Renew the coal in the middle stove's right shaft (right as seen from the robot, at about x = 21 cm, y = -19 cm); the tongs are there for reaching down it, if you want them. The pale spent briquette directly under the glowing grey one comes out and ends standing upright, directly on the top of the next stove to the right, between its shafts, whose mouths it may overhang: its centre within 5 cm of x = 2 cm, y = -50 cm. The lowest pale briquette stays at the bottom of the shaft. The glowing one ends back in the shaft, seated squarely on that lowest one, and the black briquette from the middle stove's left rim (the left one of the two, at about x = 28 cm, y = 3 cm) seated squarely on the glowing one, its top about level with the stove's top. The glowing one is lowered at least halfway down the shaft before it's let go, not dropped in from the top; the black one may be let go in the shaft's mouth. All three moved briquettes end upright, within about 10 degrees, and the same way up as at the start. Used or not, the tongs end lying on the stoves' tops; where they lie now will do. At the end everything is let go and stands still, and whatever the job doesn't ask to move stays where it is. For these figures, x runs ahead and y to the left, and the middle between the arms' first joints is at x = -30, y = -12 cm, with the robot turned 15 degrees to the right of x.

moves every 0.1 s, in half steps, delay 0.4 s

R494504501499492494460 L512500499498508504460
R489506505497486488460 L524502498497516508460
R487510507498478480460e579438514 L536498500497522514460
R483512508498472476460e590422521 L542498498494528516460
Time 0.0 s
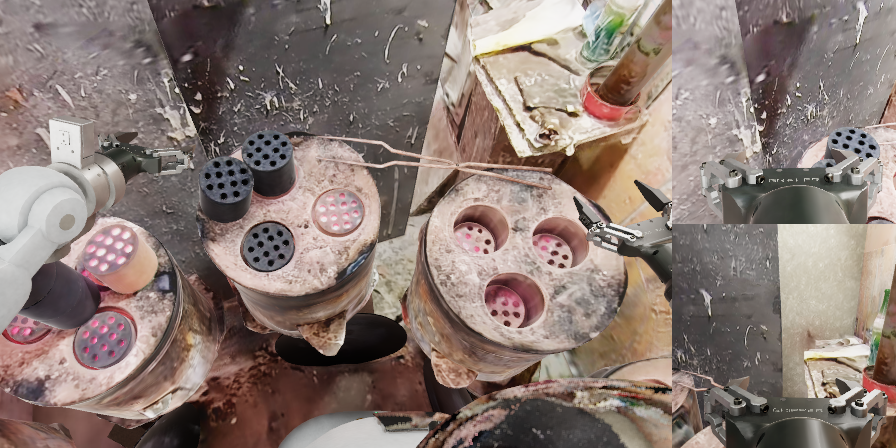C563 R604657346473524593596500528102e623668191 L431664372518560578597502477102e379612231

R483520508495470473470 L548496501494530518469
R485518509495472473482 L544498502494528518481
R485516511495472473494 L548498499494530516494
R483514510497472474500e565430549 L543502496492528517500
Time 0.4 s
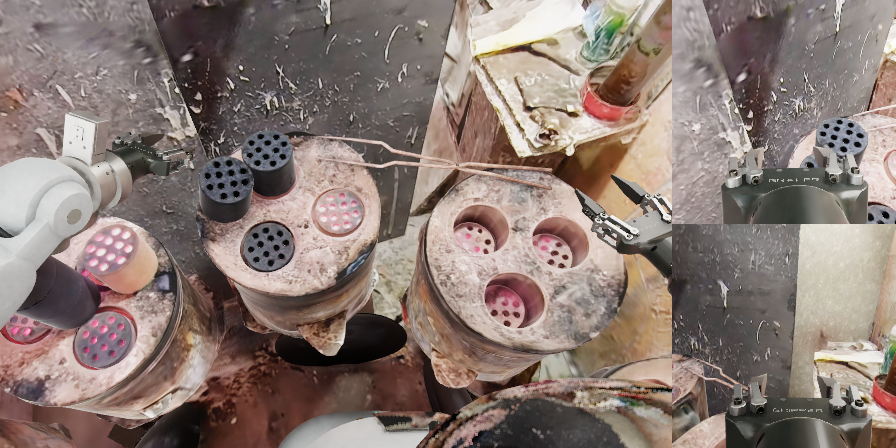C563 R600658347462528588590489542050e633661194 L439665370525565572592509461050e379610236

R483514510497472474500e561428552 L540500498492530519500e513426554
R483518508495470473500 L542502498492530519500
R485516511497470474500 L540502500494528520500
R485514511497472474500 L544502498494530518500
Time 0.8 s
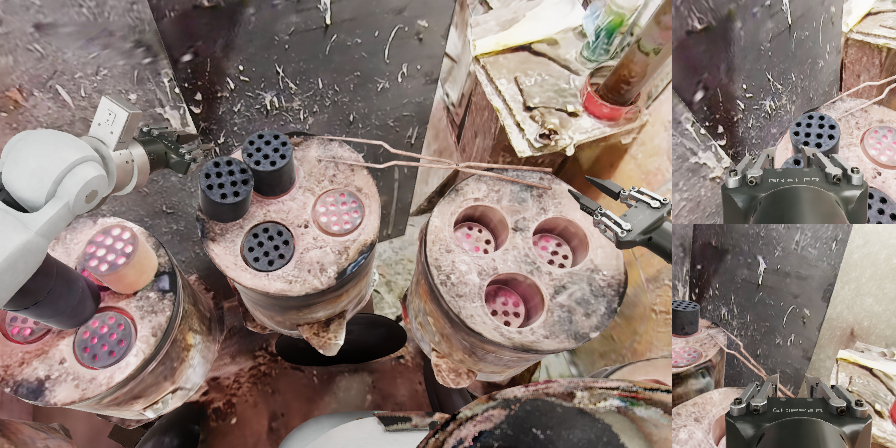C563 R595661349451539578576475560032e647648203 L449665370531571563580517442032e380603245

R483514510494472475500 L544504498492530517500e539414556
R481514510496470476500 L542506498492528517500e549406557
R483516510497470474500 L540500500494528518500
R483516508495472473500 L540502500494530518500
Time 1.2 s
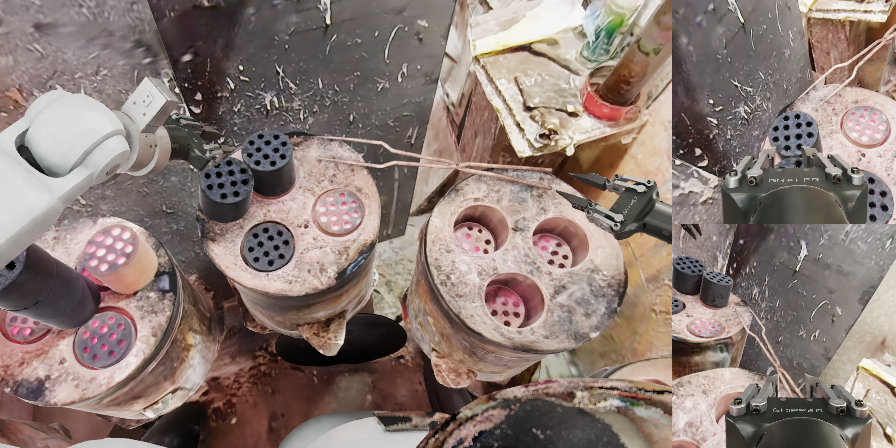C563 R591664350444551566556465575032e657634215 L459665369535578552562523425032e384588256

R483514510497470474500 L542502500494530518500e565426555
R483516510497470474500 L546500501494528518500e573424554
R485518509495472473500 L540502500494528518500
R483516506495470473500 L542504500494530518500
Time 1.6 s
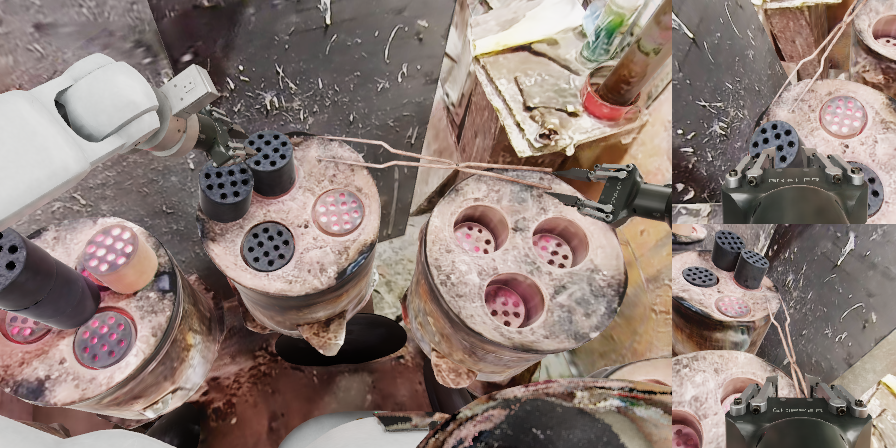C563 R587667352442563552532459586032e662618229 L469666368535585540541525412032e394573267

R483516508497470474500 L542508500494530518500
R485516511497472474500 L546508501494530518500e577462550
R485516509495472473500 L544514500492528517500e578468548
R483514510497470474500 L540518500494528518500
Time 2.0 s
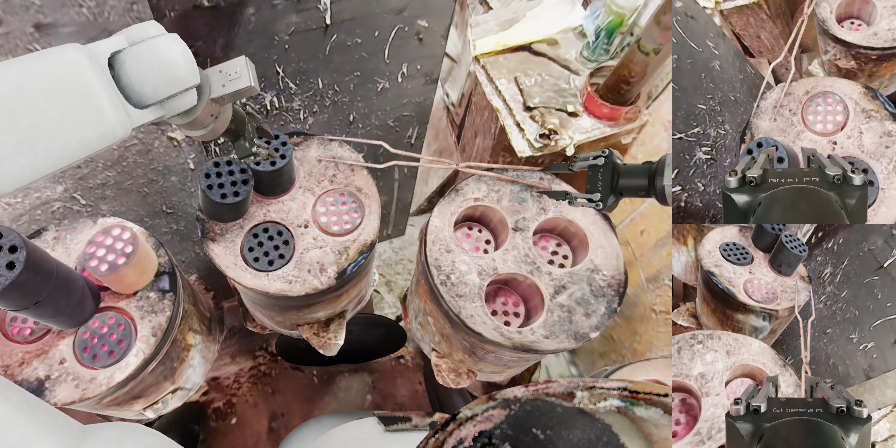C563 R583669353444574538504457590032e662601245 L478667367531590529517524405032e408561278

R483514512497470474500 L538524502494530516500
R483514510497470474500 L538526498494530516500
R483512512497470474500 L534530499494530518500
R483512510497470474500 L532532499494530518500
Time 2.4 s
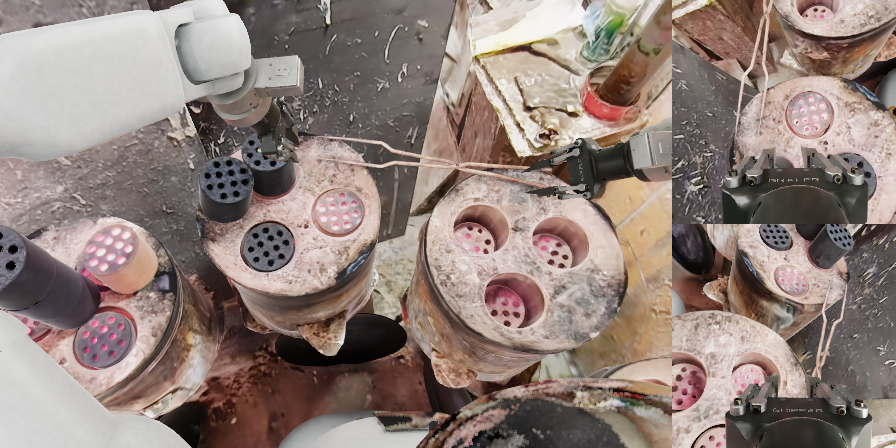C563 R579672355452584525478461590032e656586260 L488670366525595518493520402032e422556288

R483512512497470474500 L528538499494530518500
R481512510497472474500 L524540498492530517500
R481512512496472476500 L520542498492530515500
R481512510496470476500 L518544502494528516500e542534538
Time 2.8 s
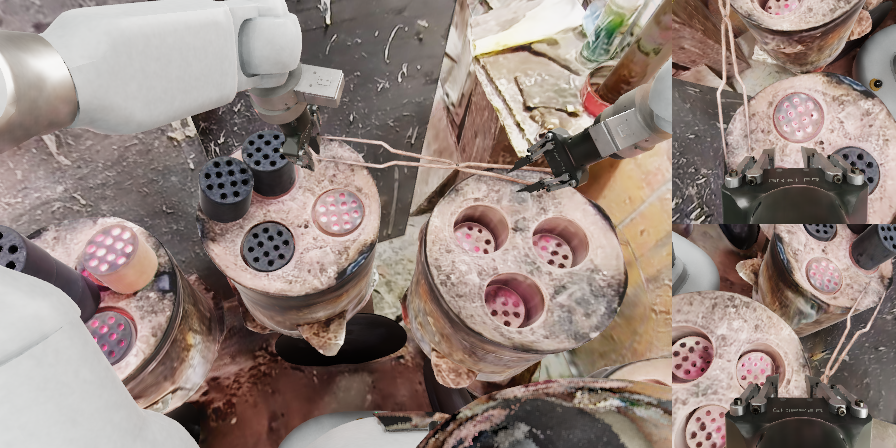C563 R576675356465593513453470583032e647576274 L495676365516598509469514406032e436556296

R483512512497470474500 L514554497495524514500e530544537
R481510510498472476500 L519556494495518510500
R487508509499482486500 L508538497497510506500
R491506505499488490500 L506530499e494532518
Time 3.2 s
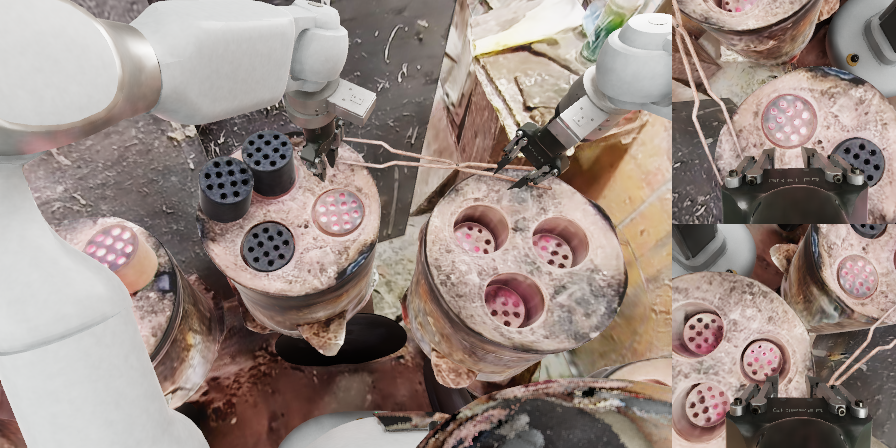C563 R572677358480598505432483572032e635570286 L498685364504600502448504414032e447560304

R495504506499490490500 L504532502e482536516
R494504503499490492500 L509534495
R496504504499494494500 L506524499
R498504504498494496500 L504518500
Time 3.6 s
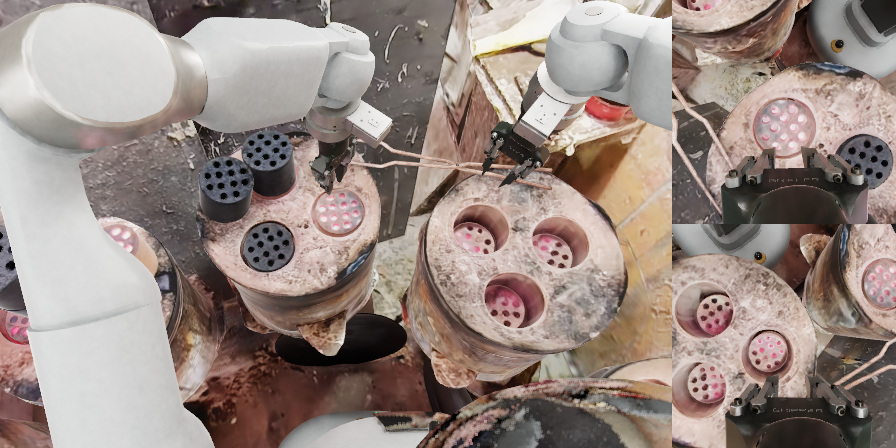C563 R570679359492600502421493561032e626567294 L501693364499600500441500419032e451566309

R496502504498494496500 L504516500e485526509
R498502502500496496500 L504516500e481528510
R496502502500496496500 L506516497
R498502502500496496500 L504514498
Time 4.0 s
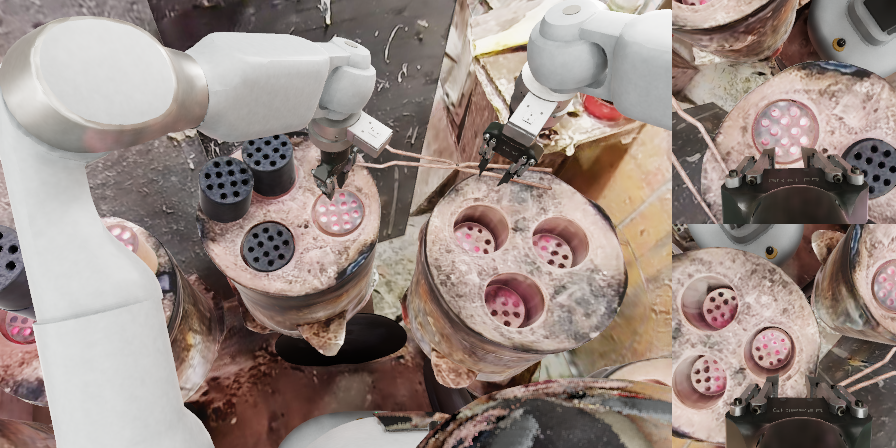C563 R568680360496600500418497557032e622566297 L502699363500600500441500419032e449572312

R498502502498496496500 L502510500
L502506502
Le490512503
Le490512503
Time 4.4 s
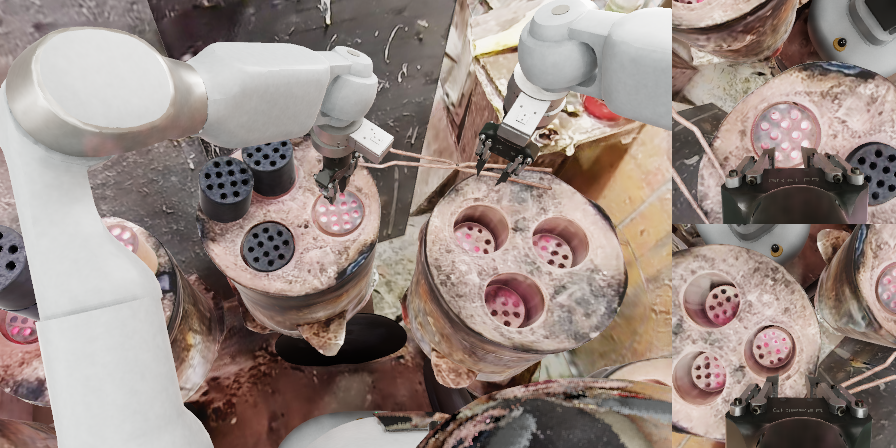C563 R568680360499600500416499554032e620566298 L502702362500600499441499419032e448575313

hold
hold
hold
L500504500
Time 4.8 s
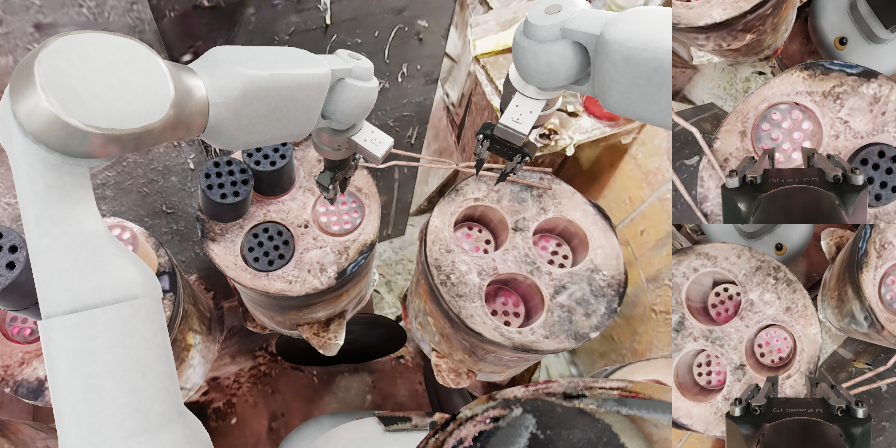C563 R568680360500600500416500554032e619566299 L503703363500600500441500419032e447577313

L500512500
L500514500
L500516500
L500516500e487524507
L498516498e485526507
L502514496500502500500
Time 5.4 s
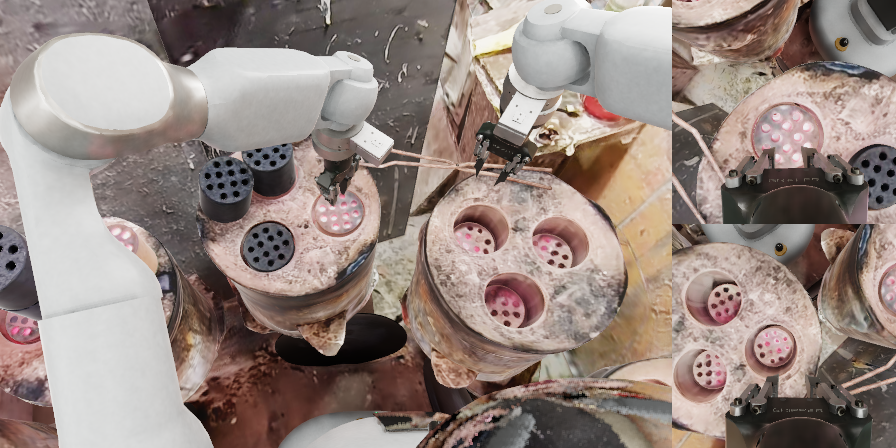C563 R568680360500600500415500553032e619566299 L503704362500600499441500419032e447578314

L502512498
L502514498
L500516498e491522505
L500516498e489524505
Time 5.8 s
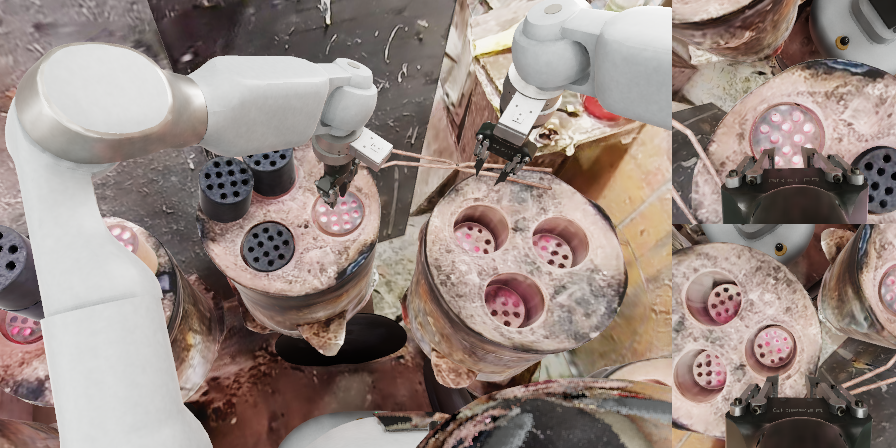C563 R568680360500600500415500553032e619566299 L502707363500600500441500419032e445581315

L502514496
L502514498
L500514500
L500514500
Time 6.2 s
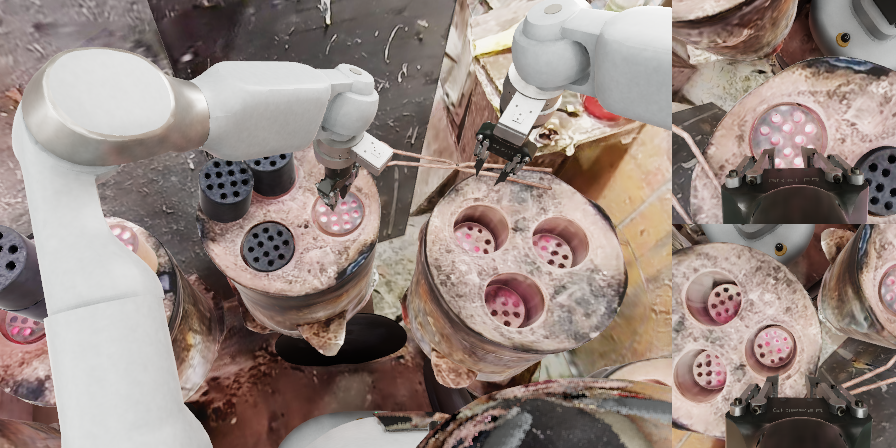C563 R568680360500600500415500553032e619566299 L503710363499600500440500420032e445584315

L500512500
L500512500e490522503
L498512502e490524503
L500512498
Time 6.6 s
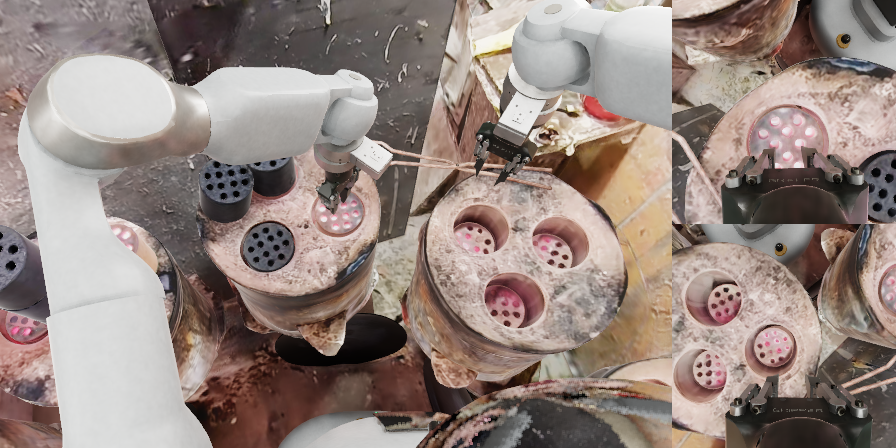C563 R568680360500600500415500553032e619566299 L503712362500600500440500420032e445586316

L500512500
L502512500
L502512500
L500512500
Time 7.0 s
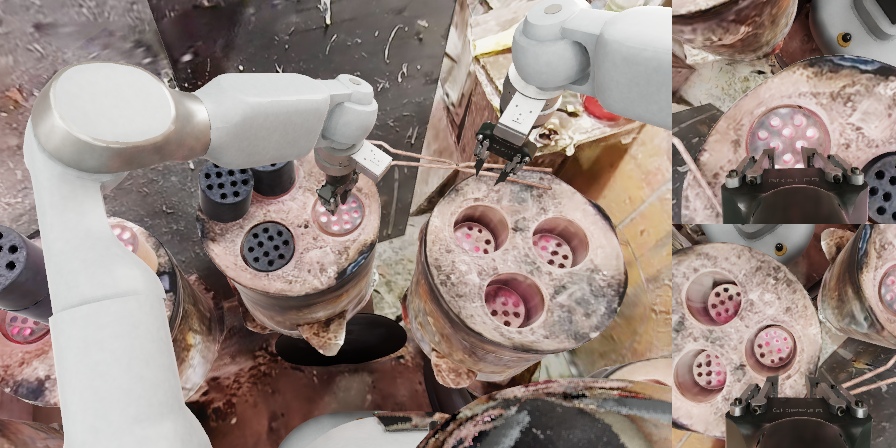C563 R568680360500600500415500553032e619566299 L503714363499600500440500420032e444589317

L500510500e492516501
L498506500e492514501
hold
hold
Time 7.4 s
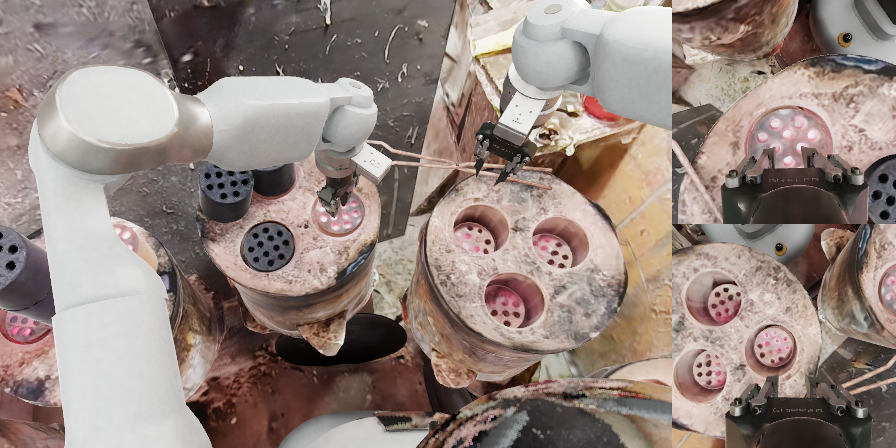C563 R568680360500600500415500553032e619566299 L503716362500600500440500420032e444590317

hold
L500502502500500500468
L500502502500500500468
L498486500500500500473
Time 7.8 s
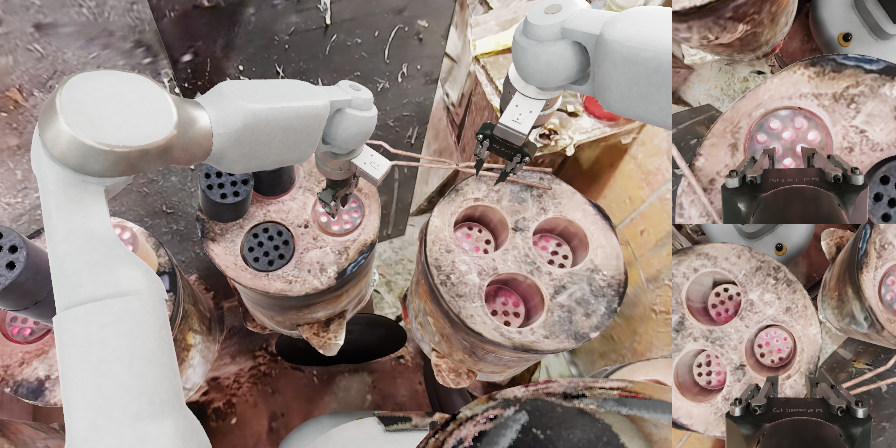C563 R568680360500600500415500553032e619566299 L503717362500600500440500420032e443592317

L498470500500500500473
L500442500500500500473
L506422505
L508416505
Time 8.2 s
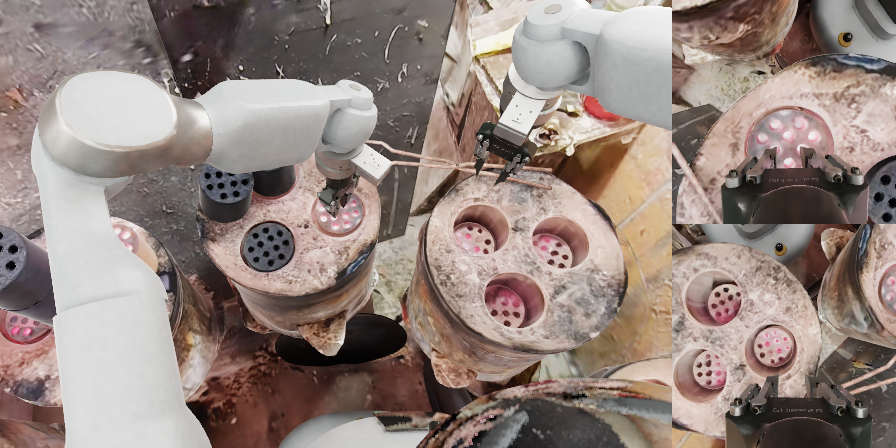C563 R568680360500600500415500553032e619566299 L503717362500600500440500420028e443591317

L506418501
L504418496
L504418498e484464480
R482502502 L485430484e468464475
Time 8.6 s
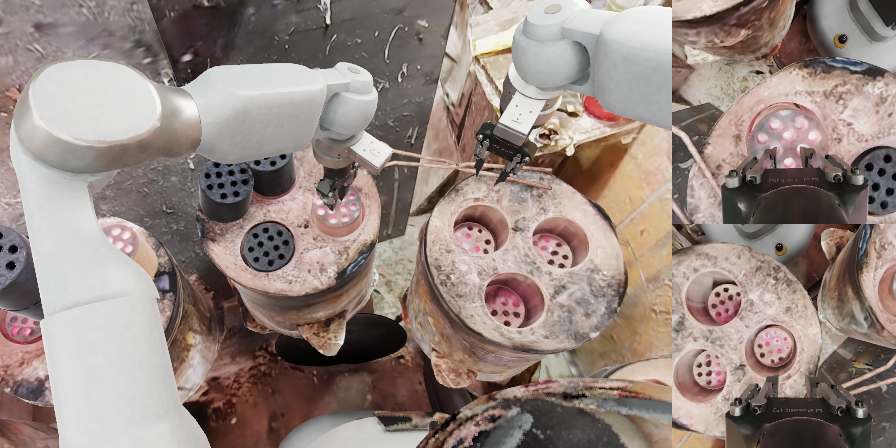C563 R568680360500600500415500553032e619566299 L502705362499600500440499420028e441585315

R462504502 L469444469
R456506502502498500500 L462454460
R445508503 L460474454
R433510503500498502500 L455488451
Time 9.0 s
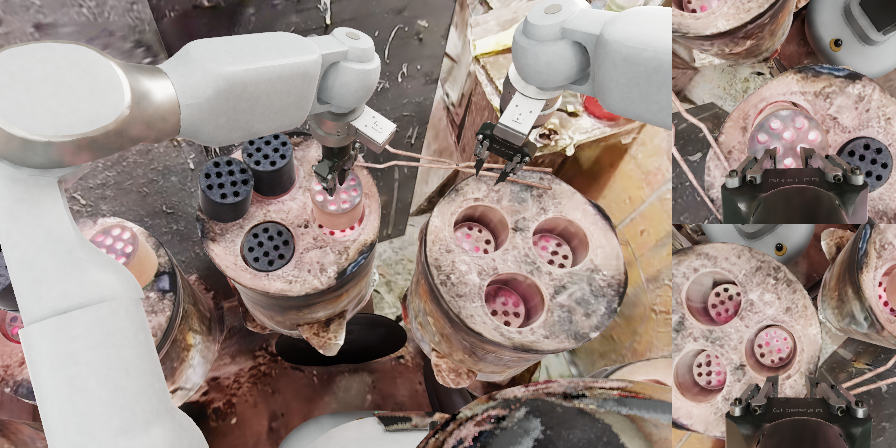C563 R567680360500600500416500554032e618566299 L501690361500600500440500420028e437578310

R423510504500496502500 L449496447
R455506506 L471494467
R453506505 L473494467e473480471
R441510508502500500500 L460494460e462480460
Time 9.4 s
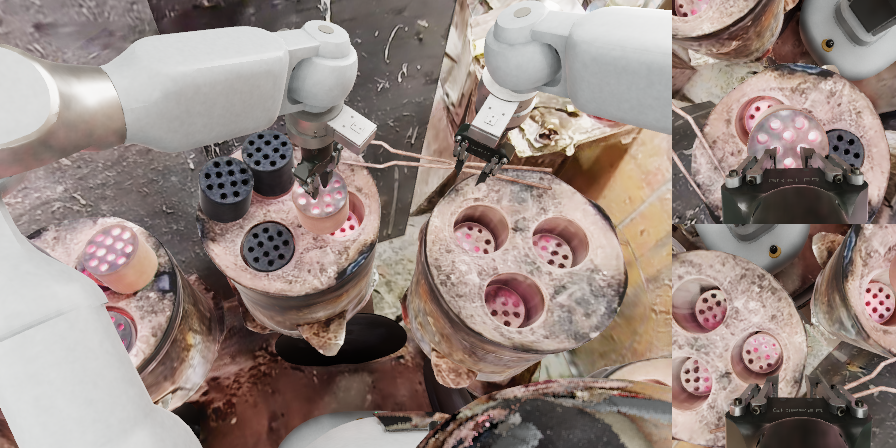C563 R556682360500600500415500552032e612567303 L492685353500600500441500419028e428573304

R423512504 L447496446
R453506503 L471498467
R455506506502498502500e482520518 L473496467
R443508506e474528523 L460494462
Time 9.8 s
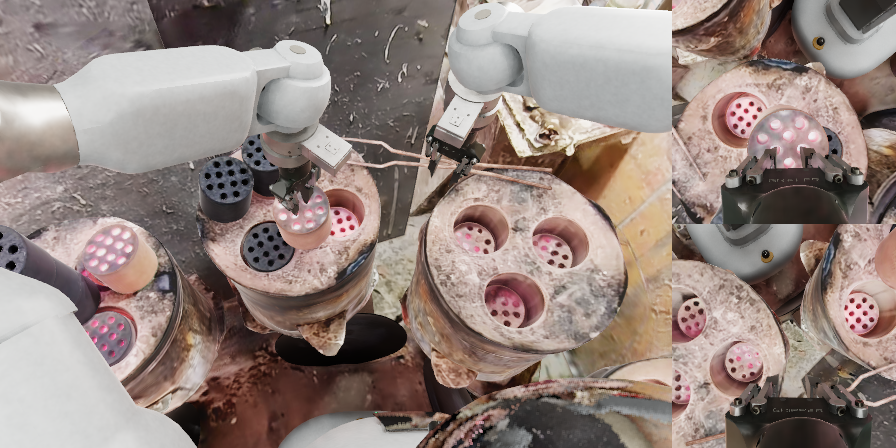C563 R545683361500600500414500551032e605568307 L483685345500600500441500419028e419571298

R423512502500496502500 L449496449
R451506503 L471496465
R455508504 L473496465
R445510507e468532521 L460494460
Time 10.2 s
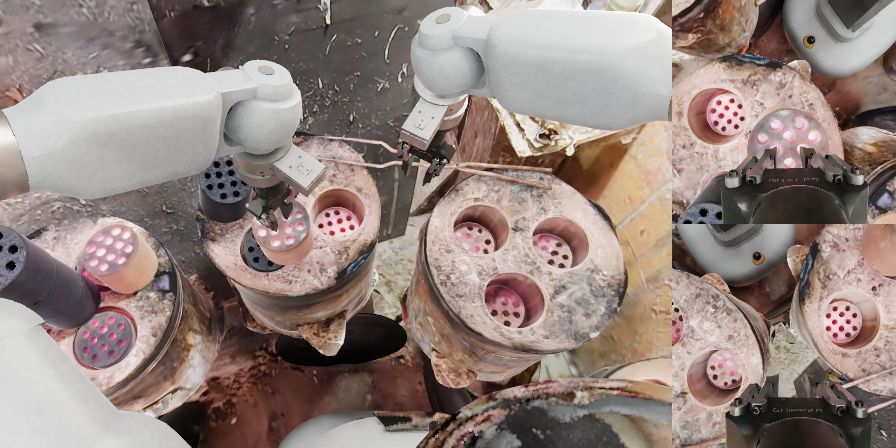C563 R534685362499600501414499551032e598571311 L475685338500600500441500419028e411570290

R425514503500496500500e457542526 L447496446
R451510503 L473496465
R457520504 L495496487e497490488
R453532507 L504496500e506486499
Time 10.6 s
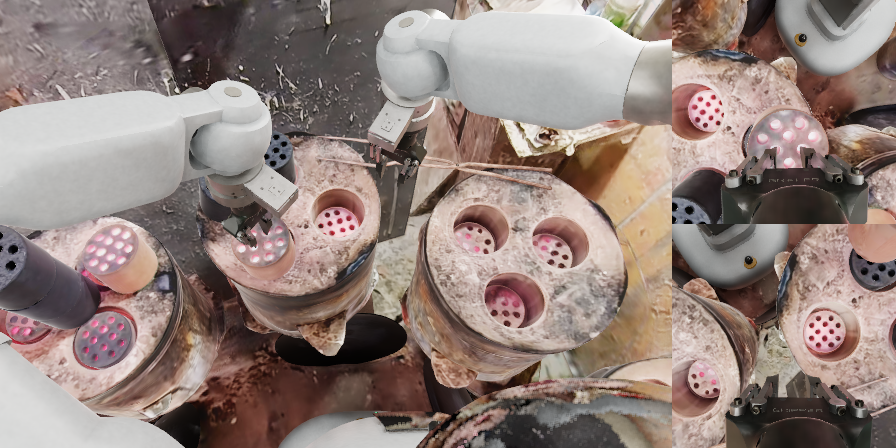C563 R523687363499600501413499549032e591575315 L467685330499600500441500419028e404571282

R439542504502498500500e458552520 L502496502
R451554505e470562519 L502496500
R462564500 L504496500
R470570501 L504496500
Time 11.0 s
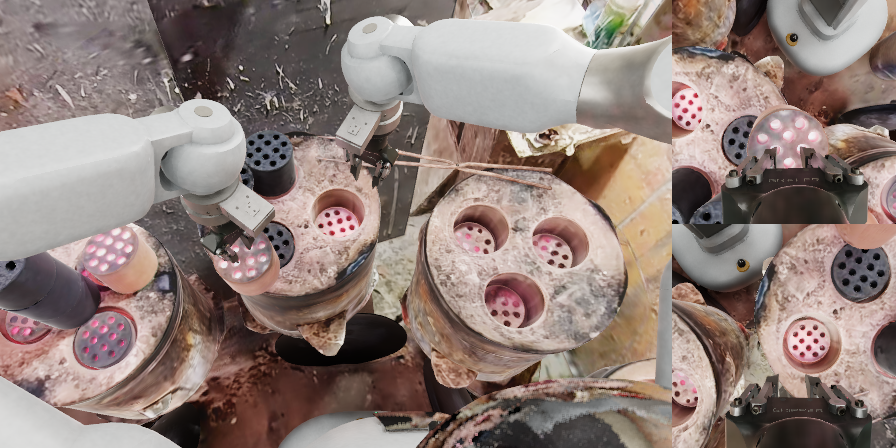C563 R512691363499600501412499548032e584582319 L463685326499600500440500420028e399572276

R481572504
R494576503e497570512
R500572502e503570508
R496548496
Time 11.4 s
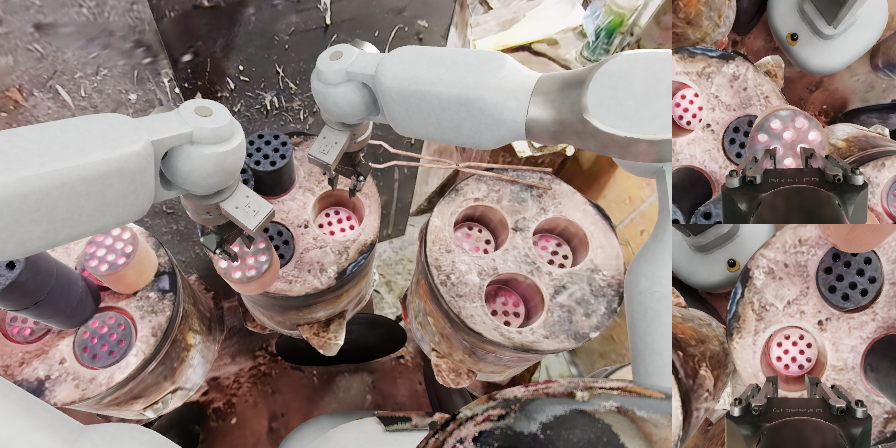C563 R503702363498600501412498547032e577593322 L463685326500600500440500420028e399571276

R498536502
R499534506
R500536502
R500528502 Le506490499
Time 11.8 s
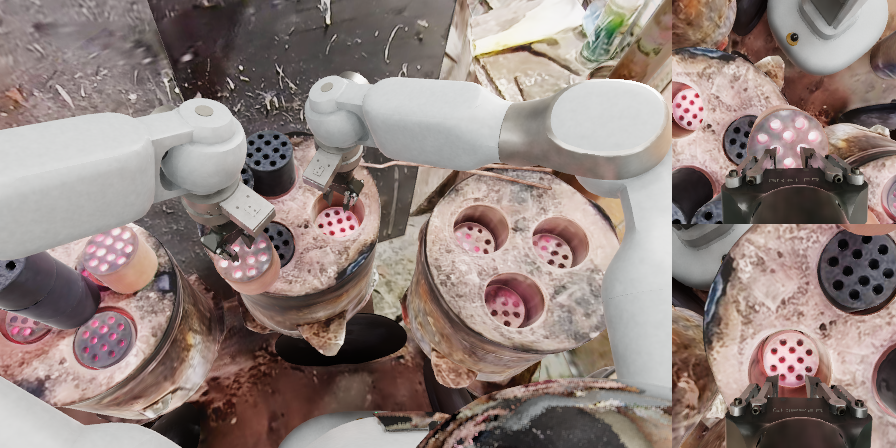C563 R503715363499600501412498547032e575603324 L463684326500600500440500420028e399571276

R498522500 Le506490499
R500518502 L496502500
R498516500
R500516502
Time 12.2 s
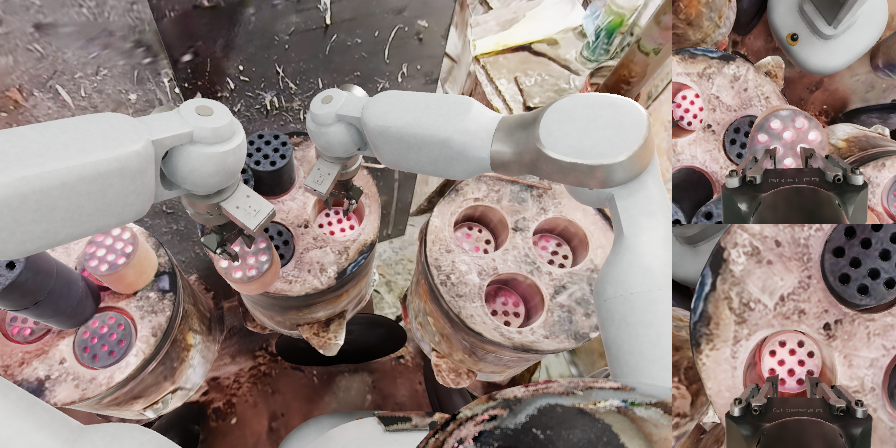C563 R502722364498600501412498547032e574609324 L464684326500600500440500420028e400571276

R500516502
R500514502
R498508500
hold
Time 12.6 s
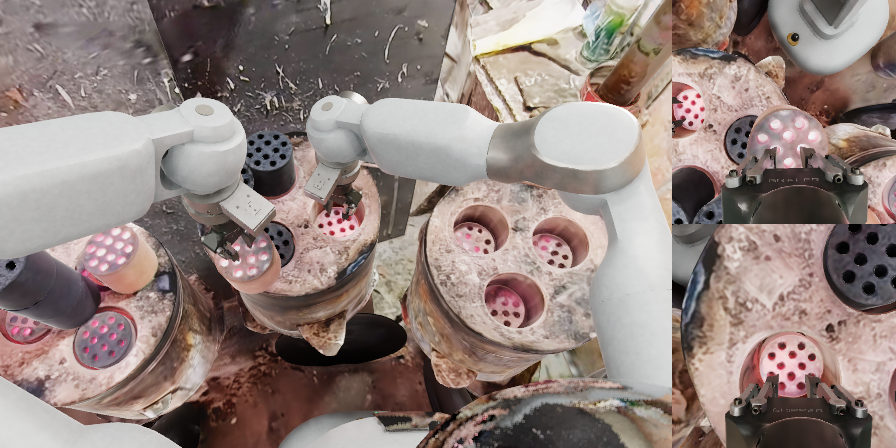C563 R502725364498600501412498547032e574612324 L463684326500600500440500420028e400570276

hold
hold
hold
R502506502
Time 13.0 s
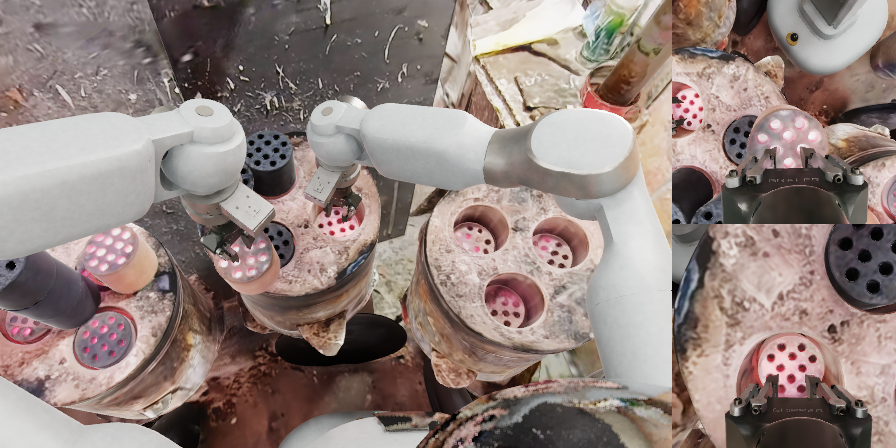C563 R502727364498600501412498547032e574615324 L463684326500600500440500420028e400570276

R502512502
R500514500
R500514500
R500514500
R500514500
R498514500
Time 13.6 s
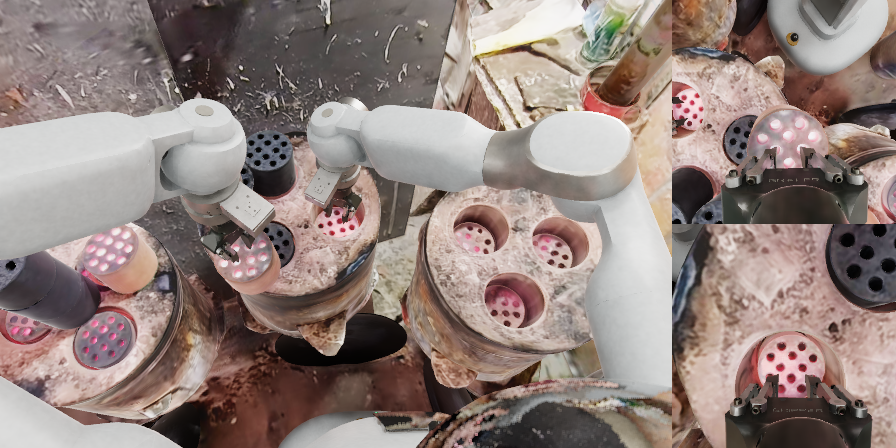C563 R502729364498600502412498547032e574616324 L463684326500600500440500420028e400570276

R500514500
R500514500
R500514502
R498514500
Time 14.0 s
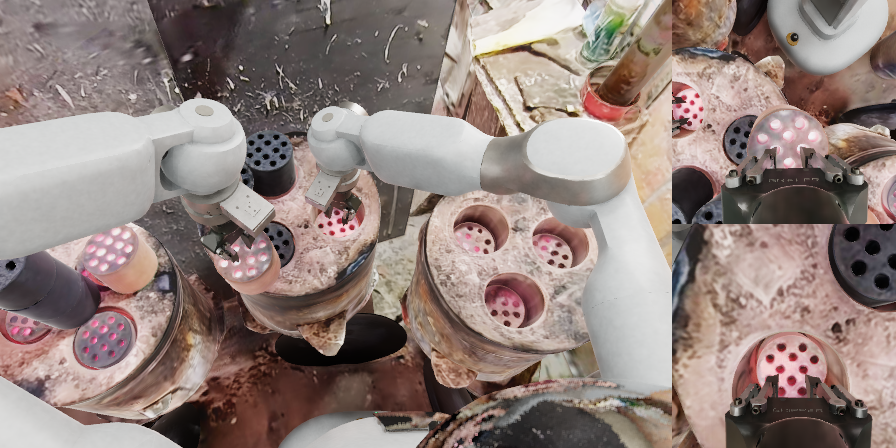C563 R502731365499600502412498547032e574619323 L463684326500600500440500420028e400570276

R498514498
R500512498
R500510500
R500510502
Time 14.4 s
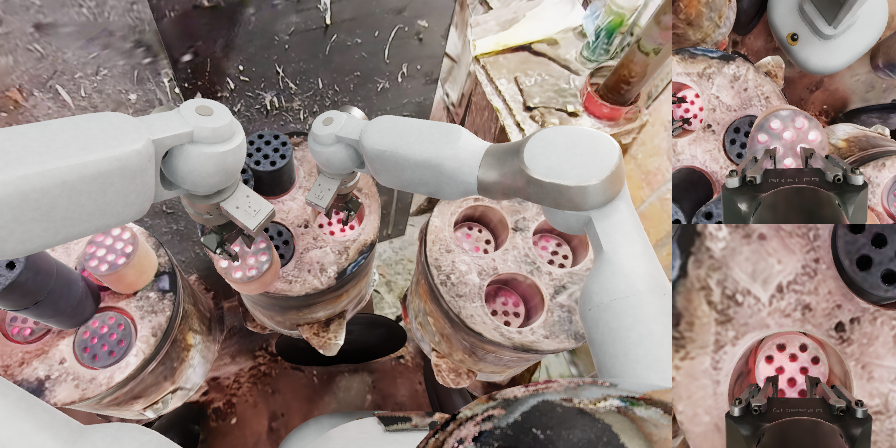C563 R502734365498600502412498547032e574623323 L463684326500600500440500420028e400570276

R498510500
R498512498
R498512498
R500512498
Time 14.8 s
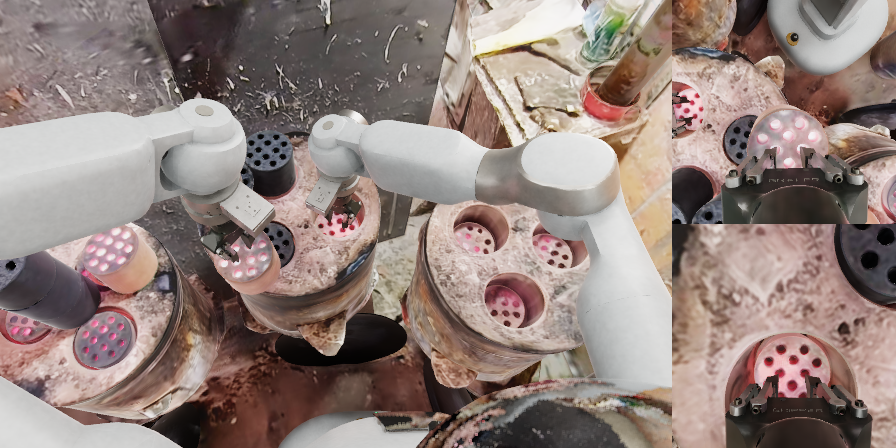C563 R502736365498600502412498547032e574626322 L463684326500600500440500420028e400570276

R500512500
R500508500
hold
hold
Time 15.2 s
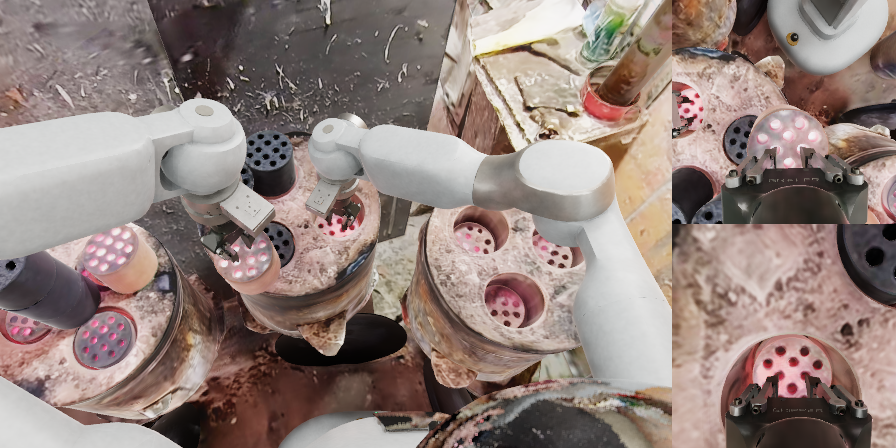C563 R502738365498600502412498547032e574628322 L463684326500600500440500420028e400570276

hold
R500502498498498502469
R500502498500498502469
R502490500500500500473
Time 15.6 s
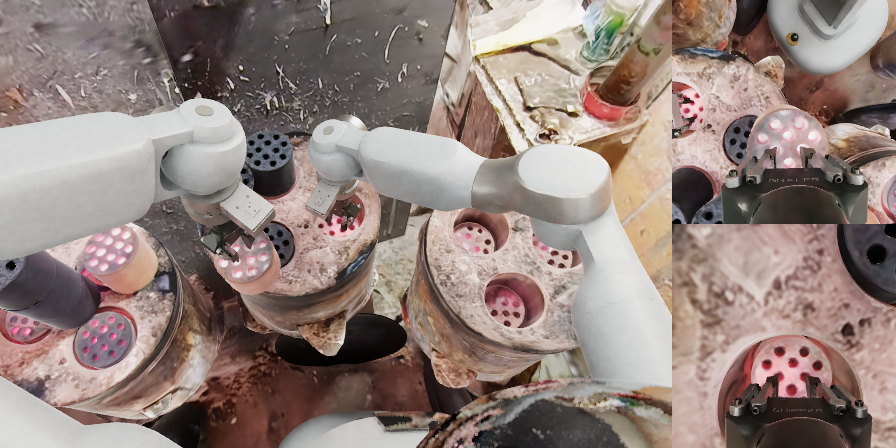C563 R502739365498600502412498547031e574630322 L463684326500600500440500420028e400570276

R500478500500500500473
R500450500500500500473e503444510
R498426504e507424513
R501416510
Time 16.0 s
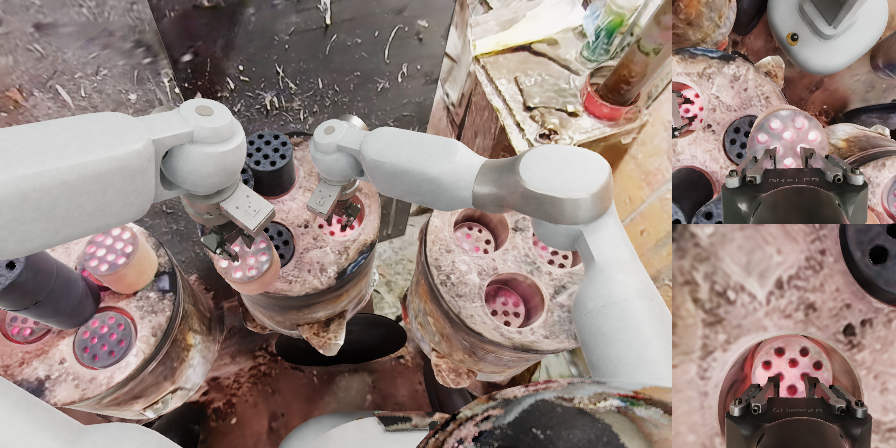C563 R502739365498600501412497547029e575628322 L463684326500600500440500420028e400570276

R500420504
R498420502
R494418503e508434503
R496418504e506432501
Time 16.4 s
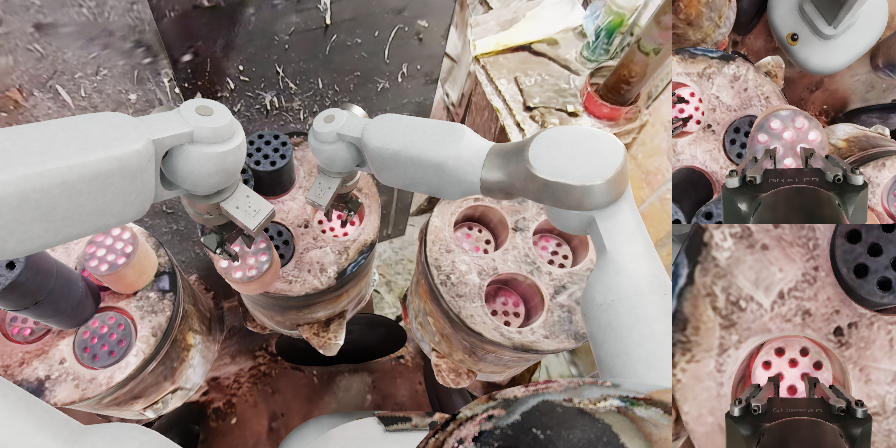C563 R502728364498600501412498547029e576620323 L463684326500600500440500420028e400570276

R499418508
R500420502
R496418502
R496418502
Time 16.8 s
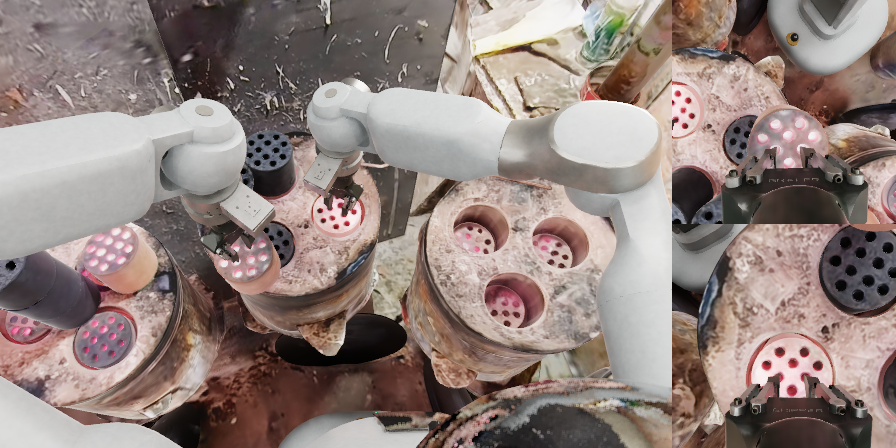C563 R502713363498600501412498547029e578610324 L463684326500600500440500420028e400570276

R496420504e505442492
R514426497e521438490
R537430496
R543440492
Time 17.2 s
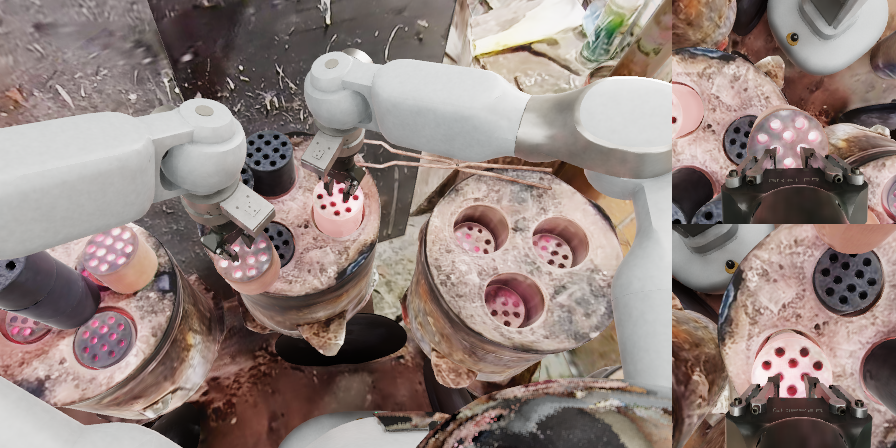C563 R503699363498600501412498547029e581600323 L463684326500600500440500420028e400570276

R551462489
R560480482e552458481
R568490481500500498490e553458477
R572490483
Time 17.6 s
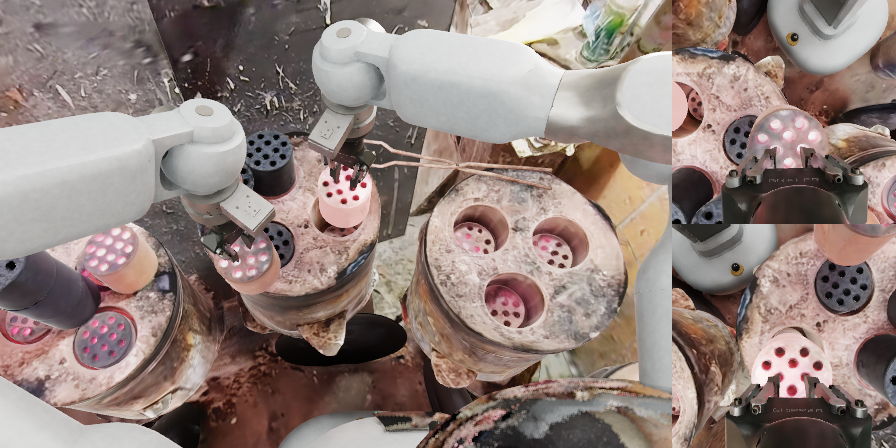C563 R508687362498600501412498547029e586590321 L463684326500600500440500420028e400570276

R570494481502500496490
R570496481
R568494481e547464471 L513500511
R570494483500498498490e544458466 L524500522
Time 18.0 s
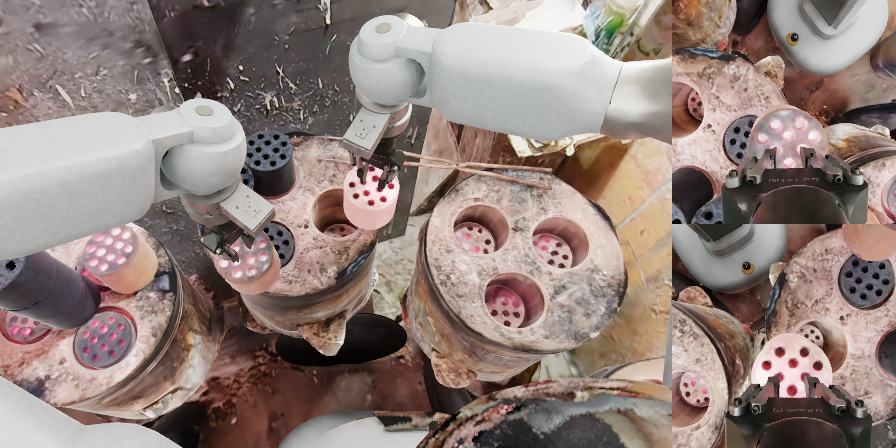C563 R521684358499600501412499547029e597584317 L463684326500600500440500420028e400570276

R572494483 L529498533
R570496481 L536498542
R570496481500500498490 L547500549
R568494481e540472464 L549500553
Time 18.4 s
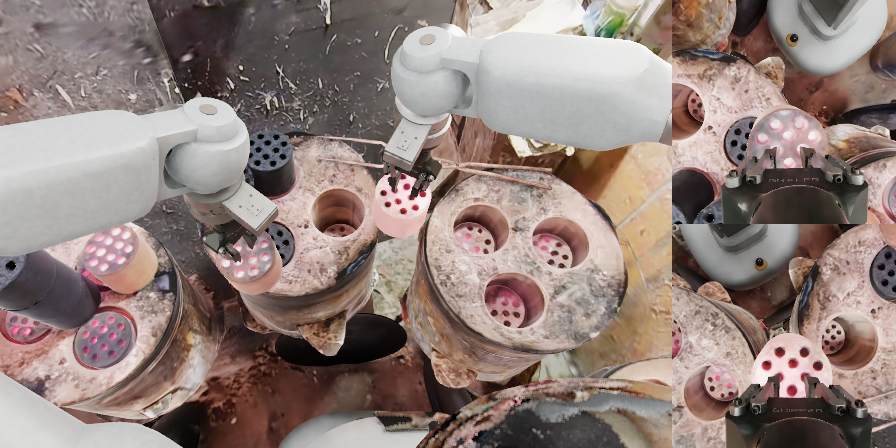C563 R535684354501600501412501547029e608580312 L466684327500600500440499420028e403569279

R568494481502500496490e538468462 L547498553
R572494483 L549498553
R568496481 L549498553
R568494481500500498490 L549498553
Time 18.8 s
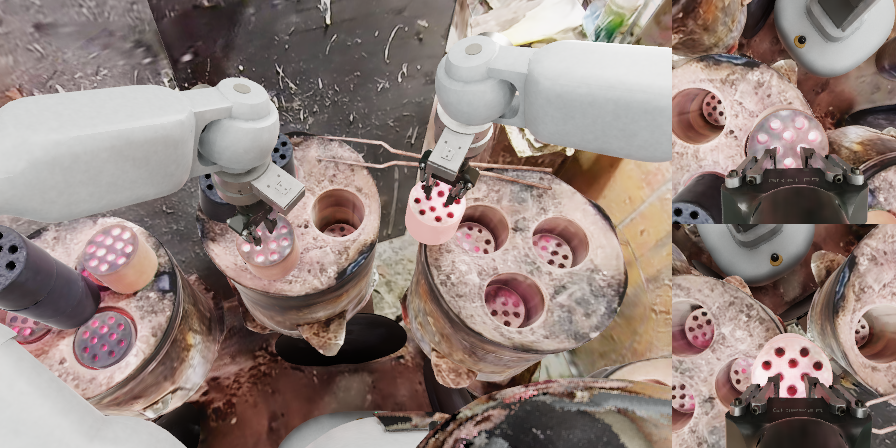C563 R549685350503600501412502547029e618577305 L474685335499600500440499420028e411568288

R568494481e538482458 L549498553
R568494483e537482455 L549498551
R570498483500500498490 L547500551
R568500483 L547502551
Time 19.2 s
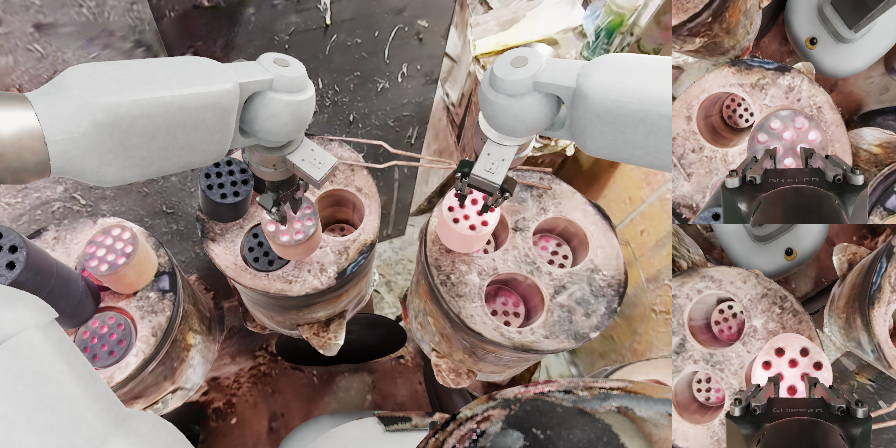C563 R564685346505600501412504548029e627574298 L484684345499600500440499420028e421568297

R560502482500500498490 L544502547
R539498490 L529502533
R525508492 L516512522
R522516496e507496487 L511522515
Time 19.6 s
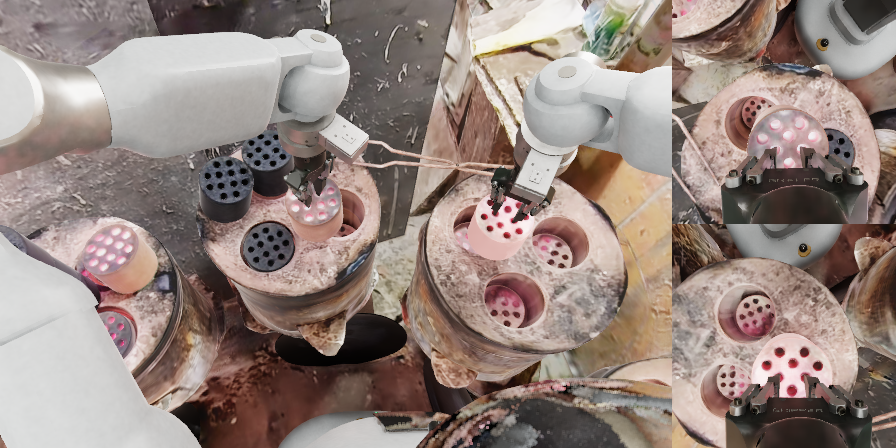C563 R578685342506600501412505547029e634573290 L494685354499600500440499420028e431569304

R521520494e505496490 L513526513
R517514496 L509520513
R510510499 L505516511
R508510499 L503512510
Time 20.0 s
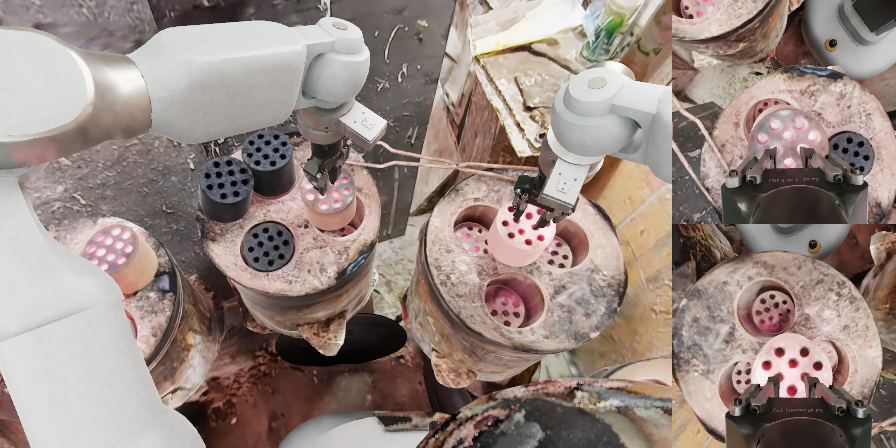C563 R585687340507600501412506548029e639574285 L499687358499600500440500420028e437572308

R508510499 L503512508
R508508497 L503512508
R508508499 L503514508
R504506498 L501512508
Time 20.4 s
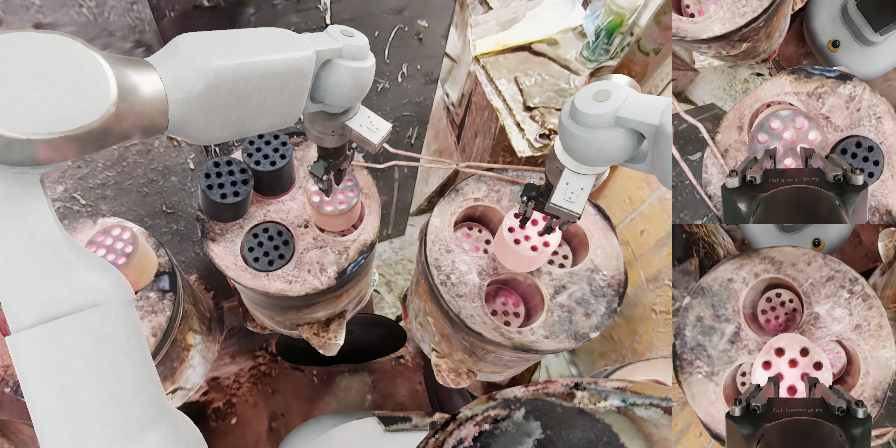C563 R588690340507600501412506548029e640574284 L501691360500600500440500420028e439574310

L499506506
L498502504
R498496502 L498500504
R498496504 L498500504
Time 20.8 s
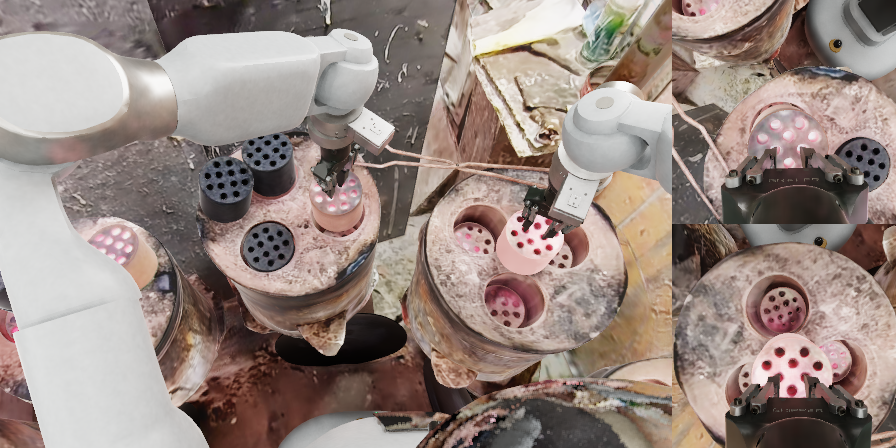C563 R590693339507600501412506548029e641575284 L502693361500600500440500420028e440575311

R500498504
R500498502
hold
hold
hold
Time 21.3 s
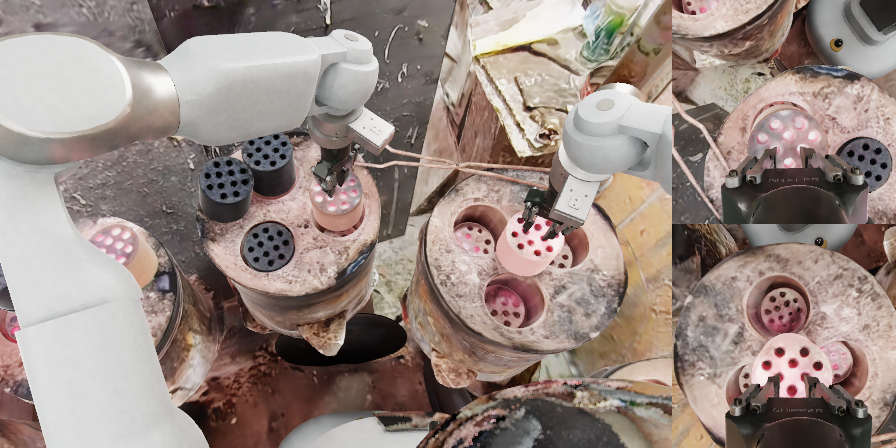C563 R590693339507600501412506547029e641575284 L502693361500600500440500420028e440576311

hold
R500502500 L500506500
R500506500 L502512500
R500508500 L502514498
R500510500 L502514500
R500510500 L500514500
R500508500 L500514500
R502508500 L500512500
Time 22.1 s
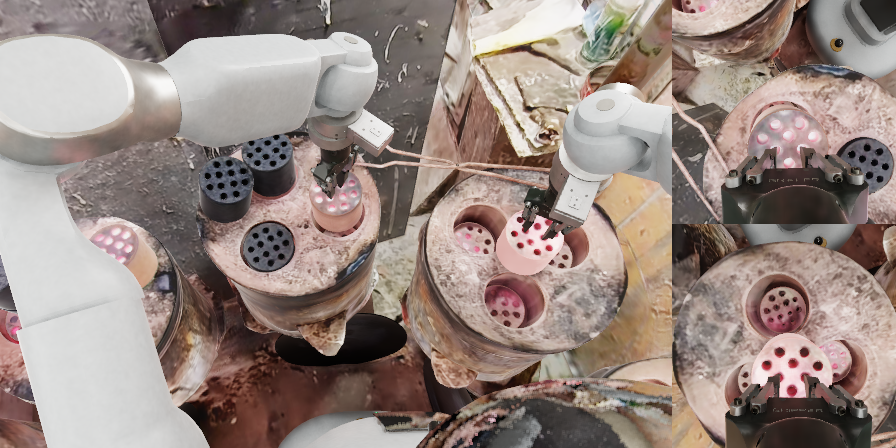C563 R590693339507600501412505547029e641575284 L502695361500600500440500420028e440577311

R502510500 L502514500
R502510498 L502512500e495516506
R502510498 L500514500e493518505
R500510498 L502512498
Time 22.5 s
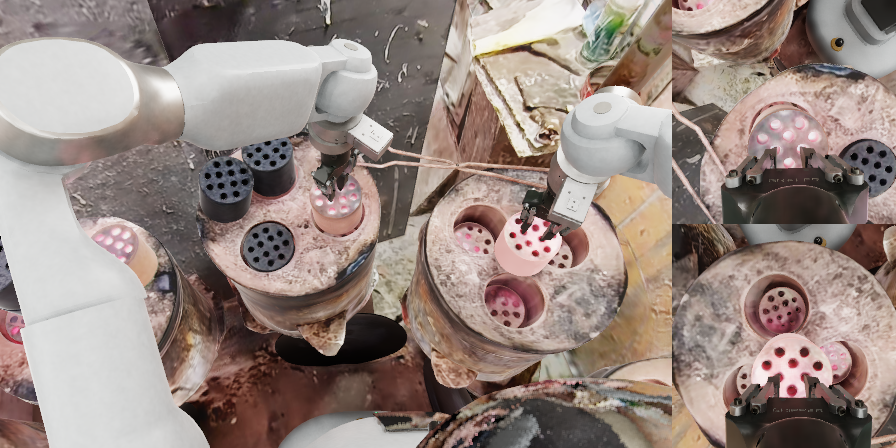C563 R589694339507600501412505547029e641576284 L502698361500600500440500420028e441578312

R500510498 L504510500
R502508500 L504510502
R502510500 L502512500
R502510500 L502512500
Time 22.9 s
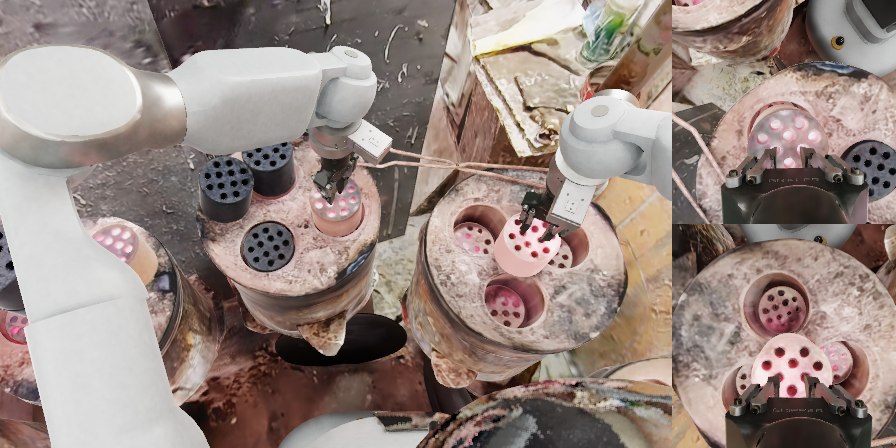C563 R590696339507600501412505547029e641576285 L501701361499600500440499420028e440581313

R500500500 L500500500
L500500500
hold
hold
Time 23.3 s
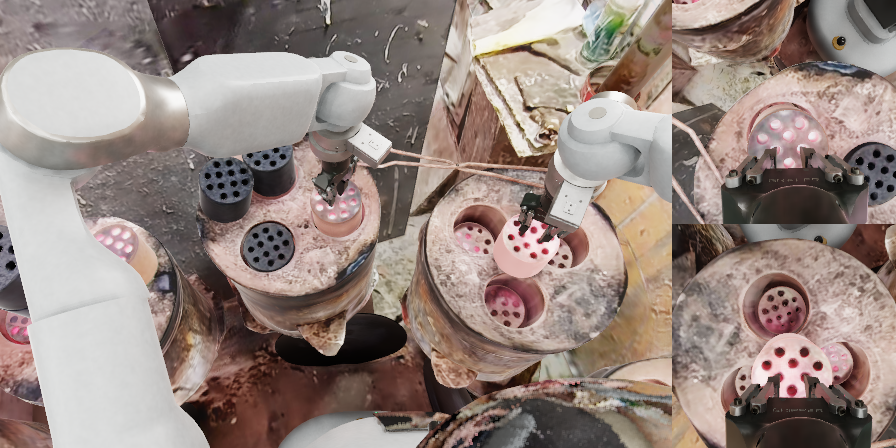C563 R589696339507600501412505547029e641577285 L502703361500600500440500420028e440582314

hold
R500502500500500500514 L502518500
L502538502
R500494500 L500562500
R500488500500500500496 L502570500
R500488500 L502550500
R498478500 L502550500
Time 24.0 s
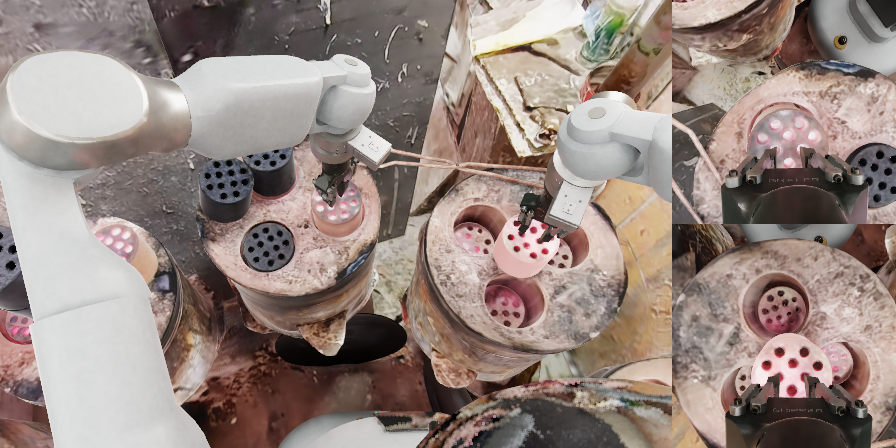C563 R589696339507600501412505547031e641576285 L502706362500600500440500420028e441585314

R498466498 L503560506
R496472498 L500552498
R500500500 L500500500
R500500500 L500500500
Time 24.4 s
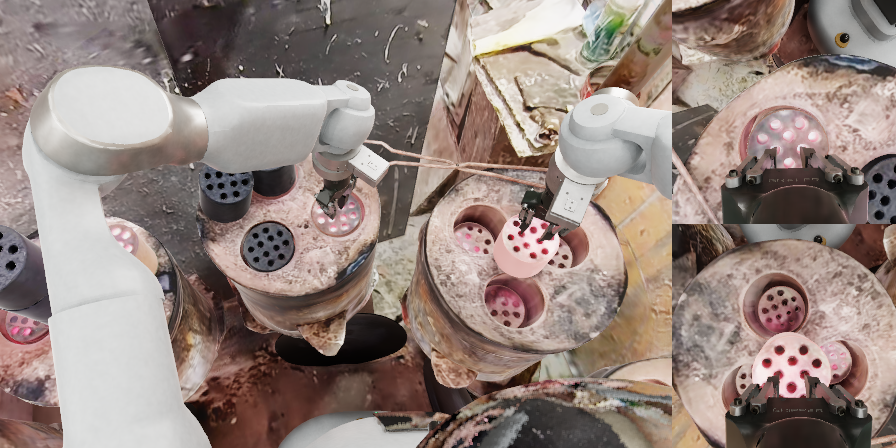C563 R589694339507600501412506548029e641576284 L502717362500600501440500420028e443591317

L502506498
R500496500 L501512492
L500502496
hold
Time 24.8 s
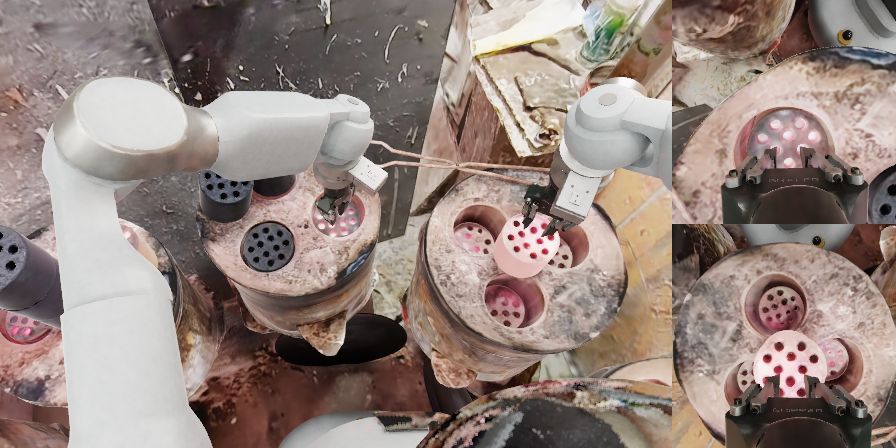C563 R589691340507600502412505547029e641575283 L502722362500600501440500420028e445595318

R499498494 L502528500
R497496492 L504554500498500500490
R497498494 L500554500
L498538504
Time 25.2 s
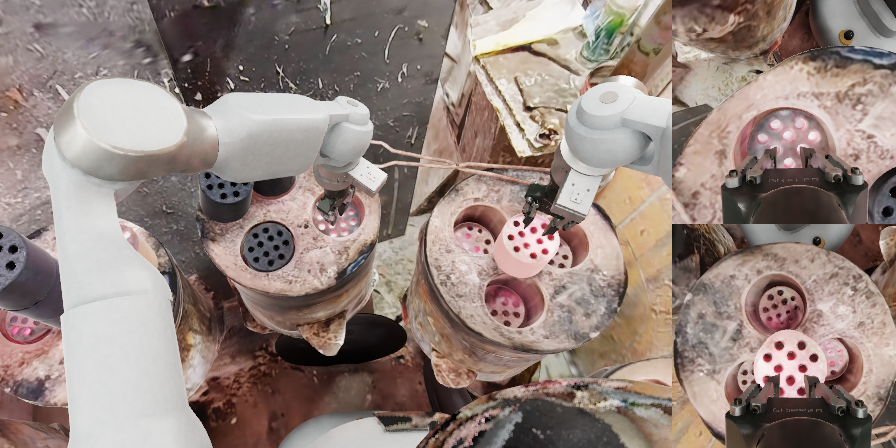C563 R589690340507600502412505547029e641574283 L502724362500600500440500420028e445596318

L500530504
L500526502
L500520502
L500512504
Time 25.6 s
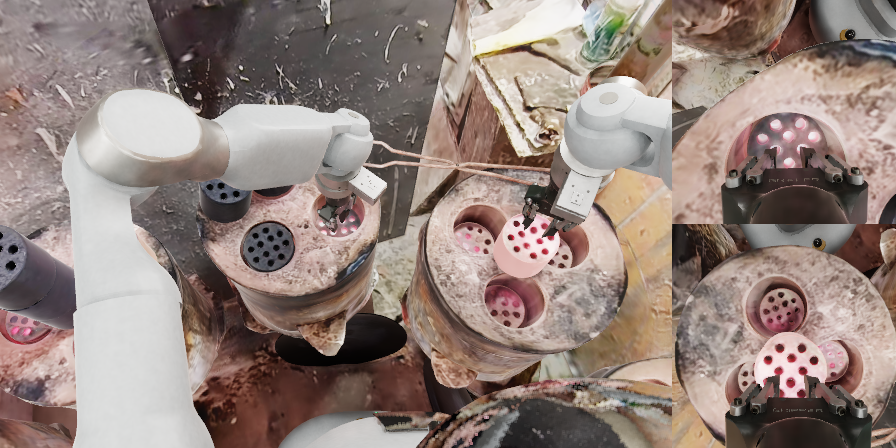C563 R589690339507600501412505547029e641574283 L503733362500600499440499420028e447601319

L500510502
L500506500500500500514
hold
hold
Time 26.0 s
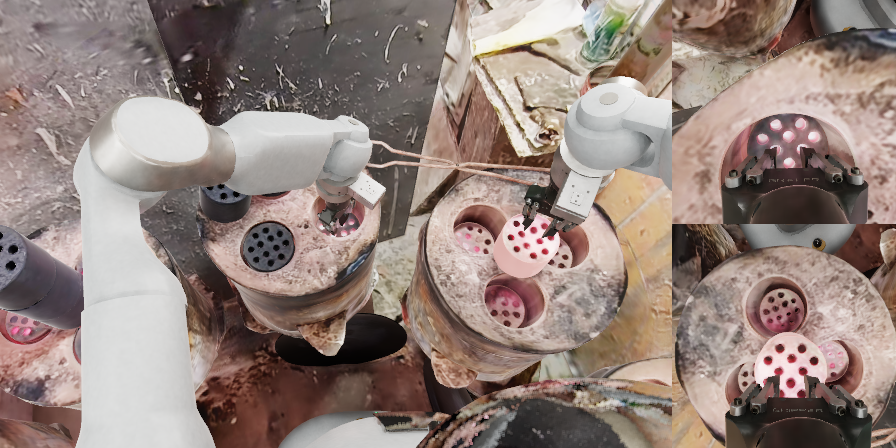C563 R589690339507600501412505547029e641574283 L503737362500600499440499420028e448604320

L500502500500500500496
hold
hold
hold
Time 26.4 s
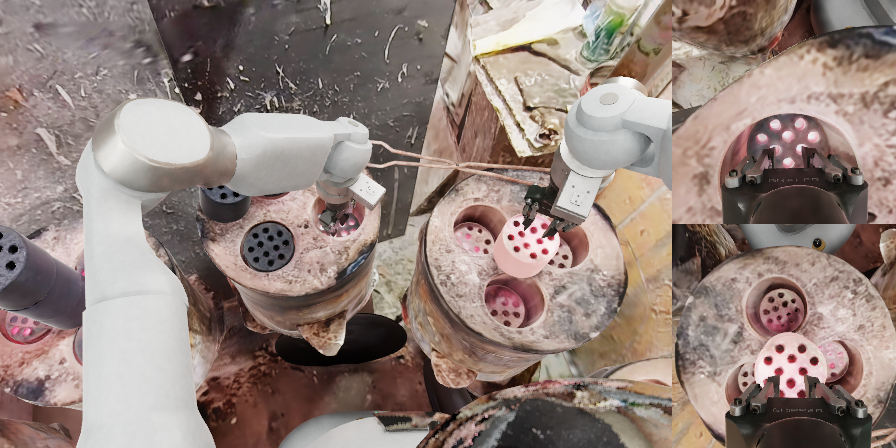C563 R589690339507600501412505547029e641574283 L503737362500600499440499420032e448604320

hold
hold
L500494500
L500486500
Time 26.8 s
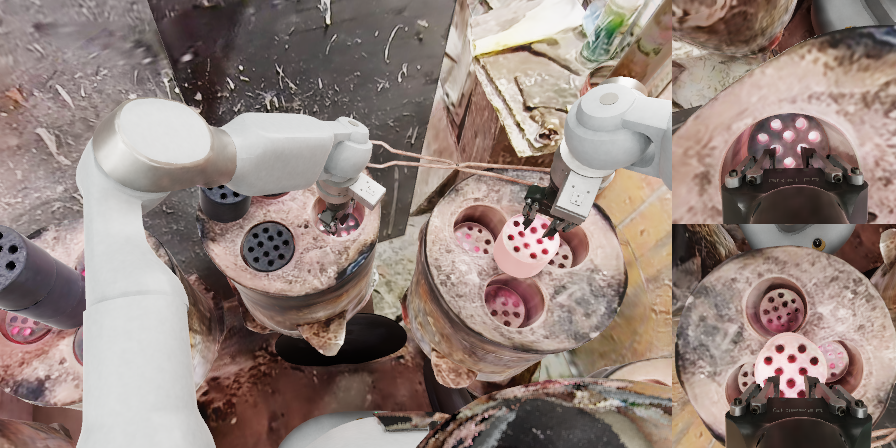C563 R589690339507600501412505547029e641574283 L503737362500600499440499420030e448604320

L500480500
L500480498
L500482496
L500484496
L500484496
L498484496
L498490498
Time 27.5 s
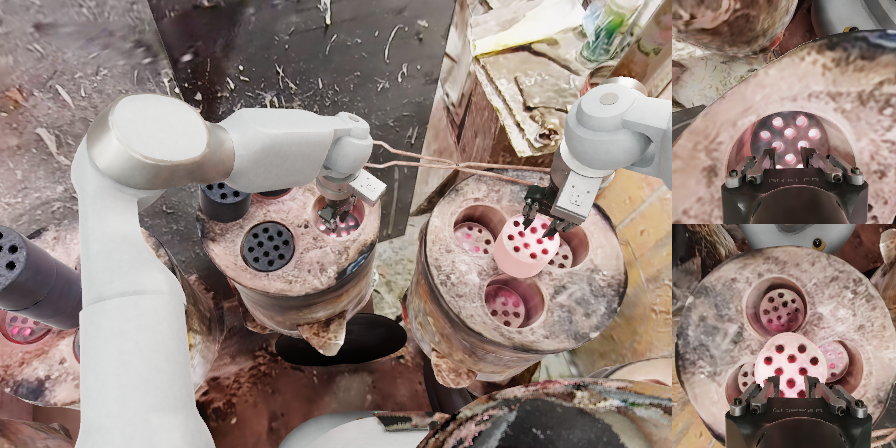C563 R589690339507600501412505547029e641574283 L503734362500600500440500420030e447602320

L500496498e492506499
hold
L500500496
L498500498
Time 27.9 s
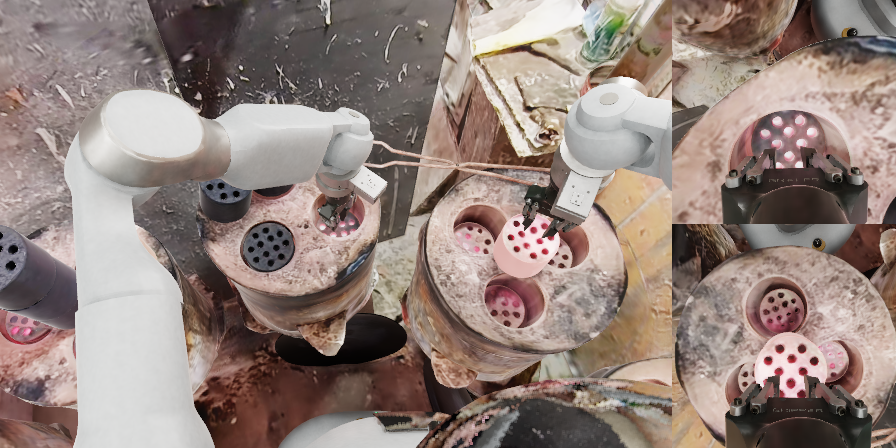C563 R589690339507600501412505547029e641574283 L503732362500600500440500420030e447601319

hold
hold
hold
hold
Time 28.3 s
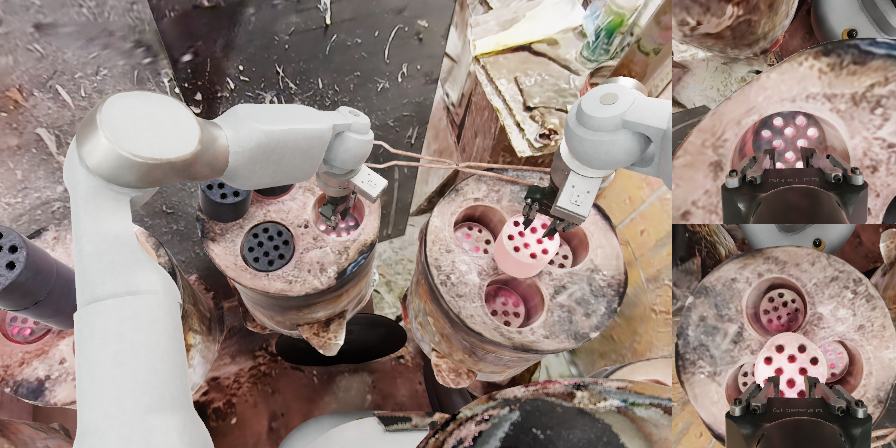C563 R589690339507600501412505547029e641574282 L503731362500600499440499420030e446600319

hold
R502484502 L500474498500500500509
R506470503 L500450500500500500509
R507452509502500500532 L504416504500502500507
R509444511502500500532 L504400502
R509438513502500500523 L504390502
R509438513500500500506e488462481 L504392500
R509438513e484456480 L498394500502496504500
R515438516 L492396501503494508500
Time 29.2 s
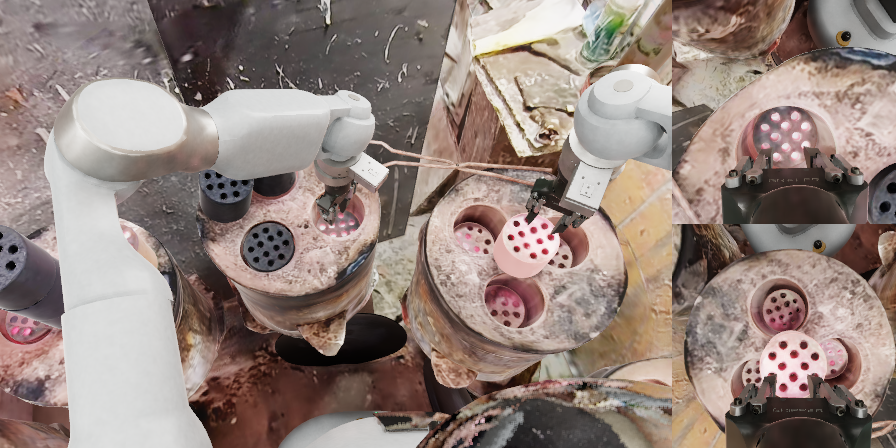C563 R590682339507600501412505547054e641571280 L502717362499600499440498420038e444592317

R515440512 L472404503505494509493
R511440511 L451412503505494509493
R505462511e477458486 L435440504503494508495
R503486508e473458491 L431464503501494508500
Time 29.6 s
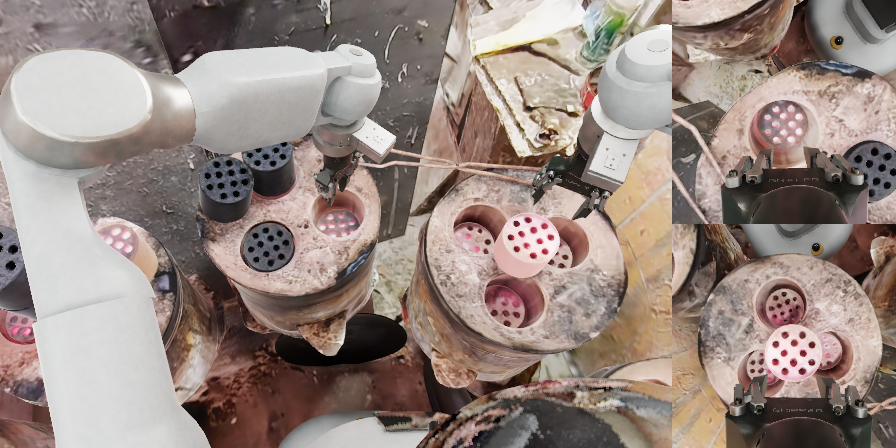C563 R592670341506600501412505547060e640565276 L501696362496600499442497418038e441580313

R508498501 L432480501501494508500
R504500500 L431486503503496508500e486468477
L429494503501496508500e488468477
Re482476496 L429496503501496508500
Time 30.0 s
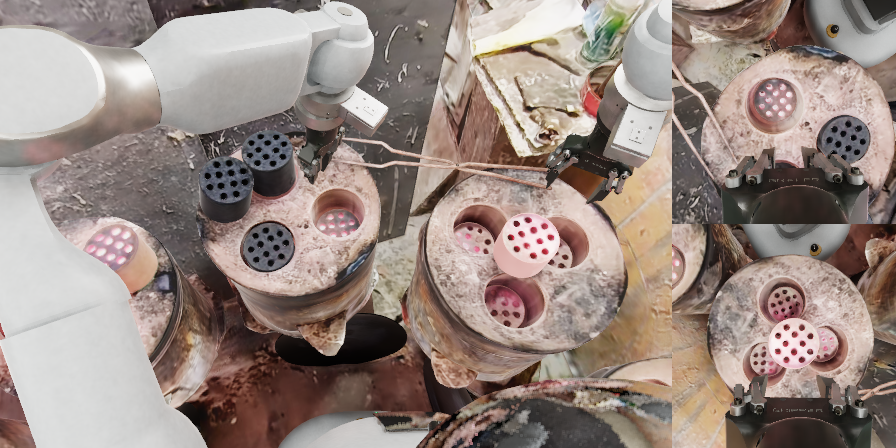C563 R592662343506600502412505547060e638561273 L490683363490600501446496416032e437571307

Re478472496 L429498503501494506500
R504498500 L429496503503494508500
L434498501501496508500e488480481
L460498498e499480486
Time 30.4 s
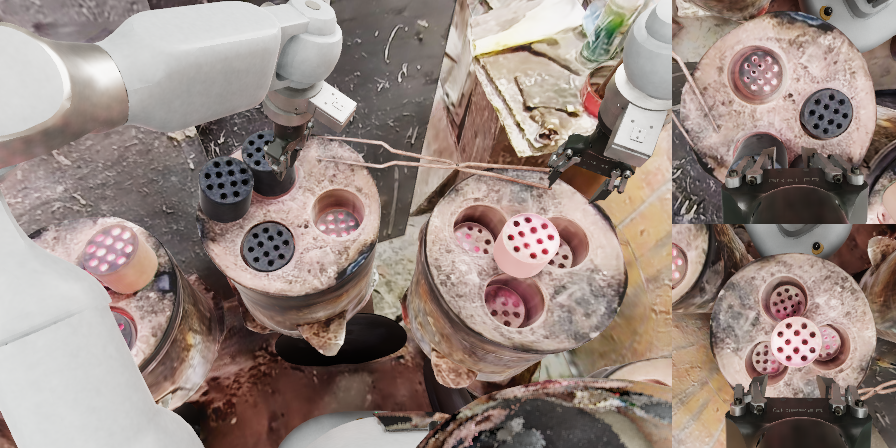C563 R592663343506600501412505547060e636558273 L476681364485599502450494414032e433567303

L466498501502498502500
Re484480496 L468498501
Re484480496 L466498503
L474498503500500502500
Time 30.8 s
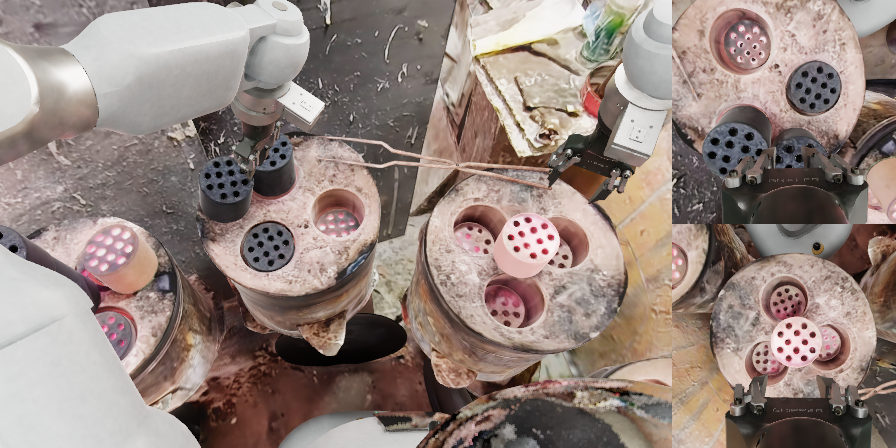C563 R593662343507600501412505547060e634555273 L464680364480598503453493412032e429565300

L478498502e507486495
L480498502e509484493
L483498504502498502500
L486498503
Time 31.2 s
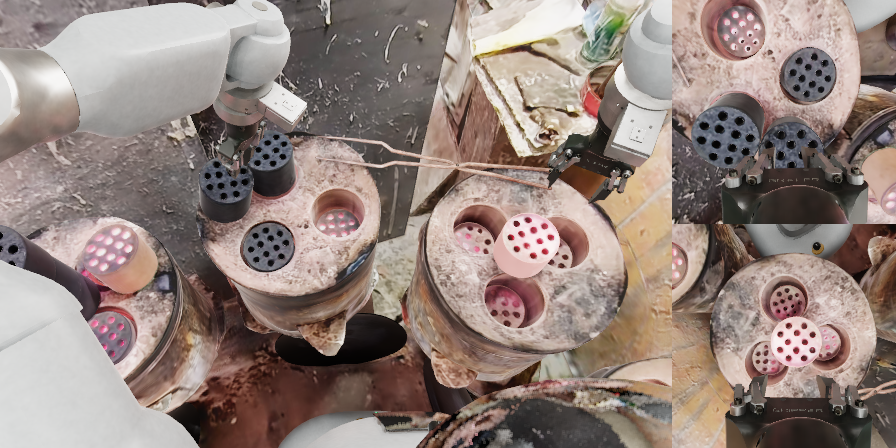C563 R593662343507600501412505547060e633554272 L458680364479598503453493412032e427564298

L486498503
L486498503
Re492490497 L490498503
Re492492497 L496498504
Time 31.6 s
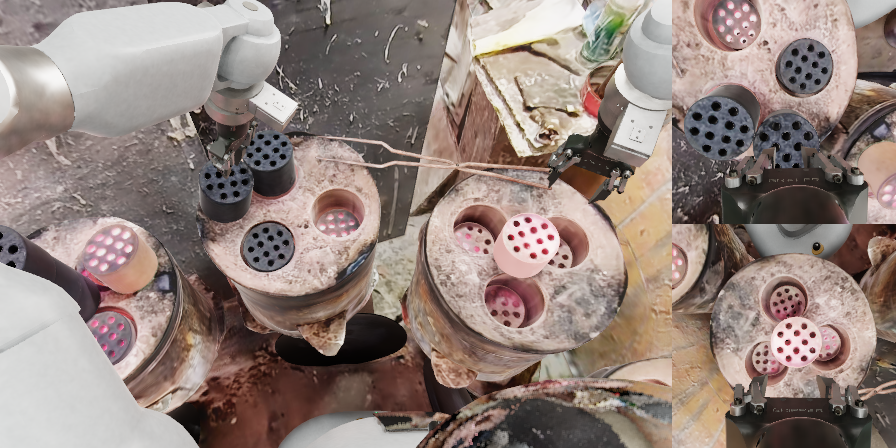C563 R593662343507600501412505547060e632553272 L455680364478598503454492412032e428562297

hold
hold
hold
L498504504
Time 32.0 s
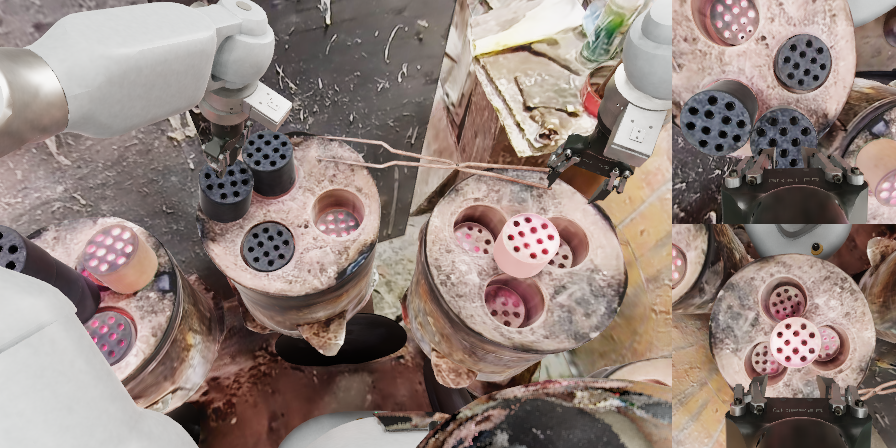C563 R593662343507600501412505547060e632553272 L453680364478598503454492412032e427562297

L495510506
L496514504502500502500
L496516502
L498516500
L496518500
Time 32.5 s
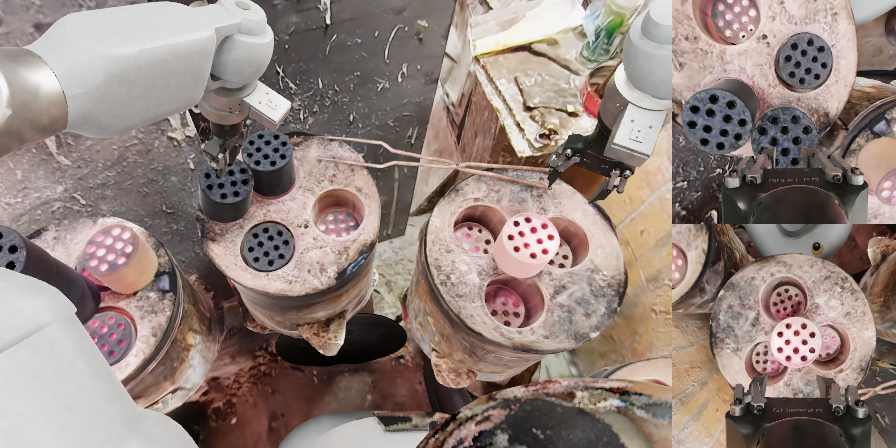C563 R593662343507600501412505547060e631552272 L453680365478598503454493412032e427562297

L496516502
L496516504502500500500
L496514504
L496516498
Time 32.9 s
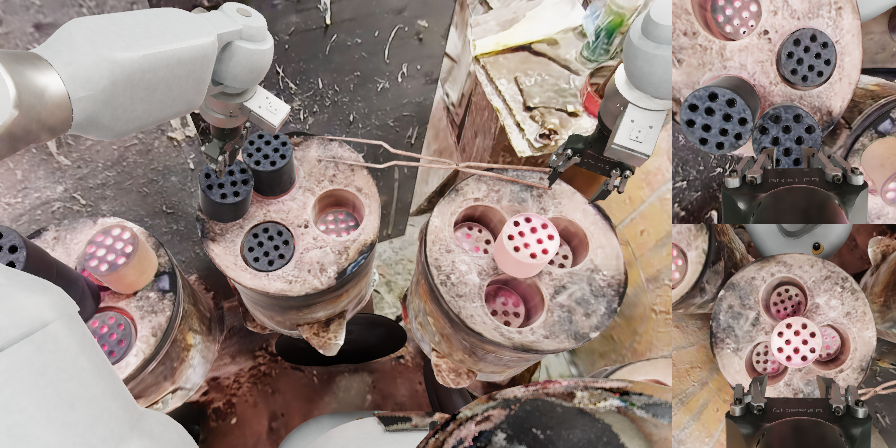C563 R593662343507600501412505547060e631552272 L452683366478597504454493412032e427563298

L498518498
L496518498
L496514498
L496512500
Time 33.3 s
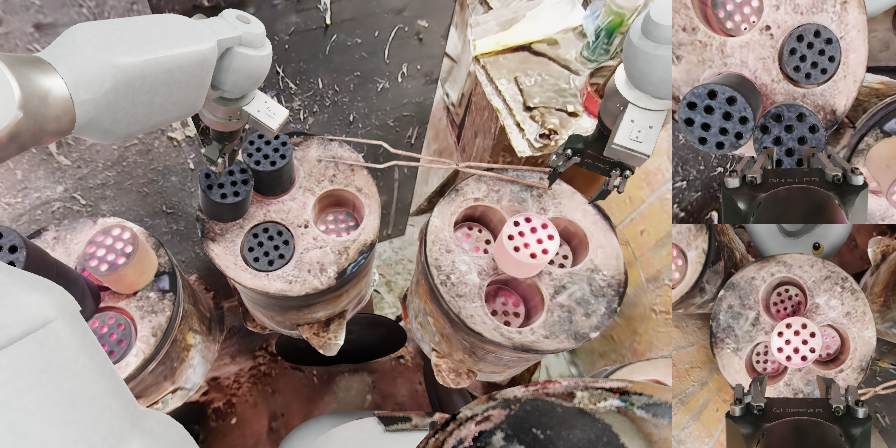C563 R593662343507600501412505547060e631552272 L451686367478597505454494412032e427565299

L496512500
L496514500
L496514500
L496514500
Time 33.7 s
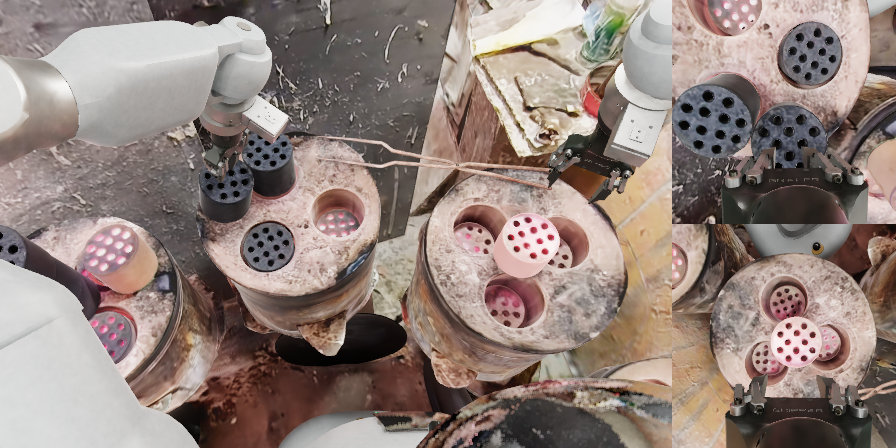C563 R593662343507600501412505547060e631552272 L451688367478597505454494412032e427566299

L496514500
L496516500
L500500500
hold
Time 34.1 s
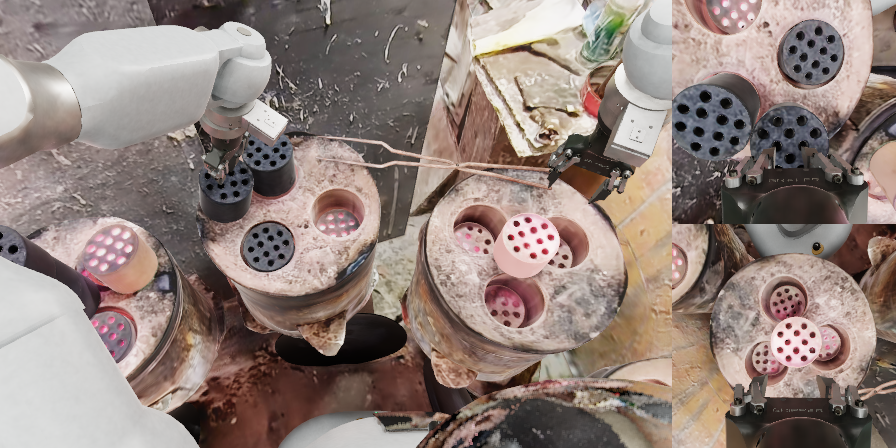C563 R593662343507600501412505547060e631552272 L450690367478597505454494412032e427566300

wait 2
L500496500
L502492500
L504486498
L506484499
L506484499
L508486497
L507496495
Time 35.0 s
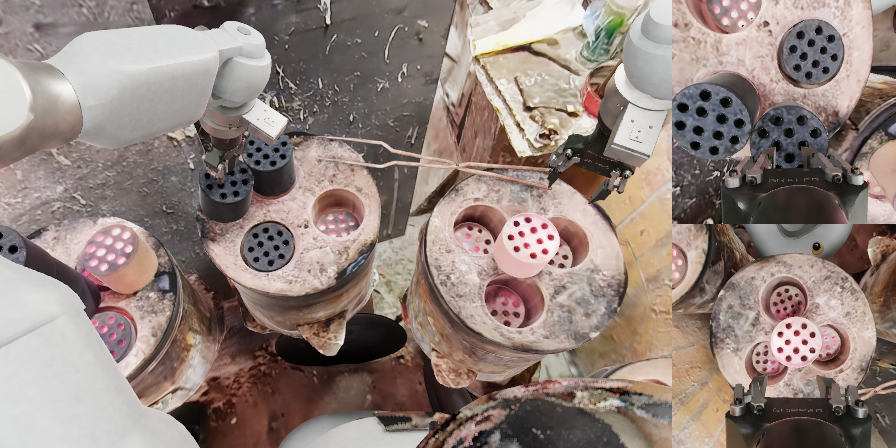C563 R593662343507600501412505547060e631552272 L450689367477597505454494411032e427566300

L505504492498502500500
L503510492
L502512496
L500514498
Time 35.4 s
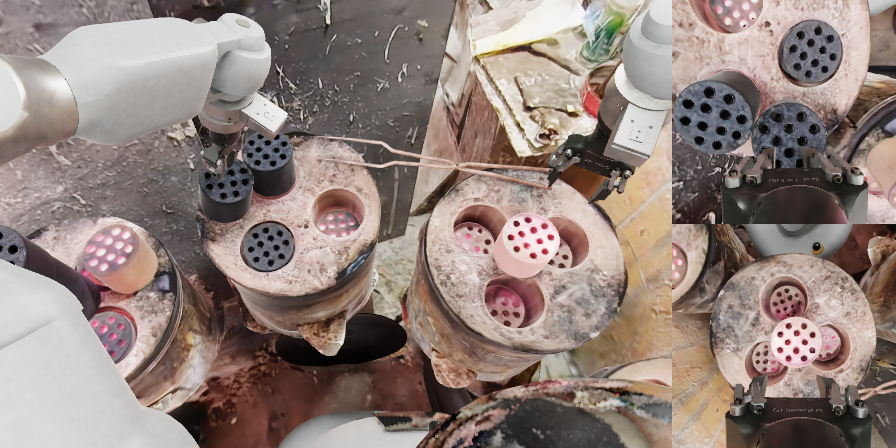C563 R593662343507600501412505547060e631552272 L450687367477597505454494411032e427565299

L498512498
L498512498
L498512500
L498512498
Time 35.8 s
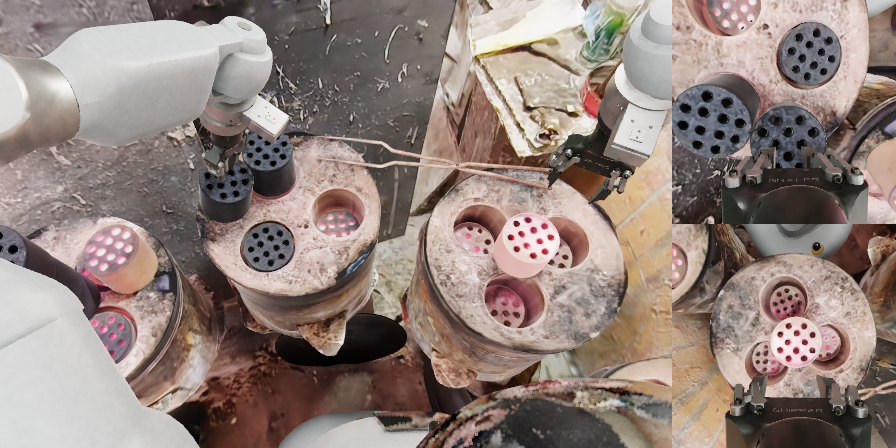C563 R593662343507600501412505547060e631552272 L451688366477597505454493412032e427566300

L498512500
L498512500
L496514500
L498508500
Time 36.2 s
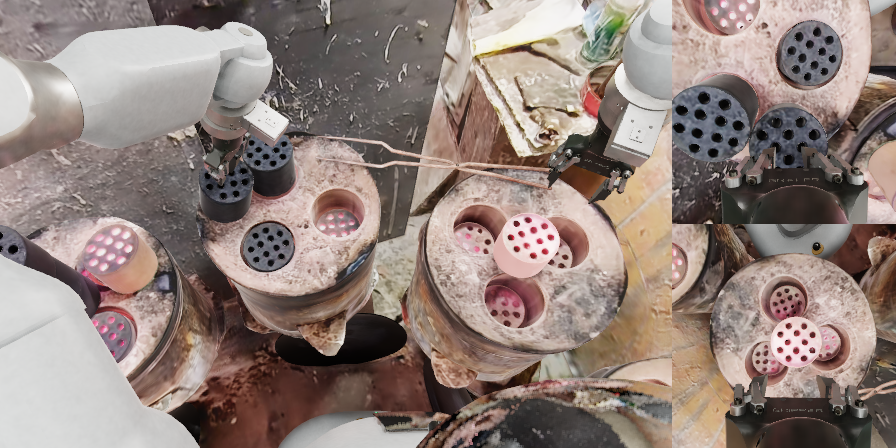C563 R593662343507600501412505547060e631552272 L450690366477597504453493412032e427567300

L498504500
L498504500
L498504500
hold
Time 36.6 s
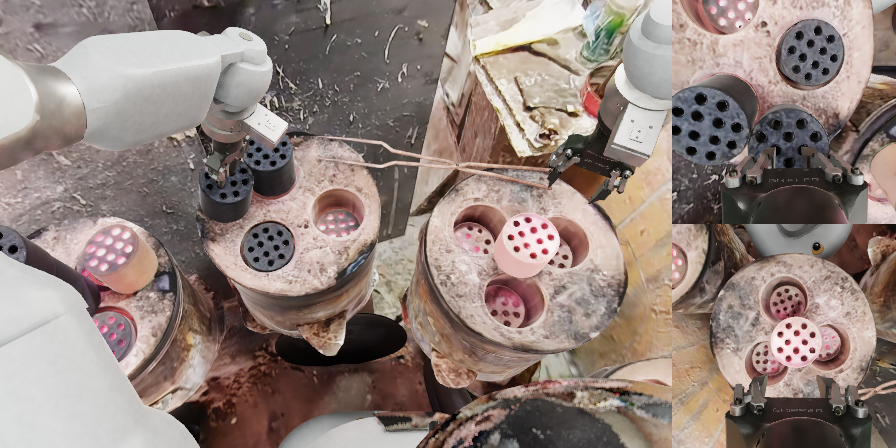C563 R593662343507600501412505547060e631552272 L450692367477597504453493412032e427568301

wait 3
L498504500500500500468
L498504500500500500468
L500492498500500500472
L504480498500500500472
L526460477498506496472
L552444459497512492490
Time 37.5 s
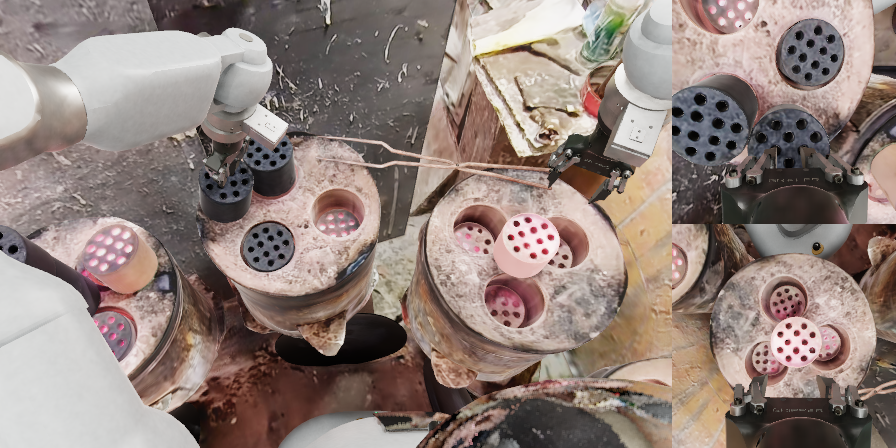C563 R593662343507600501412505547060e631552272 L450692367477597504453493412029e427567301

L573458457497516490490
L576482463497518490490
L570494467497516490490
L572492479499516490490
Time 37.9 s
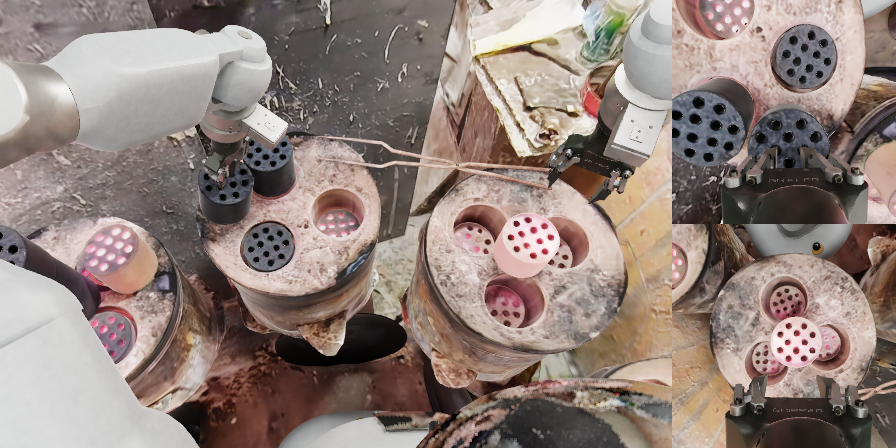C563 R593662343507600501412505547060e631552272 L454687362480598503451493413028e426565299

L579488490499516490490
L579490494497516490490
L578494504497516490490
L577494518499514490490
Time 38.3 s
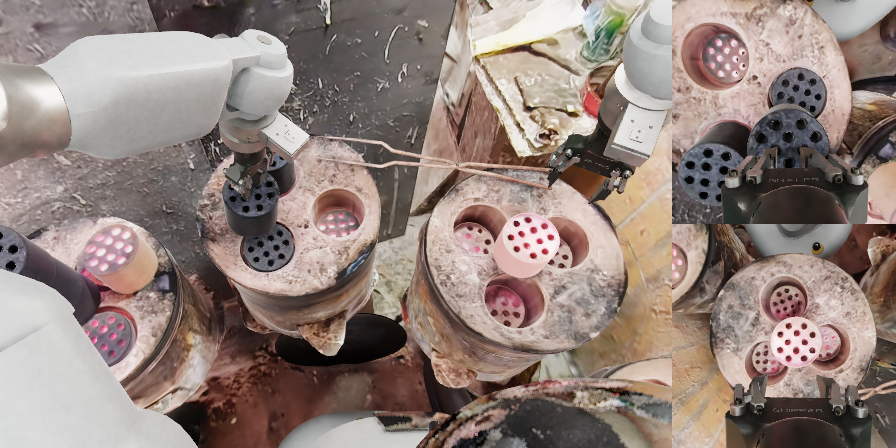C563 R593662343507600501412505547060e631552272 L467686355486599503441494419028e427563297

L576490524499514490490
L573490531499514490490
L567490535499512492490
L559490534499508494490
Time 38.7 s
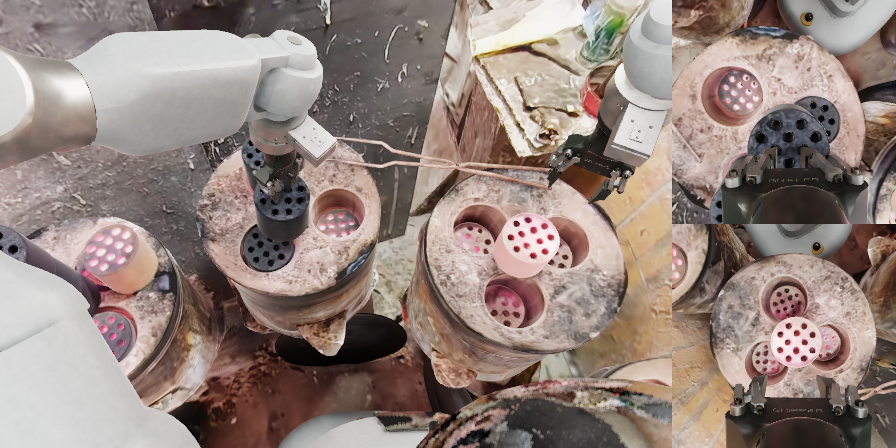C563 R593662343507600501412505547060e631552272 L481686355493600501433496426028e431564301

L542490526499506494490
L533500515
L525510507
L528512503
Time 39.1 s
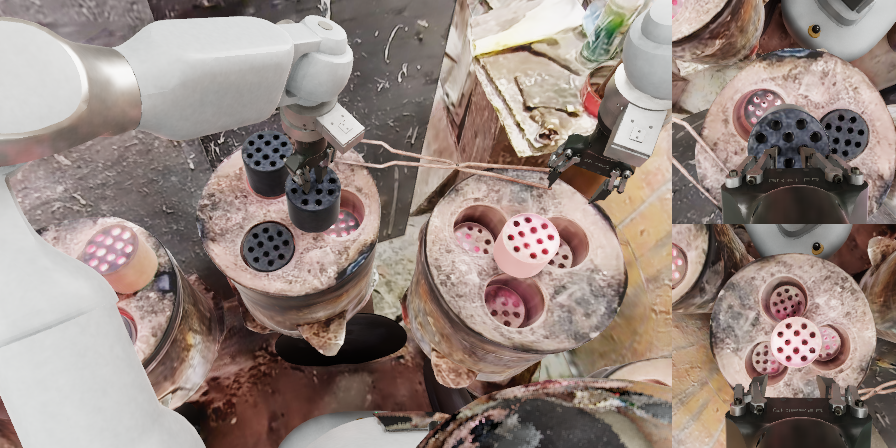C563 R593662343507600501412505547060e631552272 L494686360498600499426498432028e438567305

L524508504
L521502506
L520502504
L518502504e497516508
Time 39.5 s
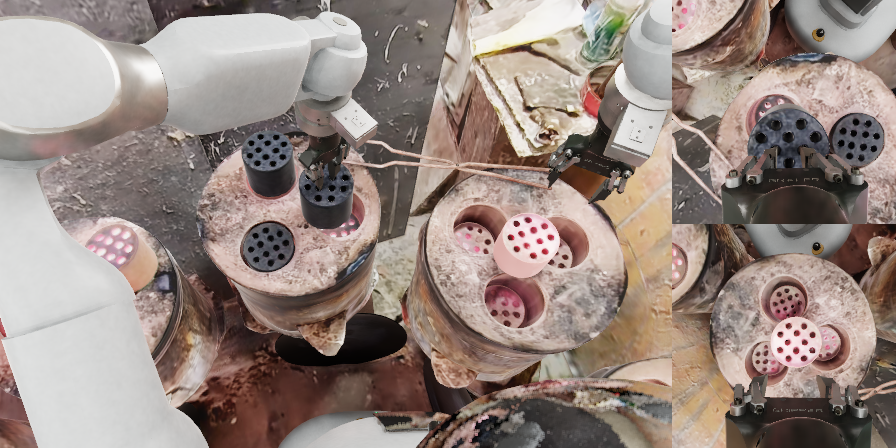C563 R593662343507600501412505547060e631552272 L498689362499600499425499433028e441569308

L518502504e495518508
L518502502
L514496503
L510492503
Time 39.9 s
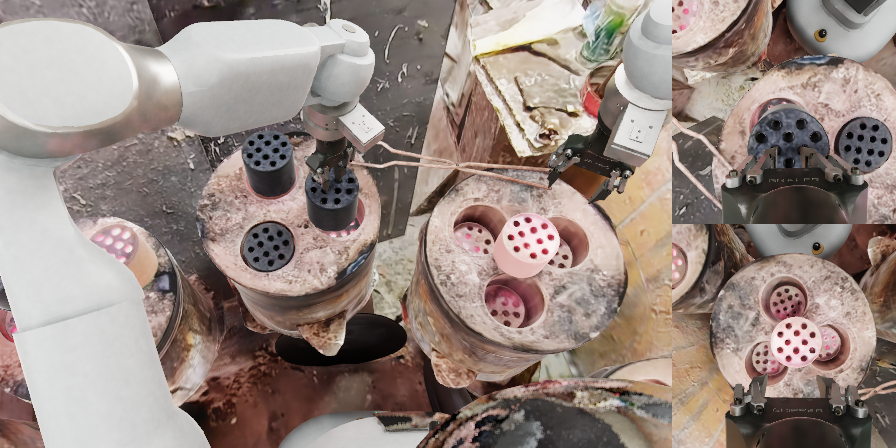C563 R593662343507600501412505547060e631552272 L501691362499600499425499433028e443571310

L508490505
L508490505
L508490505
L508490505
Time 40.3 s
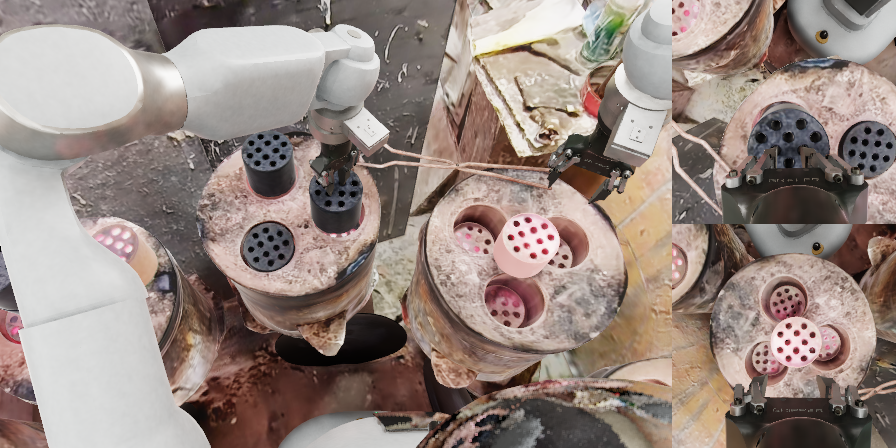C563 R593662343507600501412505547060e631552272 L502693362500600499426499433028e443573311

L506492505
L502494502
L502496502
hold
hold
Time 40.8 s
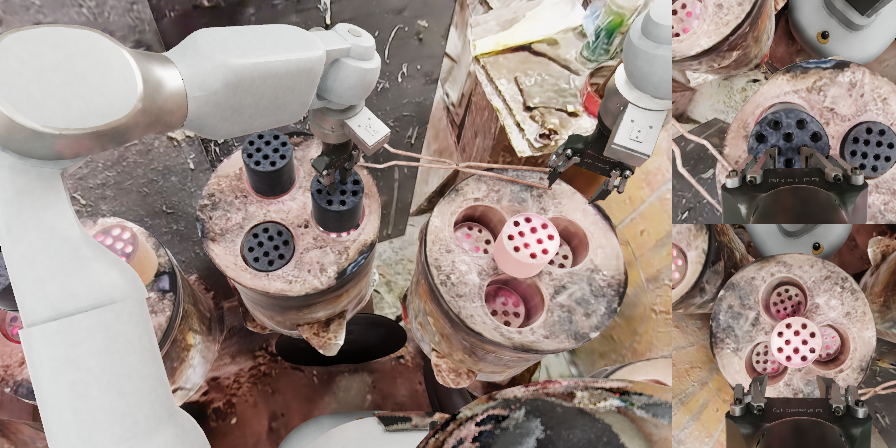C563 R593662343507600501412505547060e631552272 L502692362500600499426499433028e443573311

hold
L500504498502500500490
L500506498
L500512498
L498516500
L498516498
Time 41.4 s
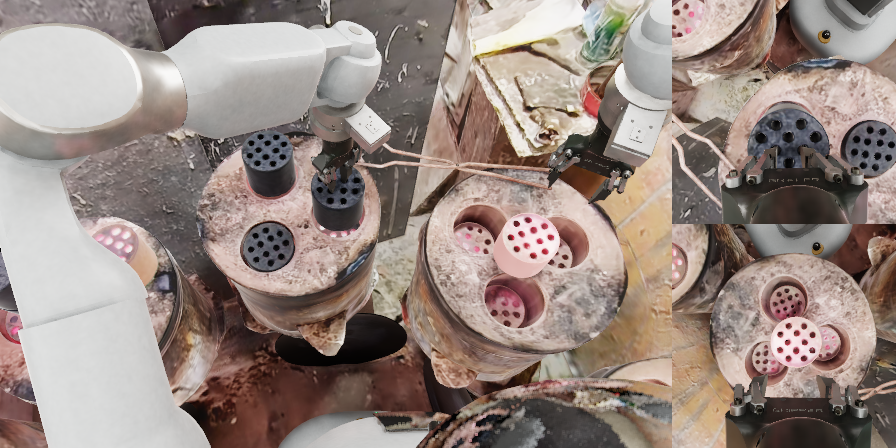C563 R593662343507600501412505547060e631552272 L503691363500600500426500433028e443573311

L496516498e489518505
L498518500e487520505
L498516496
L500514498
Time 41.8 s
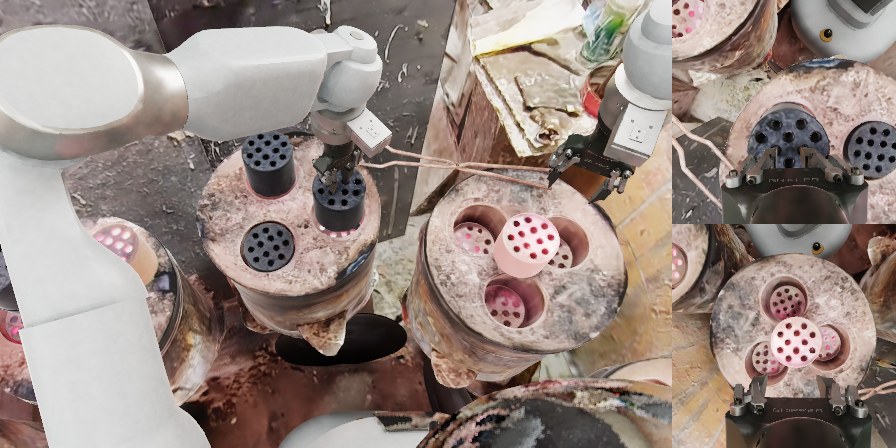C563 R593662343507600501412505547060e631552272 L503693362500600500425500433028e443574311

L500514502
L500518500
L500518500
L498520502
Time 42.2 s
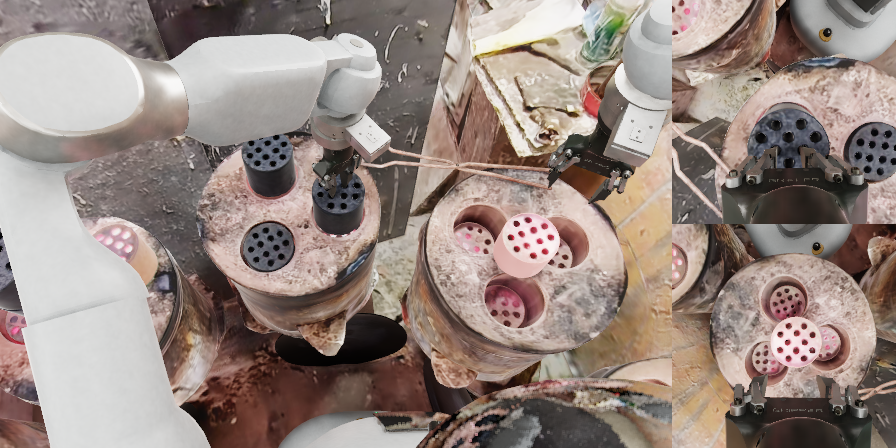C563 R593662343507600501412505547060e631552272 L503696362500600500425500434028e442577312

L496520502e491520505
L496520502e489520505
L500514498
L500512500
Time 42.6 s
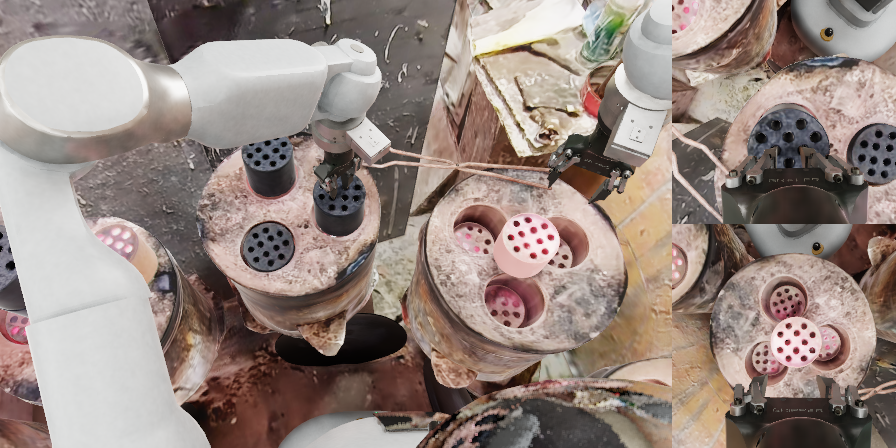C563 R593662343507600501412505547060e631552272 L503698362500600500425500434028e442578313

L500514502
L500518500
L500520500
L498520500
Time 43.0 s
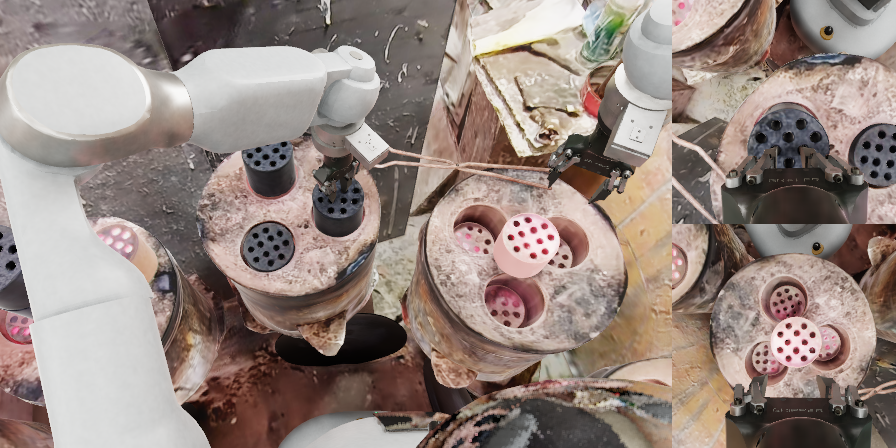C563 R593662343507600501412505547060e631552272 L503701363500600500425500433028e442581314

L498520500
L498520500e492520503
L498514500e490520503
L498512498
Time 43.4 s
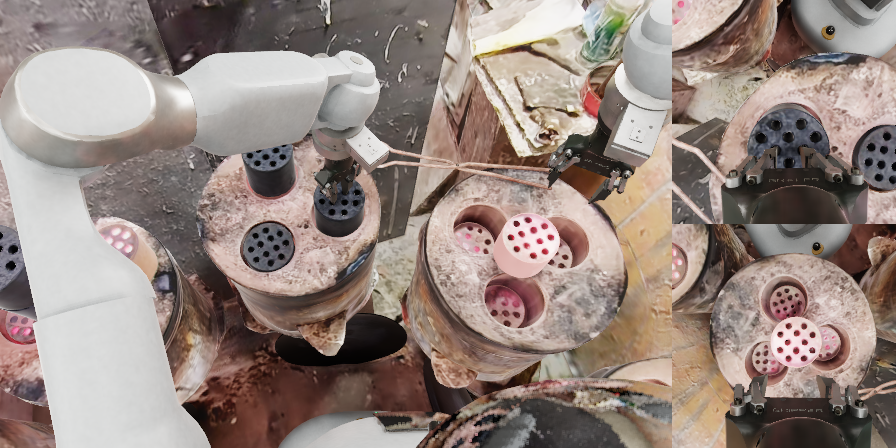C563 R593662343507600501412505547060e631552272 L503704363500600500425500433028e442583314

L500514500
L500518500
L498520500
L498520500
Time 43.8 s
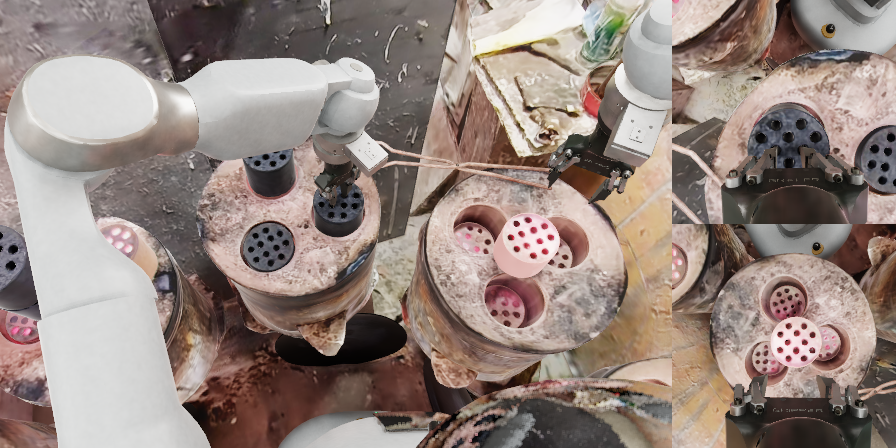C563 R593662343507600501412505547060e631552272 L503706363500600500425500434028e442586315

L496520500
L498520500
L498514500
L496514498e492516501
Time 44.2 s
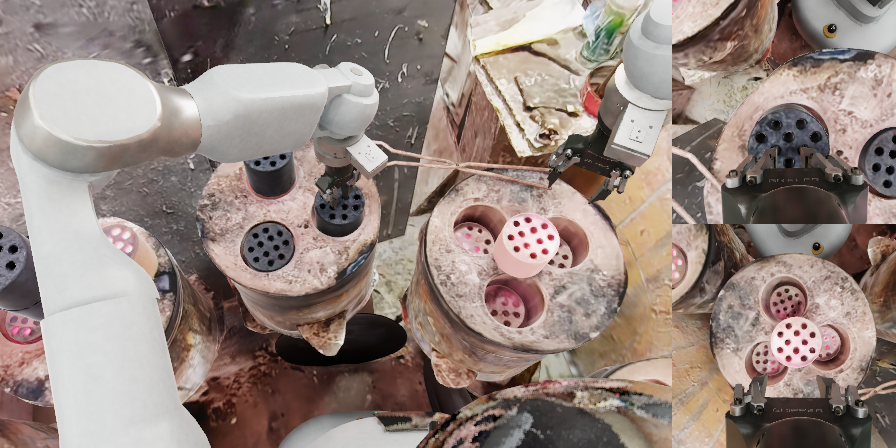C563 R593662343507600501412505547060e631552272 L503709363500600500425500433028e442587316

L496516498e490518501
L498516496
L500514498
L500514500
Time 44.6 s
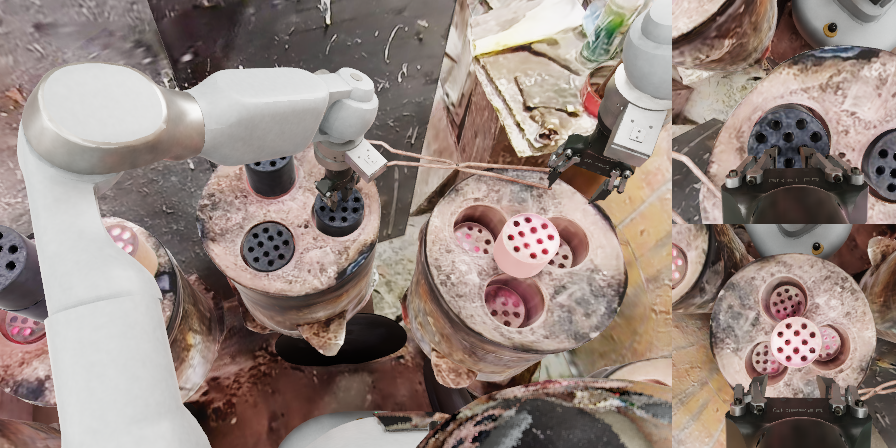C563 R593662343507600501412505547060e631552272 L503712364500600501425501434028e442589316

L500518498
L498522496
L499526494
L500500500500500500490
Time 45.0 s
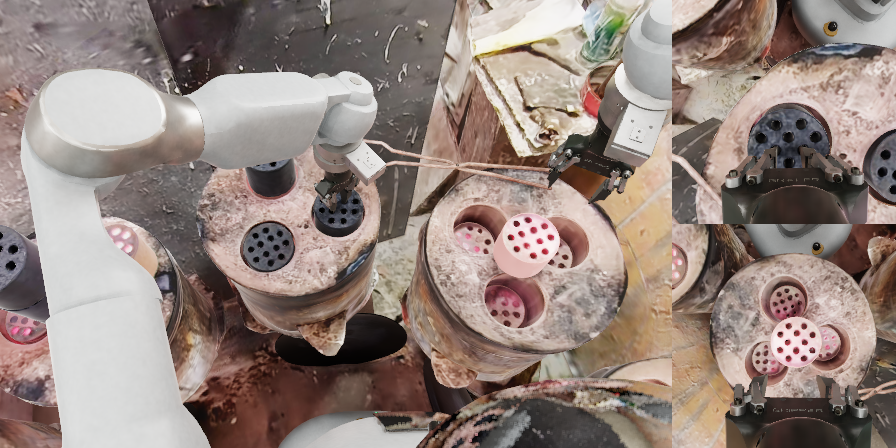C563 R593662343507600501412505547060e631552272 L503713363500600501426500433028e441591316

hold
hold
hold
hold
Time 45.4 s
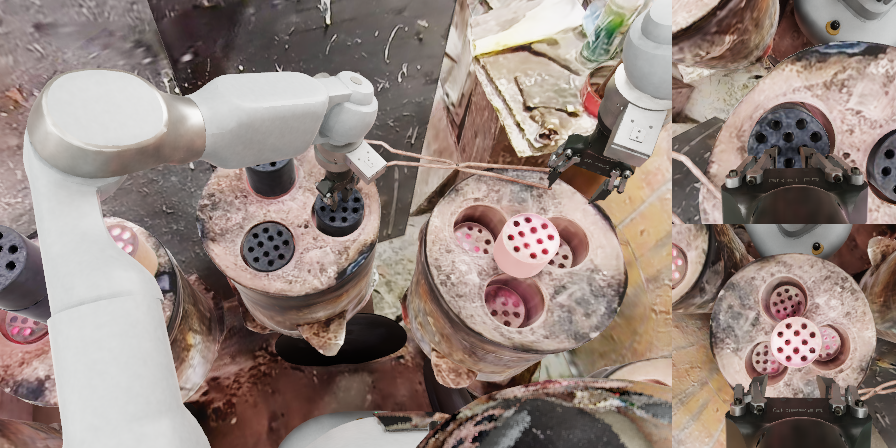C563 R593662343507600501412505547060e631552272 L503713364500600501426501433028e442591316

L500504498500500500514
L500502500
hold
L498502500500500500496
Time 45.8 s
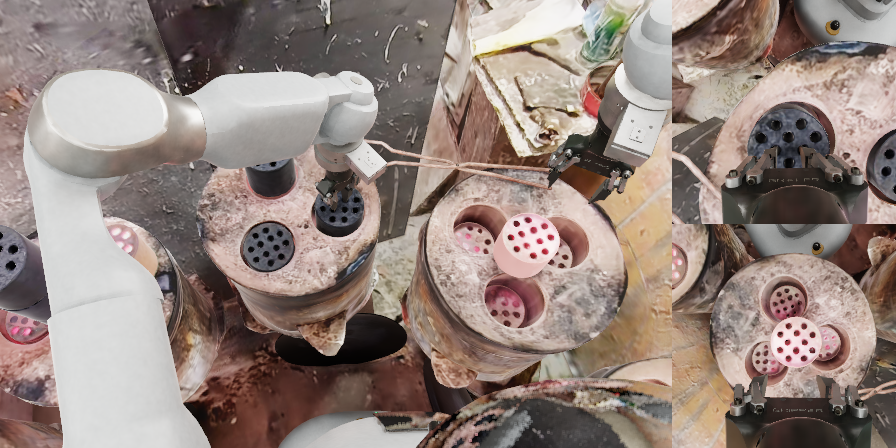C563 R593662343507600501412505547060e631552272 L503713364500600501426501433028e442591317

hold
hold
hold
hold
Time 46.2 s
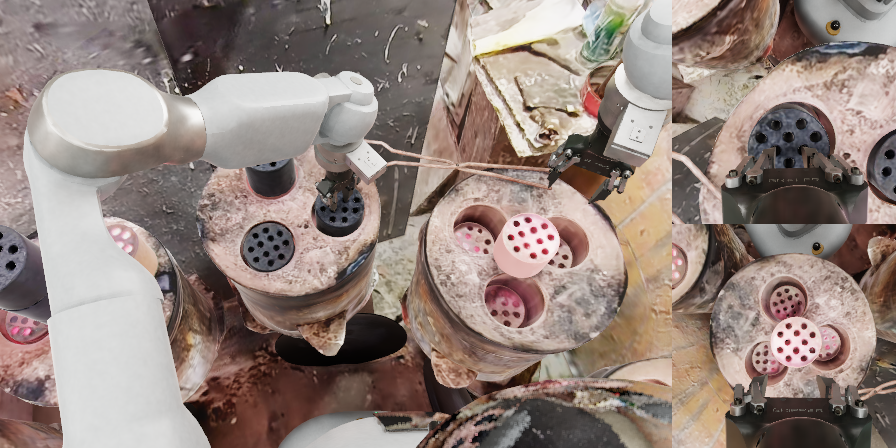C563 R593662343507600501412505547060e631552272 L504713364501600501426501433032e442591316

hold
L500494500
L500488500
L500470498
L500458498
L502434500500500500520
L503420494498500500520
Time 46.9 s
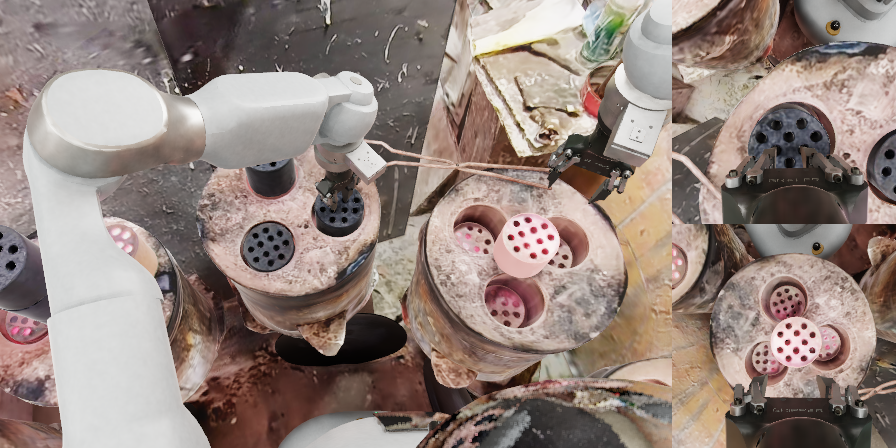C563 R593662343507600501412505547060e631552272 L503713364501600501425501433030e441590316

L504410496500500500515
L505412494500502500505
L505450492
L503484494
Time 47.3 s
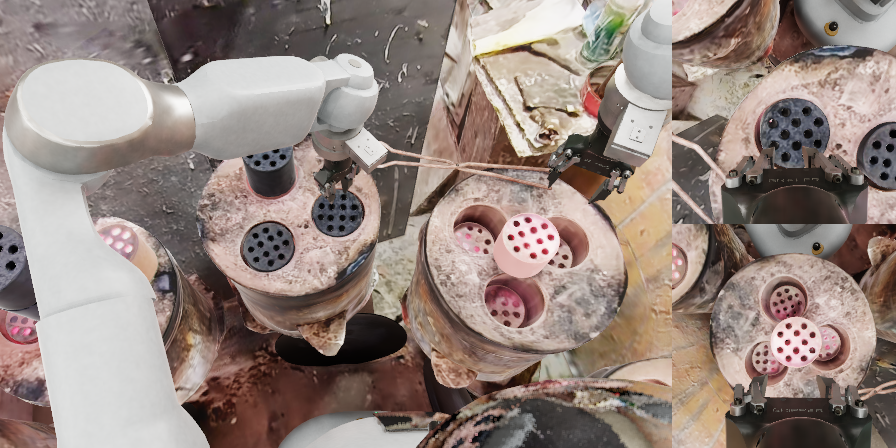C563 R593662343507600501412505547060e631552272 L503701365500600502426501433045e440585314

L499504490
L499504492
L499504492
L499504492
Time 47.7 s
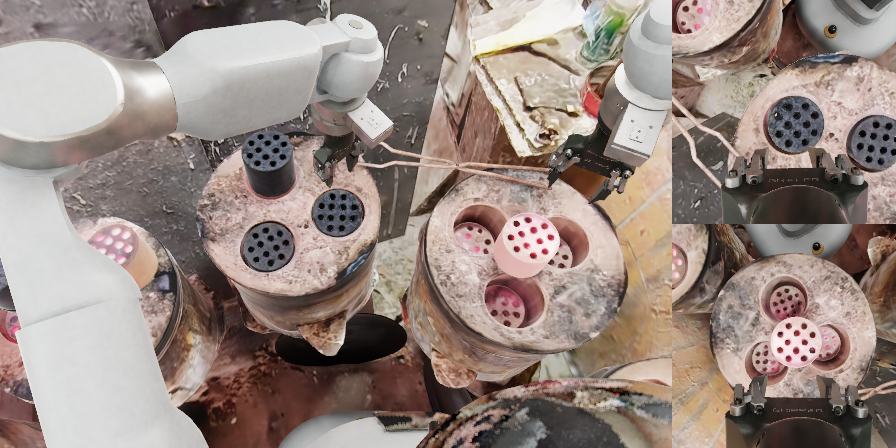C563 R593662343507600501412505547060e631552272 L504689365501600503425502433049e438579312

L501502494
L500502496
hold
hold
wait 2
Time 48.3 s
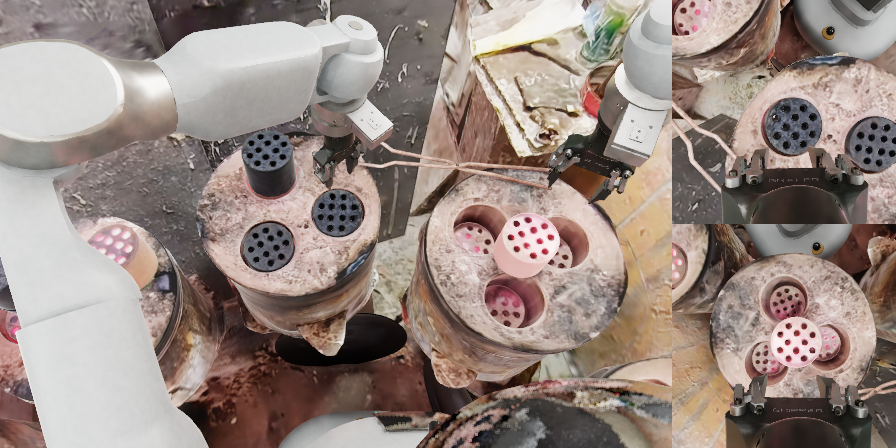C563 R593662343507600501412505547060e631552272 L503690364500600502425501433049e438579312

hold
hold
hold
hold
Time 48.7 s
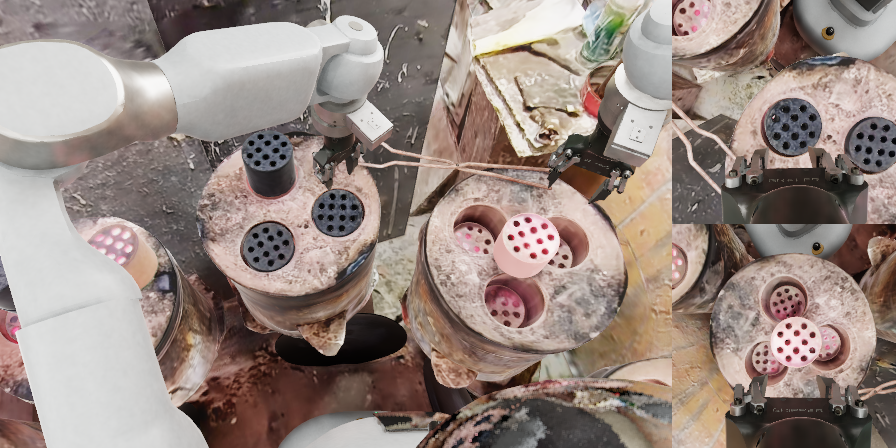C563 R593662343507600501412505547060e631552272 L503690364500600502425501433049e438579312

hold
hold
hold
hold
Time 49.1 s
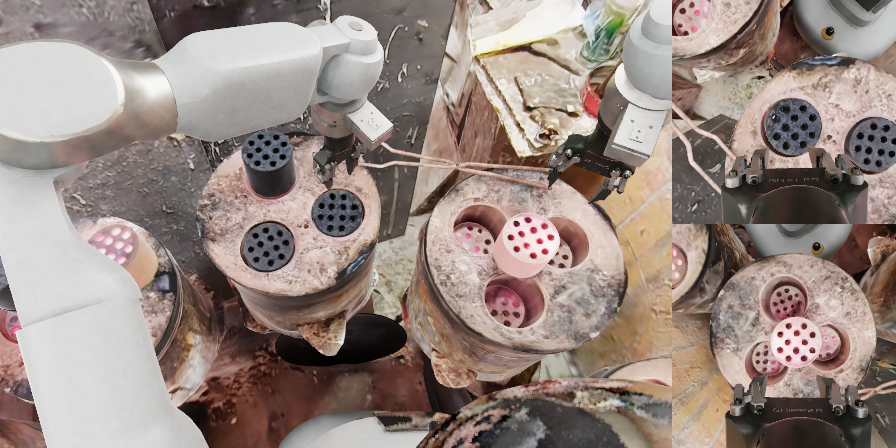C563 R593662343507600501412505547060e631552272 L503690364500600502425501433049e438579312

hold
hold
hold
hold
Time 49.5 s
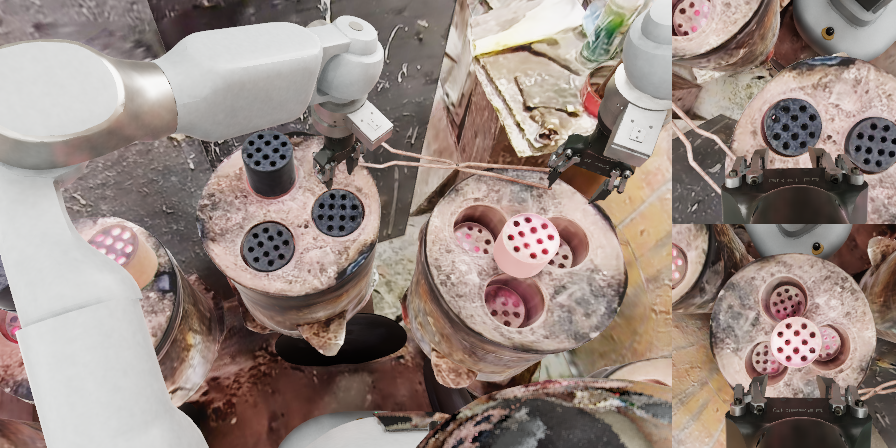C563 R593662343507600501412505547060e631552272 L503690364500600502425501433049e438579312

done
